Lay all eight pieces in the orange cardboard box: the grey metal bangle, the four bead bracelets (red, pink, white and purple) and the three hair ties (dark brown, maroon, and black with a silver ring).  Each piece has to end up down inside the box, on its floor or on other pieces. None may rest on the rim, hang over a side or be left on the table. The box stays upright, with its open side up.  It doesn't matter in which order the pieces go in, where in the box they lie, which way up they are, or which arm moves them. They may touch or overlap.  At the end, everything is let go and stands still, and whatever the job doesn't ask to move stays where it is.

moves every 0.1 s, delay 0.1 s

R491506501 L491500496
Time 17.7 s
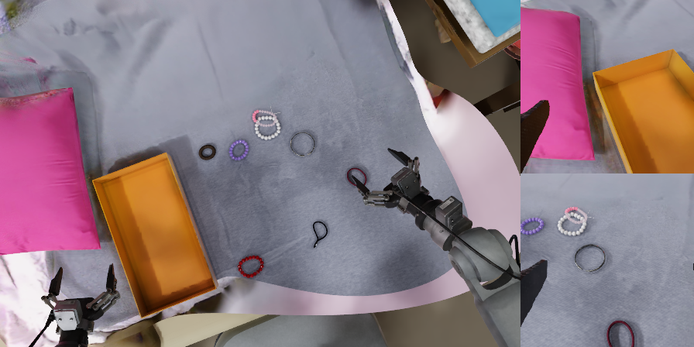C584 R557755283451560563580501560101e639710154 L407747231494555584600502506100e428711077

R481511503 L481500493
R472515503498498499500e508497532 L474501491e486478493
R469518504497497497500e511494543 L475501490e483474493
R468519504497497496500 L475503489
R479513502497498498500 L484502493
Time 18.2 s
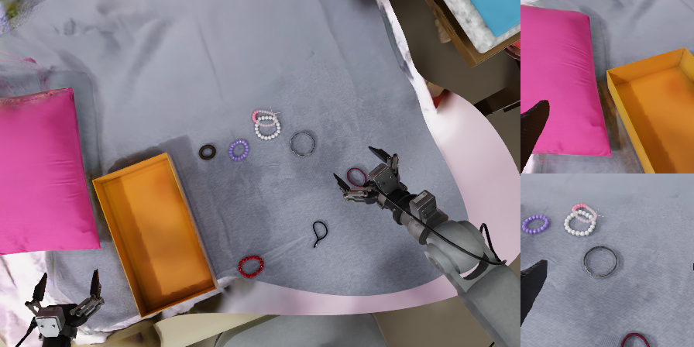C584 R548760285452562562579500561101e641710165 L399747228495554584600501505100e424704075

R479511503498497498495e503495532 L484501494
R475516505497497497495e501496542 L483500493e490482497
R469519504496496496500 L476501491e488480497
R477513503497498497500 L483502492
R477511505498498497493e491505531 L486502494
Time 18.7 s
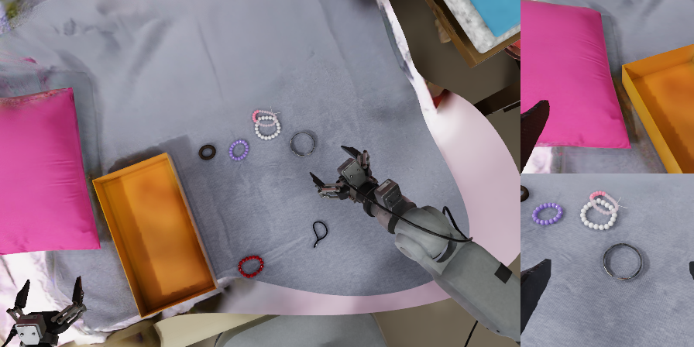C584 R534770286453569555576500565097e638713183 L389747224495554584600501506100e420698074

R472516505496497496493e489501540 L487500495
R469519506496496495494 L484500494
R478513505498497497500 L488500496e494489499
R478513504497497497493e490493536 L494500499e493489500
R474517504496497496493e485490545
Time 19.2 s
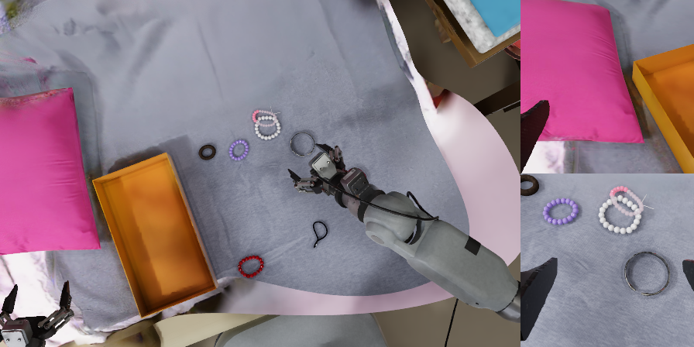C584 R522776288455574549573499568089e633716198 L384747222494554584600501506100e419695074

R470518508497496495495
R479513506498497496500
R479513505498498497500e482495530
R475518505497498496500
R470520506496497496500
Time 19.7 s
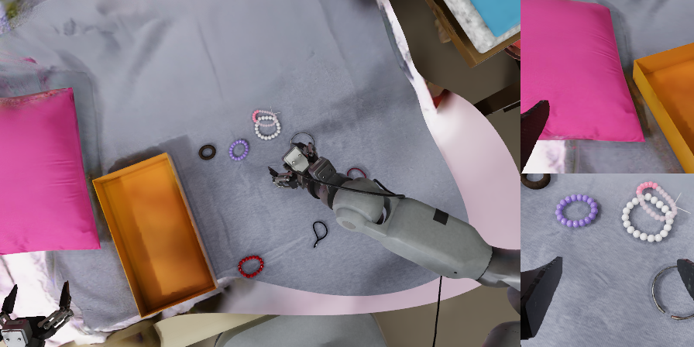C584 R508785290458581541570500572083e624713218 L383747222494555584600501506100e418694074

R479513505497498497500e479493528 Le497493499
R483512508499498497500e480495522 Le496492499
R480514507499498497500
R479515504
R485512504499499498500
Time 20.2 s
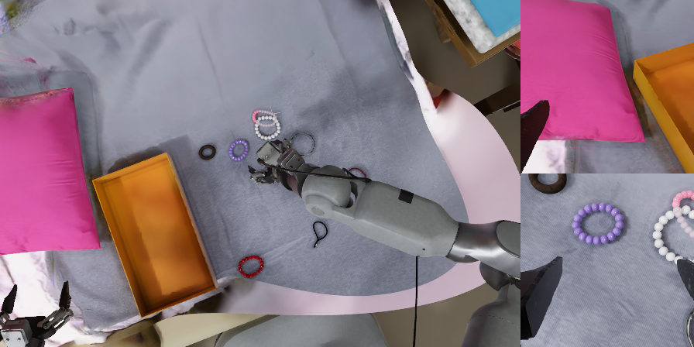C584 R496793292460584536566500575083e612713230 L383747222494555584600502506100e417692074

R489510504e486491517
R494505503e492486516
R496504503
R495505503
R493505502
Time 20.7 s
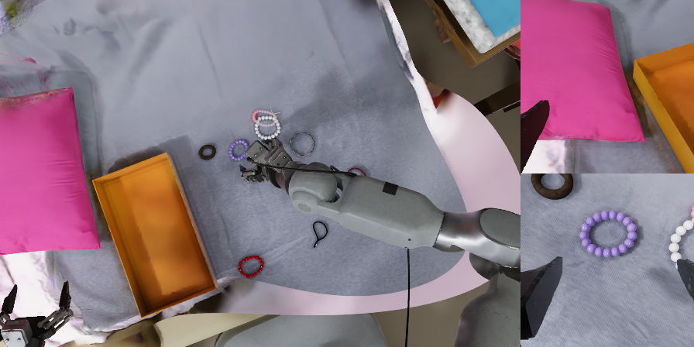C584 R491797293461585535566500575083e606711236 L383747222494555584600501506100e417692074

R494504502e492487513
R495504502e492483516
R497504505
R497504503 Le498495500
R497502501e495493507 Le498495500
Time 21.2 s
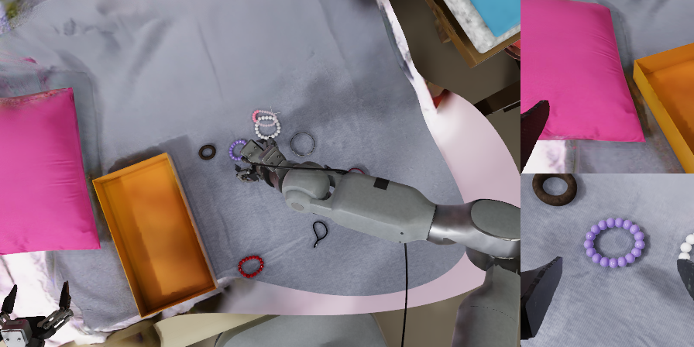C584 R488799293461585535566500575083e603708240 L383747222494554584600501506100e417692074

Re497492506
R501500503
R501501502
R501500501
hold
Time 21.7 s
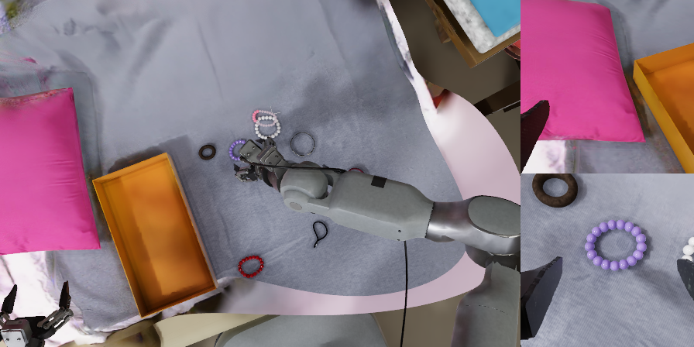C584 R488799294461585535566499575083e601706241 L383747222494555584600502506100e417691074

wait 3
R497506502
R494512504
R493516504
R495516504e487495509
R497514503e488492510
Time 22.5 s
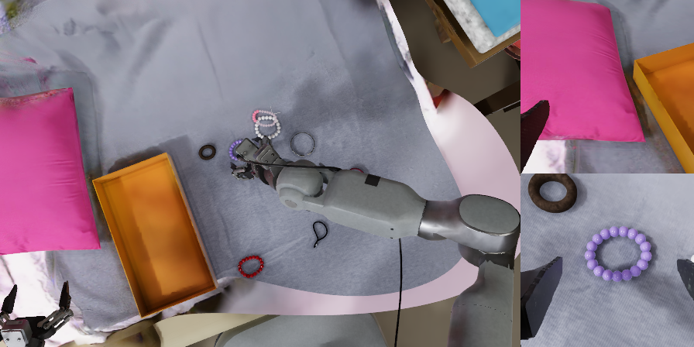C584 R485803295460585535566500575083e598707242 L383747222494555584600502506100e417691074

R499508505
R498507504
R497507503
R497507503e492495506
R499507502e492493507
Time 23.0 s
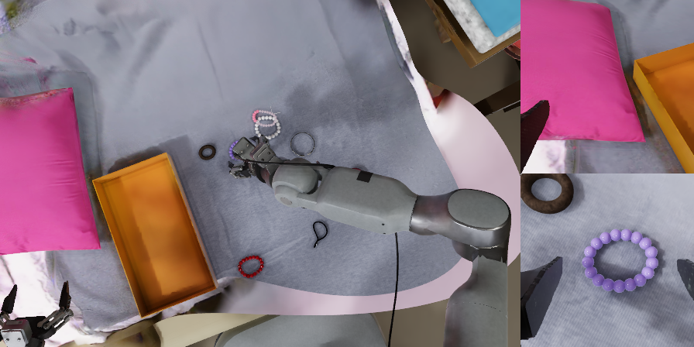C584 R483807297461585535566500575083e594706245 L383747222494555584600502506100e417691074

R499505503
R499505503
R499503501
R500502501
R500502500500500500486e496493505
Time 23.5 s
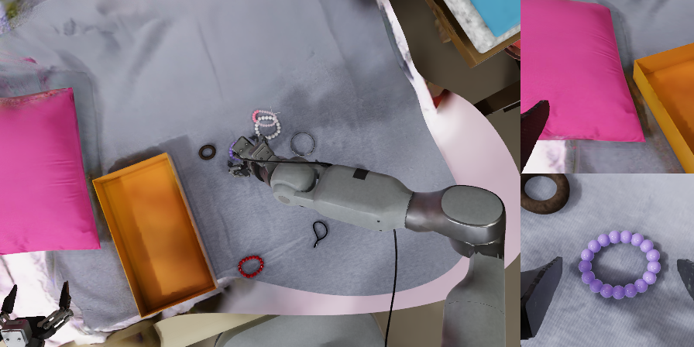C584 R483809297461585535566500575083e592704246 L383747222494555584600502506100e417691074

R500502500500500500486e496492506
R500500501500500499460
R500500501500500500460
R499501500500500500460
R500501500500500500460
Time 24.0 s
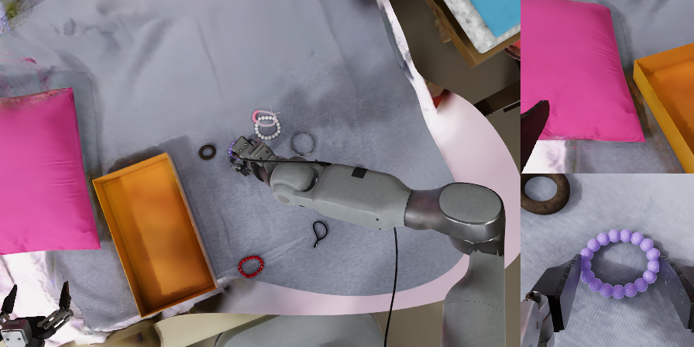C584 R483809298461585535566500575058e591703248 L383747222494555584600502506100e417691074

R500501499500500500460
R500501499500500500460
hold
R500491499
R500482499
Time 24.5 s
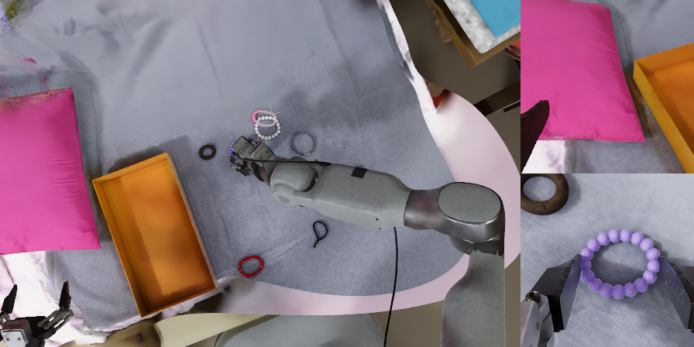C584 R483809297461585535566499575058e591702248 L383747222494555584600502506100e417691074

R486470493500497501490
R473463487500494501490
R462460480500492501490
R459461479501491501490
R462469480501491502490e480481513
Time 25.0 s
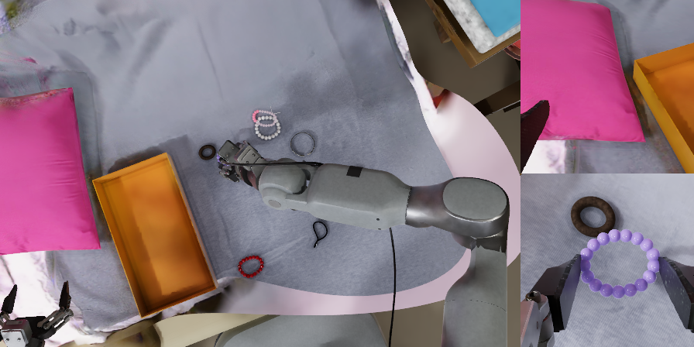C584 R474796291459586531560499580058e589697251 L383747222494555584600502506100e417691074

R468476483500492501490e480479513
R473480485501493500490
R471483483501493500490
R469487481500492500490e475486508
R468488482500493501490e473482508
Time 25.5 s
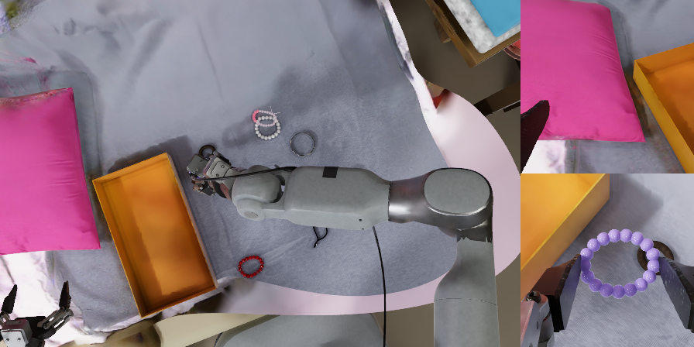C584 R459786283455586526550499587058e581691255 L383747222494555584600502506100e417691074

R471493487501493500490
R471499484501493500490
R470501484501493500490
R471507484500493500490e468492501
R472513486500494500490e466493500
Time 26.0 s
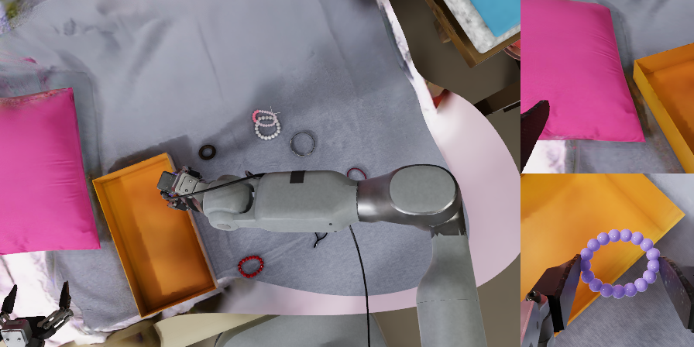C584 R441784271451585518536500593058e565688257 L383747222494555584600502506100e417691074

R475515489501494499490
R476519489501495500490
R477523489501495500490
R480527488500495500490
R482525491500497500490
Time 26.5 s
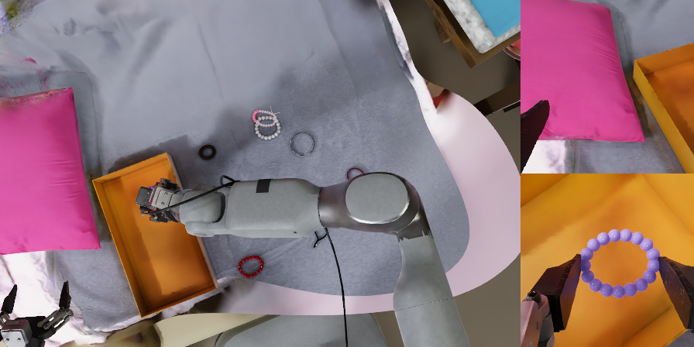C584 R428793264449585513525500597058e550689255 L383747222494555584600502506100e417691074

R487523495500498499490
R490519495
R492514498
R494512497500499501490
R496507498
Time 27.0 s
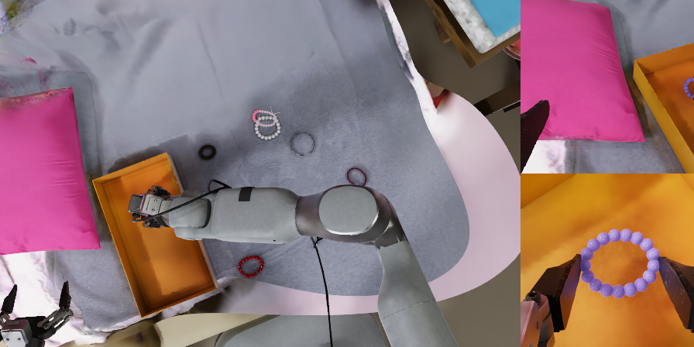C584 R422802261450586512522500598058e542694251 L383747222494555584600502506100e417691074

R498507500
R496506499
R496507498
R497507498
R497506499
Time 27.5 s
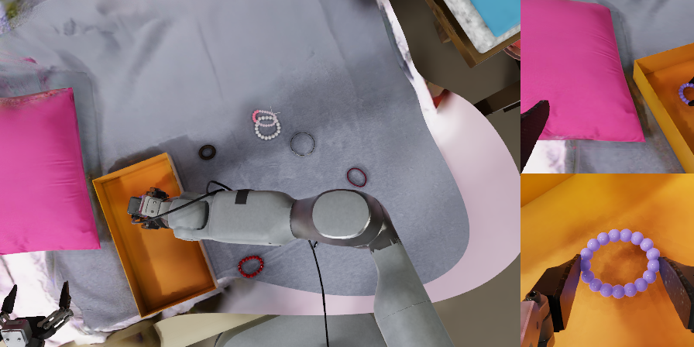C584 R420806260449585511521500598058e539696249 L383747222494555584600502506100e417691074

R496506498
R497504499500500500514
R499502500500500500514
R500500501500500500512
hold
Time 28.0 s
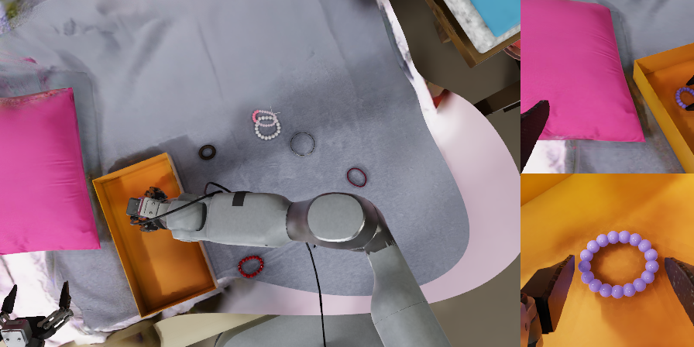C584 R419808259449585511521500598069e538698248 L383747222494555584600502506100e417691074

Re502505499
Re502505499
hold
hold
hold
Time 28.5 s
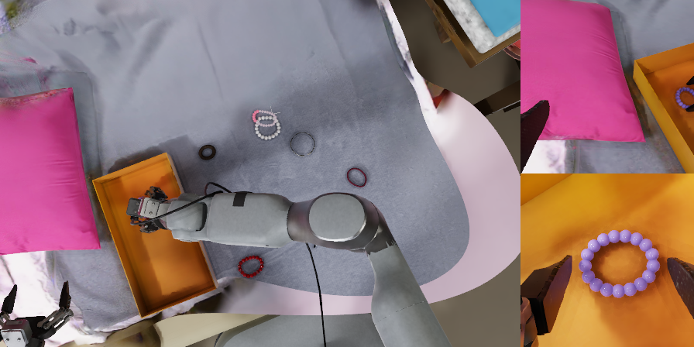C584 R419808259449585511521500598071e538698248 L383747222494555584600502506100e417691074

hold
hold
hold
hold
R504493502
R508485505500501500500
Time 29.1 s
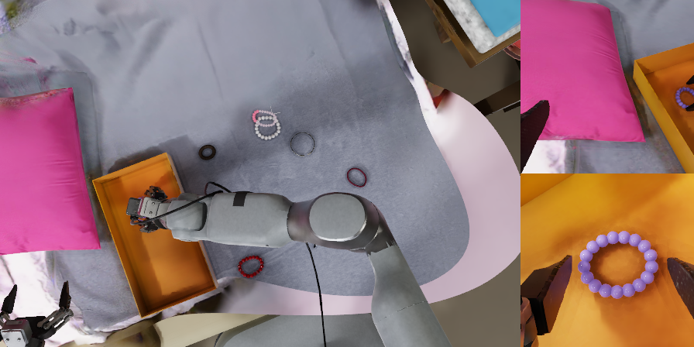C584 R419807259449585511521500598071e540698248 L383747222494555584600502506100e417691074

R514471512500504500500
R518462513500505500500
R523459517501507501500
R526460518500508501500
R526471516499507501500
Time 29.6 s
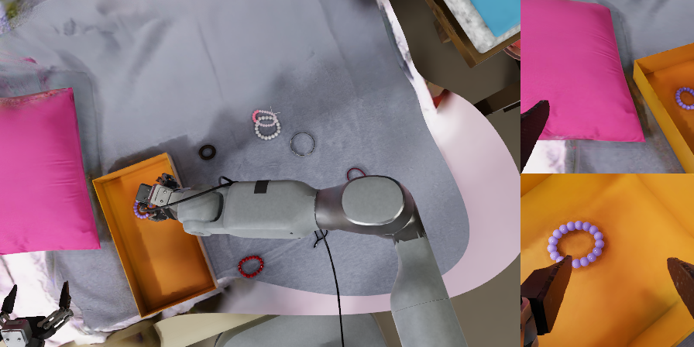C584 R430793268451586517532499595071e552691254 L383747222494555584600502506100e417691074

R524478517500506501500
R524485515500506500500
R524491517500506501500e519484506
R525496518500507501500e518485505
R529501520501506499500
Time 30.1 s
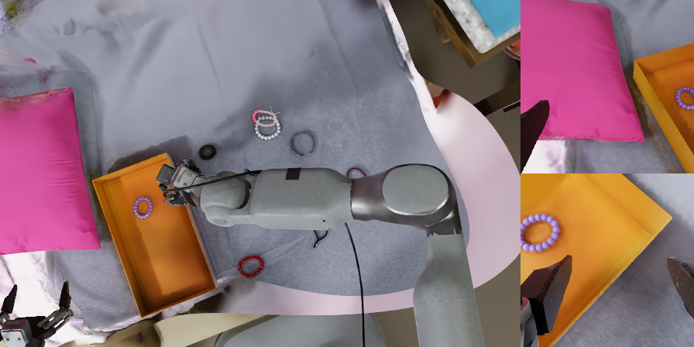C584 R444785278453585523544501590071e565686258 L383747222494555584600502506100e417691074

R527508517500506500500
R526514517500506500500
R526518515500506499500
R522519514500504499500
R517518512500503500500
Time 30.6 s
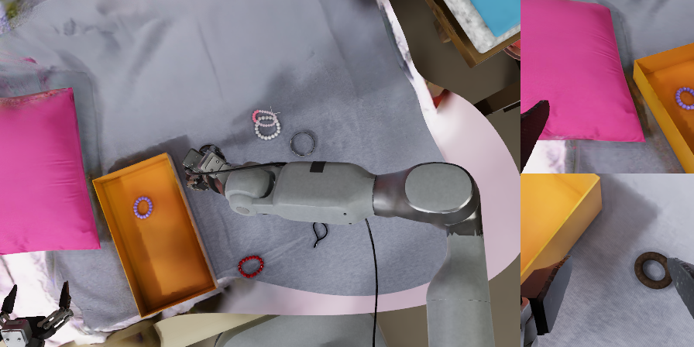C584 R457790287456585528553500585071e574686258 L383747222494555584600502506100e417691074

R515517510
R512514507500502500500e501499500
R510510506e499497501
R505505504
R503504504
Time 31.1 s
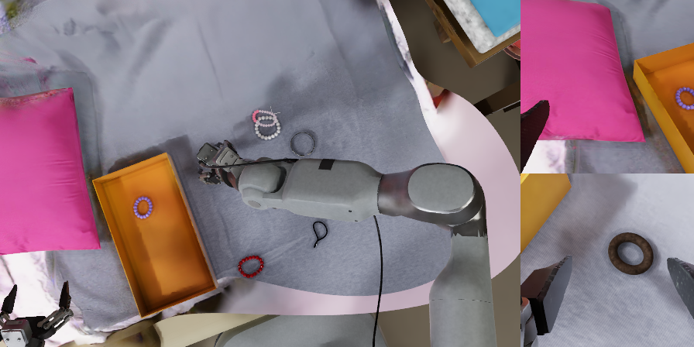C584 R463797291457585529556500583071e576687257 L383747222494555584600502506100e417691074

R503505504
R505507503
R505507502
R505507503
R504506503
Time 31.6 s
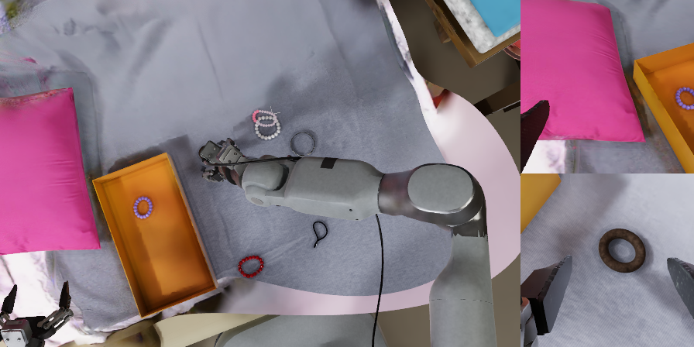C584 R465799293456585529556500583071e576687257 L383747222494555584600502506100e417691074

R504505501
R502502500
hold
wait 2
R498506501
R495511503
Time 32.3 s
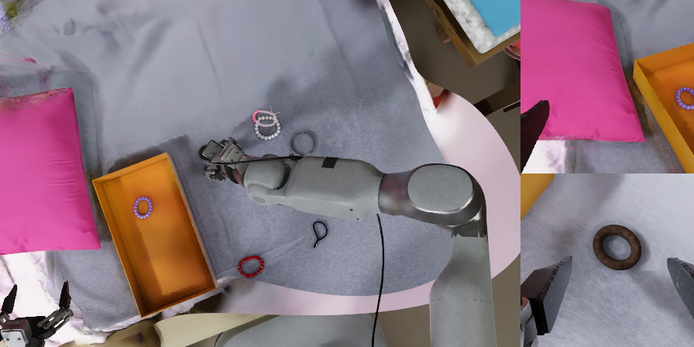C584 R465800293457585530556500583071e576688257 L383747222494555584600502506100e417691074

R494514503
R495513504
R496511503
R497507503
R497506502
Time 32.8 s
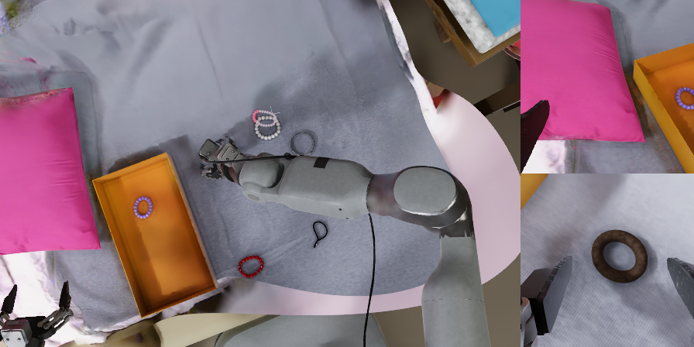C584 R463806295457585529556500583071e572691256 L383747222494555584600502506100e417691074

R497506502
R497507502
R499505501
R499504501
R498504501
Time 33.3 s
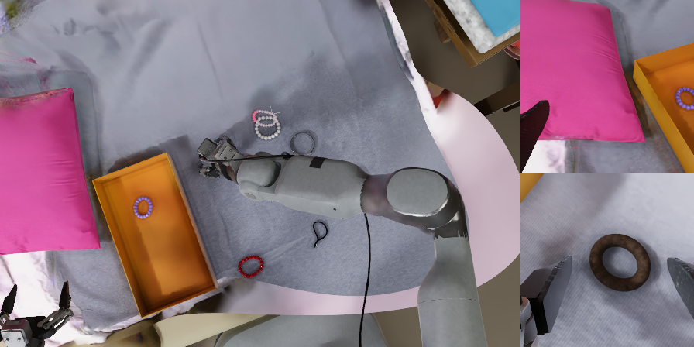C584 R462808296457585530556500583071e569693256 L383747222494555584600502506100e417691074

R498503501
hold
R500501500500501500487
R500501499500501500487
R499501499500500500460
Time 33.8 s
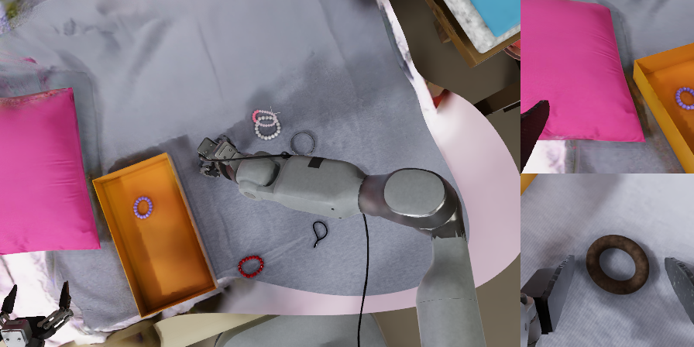C584 R462809296457585530557500582064e569693255 L383747222494555584600502506100e417691074

R498500499500500500460
R500500500500500500460
R501500501500500500461
R501500501500500500461
R501500500500500499461
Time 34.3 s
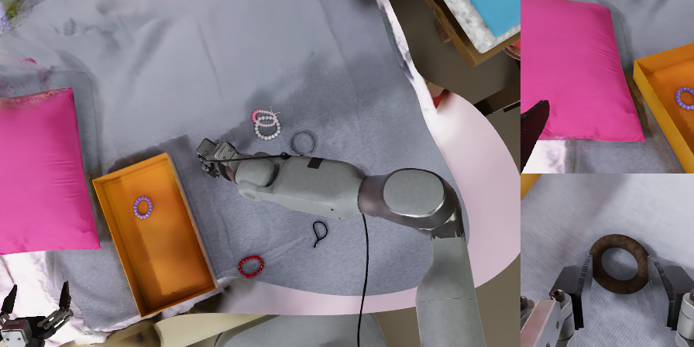C584 R461809296457585530557500582041e568693255 L383747222494555584600502506100e417691074

hold
hold
hold
hold
R500491500
R500482500
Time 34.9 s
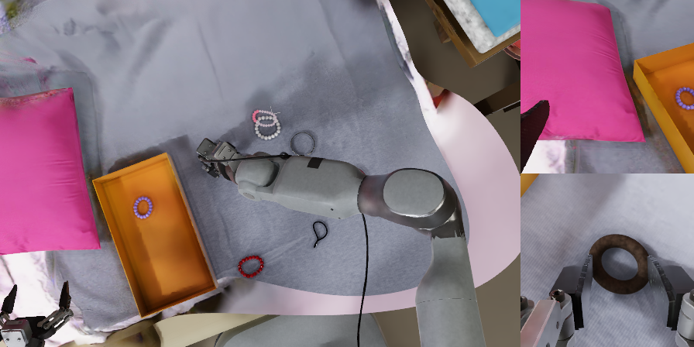C584 R462809296458586530557500582041e569693256 L383747222494555584600502506100e417691074

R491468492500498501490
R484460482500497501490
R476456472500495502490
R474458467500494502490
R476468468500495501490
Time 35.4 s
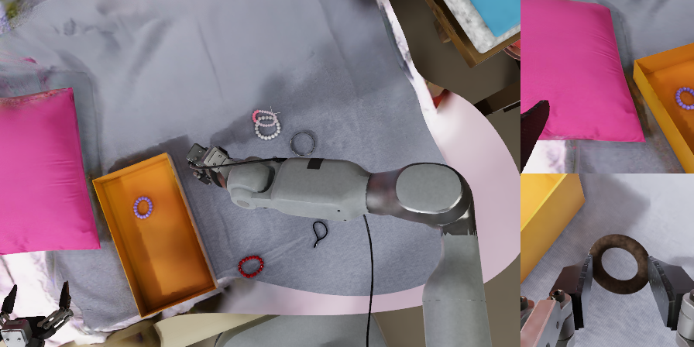C584 R457793289457586528553499585041e570686258 L383747222494555584600502506100e417691074

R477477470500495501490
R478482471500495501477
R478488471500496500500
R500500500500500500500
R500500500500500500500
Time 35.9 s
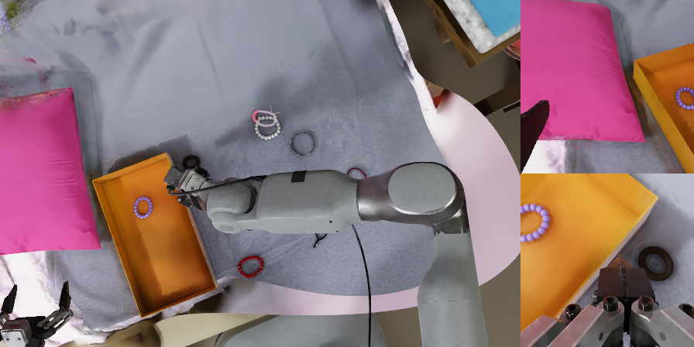C584 R447785276454585525547500588000e566683258 L383747222494555584600502506100e417691074

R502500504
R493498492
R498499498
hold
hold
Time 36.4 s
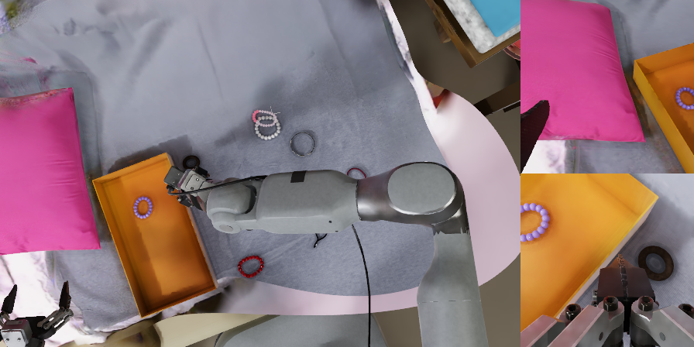C584 R447785276455586525548499588000e566683258 L383747222494555584600502506100e417691074

R504500505500499500540
R508501511500498500540
R515510521500495500540
R516517524500493500532
R515515520501496499520e502491502
R509514513501496500516e497493501
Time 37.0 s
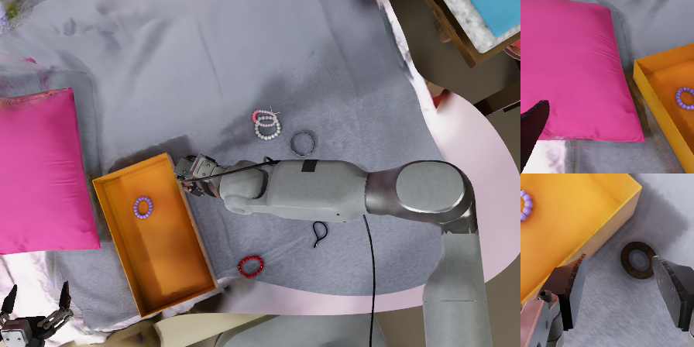C584 R452789282453586521540500592054e569682259 L383747222494555584600502506100e417691074

R504514508500495501508
R507516509500497500500
R505514507500497499500
R503511504500497500500
R502506504
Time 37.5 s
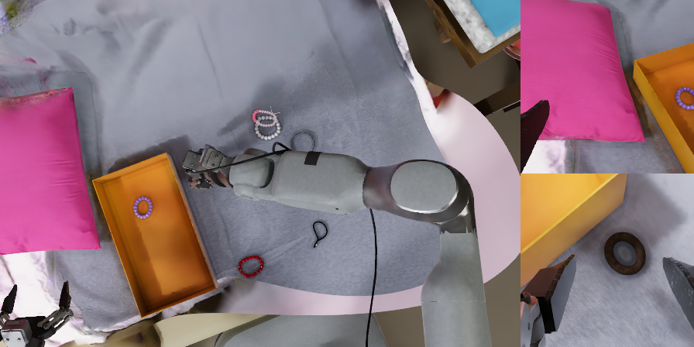C584 R454795285450585517533501594065e568681259 L383747222494555584600502506100e417691074

R503507502
R502507502
R502509501
R501509501500499499500
R501508501
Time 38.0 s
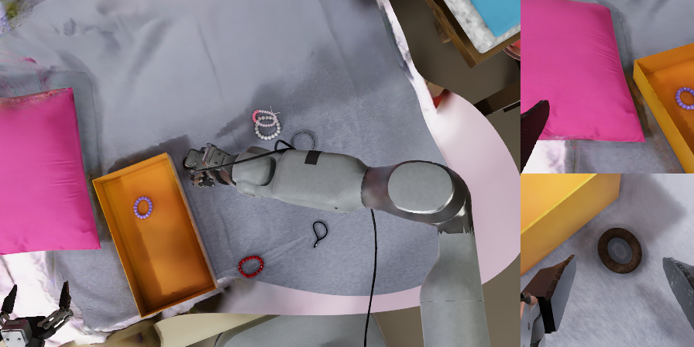C584 R455798287450585517533500594065e568683259 L383747222494555584600502506100e417691074

R501504502
R501502501
hold
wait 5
R498506501
R495511502
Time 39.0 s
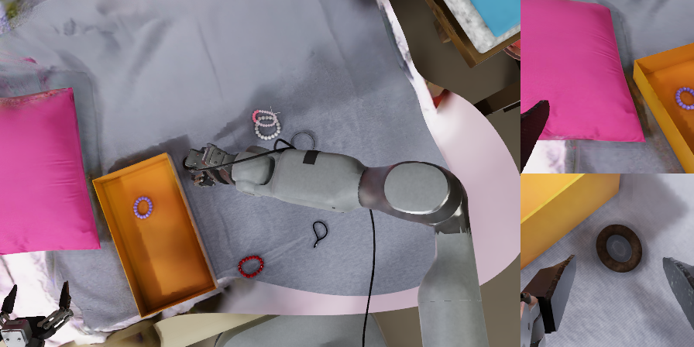C584 R455800287451585516532500595065e566684258 L383747222494555584600502506100e417691074

R495514502501500500500
R496513503
R497512503
R498507502
R498505502
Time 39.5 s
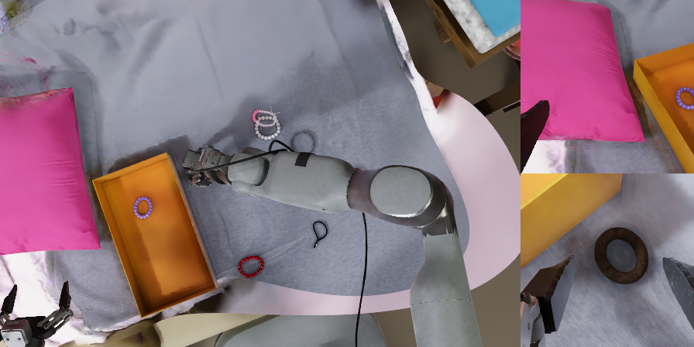C584 R452806288450585517532500595065e562688257 L383747222494555584600502506100e417691074

R497505502
R497506502e499510497
R498505502e501510497
R498504501
R497503502
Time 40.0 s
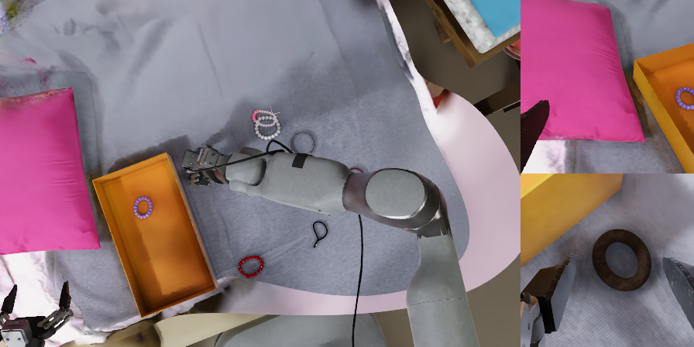C584 R451809288451585517532499595065e561691256 L383747222494555584600502506100e417691074

R497501501
hold
R500499501500500500490
R500500501500500500490
R500500501500500500460
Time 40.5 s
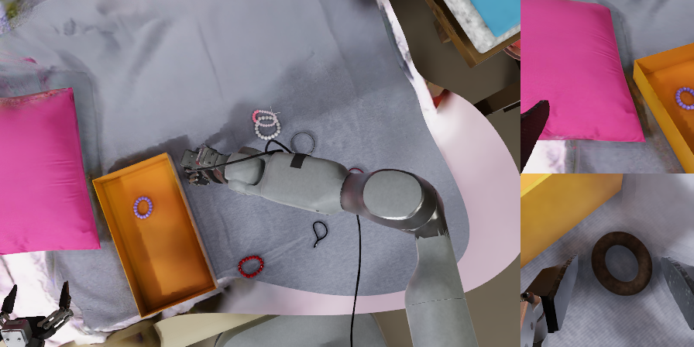C584 R450810288450585517532499595060e560692256 L383747222494555584600502506100e417691074

R501500501500500500460
R501501500500500500460
R501501500500500500463
R501501500500500500463
R501501500500500500463
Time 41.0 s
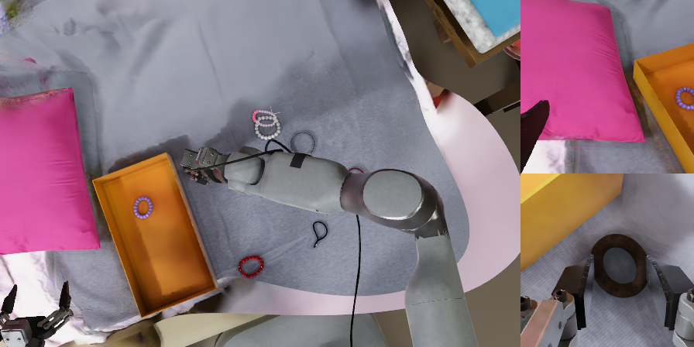C584 R450809288450585517532500595038e561691256 L383747222494555584600502506100e417691074

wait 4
R501492500
R501483500
R497464499
R492450497
R488442492
R486442487500500502490
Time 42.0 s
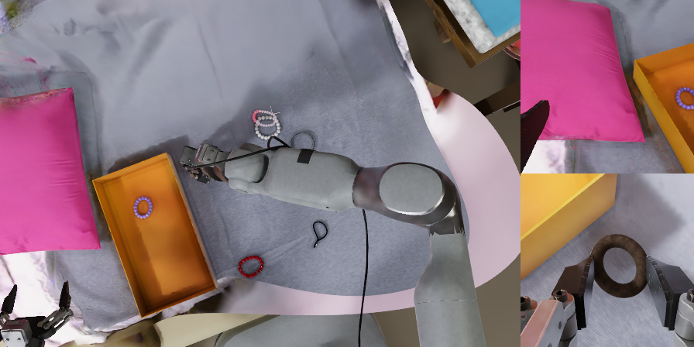C584 R452797289452586517533499595038e565685258 L383747222494555584600502506100e417691074

R479453474
R473463463500500502490
R474485459
R475500462
R480509468
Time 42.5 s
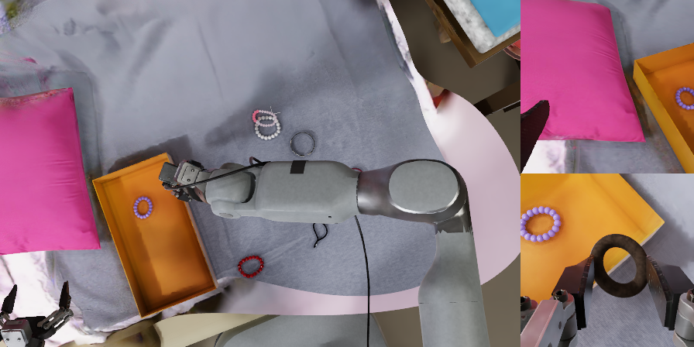C584 R443782276451585519534499594038e564679259 L383747222494555584600502506100e417691074

R481513469e478508496
R480515471500500501490e477510495
R484519474
R485521475
R485522476499501500490
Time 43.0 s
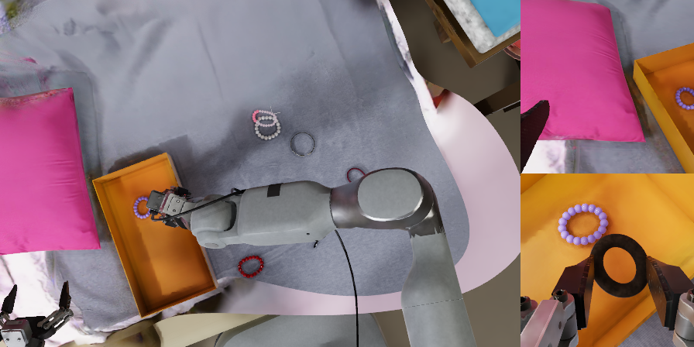C584 R435791262451585519534499594038e555686257 L383747222494555584600502506100e417691074

R485522476
R486520479
R488517484e490522489
R490513488e494521490
R491510489
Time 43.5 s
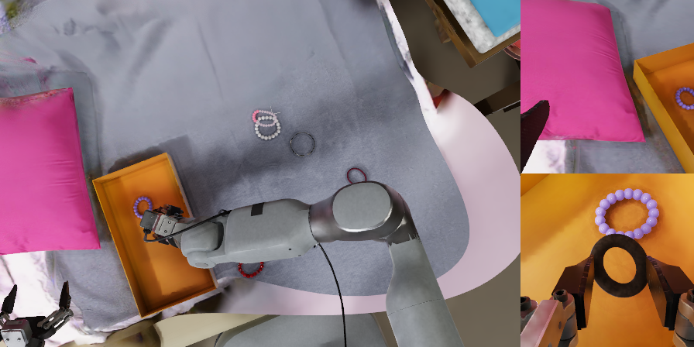C584 R429802252452585519534499594038e547695252 L383747222494555584600502506100e417691074

R491506491
R493502496
R495501496
R495502496
R494503494e499511494
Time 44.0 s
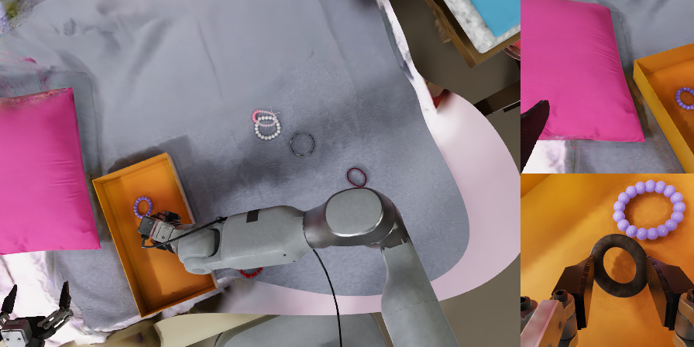C584 R427806249451585518535499594038e545700249 L383747222494555584600502506100e417691074

R494503495e500512494
R494502495
R494501497
R495499498500501501514
R496498499500501501514
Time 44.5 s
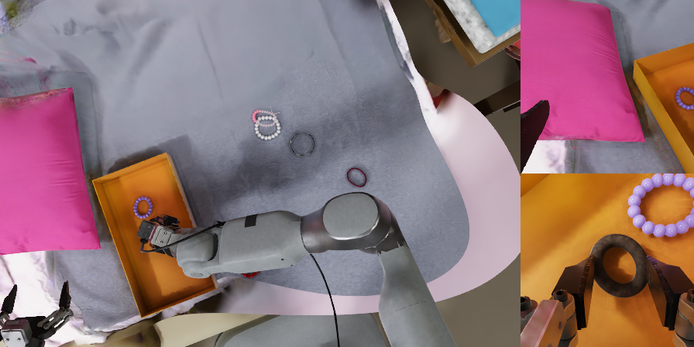C584 R426808247452585519535499594039e545703247 L383747222494555584600502506100e417691074

R497497499500500501512
R497497498
R497497498
R497497498
R497497498
R498498499
R498498500
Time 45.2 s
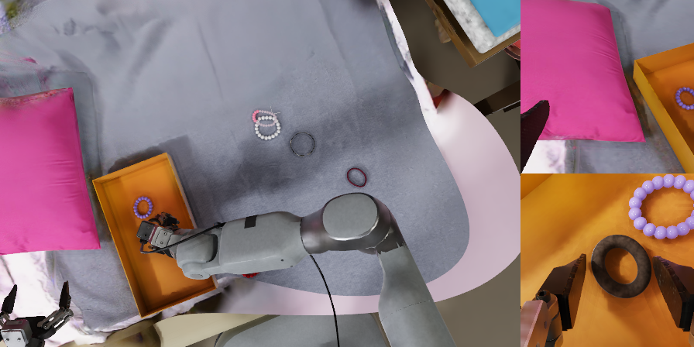C584 R425808247451585519535499594051e545704247 L383747222494555584600502506100e417691074

hold
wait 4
R504492498
R509484497
R518473493500496500500
R526465490500492500500
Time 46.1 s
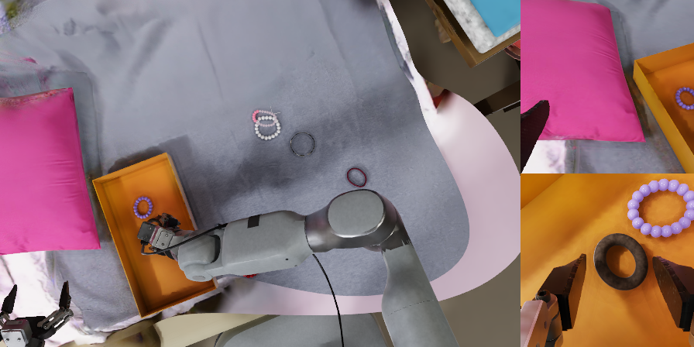C584 R428804246451585518534500594051e548701249 L383747222494555584600502506100e417691074

R534465487500490500500
R539469482500488500500
R540481481500488500510
R536488483500489500510
R535493485500491499507
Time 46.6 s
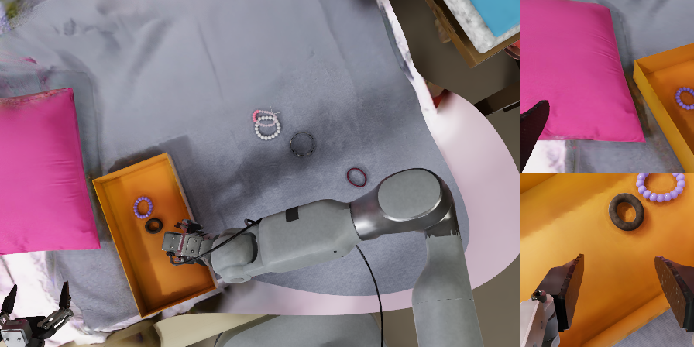C584 R445789239448585509517499599057e566689257 L383747222494555584600502506100e417691074

R535497486500491499509
R536500486500490499508e522476505
R536502487500491499506e520476504
R536505488500491500509
R537509487500491500508
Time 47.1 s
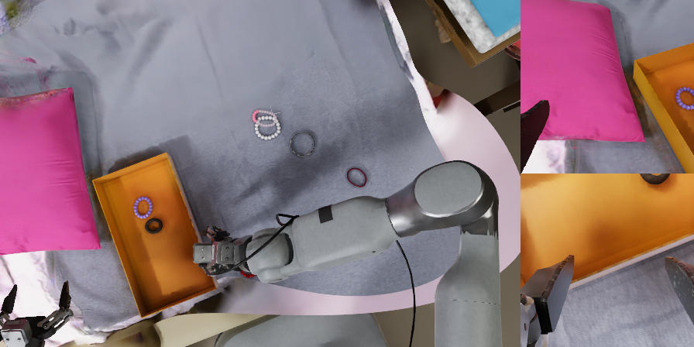C584 R461788232447585501500499600069e578680258 L383747222494555584600502506100e417691074

R537510487500491499505
R534510487500492499500
R534513488500493499500
R534515487499493499500
R531515489499495499500
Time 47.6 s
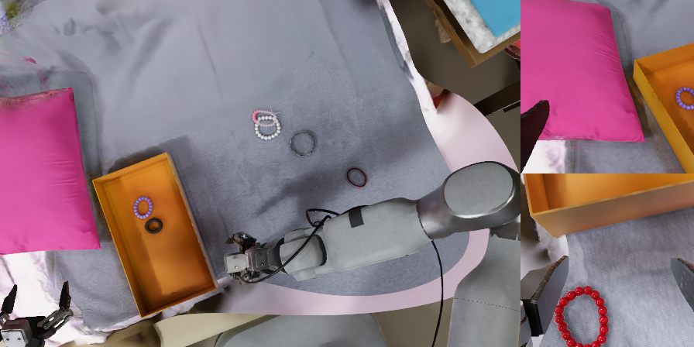C584 R478793225447585493484499599075e589676257 L383747222494555584600502506100e417691074

R526513492500497499500
R521511492500497499500
R517510492
R514509494499499499500e510505496
R510506496e508505497
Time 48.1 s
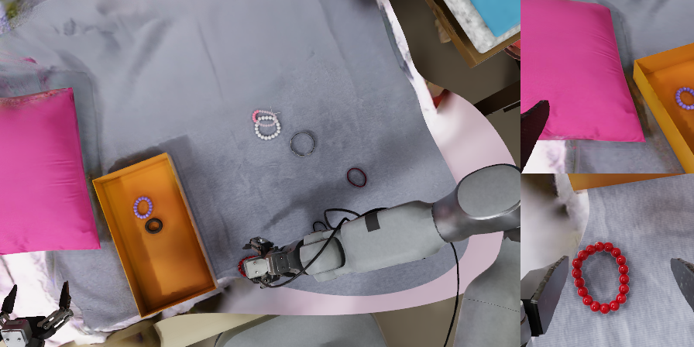C584 R488798222448585490479499598075e594676256 L383747222494555584600502506100e417691074

R507505497
R506504498
R508505497
R509506497
R508506496
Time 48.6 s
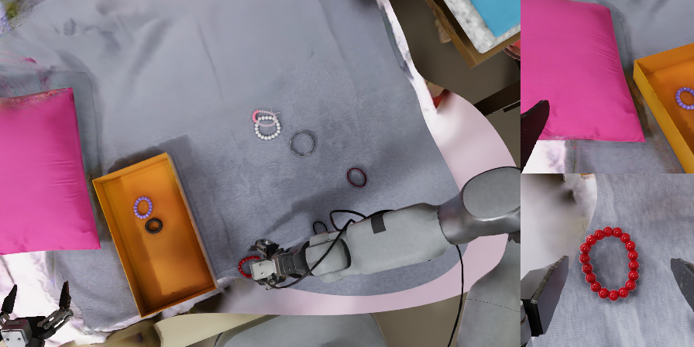C584 R491800221449585489478500598075e597677255 L383747222494555584600502506100e417691074

R508506496
R506504497
R504503498
R502501499
R502501499
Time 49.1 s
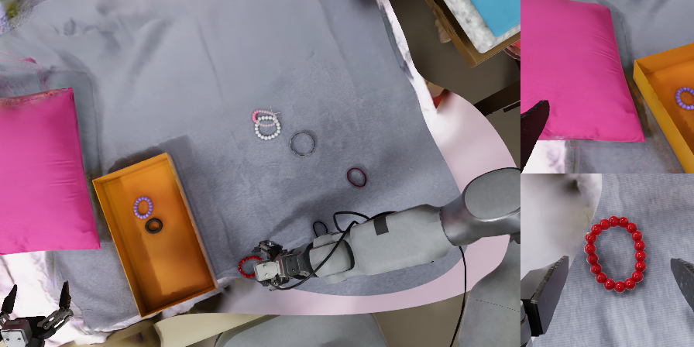C584 R493801220449585489479500598075e598678254 L383747222494555584600502506100e417691074

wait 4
R498505499
R497510498
R496513499
R495513501
R495510501
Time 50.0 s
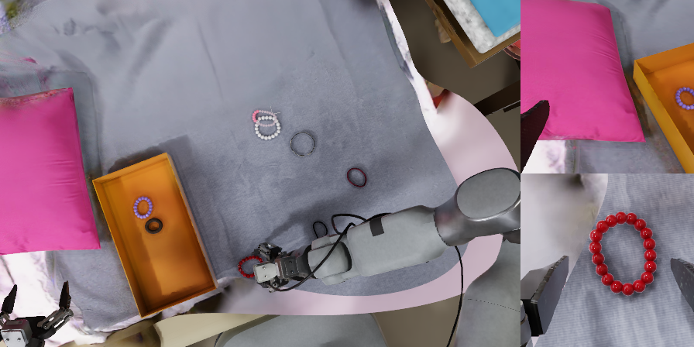C584 R493804219449585488478500598075e596680254 L383747222494555584600502506100e417691074

R496506502
R496504502
R495505502
R495506501
R495505502
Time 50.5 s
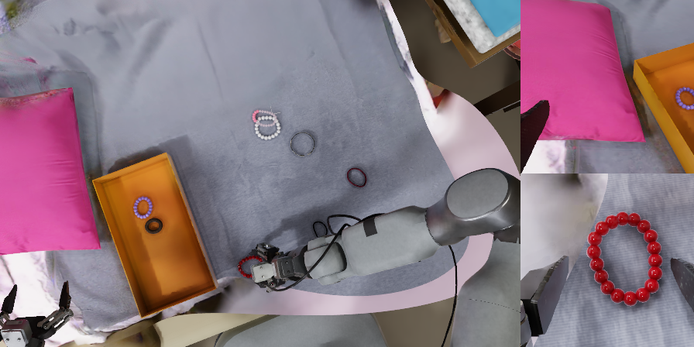C584 R491808218449585489478500598075e593683254 L383747222494555584600502506100e417691074

R496504502
R497502502e501505498
R498501502
R499501502500500501490
R499501503501500500490
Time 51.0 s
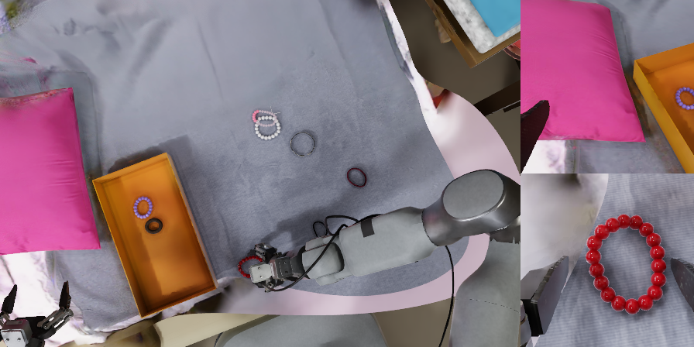C584 R490810218449585488478500598074e593685254 L383747222494555584600502506100e417691074

R500501503501500500460
R499501502500500500460
R500502503500500499460
R501502503501500499460
R502502503501500500460
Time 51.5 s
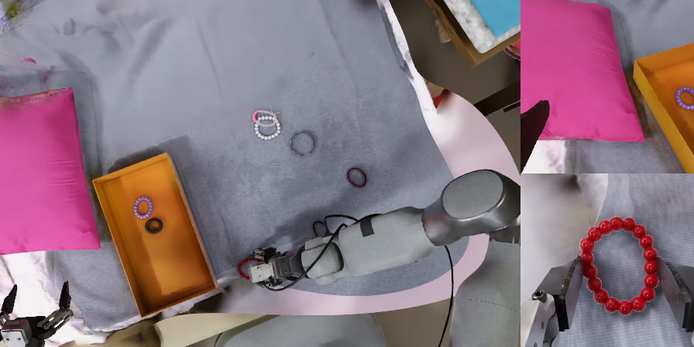C584 R489809218448585488478500598054e593685254 L383747222494555584600502506100e417691074

R502502502500500500460
R502502501
R502502501
R502502501
R502502501
R502502501
R502502501
R502502501
R502502501
R502502501
R502491501500501499490
R501480501
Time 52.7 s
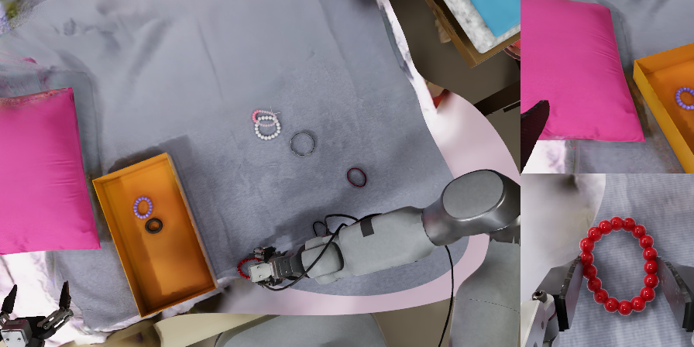C584 R490809219449585489478500598054e593685254 L383747222494555584600502506100e417691074

R484463499500505501490
R469452499500509502490
R457449496499510502490e494502501
R452452497500512502490e484508503
R452465496500511503490
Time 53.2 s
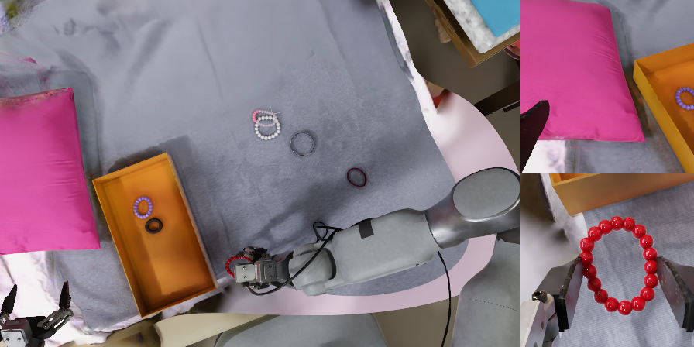C584 R480792221450586498494499600054e592682255 L383747222494555584600502506100e417691074

R459478494499508503490
R463485498499508502490
R473489500500506501490e473498505
R472496499500506501490e468500504
R468504503500508500490
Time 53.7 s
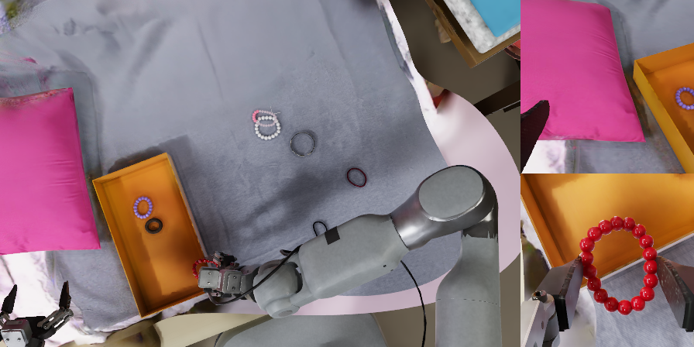C584 R462784221448585506510499599054e579687256 L383747222494555584600502506100e417691074

R462506501500509501490
R473503501500506501490
R477510499499506501490
R474518503500508501490
R470523499499508501490e471524488
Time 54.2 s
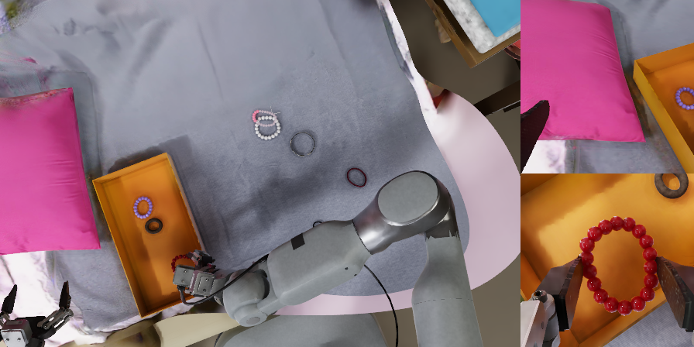C584 R449788222449585513523499597054e564694255 L383747222494555584600502506100e417691074

R479515500499506501490
R483517502500505500490
R483520502500504500490
R485520499499504501490e491523486
R489517501500504501490e496523487
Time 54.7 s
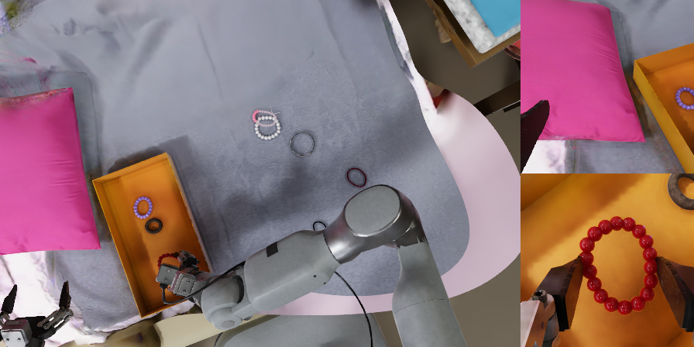C584 R439799223451585518532499595054e554703250 L383747222494555584600502506100e417691074

R490514499499503500490
R492505498
R494504500
R495506499e501511493
R494506499e502512493
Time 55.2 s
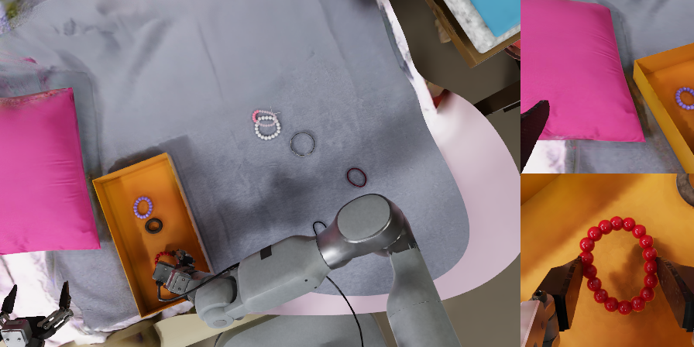C584 R436804223452585519535499594054e552709246 L383747222494555584600502506100e417691074

R495506498
R494505500
R494504499
R495504499
R497502498500500501514
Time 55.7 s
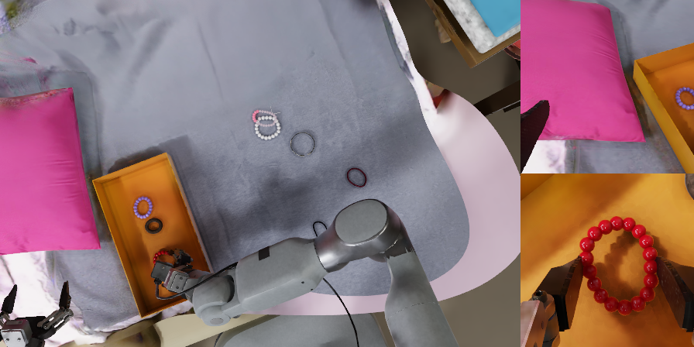C584 R434808224452585519535499594054e551713244 L383747222494555584600502506100e417691074

R498500498500500501514e503506496
R498499498499500501512e504506497
R498499498
R498498500
R498498499
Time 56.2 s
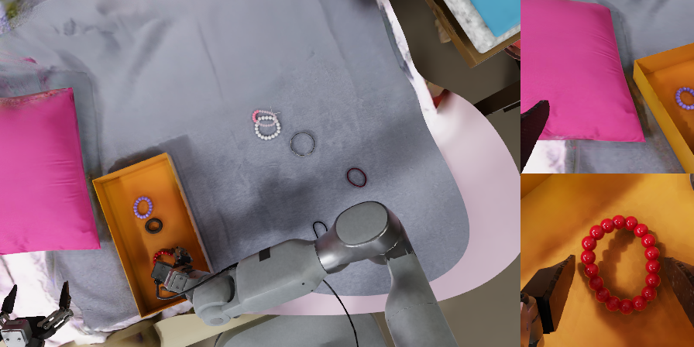C584 R434809223451585519535499594066e552714243 L383747222494555584600502506100e417691074

R498498499
R499498499
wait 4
R503491505
R507482510
R513469521
R519462527
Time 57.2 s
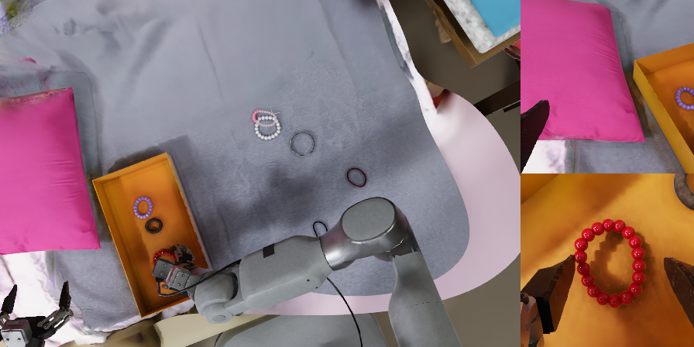C584 R436804226451585518535500594066e556711245 L383747222494555584600502506100e417691074

R523461535501499500500
R526464538
R524474535501499501500
R521483530
R521488526500498500500e519468511
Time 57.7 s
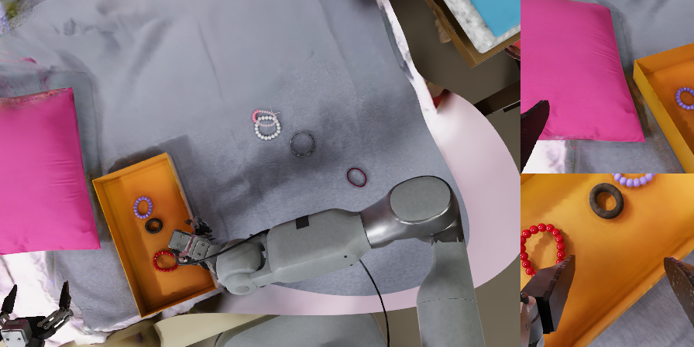C584 R449788243450585518534500594066e572698253 L383747222494555584600502506100e417691074

R514492519e508470511
R515494523
R520497523
R525497532
R516498522e510479504
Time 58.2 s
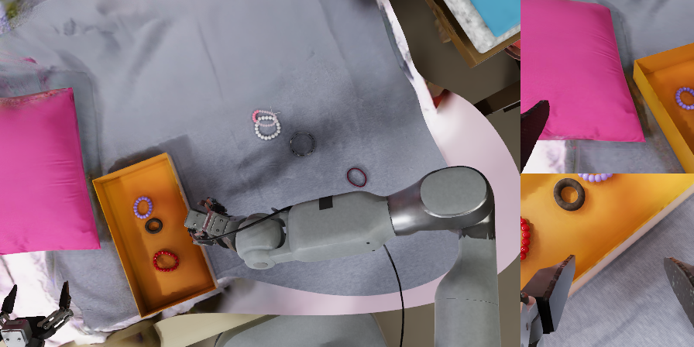C584 R456784253450585517533500594066e580688256 L383747222494555584600502506100e417691074

R516500523501499499494e507479504
R520501527501498499494
R526503536
R518503524
R517503523
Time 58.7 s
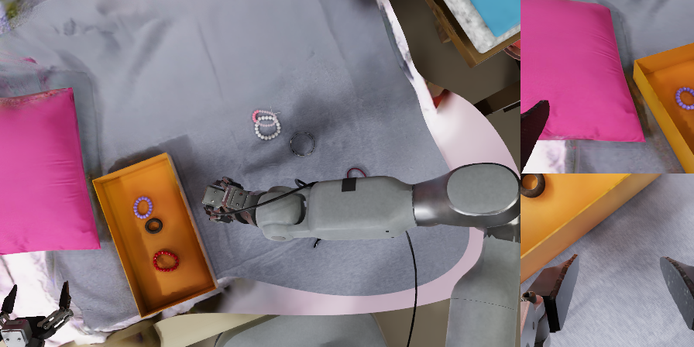C584 R467784266449585517531500595061e588679257 L383747222494555584600502506100e417691074

R520505525e508486500
R525507535501500499500e510485500
R518505526
R518505525501500499495
R519507526500499500495
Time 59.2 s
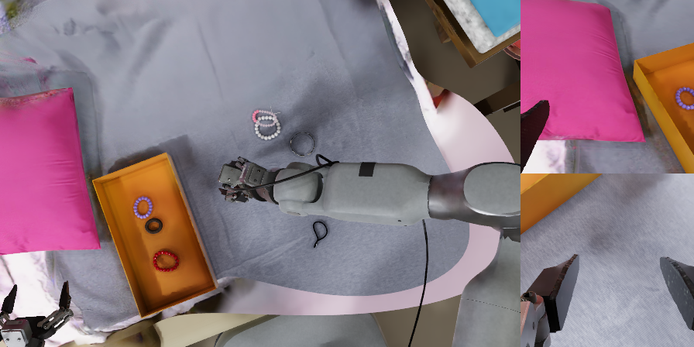C584 R475786276450585516530500595061e593675256 L383747222494555584600502506100e417691074

R525509535
R518507525
R517507524
R519509526
R526512534
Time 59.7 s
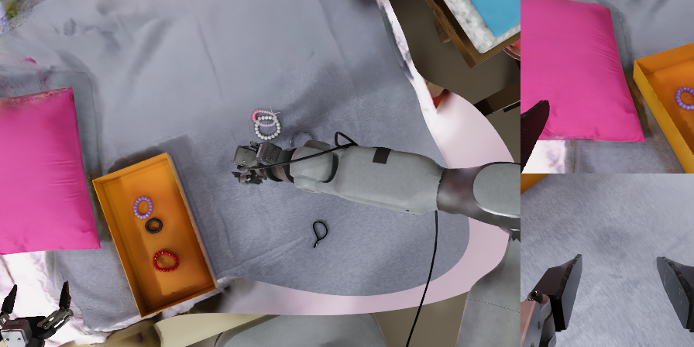C584 R483789288449585515528501596057e596674255 L383747222494555584600502506100e417691074

R519509524
R518510522500500499500
R520512525
R525514533
R518510523
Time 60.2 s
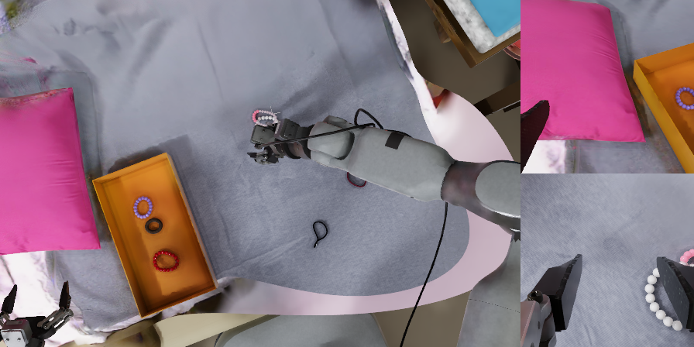C584 R493793300449585514528501596057e597674255 L383747222494555584600502506100e417691074

R516510520
R515511520
R518512522e500511498
R515510518e500510498
R511507514500500499500
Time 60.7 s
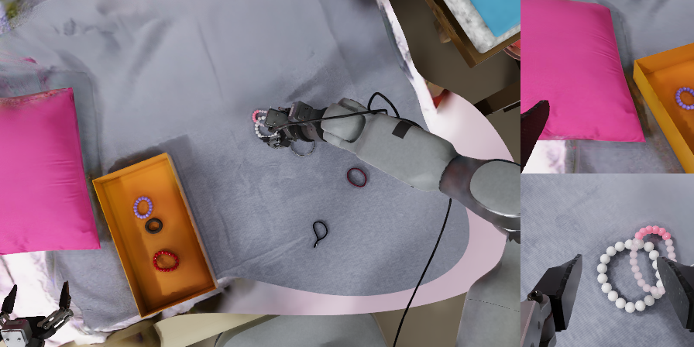C584 R501798310449585515528500596057e596677255 L383747222494555584600502506100e417691074

R507504510
R505504508
R506505506
R507505507
R507505507
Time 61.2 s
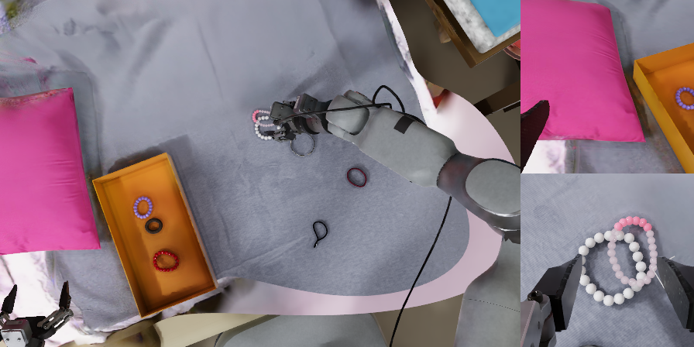C584 R503799314449585515528500596057e595679255 L383747222494555584600502506100e417691074

R506505507
R506505506
R505504505
R504503503
R502502501
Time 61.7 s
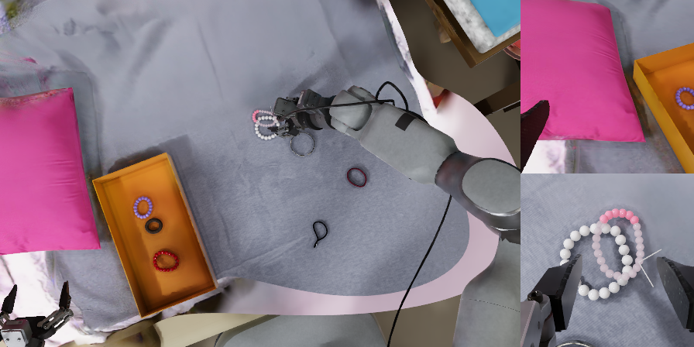C584 R505801316450585515528500596057e594680255 L383747222494555584600502506100e417691074

R502502500
R502502500
hold
hold
hold
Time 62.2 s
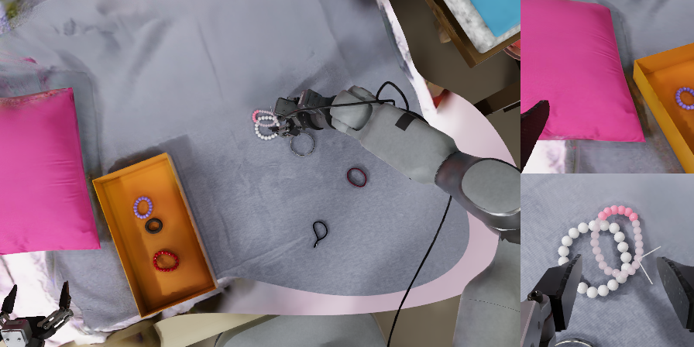C584 R506801316450585515528500596057e594680255 L383747222494555584600502506100e417691074

hold
R497505501
R494510502
R492513501
R493511502
R494508502
R496504502
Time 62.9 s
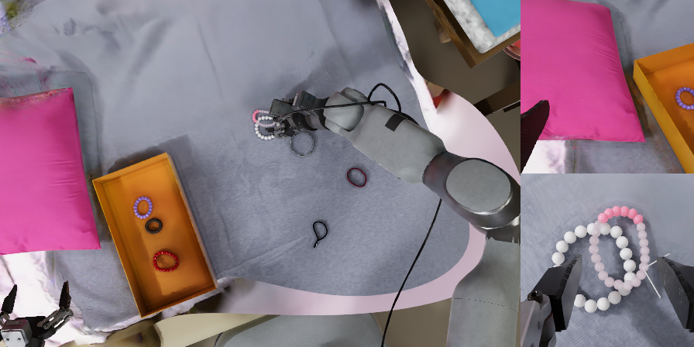C584 R503806317450585515527500596057e590684255 L383747222494555584600502506100e417691074

R497504502
R496504502
R495505501
R495504501
R496503502
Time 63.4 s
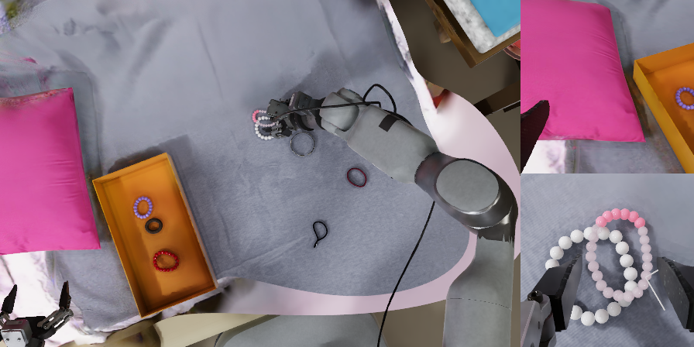C584 R501809318450586515527499596057e587686255 L383747222494555584600502506100e417691074

R498501502
hold
R500501499500501501495
R500501499500501501495
R501501499500500500460
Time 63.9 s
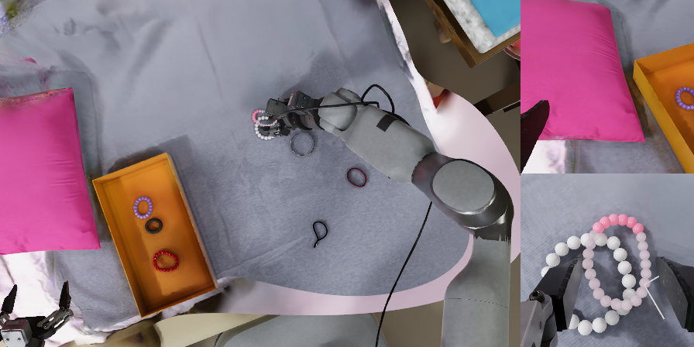C584 R500810318450585515528499596056e586687255 L383747222494555584600502506100e417691074

R501501499500500500460
R501502500500500499460
R501502500500500499460
R501501500500500500460
R502501499
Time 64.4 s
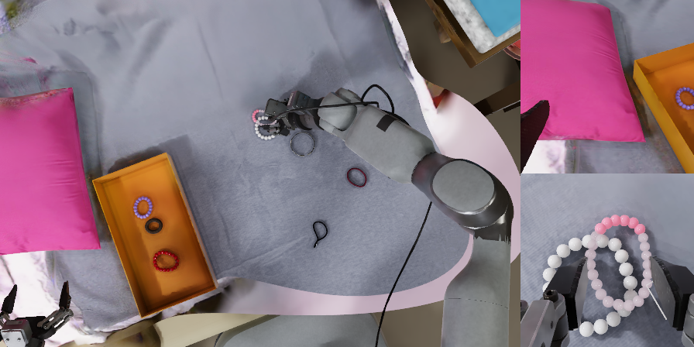C584 R500809318449585515528500596046e586687255 L383747222494555584600502506100e417691074

R502502499
R502501499
R501501499
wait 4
R501493500
R501485500
R498469501
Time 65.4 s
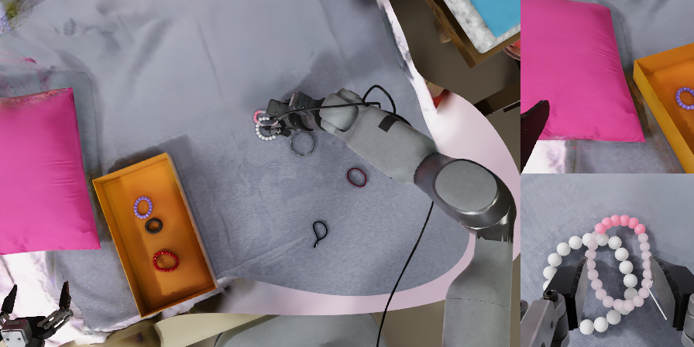C584 R502809317450585515528500596046e587686255 L383747222494555584600502506100e417691074

R493455503
R491466504
R491483503
R493494501
R494494502
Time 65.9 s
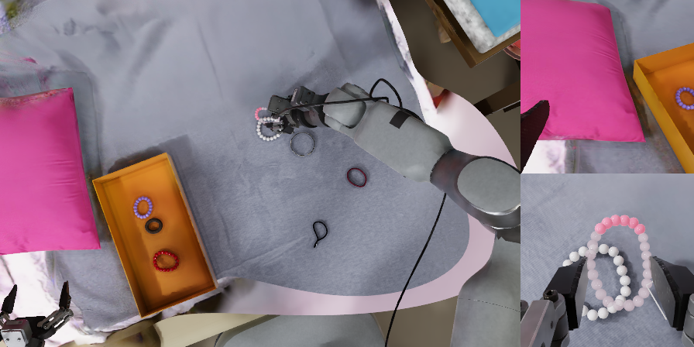C584 R502799317450585515528500596046e592679256 L383747222494555584600502506100e417691074

R494494503
R494494503
R495494503
R497495502
R498498501
hold
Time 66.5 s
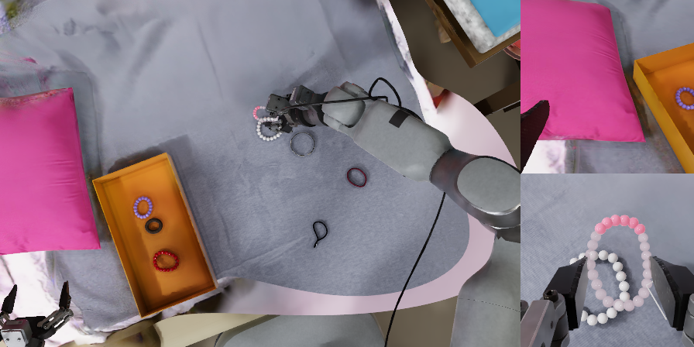C584 R501798318450585515528500596046e592679256 L383747222494555584600502506100e417691074

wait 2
R495493495
R491486490
R481474481
R475467474500498500490
R467466466500496500490
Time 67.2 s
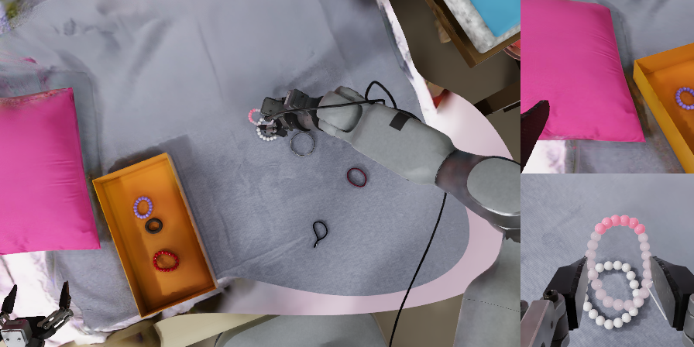C584 R497791313450585516529499596046e594675256 L383747222494555584600502506100e417691074

R465468463500496501490
R469476464500496501490e501495500
R475483469500497500490
R477487472499498500490
R485492482
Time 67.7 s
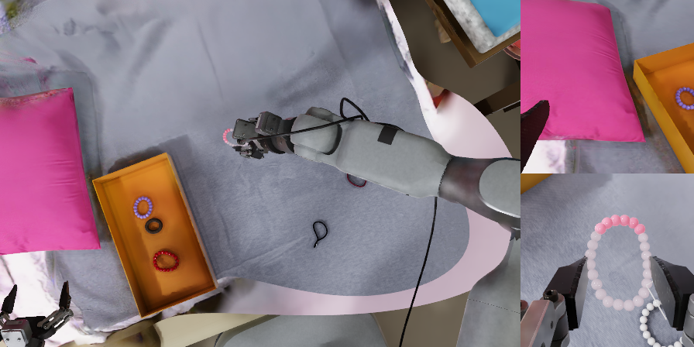C584 R482779298449585513524499597046e595670256 L383747222494555584600502506100e417691074

R483494482500498500490
R481496479500498500490
R473494469500496501490e484493505
R485497481e487489504
R486500482500498499490
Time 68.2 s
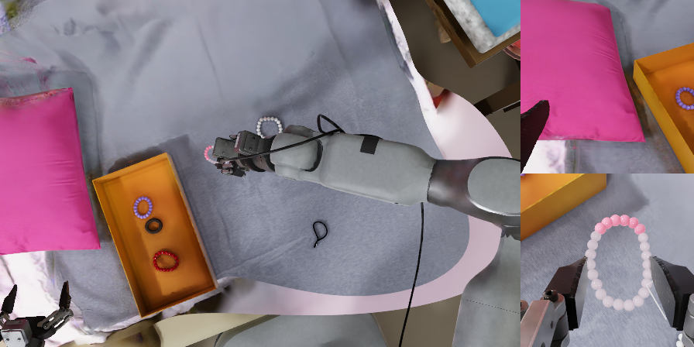C584 R471775288448585511521500598046e590669258 L383747222494555584600502506100e417691074

R483502479500498499490
R475502469500496500490
R485502480
R486505481e483497503
R482508478500499499490e478497503
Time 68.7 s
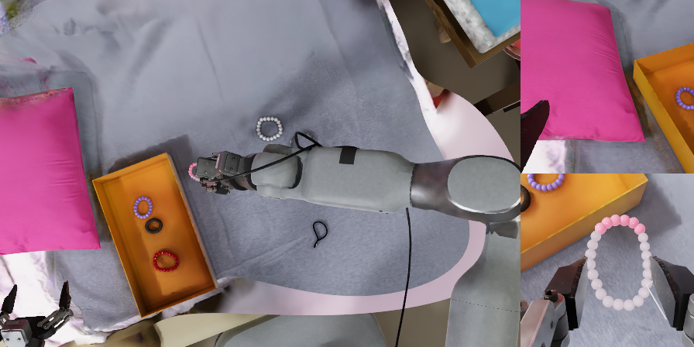C584 R462776278448585510518499598046e583669259 L383747222494555584600502506100e417691074

R477509470500496499490
R487505482
R487508483499498500490
R481511480
R476513472500497500490e472506500
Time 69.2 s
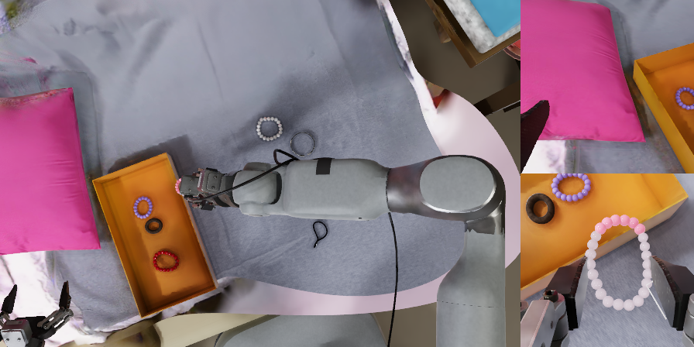C584 R453779268448585508515499599046e574670260 L383747222494555584600502506100e417691074

R487508484e480498500
R489510488
R484514485501499499490
R478518473
R487511485
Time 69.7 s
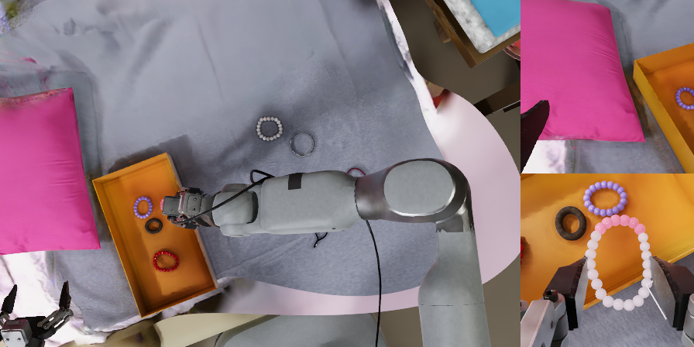C584 R444784259448585507511499599046e563673260 L383747222494555584600502506100e417691074

R488512487499499500490
R483516484500498500490
R479520476
R488513486
R489514488500499500490
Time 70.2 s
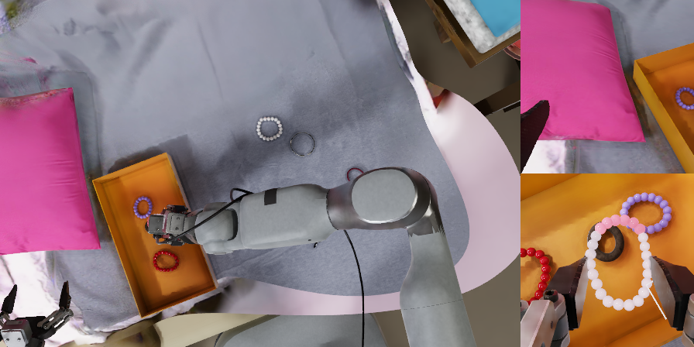C584 R434791248447585505508500600046e552680258 L383747222494555584600502506100e417691074

R484518486
R481523477500498499490e482529488
R490516486e492523492
R490513490
R488514491
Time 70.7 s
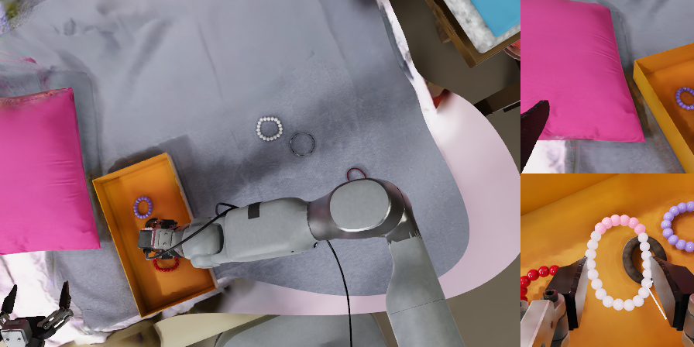C584 R427799240448585504506499600046e546689254 L383747222494555584600502506100e417691074

R488516485
R492514490
R494512494e497516492
R497507497e501513495
R497505496
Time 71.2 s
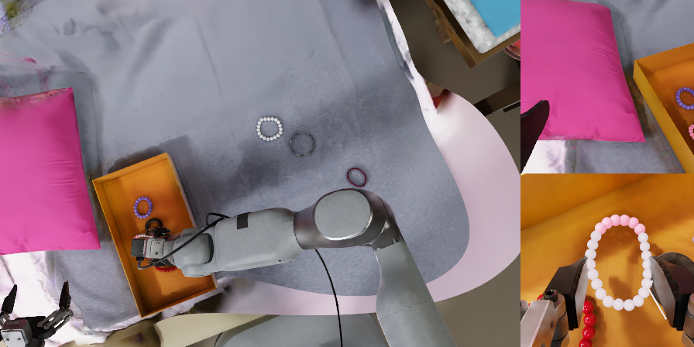C584 R422805235448585504506499600046e541695250 L383747222494555584600502506100e417691074

R496505497
R497506496
R497506497
R497507497
R497507497e500511495
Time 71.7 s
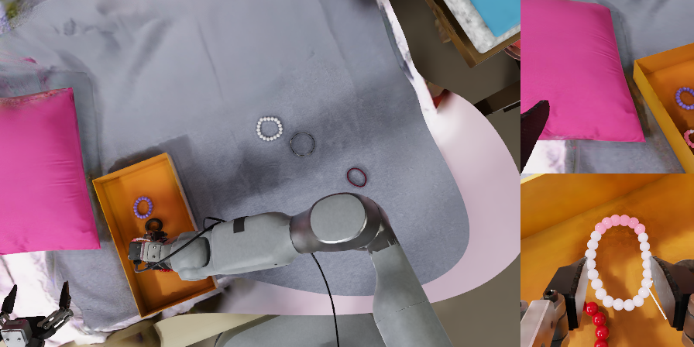C584 R420806233447585504506500600046e539698248 L383747222494555584600502506100e417691074

R500506498e502510496
R500503499499500500514
R501502501500500500514
R501501502500500500512
hold
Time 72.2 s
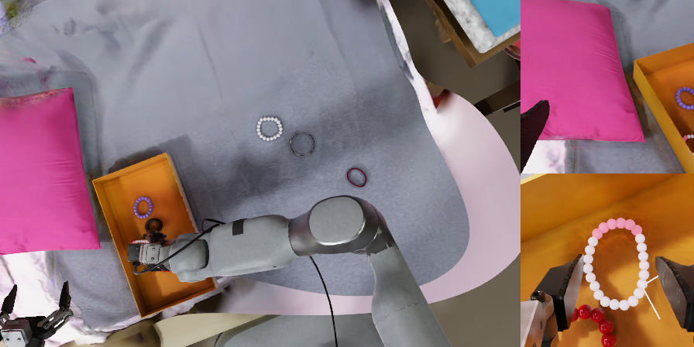C584 R419808232447585503506500600056e539701247 L383747222494555584600502506100e417691074

R501501502
hold
hold
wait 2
R505493504
R510486509
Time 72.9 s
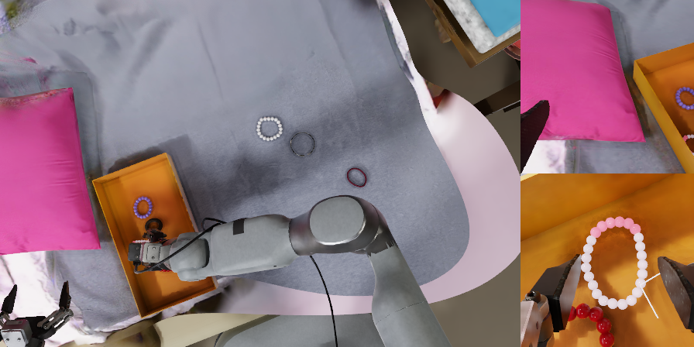C584 R420808232447585503506500600058e540700248 L383747222494555584600502506100e417691074

R518474518500504500500
R524466522500506500500
R529465524500508501500
R531467526500509501500
R529476522500508500505
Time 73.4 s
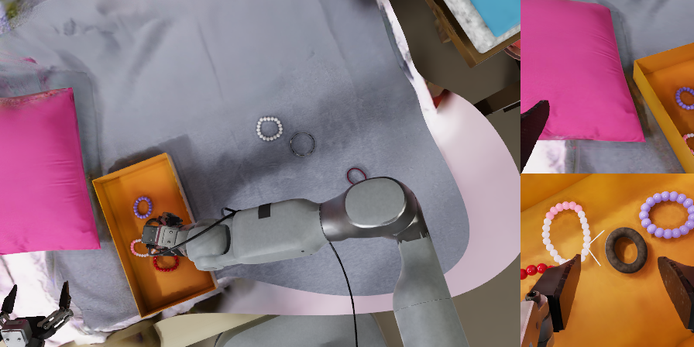C584 R432795245448585510517499599058e554694254 L383747222494555584600502506100e417691074

R524481520500507500505
R523485517499507500500
R514491511500504501500
R514494512500505501508e510486505
R521494516500507500508e514484505
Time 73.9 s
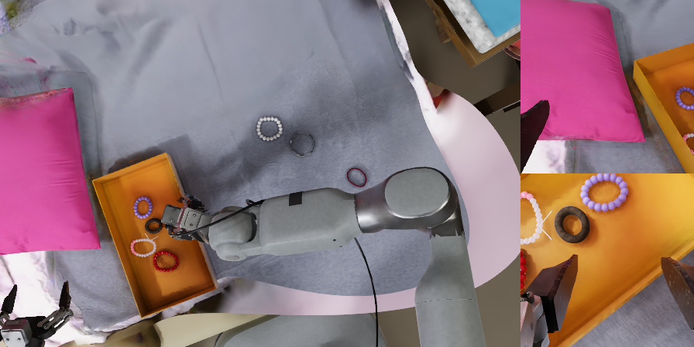C584 R444788255450585516530500595064e567689257 L383747222494555584600502506100e417691074

R528494525501508499505
R517497513500505500500
R516499512500505500507
R521499517500507500507e516494500
R527501523500509500505e520494500
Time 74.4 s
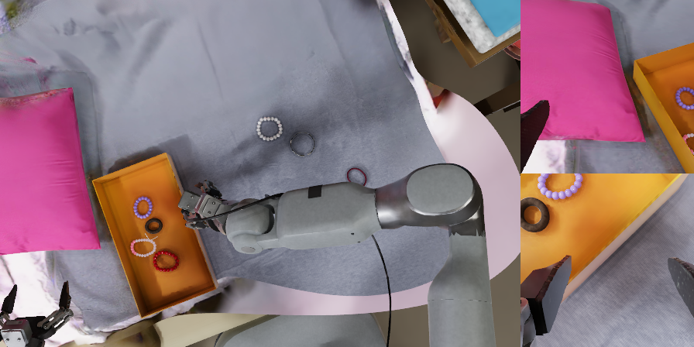C584 R455787265452585522542499591074e575685257 L383747222494555584600502506100e417691074

R516500513500505500500
R516503512499505500508
R521504517500507500508
R528506524500509500506
R516504511499505500500
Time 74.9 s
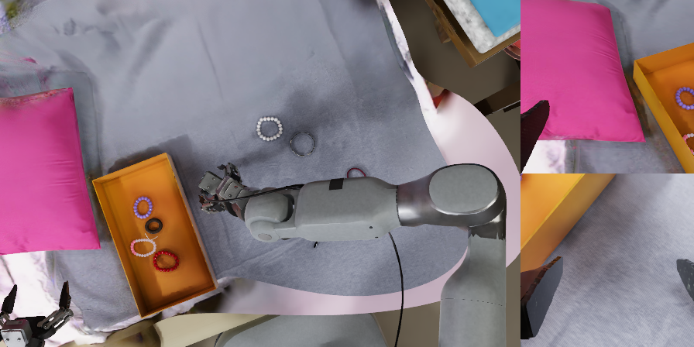C584 R467788275456585529554499584083e583684257 L383747222494555584600502506100e417691074

R516505511499505500507
R520506517500507500507
R527509524500509500505
R516506514500505500500
R517507514500505500500
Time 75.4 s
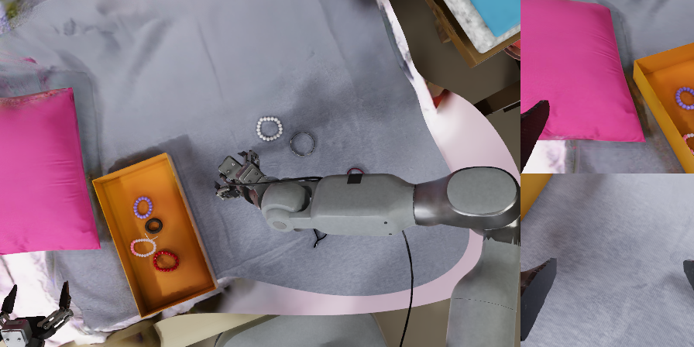C584 R477791284459585534563499578090e590685255 L383747222494555584600502506100e417691074

R521509518500507500500
R528512524500508499500e516510492
R516507514500505499500e511509494
R516507514499505500500
R519508518499505501500
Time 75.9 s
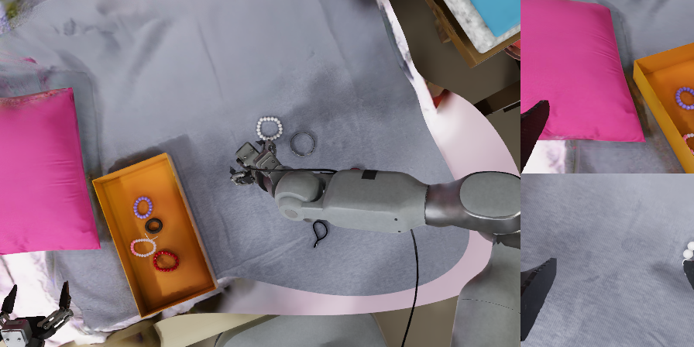C584 R487795292463585538570498571090e595687253 L383747222494555584600502506100e417691074

R529511526500507500500
R518508515500504499500
R514507512500502499500
R515507513e508505495
R519508515500502500500e510506494
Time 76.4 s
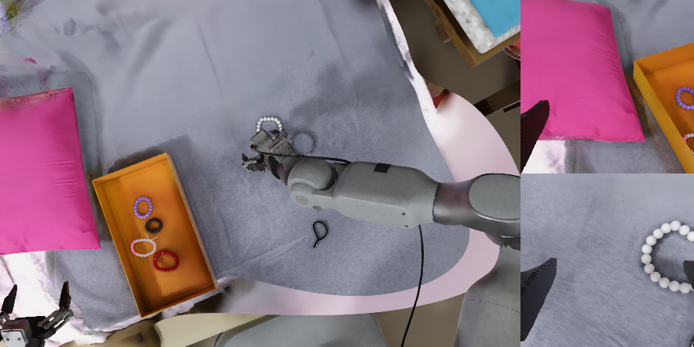C584 R496798301465585540575499566090e599688251 L383747222494555584600502506100e417691074

R515507512
R509504509500502500500
R506502506
R505502504
R505502505
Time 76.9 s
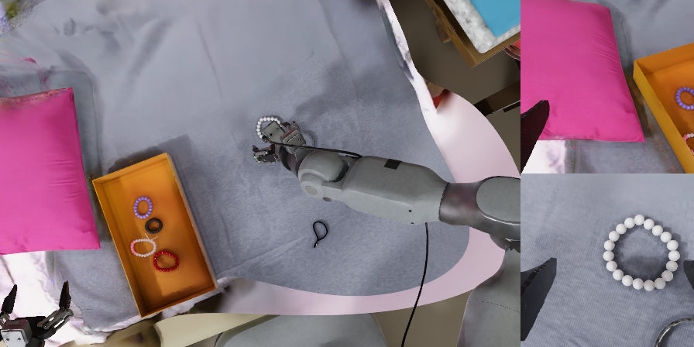C584 R502801306467585541577499564090e602689249 L383747222494555584600502506100e417691074

R507502506
R507502505
R506503504
R506503505
R504502503
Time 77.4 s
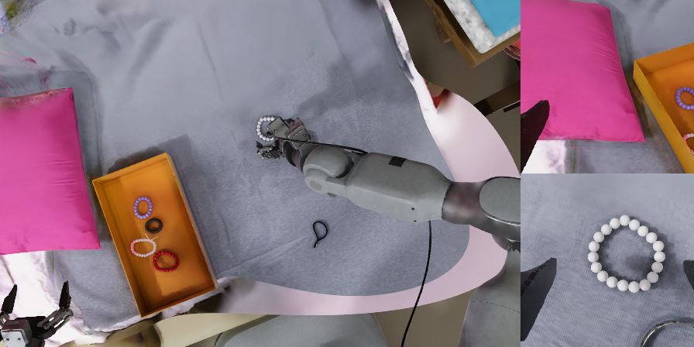C584 R504801309467585541577500564090e603688249 L383747222494555584600502506100e417691074

R503501501
hold
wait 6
R499505501
R498510503
R498514504
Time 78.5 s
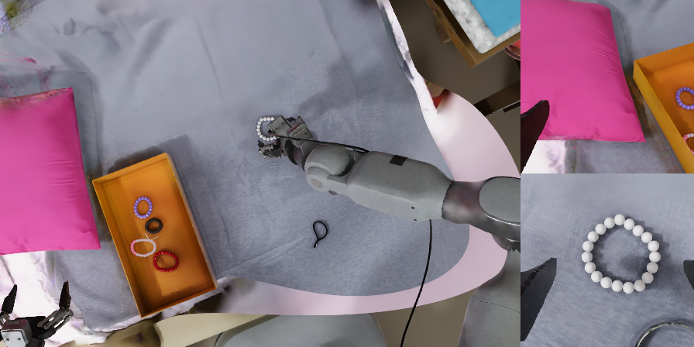C584 R505803309467585541577499564090e603689249 L383747222494555584600502506100e417691074

R499514504
R500512503
R500507502
R500506502
R498506503
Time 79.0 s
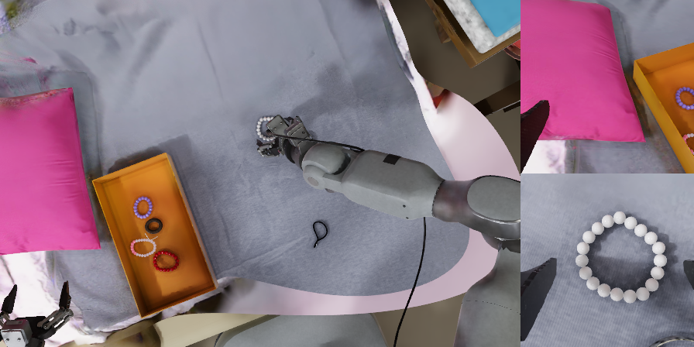C584 R504807311467585541577499564090e600691250 L383747222494555584600502506100e417691074

R498508503
R498507503
R499506503
R500504502
R501503501
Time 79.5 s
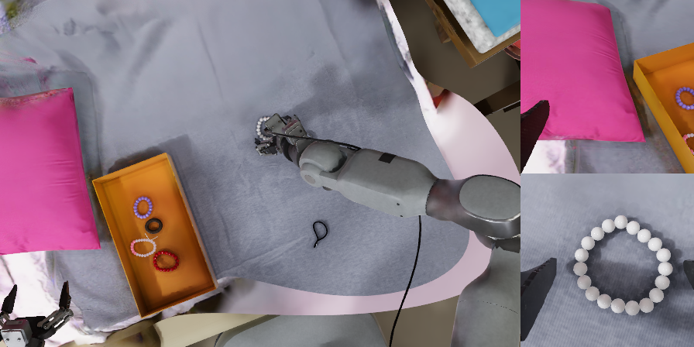C584 R503810312467585541577499564090e597693250 L383747222494555584600502506100e417691074

R500502500500500500492
R500501500500500500492
R500501500500500500460
R500502500500500500460
R500501500500500500460
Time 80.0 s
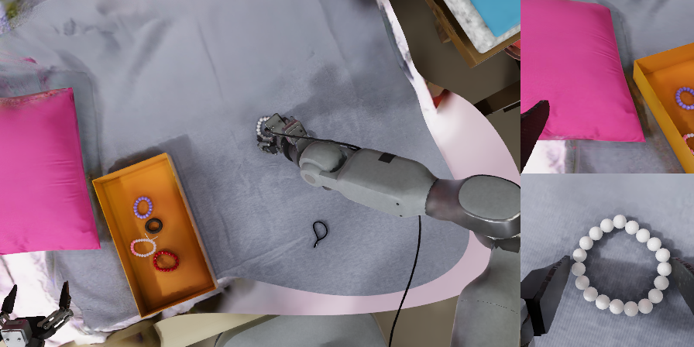C584 R503810312467585541577499564071e597693250 L383747222494555584600502506100e417691074

R501502499500500500460
R501502499500500500460
R501502499499500500460
R501502499
R502501499
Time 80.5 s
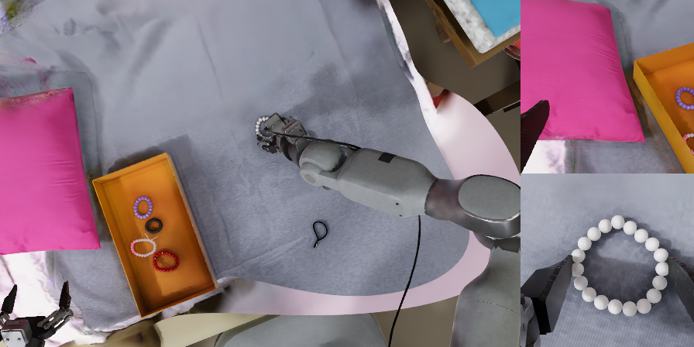C584 R503810313466585541577500564069e597693250 L383747222494555584600502506100e417691074

R502501499
R502502499
R502501499
R501501499
R501501499
R501501499
R501501499
R501491499
R500480498
R480468491501496501490
R460459483502493502490
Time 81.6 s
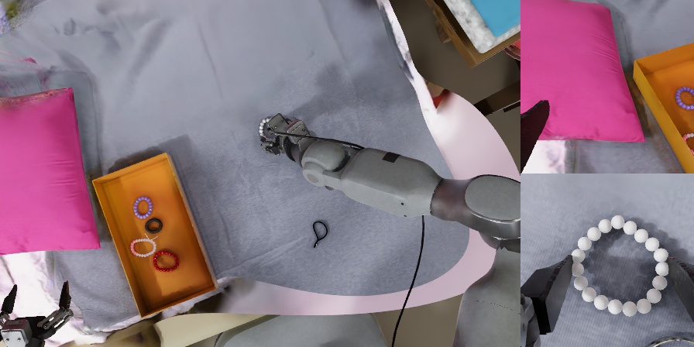C584 R505807311468586539577499564069e599691250 L383747222494555584600502506100e417691074

R449456476501491502490
R448457475501489502490e490493506
R455463481501490502490e490495505
R463471484501492503490
R467474486501493502490
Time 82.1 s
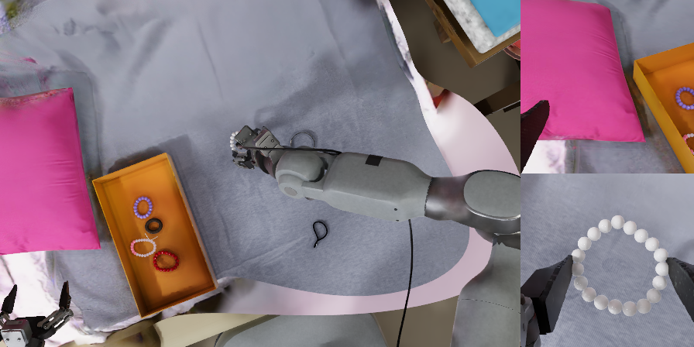C584 R485791299462586534566499575069e595687253 L383747222494555584600502506100e417691074

R475480490501495502490
R472480490502495502490
R471481487501493501490e483486508
R464478483501491502490e478483510
R475482492502494502490
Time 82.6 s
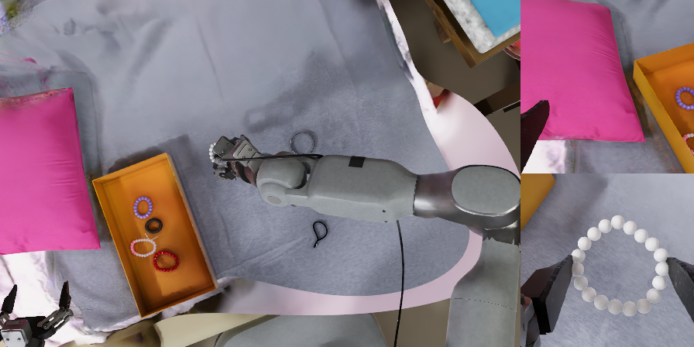C584 R472784292458586529557500582069e589684256 L383747222494555584600502506100e417691074

R475487489501495501490
R470489484501493501490
R463486482501492502490e473488506
R475489491501495501490e479484506
R475493493502495501490
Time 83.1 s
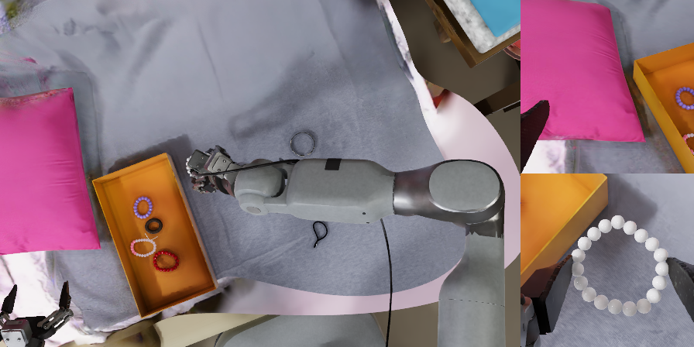C584 R459780283454586524547500588069e579680258 L383747222494555584600502506100e417691074

R471498489501494501490
R465499482501492501490
R476499489501495501490
R477504490501495501490e477494501
R473509488501494501490e471496500
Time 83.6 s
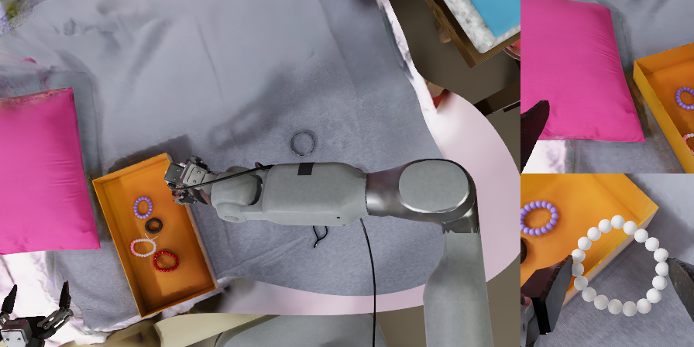C584 R447781276452586519537500593069e568679259 L383747222494555584600502506100e417691074

R468510485501493501490
R478506493501496501490
R481512493501497501490
R477517491501495501490
R473521485500494501490
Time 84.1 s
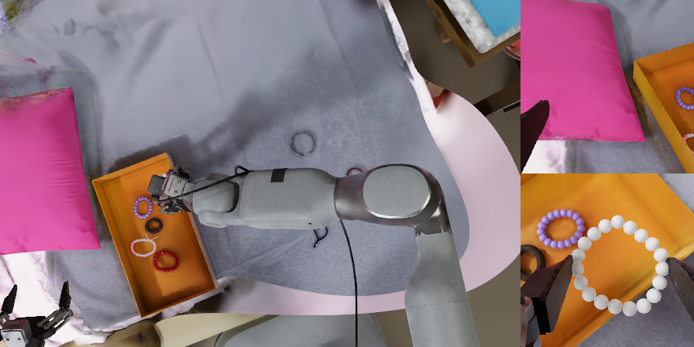C584 R435788270451586515528499596069e556681258 L383747222494555584600502506100e417691074

R481513493500497501490
R484515496501498501490
R483517496
R484518492500498501490
R486513495
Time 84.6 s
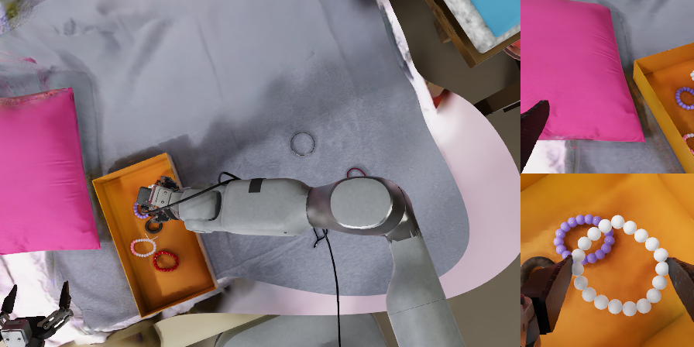C584 R427799264450586512522500597069e546687254 L383747222494555584600502506100e417691074

R489509500501499501490
R492503499e498510496
R493502499e500511496
R491502499
R491502499
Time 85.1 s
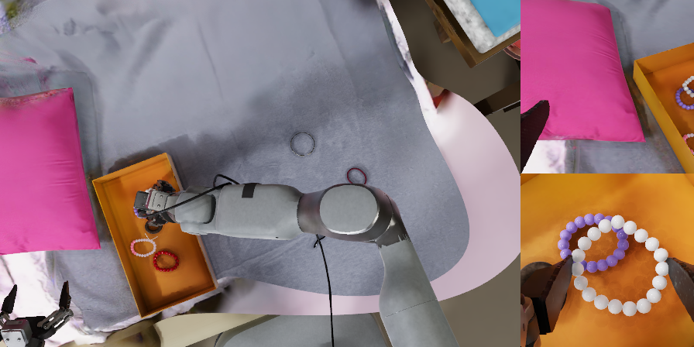C584 R424804263450586511521499598069e542693252 L383747222494555584600502506100e417691074

R491501499
R492501499
R492502499
R493502499
R495500500500500501514e501507497
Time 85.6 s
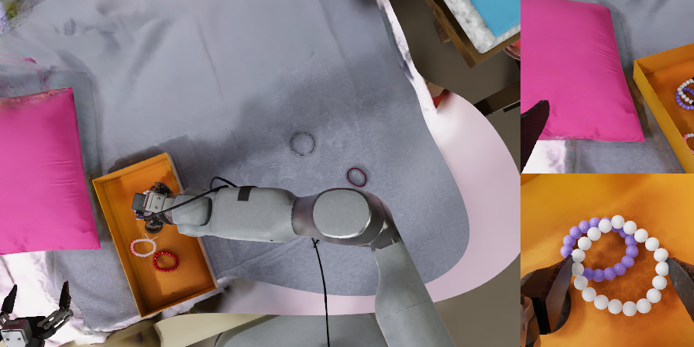C584 R422807262450586511521500598069e540695250 L383747222494555584600502506100e417691074

R497499500500500501514e503507498
R498499499500500501512
R497498498
R496496499
R496496500
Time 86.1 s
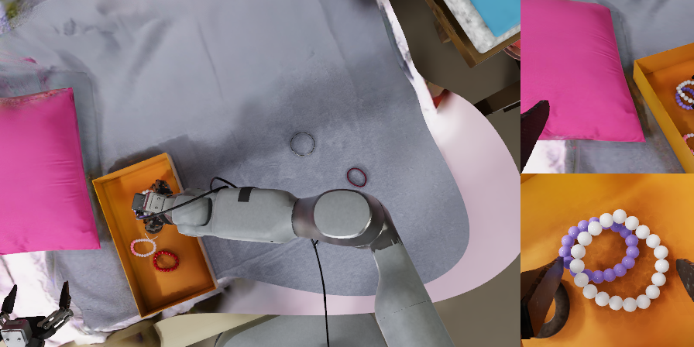C584 R422808262449585511521499598082e540697249 L383747222494555584600502506100e417691074

R496496500
R497497500
R498498500
R499499500
R499499501
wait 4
R506491499
R512482498
R524470495500504500500
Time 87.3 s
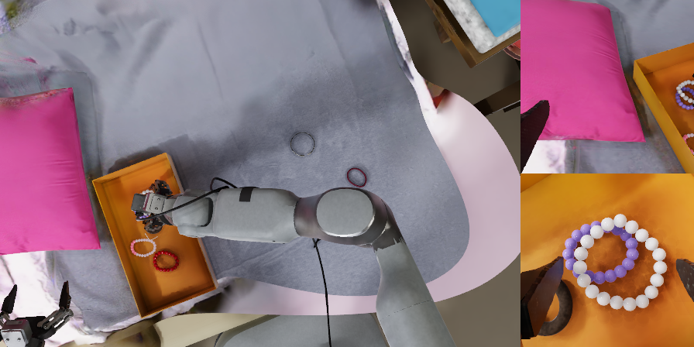C584 R423805262449585512521499598082e543696250 L383747222494555584600502506100e417691074

R532462491499508500500
R540463484499509501500
R544465481499510501500
R541477480498509500500
R533483483499508501500
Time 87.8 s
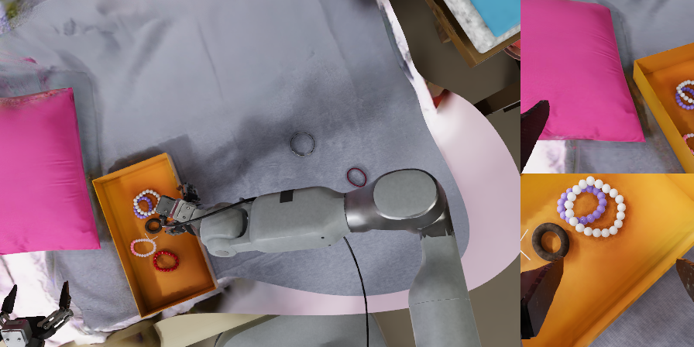C584 R441790261452585521537498593082e562691256 L383747222494555584600502506100e417691074

R532488486499508501500
R523494488499505500500
R523496489499505500492
R530496490499508500492e522499498
R537498488499509500494e526502496
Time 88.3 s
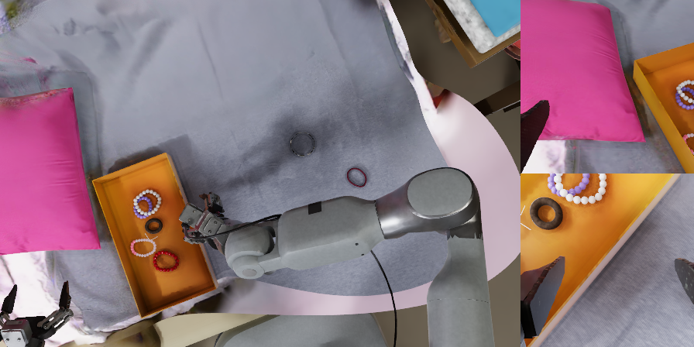C584 R457784256455585528551499586078e577691256 L383747222494555584600502506100e417691074

R525499488499505500500
R526502488499506500494
R532502491500509500494
R537504487499510499500
R525503488499506499500
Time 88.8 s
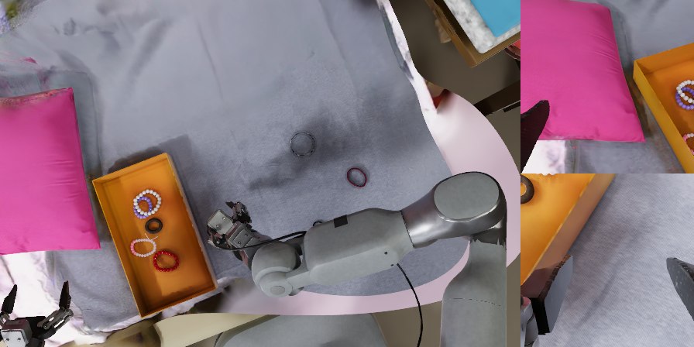C584 R473783254460584535564499576070e588692253 L383747222494555584600502506100e417691074

R525505488499506500494e519510490
R532506491499509500495e525512487
R538508487498510499500
R524504490499506500500
R524506490499506500494
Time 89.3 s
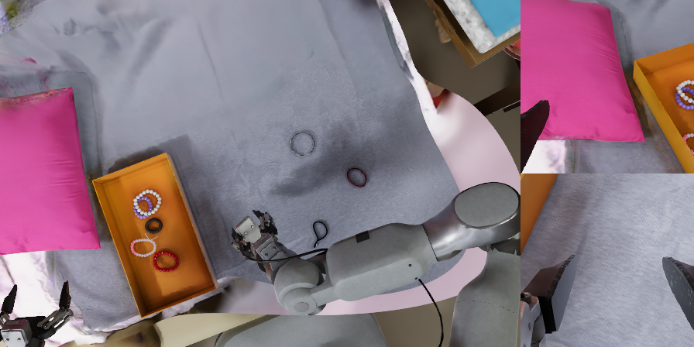C584 R488785250466585540575499566065e598696248 L383747222494555584600502506100e417691074

R532508491499508500494
R537511488499509499500
R526508490499506499500e517508488
R525509489498505500500e518507487
R531509492499508500500
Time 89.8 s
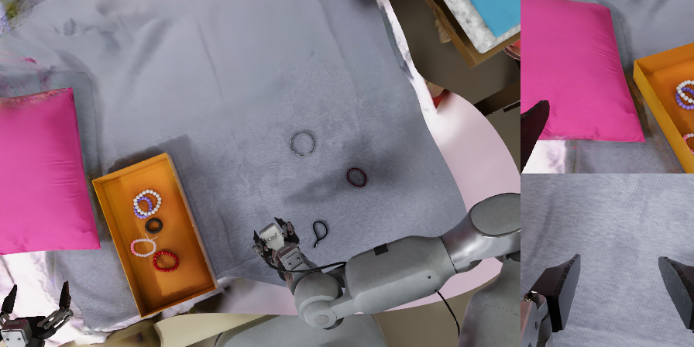C584 R502788247471585545583499556059e606698243 L383747222494555584600502506100e417691074

R536512489499509499500
R524510489499505499500
R526511490499504499500
R531511491499506500500
R538515488499507499500e524501481
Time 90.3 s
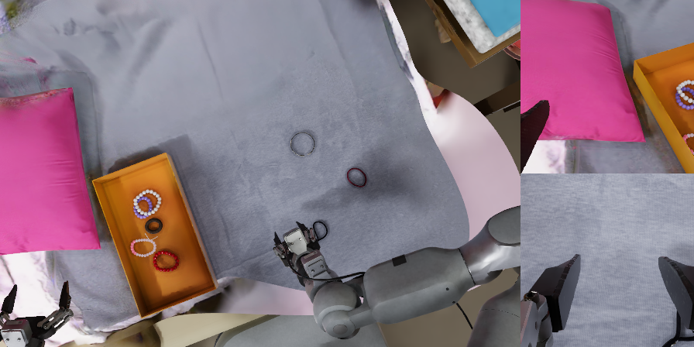C584 R516792245476584548590500545059e615699238 L383747222494555584600502506100e417691074

R525510490499504499500e517503485
R524510490498503499500
R523509494499503500500
R525511492
R520509493500502500500
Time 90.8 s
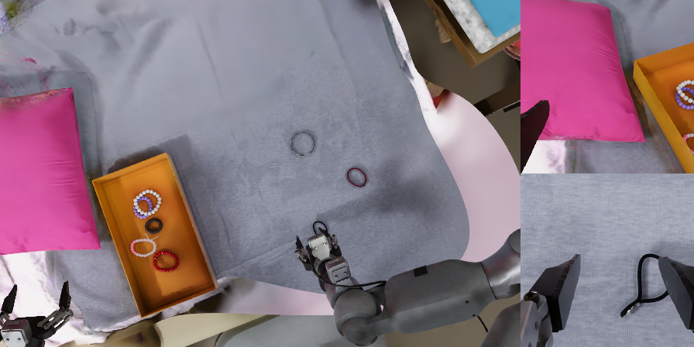C584 R529797242480585549593500538059e624698231 L383747222494555584600502506100e417691074

R517508494
R511507494
R510505496
R509504497
R511505496
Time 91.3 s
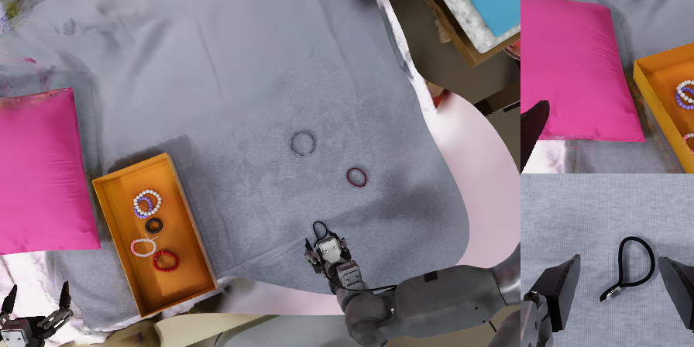C584 R535799240480584550593500536059e627696228 L383747222494555584600502506100e417691074

R510505497
R510505497
R509505497
R508505497
R506504497
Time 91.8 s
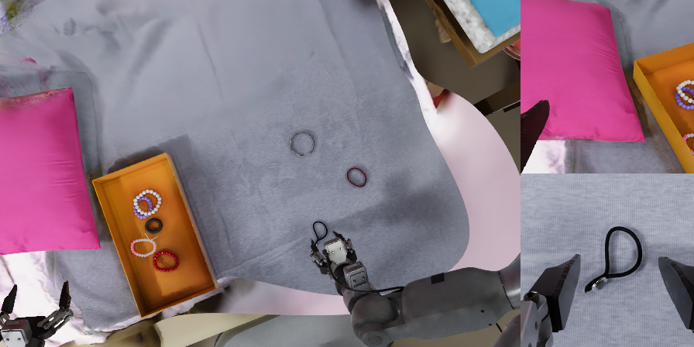C584 R538800239480584550593500536059e629695227 L383747222494555584600502506100e417691074

R504502498
R502502498
R502501498
R502501498e503502496
R502501498
hold
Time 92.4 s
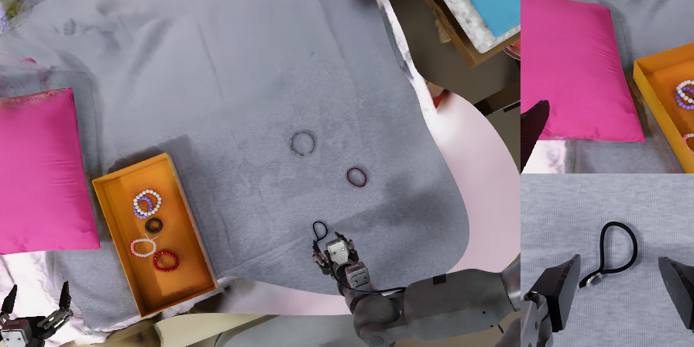C584 R539801239481585550593500536059e630695226 L383747222494555584600502506100e417691074

hold
hold
R499505502
R498510505
R498513508
R498512508
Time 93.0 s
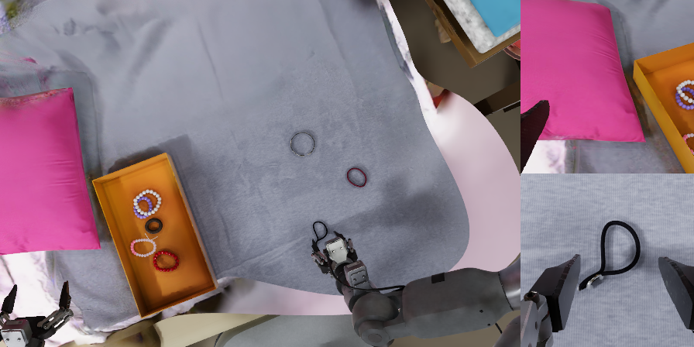C584 R539804240481585549593500537059e630696226 L383747222494555584600502506100e417691074

R499510507
R500507505
R500506504
R499506504
R499506504
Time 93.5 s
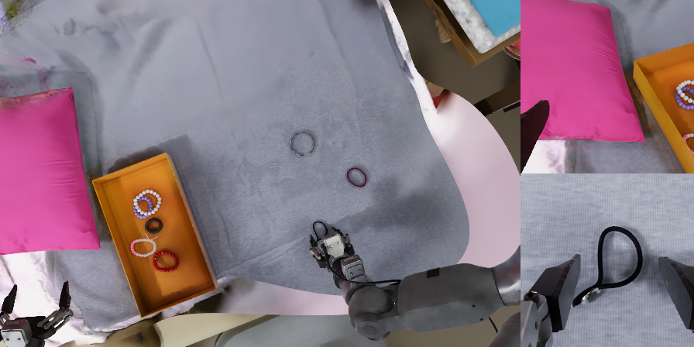C584 R538807242481585549593500537059e628697227 L383747222494555584600502506100e417691074

R499506504
R499505503
R500503502
R500502501
R500501500499500500487
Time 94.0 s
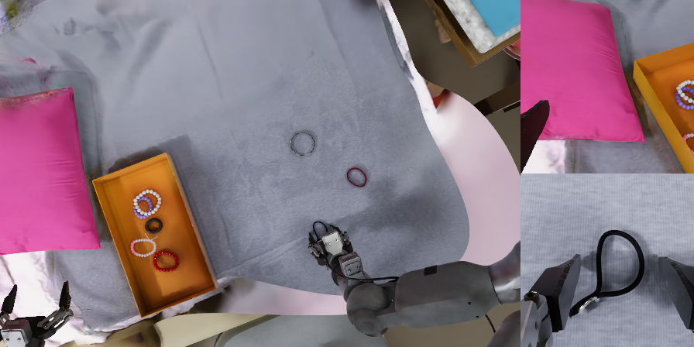C584 R537809244481585549593500537059e627698227 L383747222494555584600502506100e417691074

R500501500499500500487
R501501501500500499460
R501501501500500499460
R502502500500501499463
R502502500500501500467
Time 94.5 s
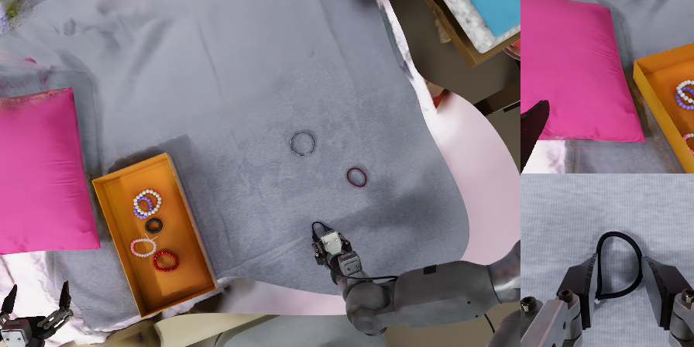C584 R537809244481585549593500537034e627698227 L383747222494555584600502506100e417691074

R502502500500500500467
R502502500500500499467
R502502500
R502502500
R502502500
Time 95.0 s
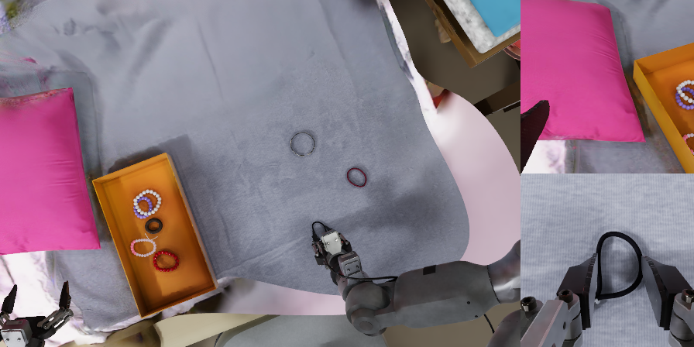C584 R537809244481585549593500536034e627698227 L383747222494555584600502506100e417691074

R502502500
R502502500
R502502500
R502502500
R502502500
R502502500
R501491499
R501481499
R483466496500495501490
R467457493500490502490
R455455491500487502490
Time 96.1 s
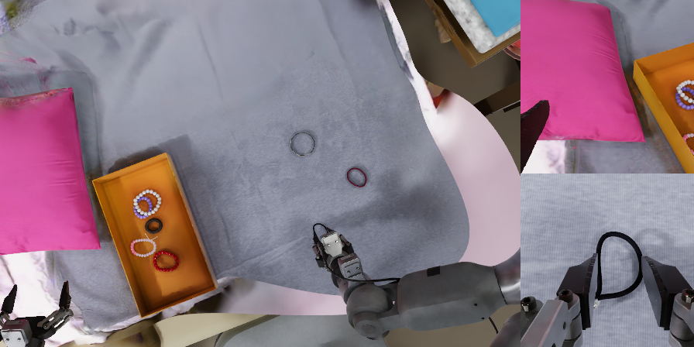C584 R535802242481586548591498540034e628696228 L383747222494555584600502506100e417691074

R453457490501485502490e492502507
R455466490501486502490e490506506
R462476491500488502490
R464480491500488502490
R475484496501493501490
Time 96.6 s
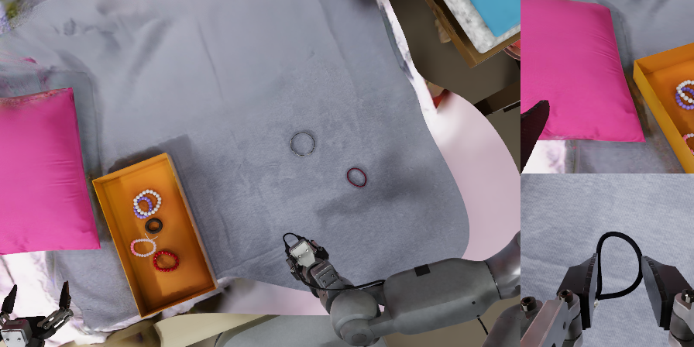C584 R515786237469586541579499561034e623697232 L383747222494555584600502506100e417691074

R473487495501492501490
R467489492500489501490
R463488493500488501490e482510509
R478491498501493501490e490508503
R477494497501493501490
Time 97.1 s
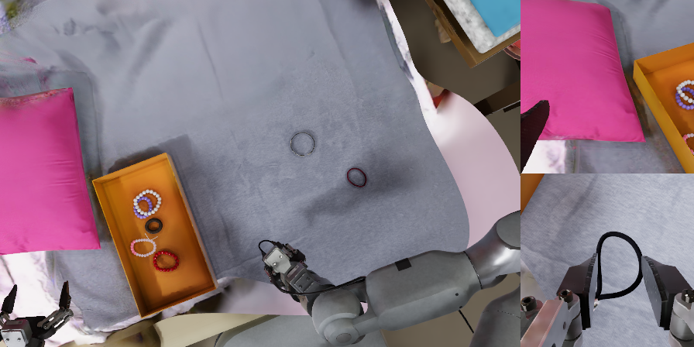C584 R501781234462585535567499574034e615699237 L383747222494555584600502506100e417691074

R469497492500489500490
R463495493501488501490
R465497495501488501490
R464500493501487501490
R466501495501488501490
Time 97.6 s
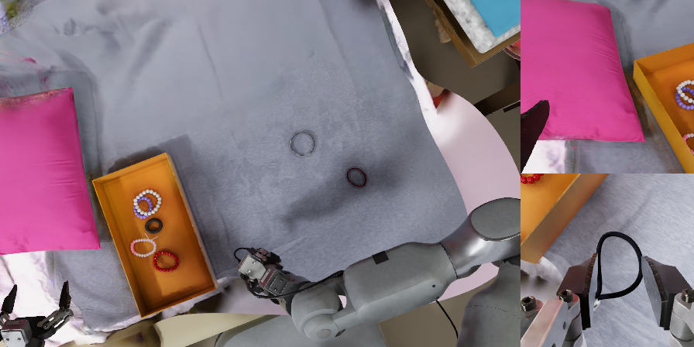C584 R485781229455585527551500586034e604702242 L383747222494555584600502506100e417691074

R467504494501488500490
R466506494501488500490
R465506493501488500490
R467508495501488500490e463487517
R466510494501488500490e460482518
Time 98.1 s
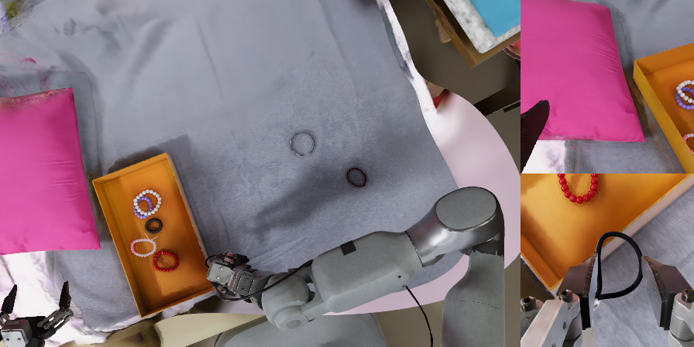C584 R469783225450585517532500595034e591703247 L383747222494555584600502506100e417691074

R467511497502489500490
R479507499501493500490
R480509499501493499490e472487508
R473512495501491500490e462484509
R467513495502490501490
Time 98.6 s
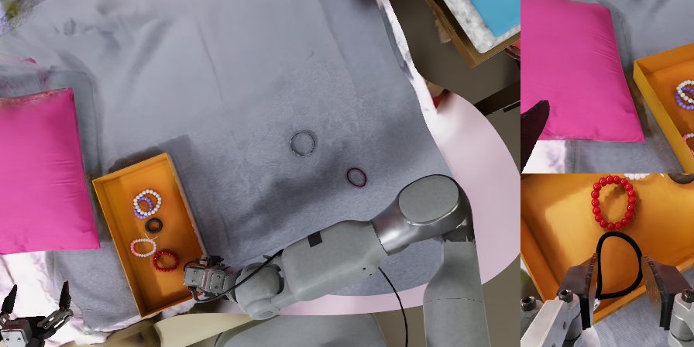C584 R455788221448585507515501599034e575698253 L383747222494555584600502506100e417691074

R480511500502493500490
R479511498501494499490
R473515495500492500490e466495499
R468517494501491500490e462496497
R481513502502495499490
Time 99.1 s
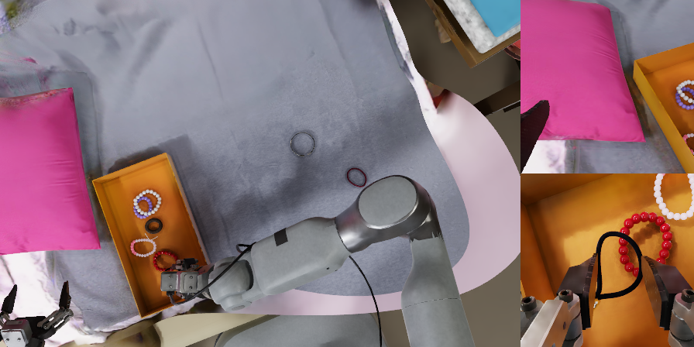C584 R439796216447585498498501600034e557695254 L383747222494555584600502506100e417691074

R482512500501497500490
R480515496
R480515494500498500490
R485512496
R487509499501499500490
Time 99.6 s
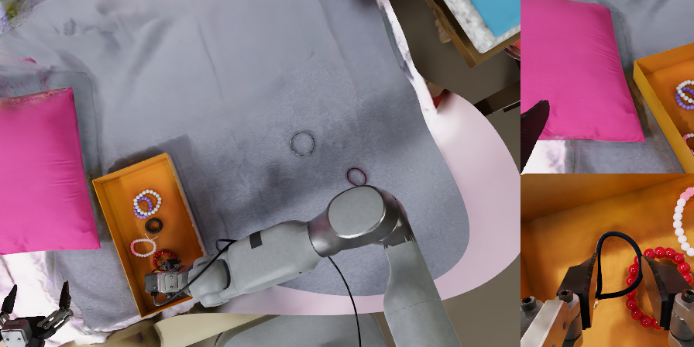C584 R430803215448585496492500600034e546697251 L383747222494555584600502506100e417691074

R493505498
R494504498
R494505498
R493505497
R494505497
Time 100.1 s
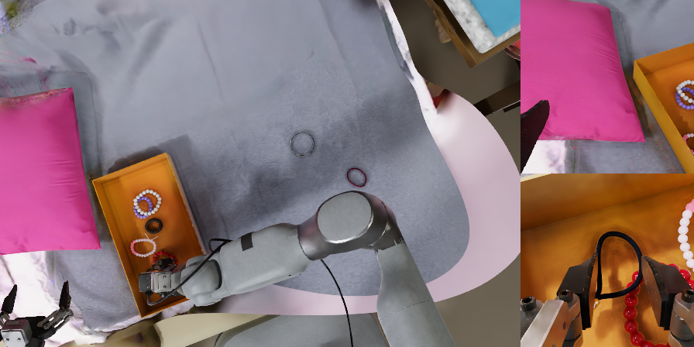C584 R426806214448585496492500600034e542699249 L383747222494555584600502506100e417691074

R494505498
R494505497
R495504498e500508496
R497502498500499501514e502508497
R498500499500500501514
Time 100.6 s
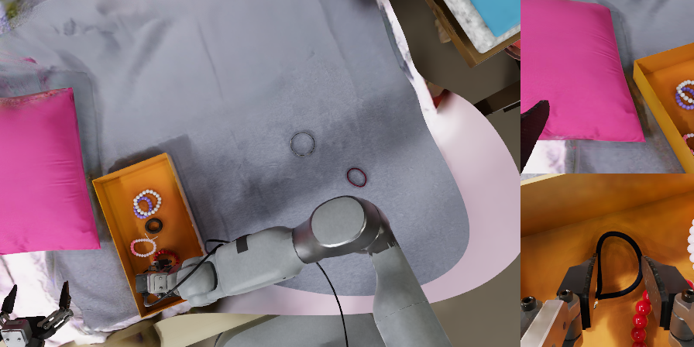C584 R424808214448585496491499600035e540702247 L383747222494555584600502506100e417691074

R499499500500500500512
R499498499
R499498499
R498498499
R498498499
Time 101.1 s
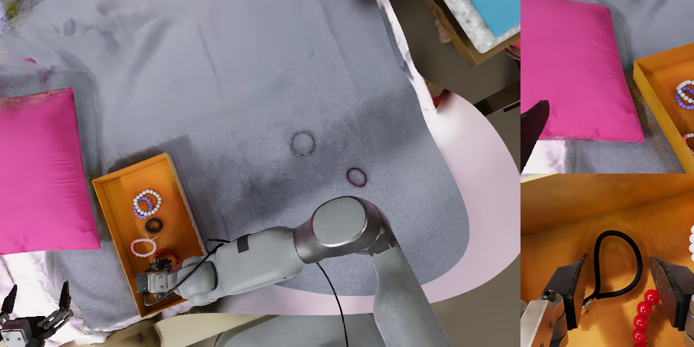C584 R424809214448585496491500600047e541702247 L383747222494555584600502506100e417691074

R499498499
hold
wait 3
R505493505
R511487509
R519477518500504501500
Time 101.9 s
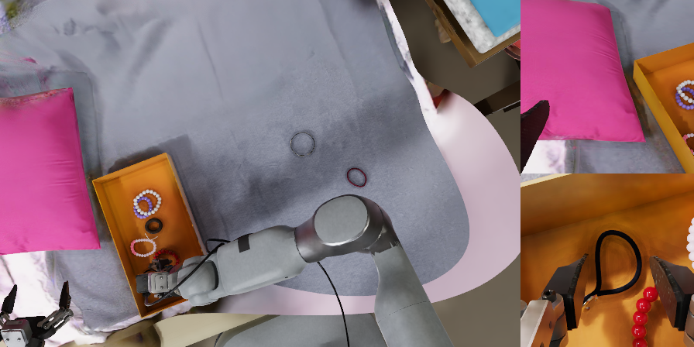C584 R425806215448585495491500600047e543701248 L383747222494555584600502506100e417691074

R526470521500507501500
R532468524500510500500
R534468524500511500500
R531476521499510501500
R526483518499509501500
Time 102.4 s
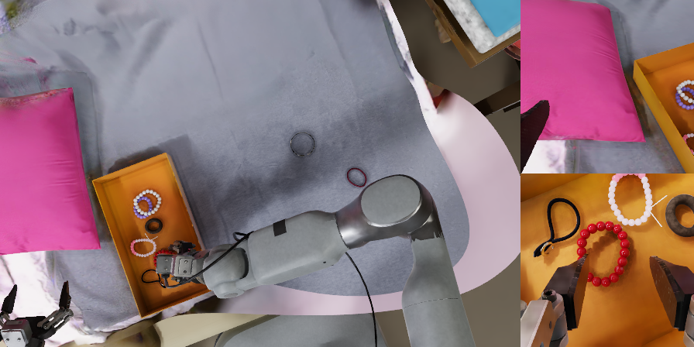C584 R441793228448585505508499600047e560695254 L383747222494555584600502506100e417691074

R525487517500509500500e523484506
R514491510500505501500e508482507
R516494512501505500494
R525496517500509499494
R529494521500510500495
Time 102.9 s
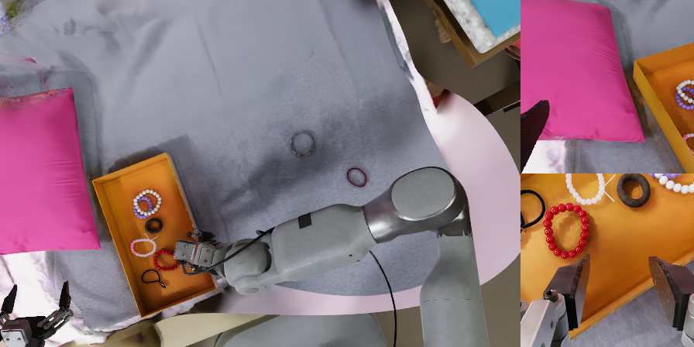C584 R452788237449585512522499597044e571689257 L383747222494555584600502506100e417691074

R516495511500506501500
R516498511499506501495
R522498517499509500495e519494499
R529500524500512499500e523494498
R516499511500506500500
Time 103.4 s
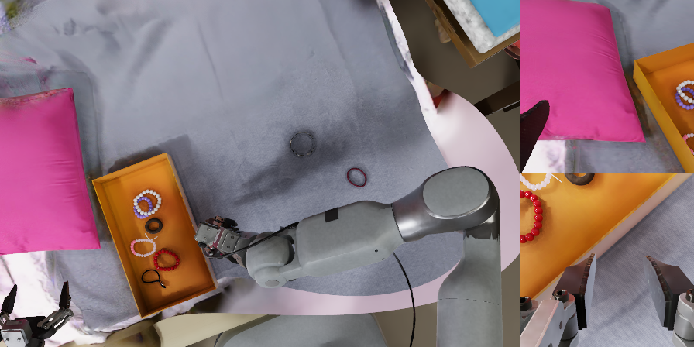C584 R464786247452585520538499593037e583687256 L383747222494555584600502506100e417691074

R517502511500506500495
R524503517500509500495
R530505522500512500500
R517504511499507500500
R517505510499506500495
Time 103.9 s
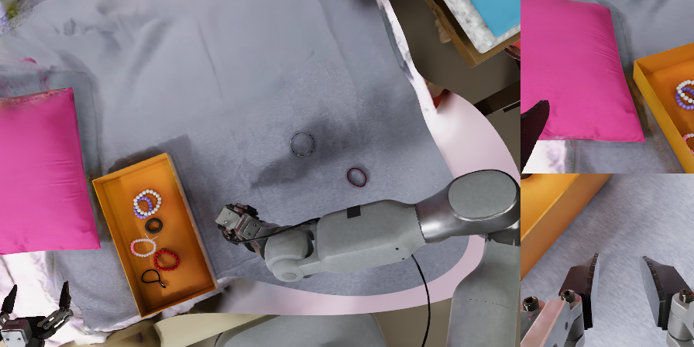C584 R475787256455585528552499586033e592687254 L383747222494555584600502506100e417691074

R523505517500509500495
R530508522500511500500e525508489
R516505511499506500500e516509491
R517506512499507500495
R522507518500509500495
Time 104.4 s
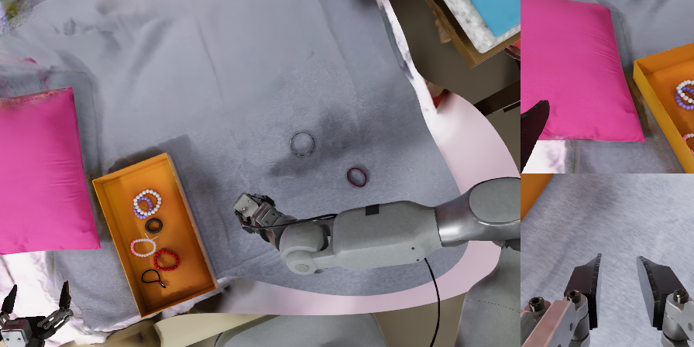C584 R485789263459585533563500578027e600688250 L383747222494555584600502506100e417691074

R530511523500511500500
R518507514500507500500
R518507514500506499500
R522508518500508500500
R530511524500510500500e519506488
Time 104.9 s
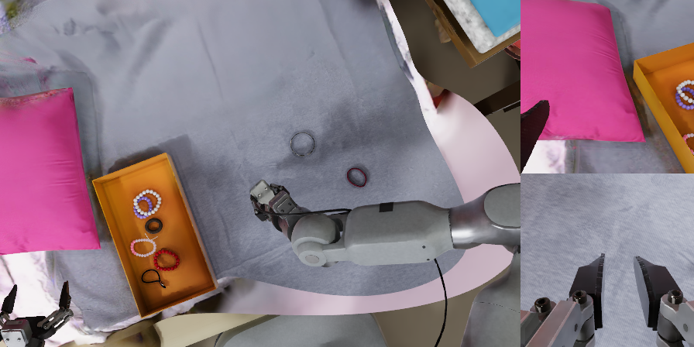C584 R496792272464585539573500568024e606689247 L383747222494555584600502506100e417691074

R519508514500506500500e513507491
R518508514500505500500
R522509518500506500500
R531512525500508499500
R519508514500505500500
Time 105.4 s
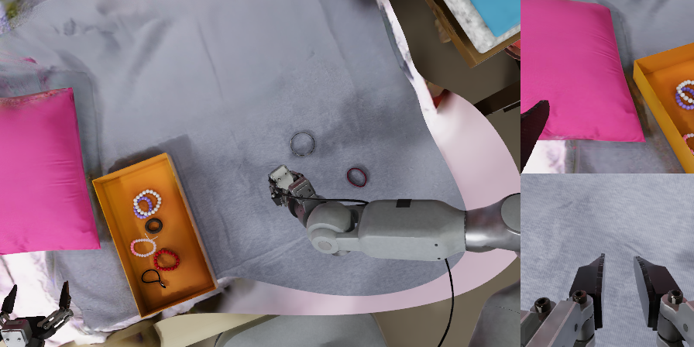C584 R508796281469585543581500559024e613689243 L383747222494555584600502506100e417691074

R516507513500503500500
R516507513
R521507517500503499500e511502492
R517506513e509504492
R512506509
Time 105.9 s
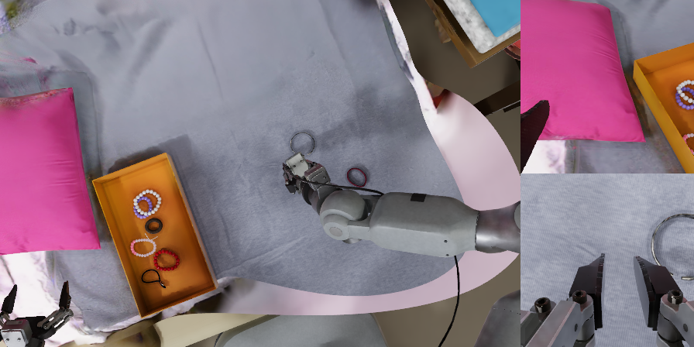C584 R516798288471585544584500555024e617689241 L383747222494555584600502506100e417691074

R508504505
R508503505
R507503504
R509504506
R508504505
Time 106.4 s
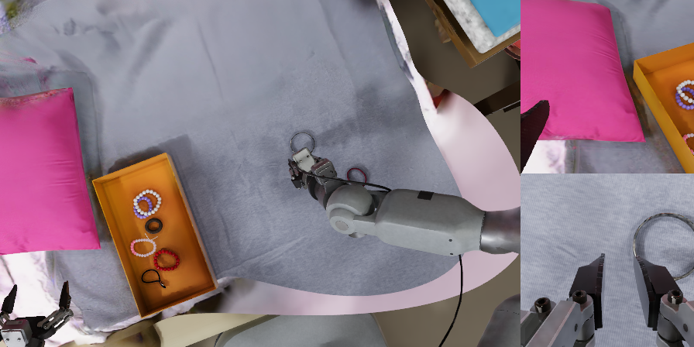C584 R519799290471585544584500555024e619689239 L383747222494555584600502506100e417691074

R508503505
R508504505
R506503504
R504502502
R502502500
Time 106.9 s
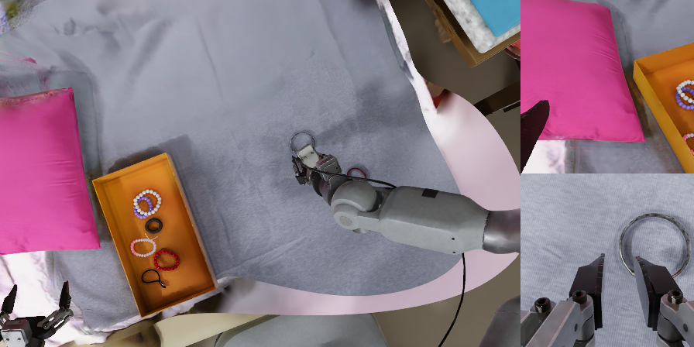C584 R522800292471585544584500554024e620688239 L383747222494555584600502506100e417691074

R502502500
R502502500
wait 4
R499505503
R497510506
R496513506
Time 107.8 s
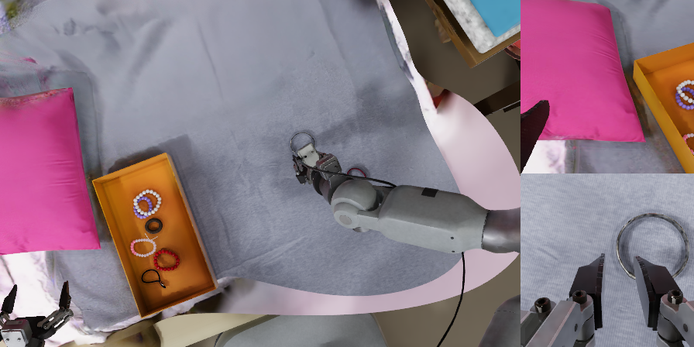C584 R522802293472585544584500554024e619689239 L383747222494555584600502506100e417691074

R497512506
R498510505
R499506504
R498506502
R498506502
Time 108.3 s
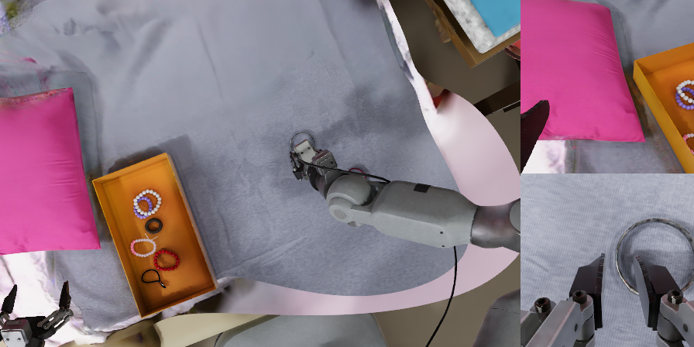C584 R521806296472585544584500554024e616691240 L383747222494555584600502506100e417691074

R498507502
R498506502
R498505502
R499503501
hold
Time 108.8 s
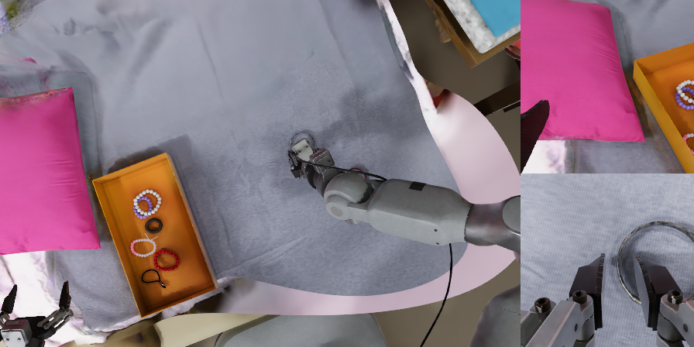C584 R520809297472585544584500554024e614693241 L383747222494555584600502506100e417691074

R499501499500500500490
R499501499500500500490
R500501499500500500480
R500501500500501500485
R500500500500501500493
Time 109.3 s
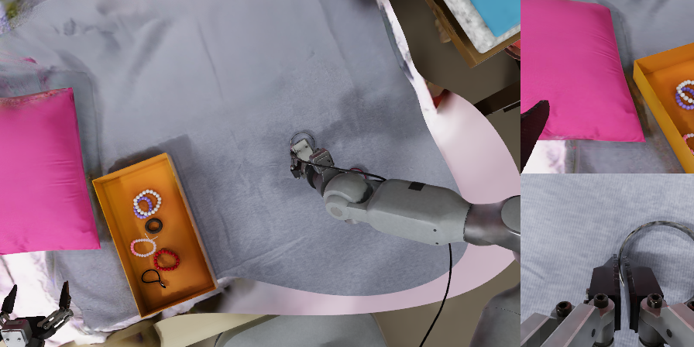C584 R520809297472585544584500554005e614693241 L383747222494555584600502506100e417691074

hold
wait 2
R500490500
R500480500
R485467494501497501499
R471460485501495501499
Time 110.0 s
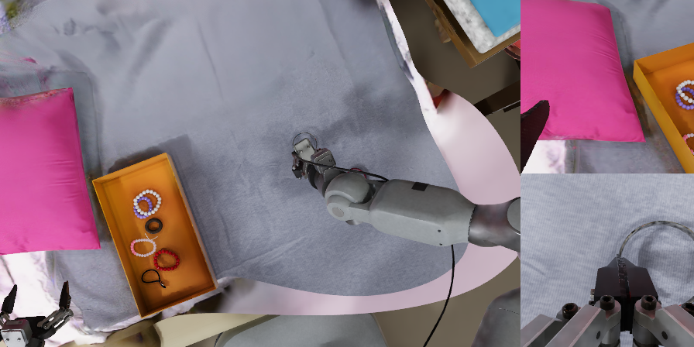C584 R520805296473586544584499554003e615691241 L383747222494555584600502506100e417691074

R460458477500493501499
R457459476500492501499e494500504
R461467478501492502499e493504503
R467475480501494502499
R472481481500494500499
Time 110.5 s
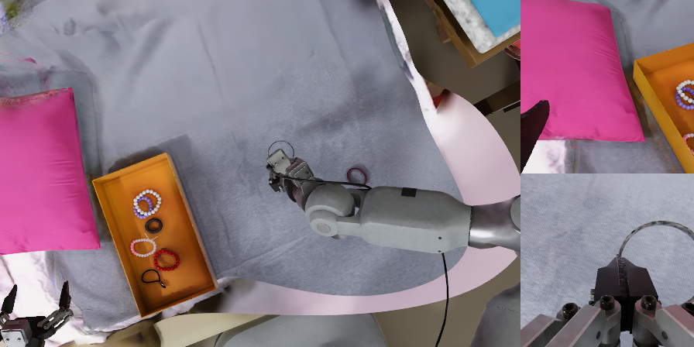C584 R503788286468585541578499563003e613689243 L383747222494555584600502506100e417691074

R479485489500496501499
R479486490501496501499
R475486486501495500499
R467482480500493501499
R479487489500495501499
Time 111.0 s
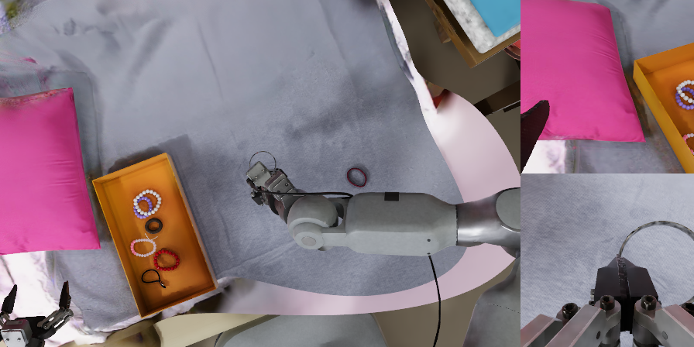C584 R491782278464585538572499570003e607690246 L383747222494555584600502506100e417691074

R480490489501496501499
R474490485501495500499
R467488479500493501499
R479490489500495501499
R480493489500495500499e483493509
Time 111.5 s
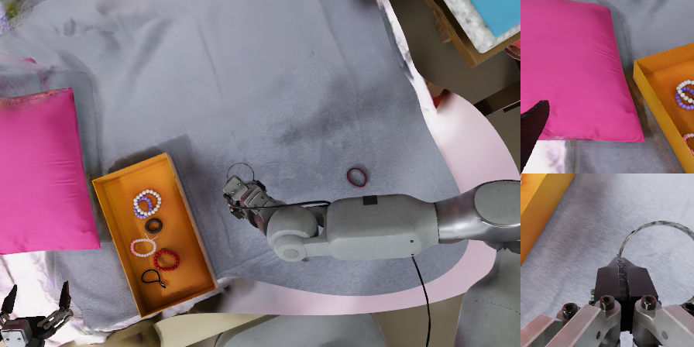C584 R479777271461585534565500576003e599691250 L383747222494555584600502506100e417691074

R473494485501494500499e476493511
R468493481501493501499
R482497489500497500499
R481499490500497500499
R474499486501495500499e474496507
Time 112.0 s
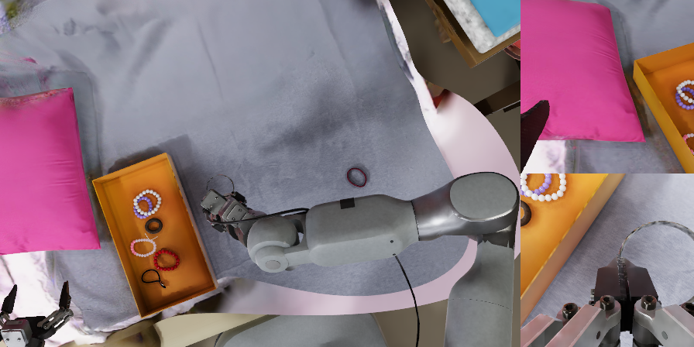C584 R468775263458585530558500581003e589690254 L383747222494555584600502506100e417691074

R469499481501493500499e469495508
R481499490501496500499
R482503491500496500499
R475506486500495500499
R470506481500494500499e467498503
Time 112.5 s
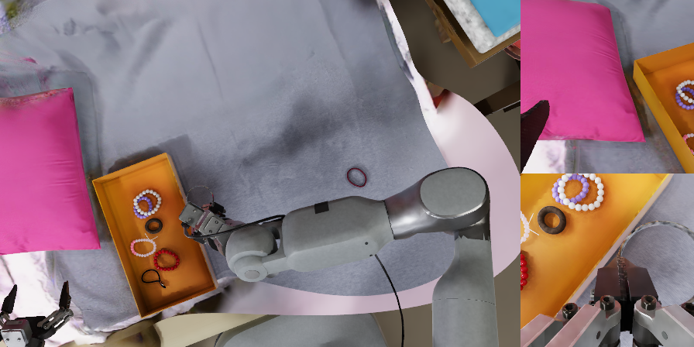C584 R455776256455585527551500586002e578690256 L383747222494555584600502506100e417691074

R482505488500496500499e477493503
R483507493501497500499
R477513489501496500499
R472515482501495500499
R484511490
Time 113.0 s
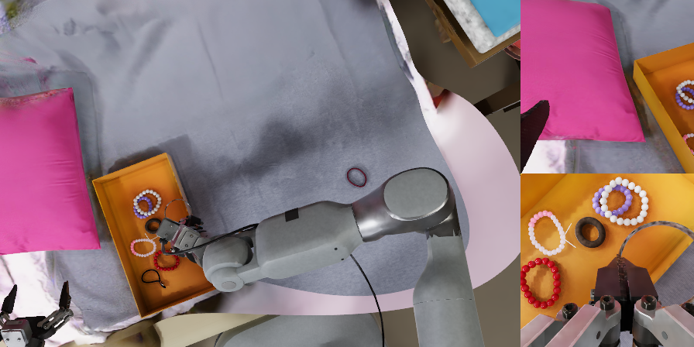C584 R442780247452585523543500590002e564691256 L383747222494555584600502506100e417691074

R486515492500498500499
R482522491500496500499e478506495
R479527486500496499499e474509492
R487517495
R492519497500499500499
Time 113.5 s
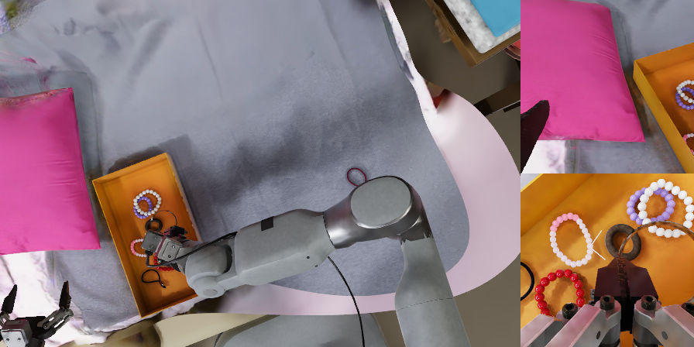C584 R433789241451585520537500593002e553695253 L383747222494555584600502506100e417691074

R493522499
R495524496
R495519497500499500499
R495515498
R498508501
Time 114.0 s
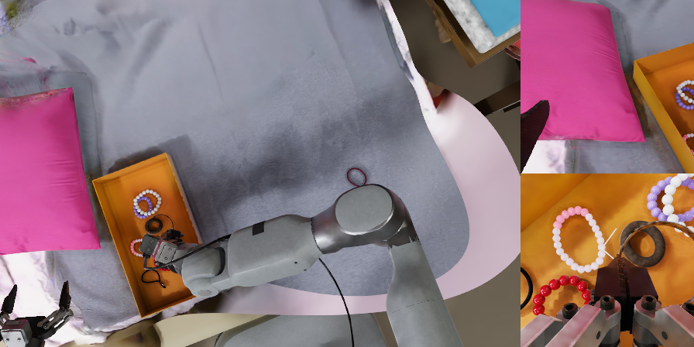C584 R429799239451585519535500594002e549700251 L383747222494555584600502506100e417691074

R499506500e501509496
R499507501e502510495
R500509500
R499507501
R498506501
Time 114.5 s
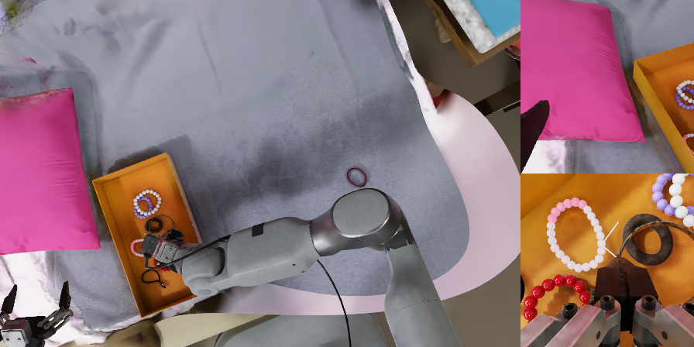C584 R429803239451585519535500594002e549703249 L383747222494555584600502506100e417691074

R499507500
R500506501
R500503500501500500517
R499501501501500500517e502505497
R499500500500500500513e502505498
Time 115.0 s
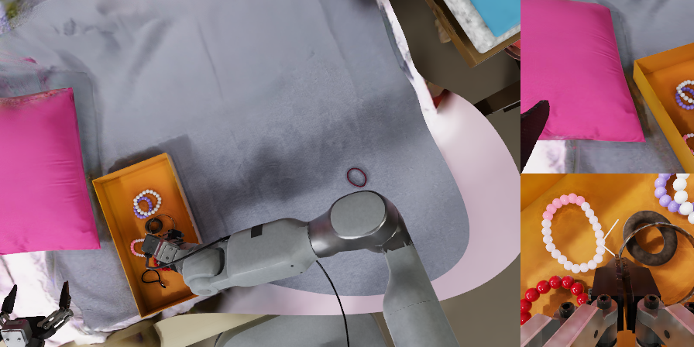C584 R429805239451585519535499594010e548704248 L383747222494555584600502506100e417691074

hold
R500499502
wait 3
R506492503
R513484505
R524471507500501500500
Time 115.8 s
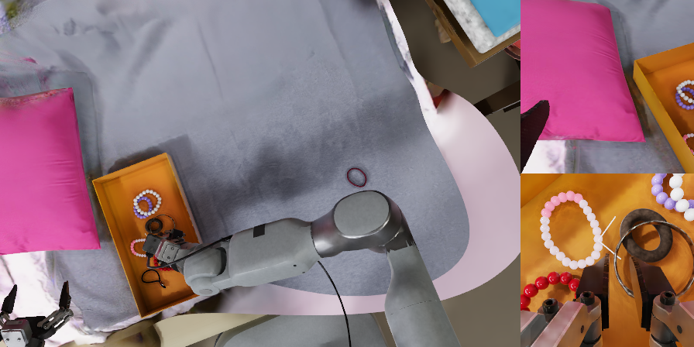C584 R431804240451585519536499593018e551704248 L383747222494555584600502506100e417691074

R532463506500503500500
R538461507500505501500
R541463505499505501500
R537472505499504501500
R531478504500504501500
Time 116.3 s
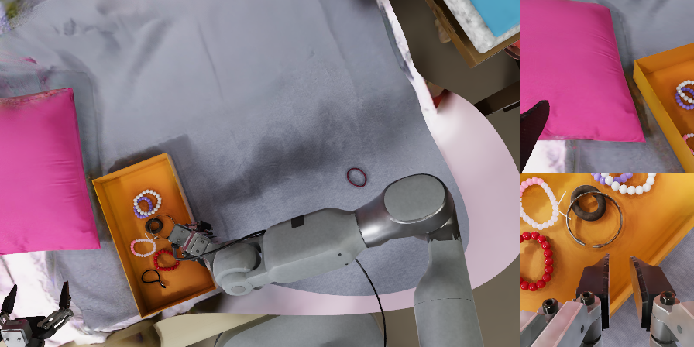C584 R448789245454586523543499590018e568697254 L383747222494555584600502506100e417691074

R530482503500504501500
R518487501
R520490503500503500511
R528490505500505500511
R533489507500505500508
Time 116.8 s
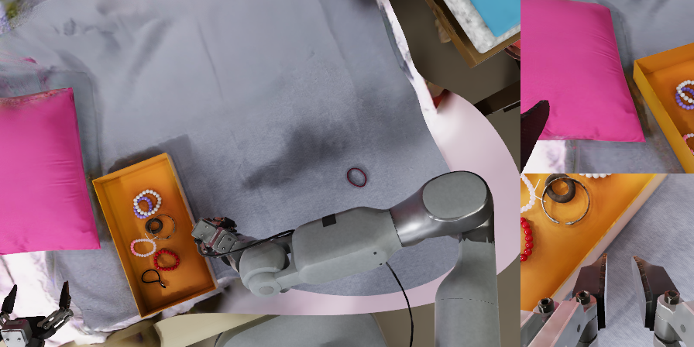C584 R464781249455585527551499586024e583692254 L383747222494555584600502506100e417691074

R520492502
R521495503500503501510
R529496506500505501510
R536498507499506500507
R522498501499503500500
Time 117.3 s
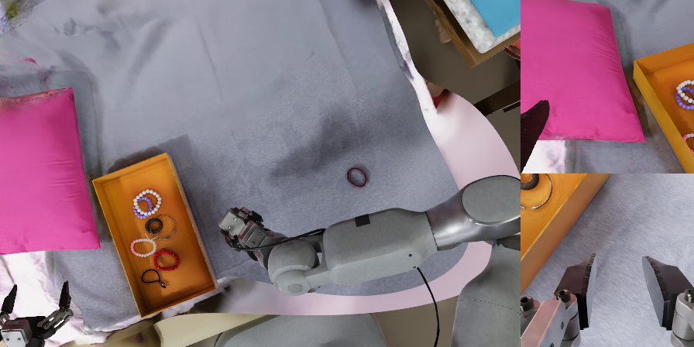C584 R479778253457585532558499581037e597689251 L383747222494555584600502506100e417691074

R523500502500503500509
R529502504500504500509
R536504506499505499506
R523502501499503500500
R523503502499504500510e522502486
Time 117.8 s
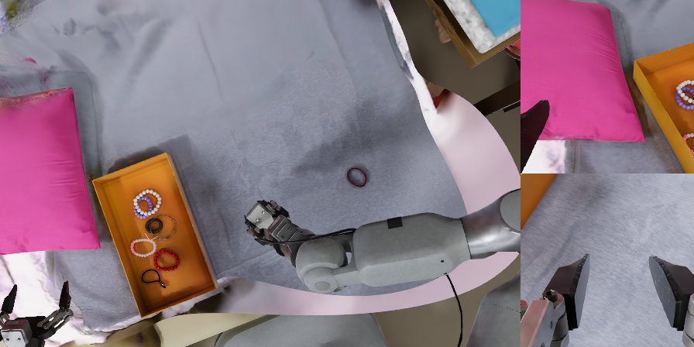C584 R493778257460585535564499577046e610686246 L383747222494555584600502506100e417691074

R529506504499505500510e527502482
R535507507500506500507
R522504503500503500500
R522506501499503500509
R528508504499504500509
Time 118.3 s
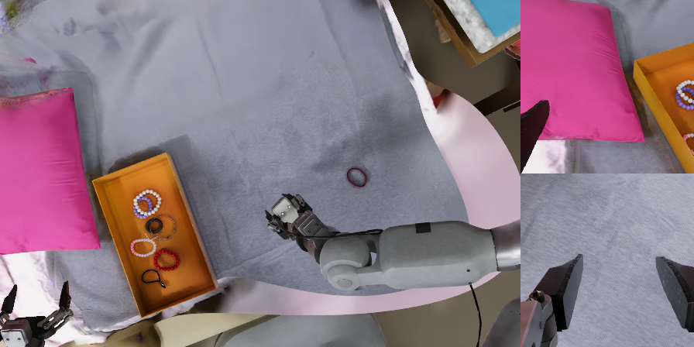C584 R507780261463585538570499571057e622684239 L383747222494555584600502506100e417691074

R536512506499506500507
R523508503500504500500
R523509502499503499506
R528510505499504500505
R536513508500506500500e520497478
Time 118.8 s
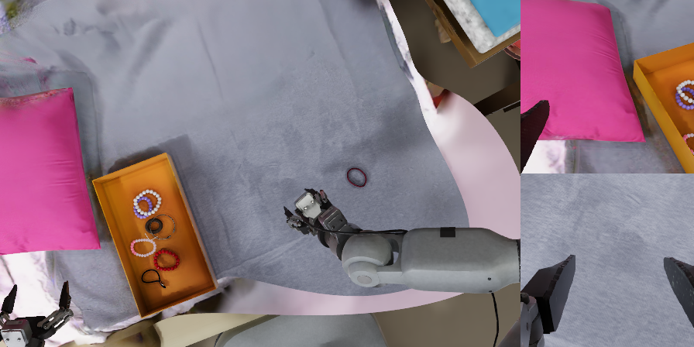C584 R519784263465585540575500566066e629681233 L383747222494555584600502506100e417691074

R524510504500504499500e513500484
R523510504499503499500
R527510507500504500500
R537514510500506500500
R524512503499503500500
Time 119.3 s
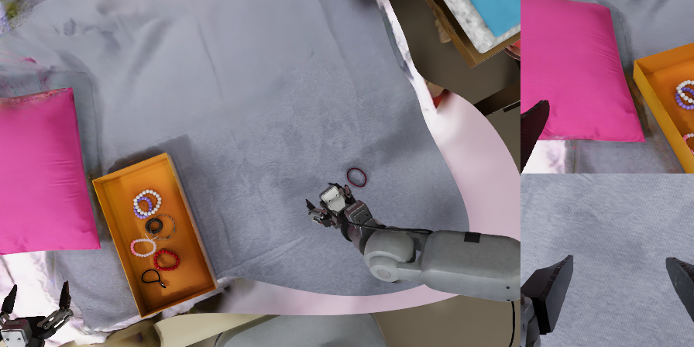C584 R533788267469585543580499560069e637679224 L383747222494555584600502506100e417691074

R525512505500503499500
R528512507500503500500
R537516508499504499500
R525511505500503499500
R522510504
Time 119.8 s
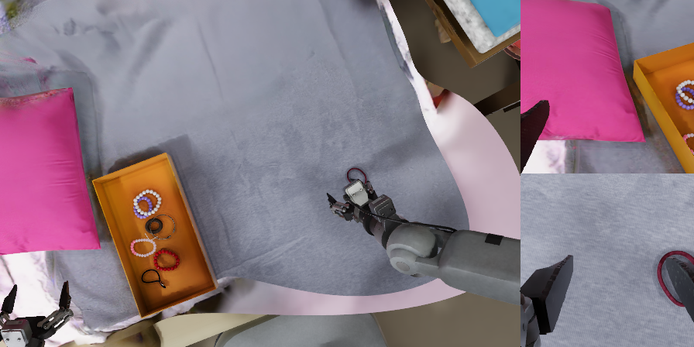C584 R549794271471585545584500555069e642675218 L383747222494555584600502506100e417691074

R522511504
R527512506499502499500
R521509504
R515507502
R509505501
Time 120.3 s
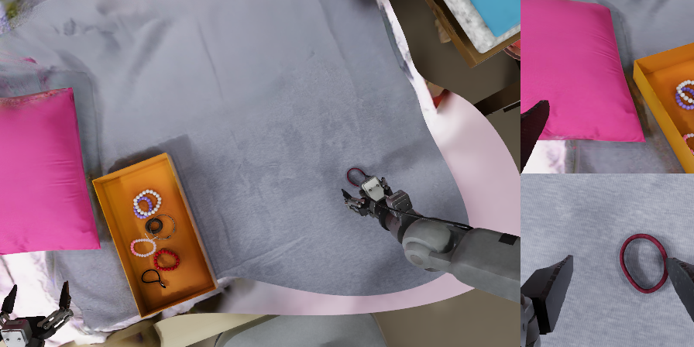C584 R558798274472585545585500553069e644673215 L383747222494555584600502506100e417691074

R508504500
R508504500
R510505501
R508504500
R508504500
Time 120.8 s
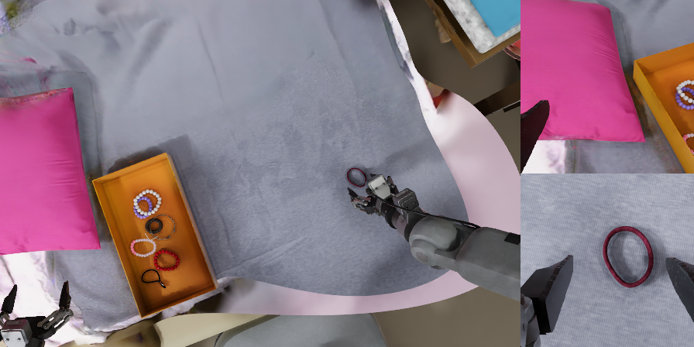C584 R562800274472585545585500553069e644672214 L383747222494555584600502506100e417691074

R508504500
R507504500
R504503500
R502502499
R501501498
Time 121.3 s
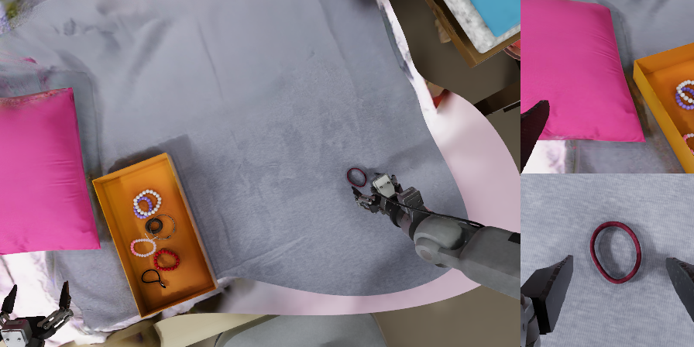C584 R565801275472585545585500553069e645672214 L383747222494555584600502506100e417691074

R500501498
R500501498
R500501498
R500501498
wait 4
R497505501
R495510503
R496513505
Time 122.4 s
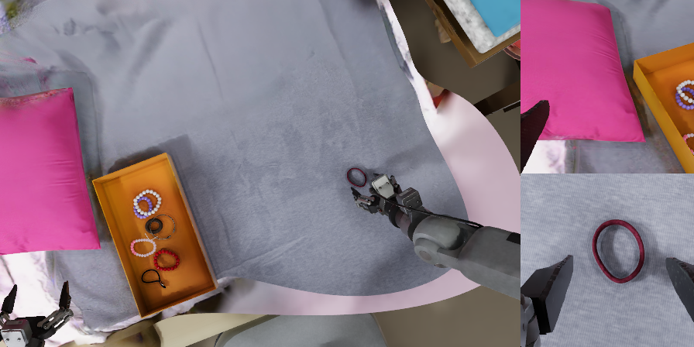C584 R564802275472585544584500553069e644672215 L383747222494555584600502506100e417691074

R499512506
R500510505
R501507503
R500506503
R500506504
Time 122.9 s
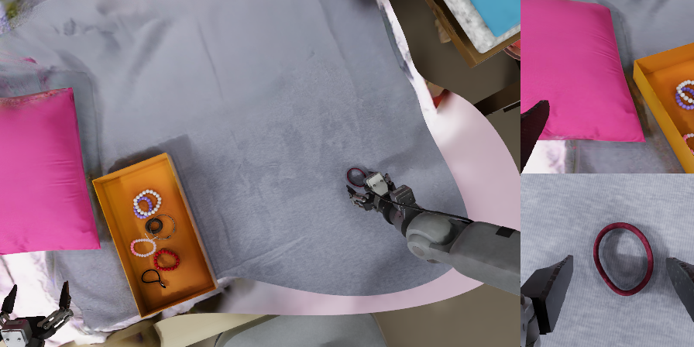C584 R562807277472585544584500554069e642676218 L383747222494555584600502506100e417691074

R500506504
R500506504
R500506503
R501504502
R502502501
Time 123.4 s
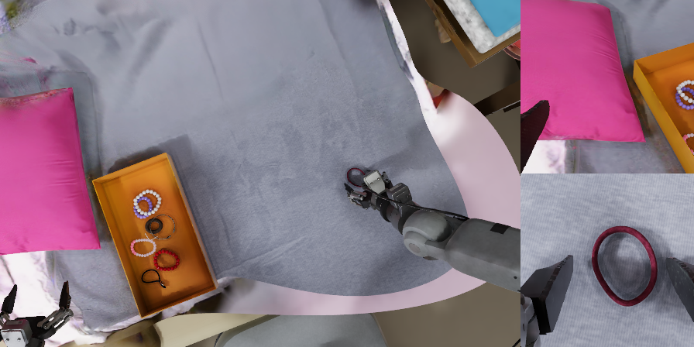C584 R561809278472585545584500553069e640678220 L383747222494555584600502506100e417691074

R501501501500500500490
R500501501500500500490
R500501500500500500460
R500500500500500500460
R502501500500500499460
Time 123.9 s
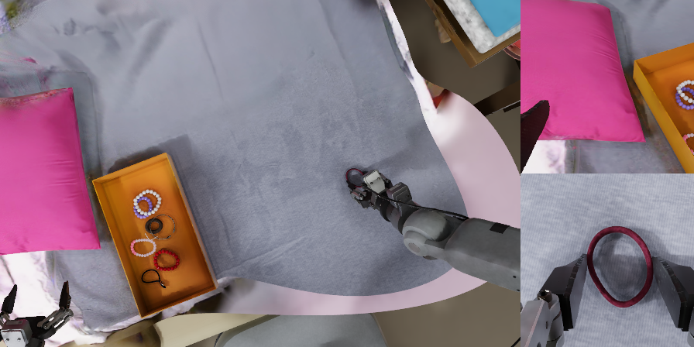C584 R561810278472585545584500553049e640678220 L383747222494555584600502506100e417691074

R502501500500500499460
R501501500500500499460
R501501500500500499460
hold
hold
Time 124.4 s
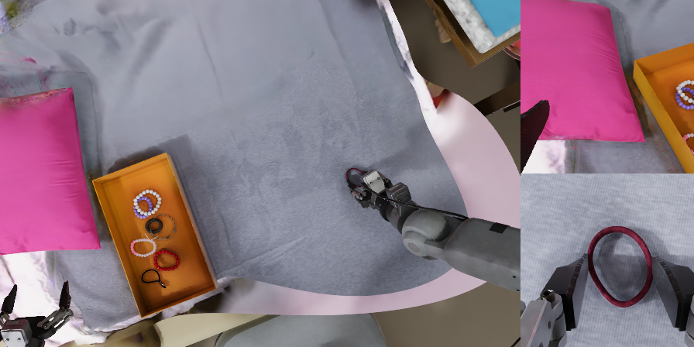C584 R561809278472585545585500553048e640678220 L383747222494555584600502506100e417691074

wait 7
R501491499
R501481499
R483468497501498501490
R465461493501495502490
R452458488501492503490
R452459488501491502490
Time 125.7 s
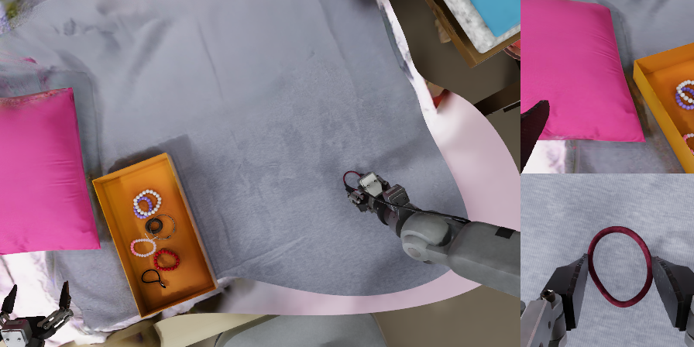C584 R556799275472586543582498557048e642674218 L383747222494555584600502506100e417691074

R455466489501491502490
R460473491501492502490
R464477491501492502490
R476484495501495502490e498506501
R475486495501495501490e497508503
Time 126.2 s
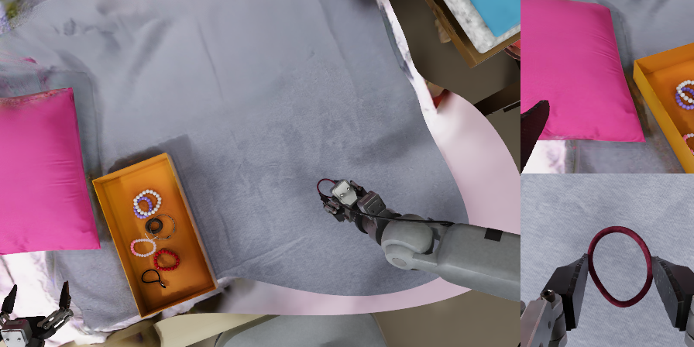C584 R538786270465585539573499568048e641674220 L383747222494555584600502506100e417691074

R470486491500493501490
R461481488500492502490
R476486495501495501490
R474488494501494502490
R469489492500493501490
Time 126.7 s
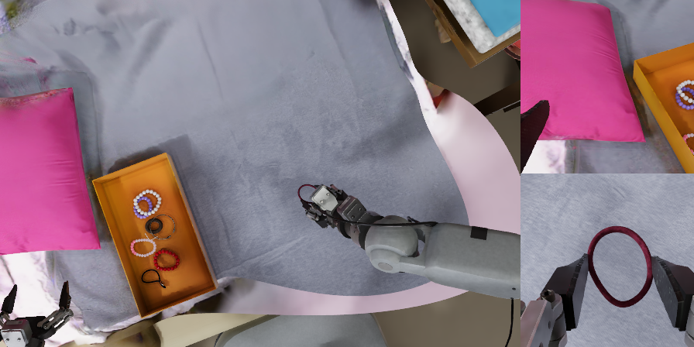C584 R526781266462586535566499575048e637678224 L383747222494555584600502506100e417691074

R461485489500491502490
R474488495501494502490
R475491494501494501490
R469492491501492500490
R462490490501491501490
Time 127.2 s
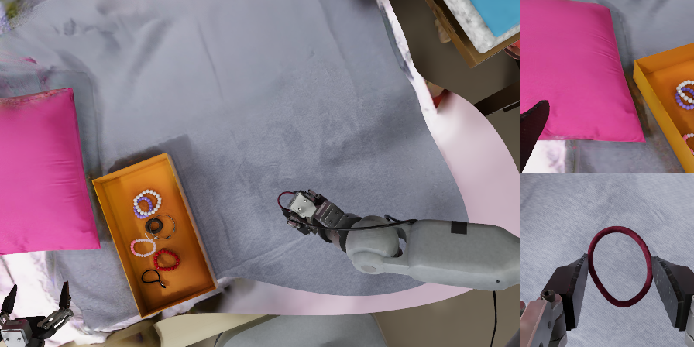C584 R512778261458586529556499583048e631681230 L383747222494555584600502506100e417691074

R476493496501495501490
R476494496501495501490
R470495493500493501490e478499520
R462494490500491502490e472498524
R478496496501494501490
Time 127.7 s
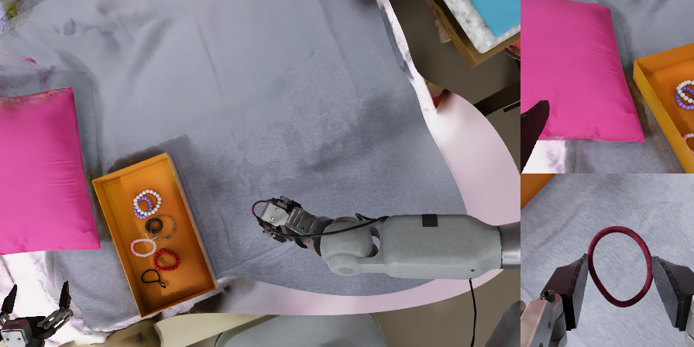C584 R497776256453585523545500589048e621684239 L383747222494555584600502506100e417691074

R478499495501495500490
R470500492500493500490
R462499489500491501490e466495522
R478498497501495501490e476487517
R479500496501494500490
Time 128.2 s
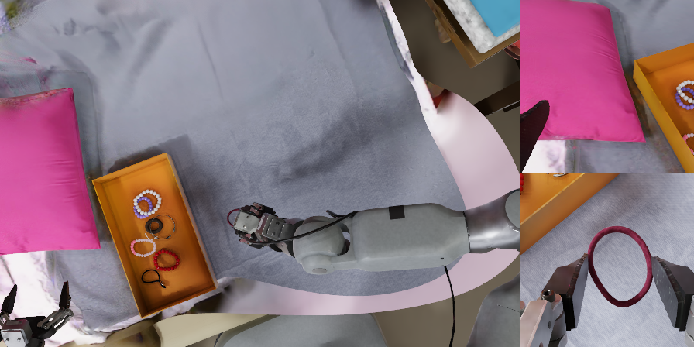C584 R483776251451585517533500594048e608685247 L383747222494555584600502506100e417691074

R471503492500492500490
R463502490501491501490
R478501496501495501490e473488513
R479503495500495500490e471485513
R473506494501493500490
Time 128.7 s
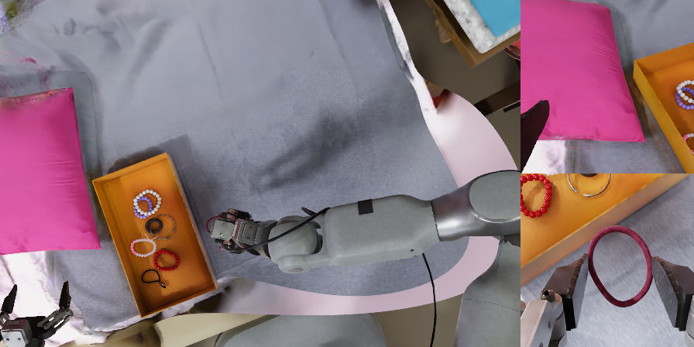C584 R470778247449585511522500598048e595682254 L383747222494555584600502506100e417691074

R465507491501492501490
R479505495500496500490e472491508
R479506495500496500490e470489507
R472508494501493500490
R466510491501493501490
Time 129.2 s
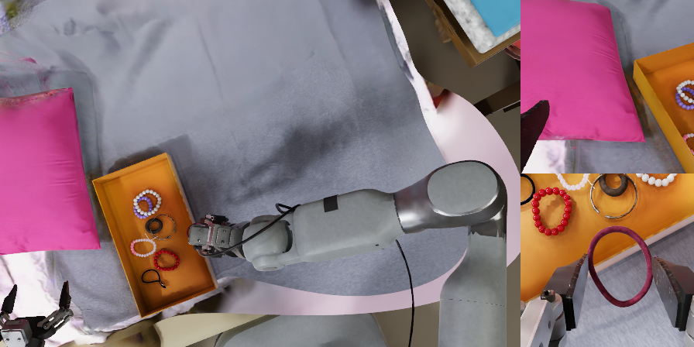C584 R457782242448585505510500599048e579679258 L383747222494555584600502506100e417691074

R479506497501496501490
R480509495500496500490e473495501
R473512493500495500490e465496500
R467513491501493501490
R480509497501496501490
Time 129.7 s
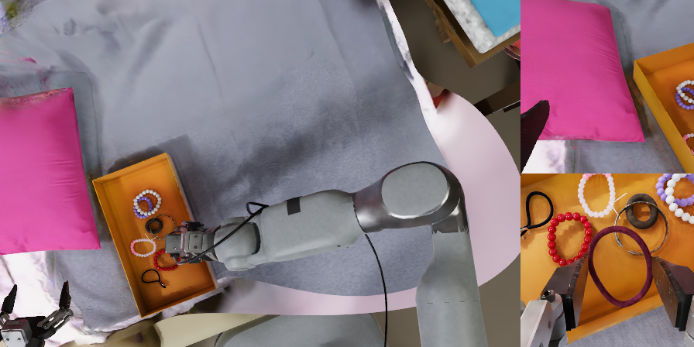C584 R443787238448585500500500600048e563680259 L383747222494555584600502506100e417691074

R482512496500497500490
R475516493500496500490
R469519490500495501490
R481512496
R486513498
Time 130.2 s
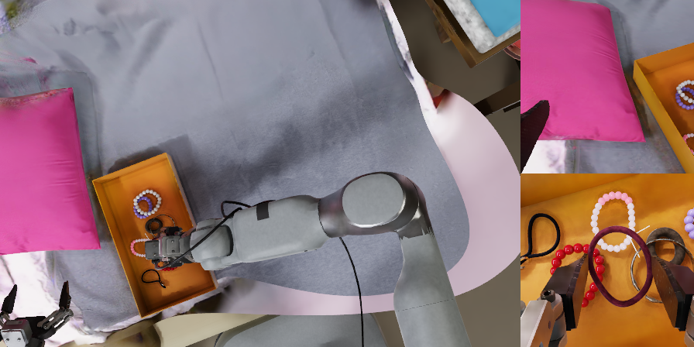C584 R432795234448585496492499600048e549685256 L383747222494555584600502506100e417691074

R483515497
R483516492499499500490
R486513496
R488509499e494515493
R493504498e500513495
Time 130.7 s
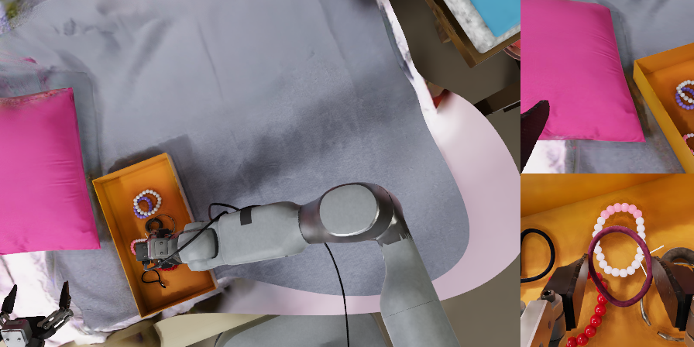C584 R425802232448585496491499600048e542690253 L383747222494555584600502506100e417691074

R494503497
R493504499
R493505498
R494504498
R495505498
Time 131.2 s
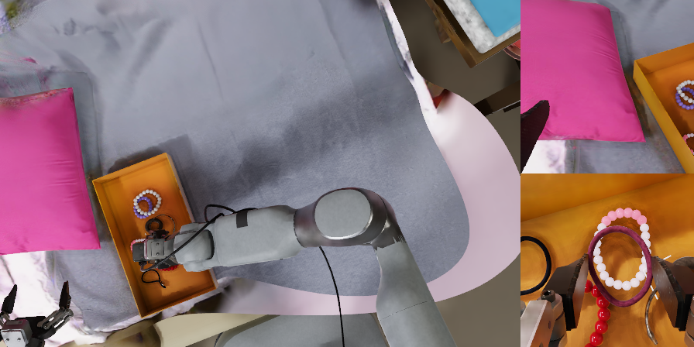C584 R423805232448585496492500600048e541694250 L383747222494555584600502506100e417691074

R494505498
R496503498e501510496
R497500498500499501514e504509498
R499500498499500500514
R500500499499500500512
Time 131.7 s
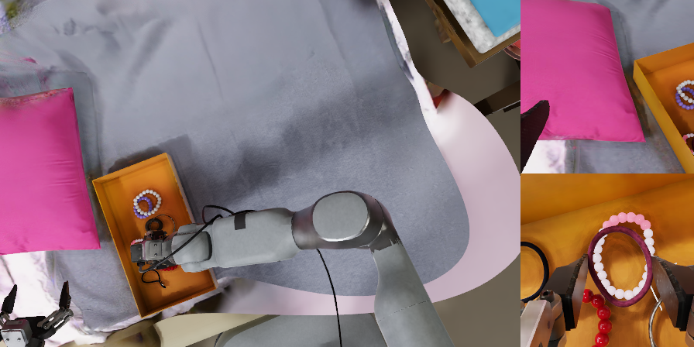C584 R421807231448585496491499600053e540697249 L383747222494555584600502506100e417691074

R497498500
R497497500
R498498500
hold
hold
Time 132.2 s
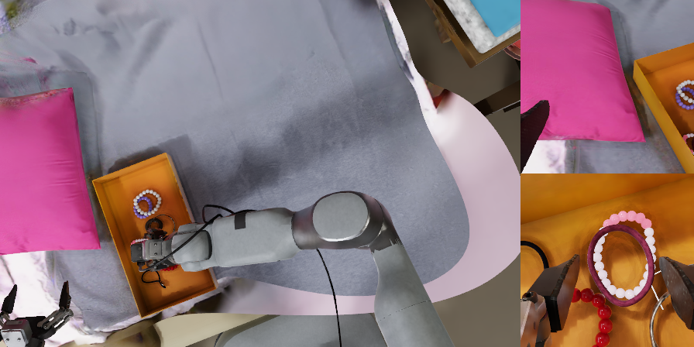C584 R421807231448585495491500600060e540697249 L383747222494555584600502506100e417691074

hold
R503490500
R506481500
R510464501
R514453500
R515446500501499501524
R516445499500499501524
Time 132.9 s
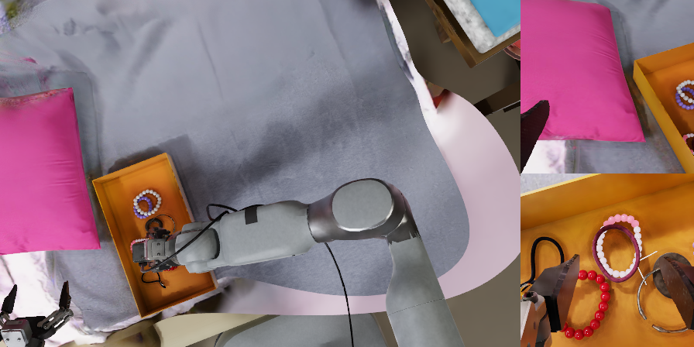C584 R426792232448585496492500600064e548689254 L383747222494555584600502506100e417691074

R517446498500499501532
R517448500501499500520
R515461498500499500512e513462508
R512471499e508463506
R510488502
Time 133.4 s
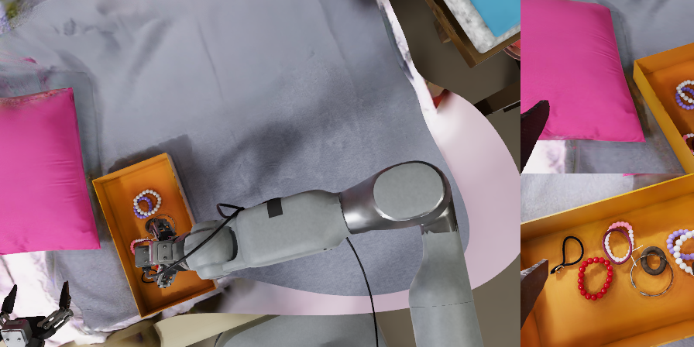C584 R434768232447585495491500600100e558675259 L383747222494555584600502506100e417691074

R505498500
R502502498
R501501499
hold
hold
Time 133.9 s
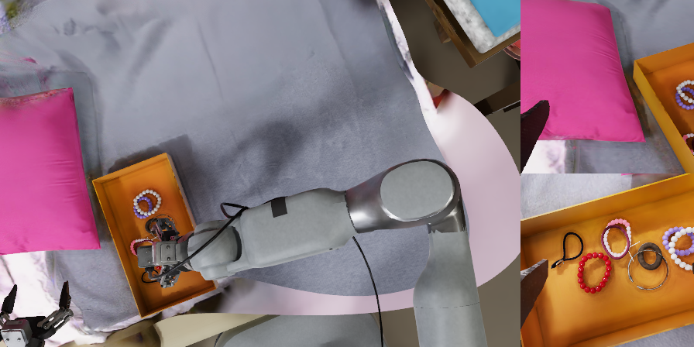C584 R436766232447585496491500600100e559670260 L383747222494555584600502506100e417691074

hold
hold
hold
hold
hold
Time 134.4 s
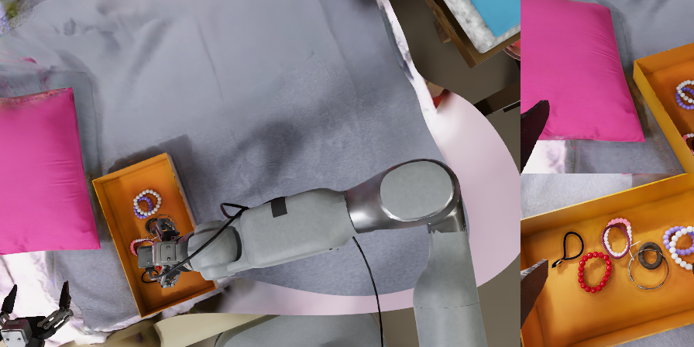C584 R436767232448585496491500600100e559670260 L383747222494555584600502506100e417691074

hold
hold
hold
hold
hold
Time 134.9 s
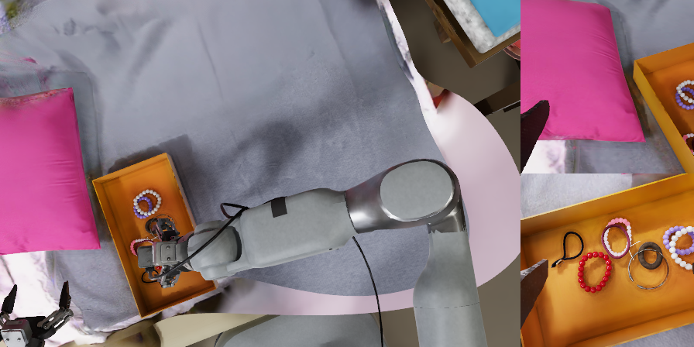C584 R436767232448585496491500600100e559670260 L383747222494555584600502506100e417691074

done
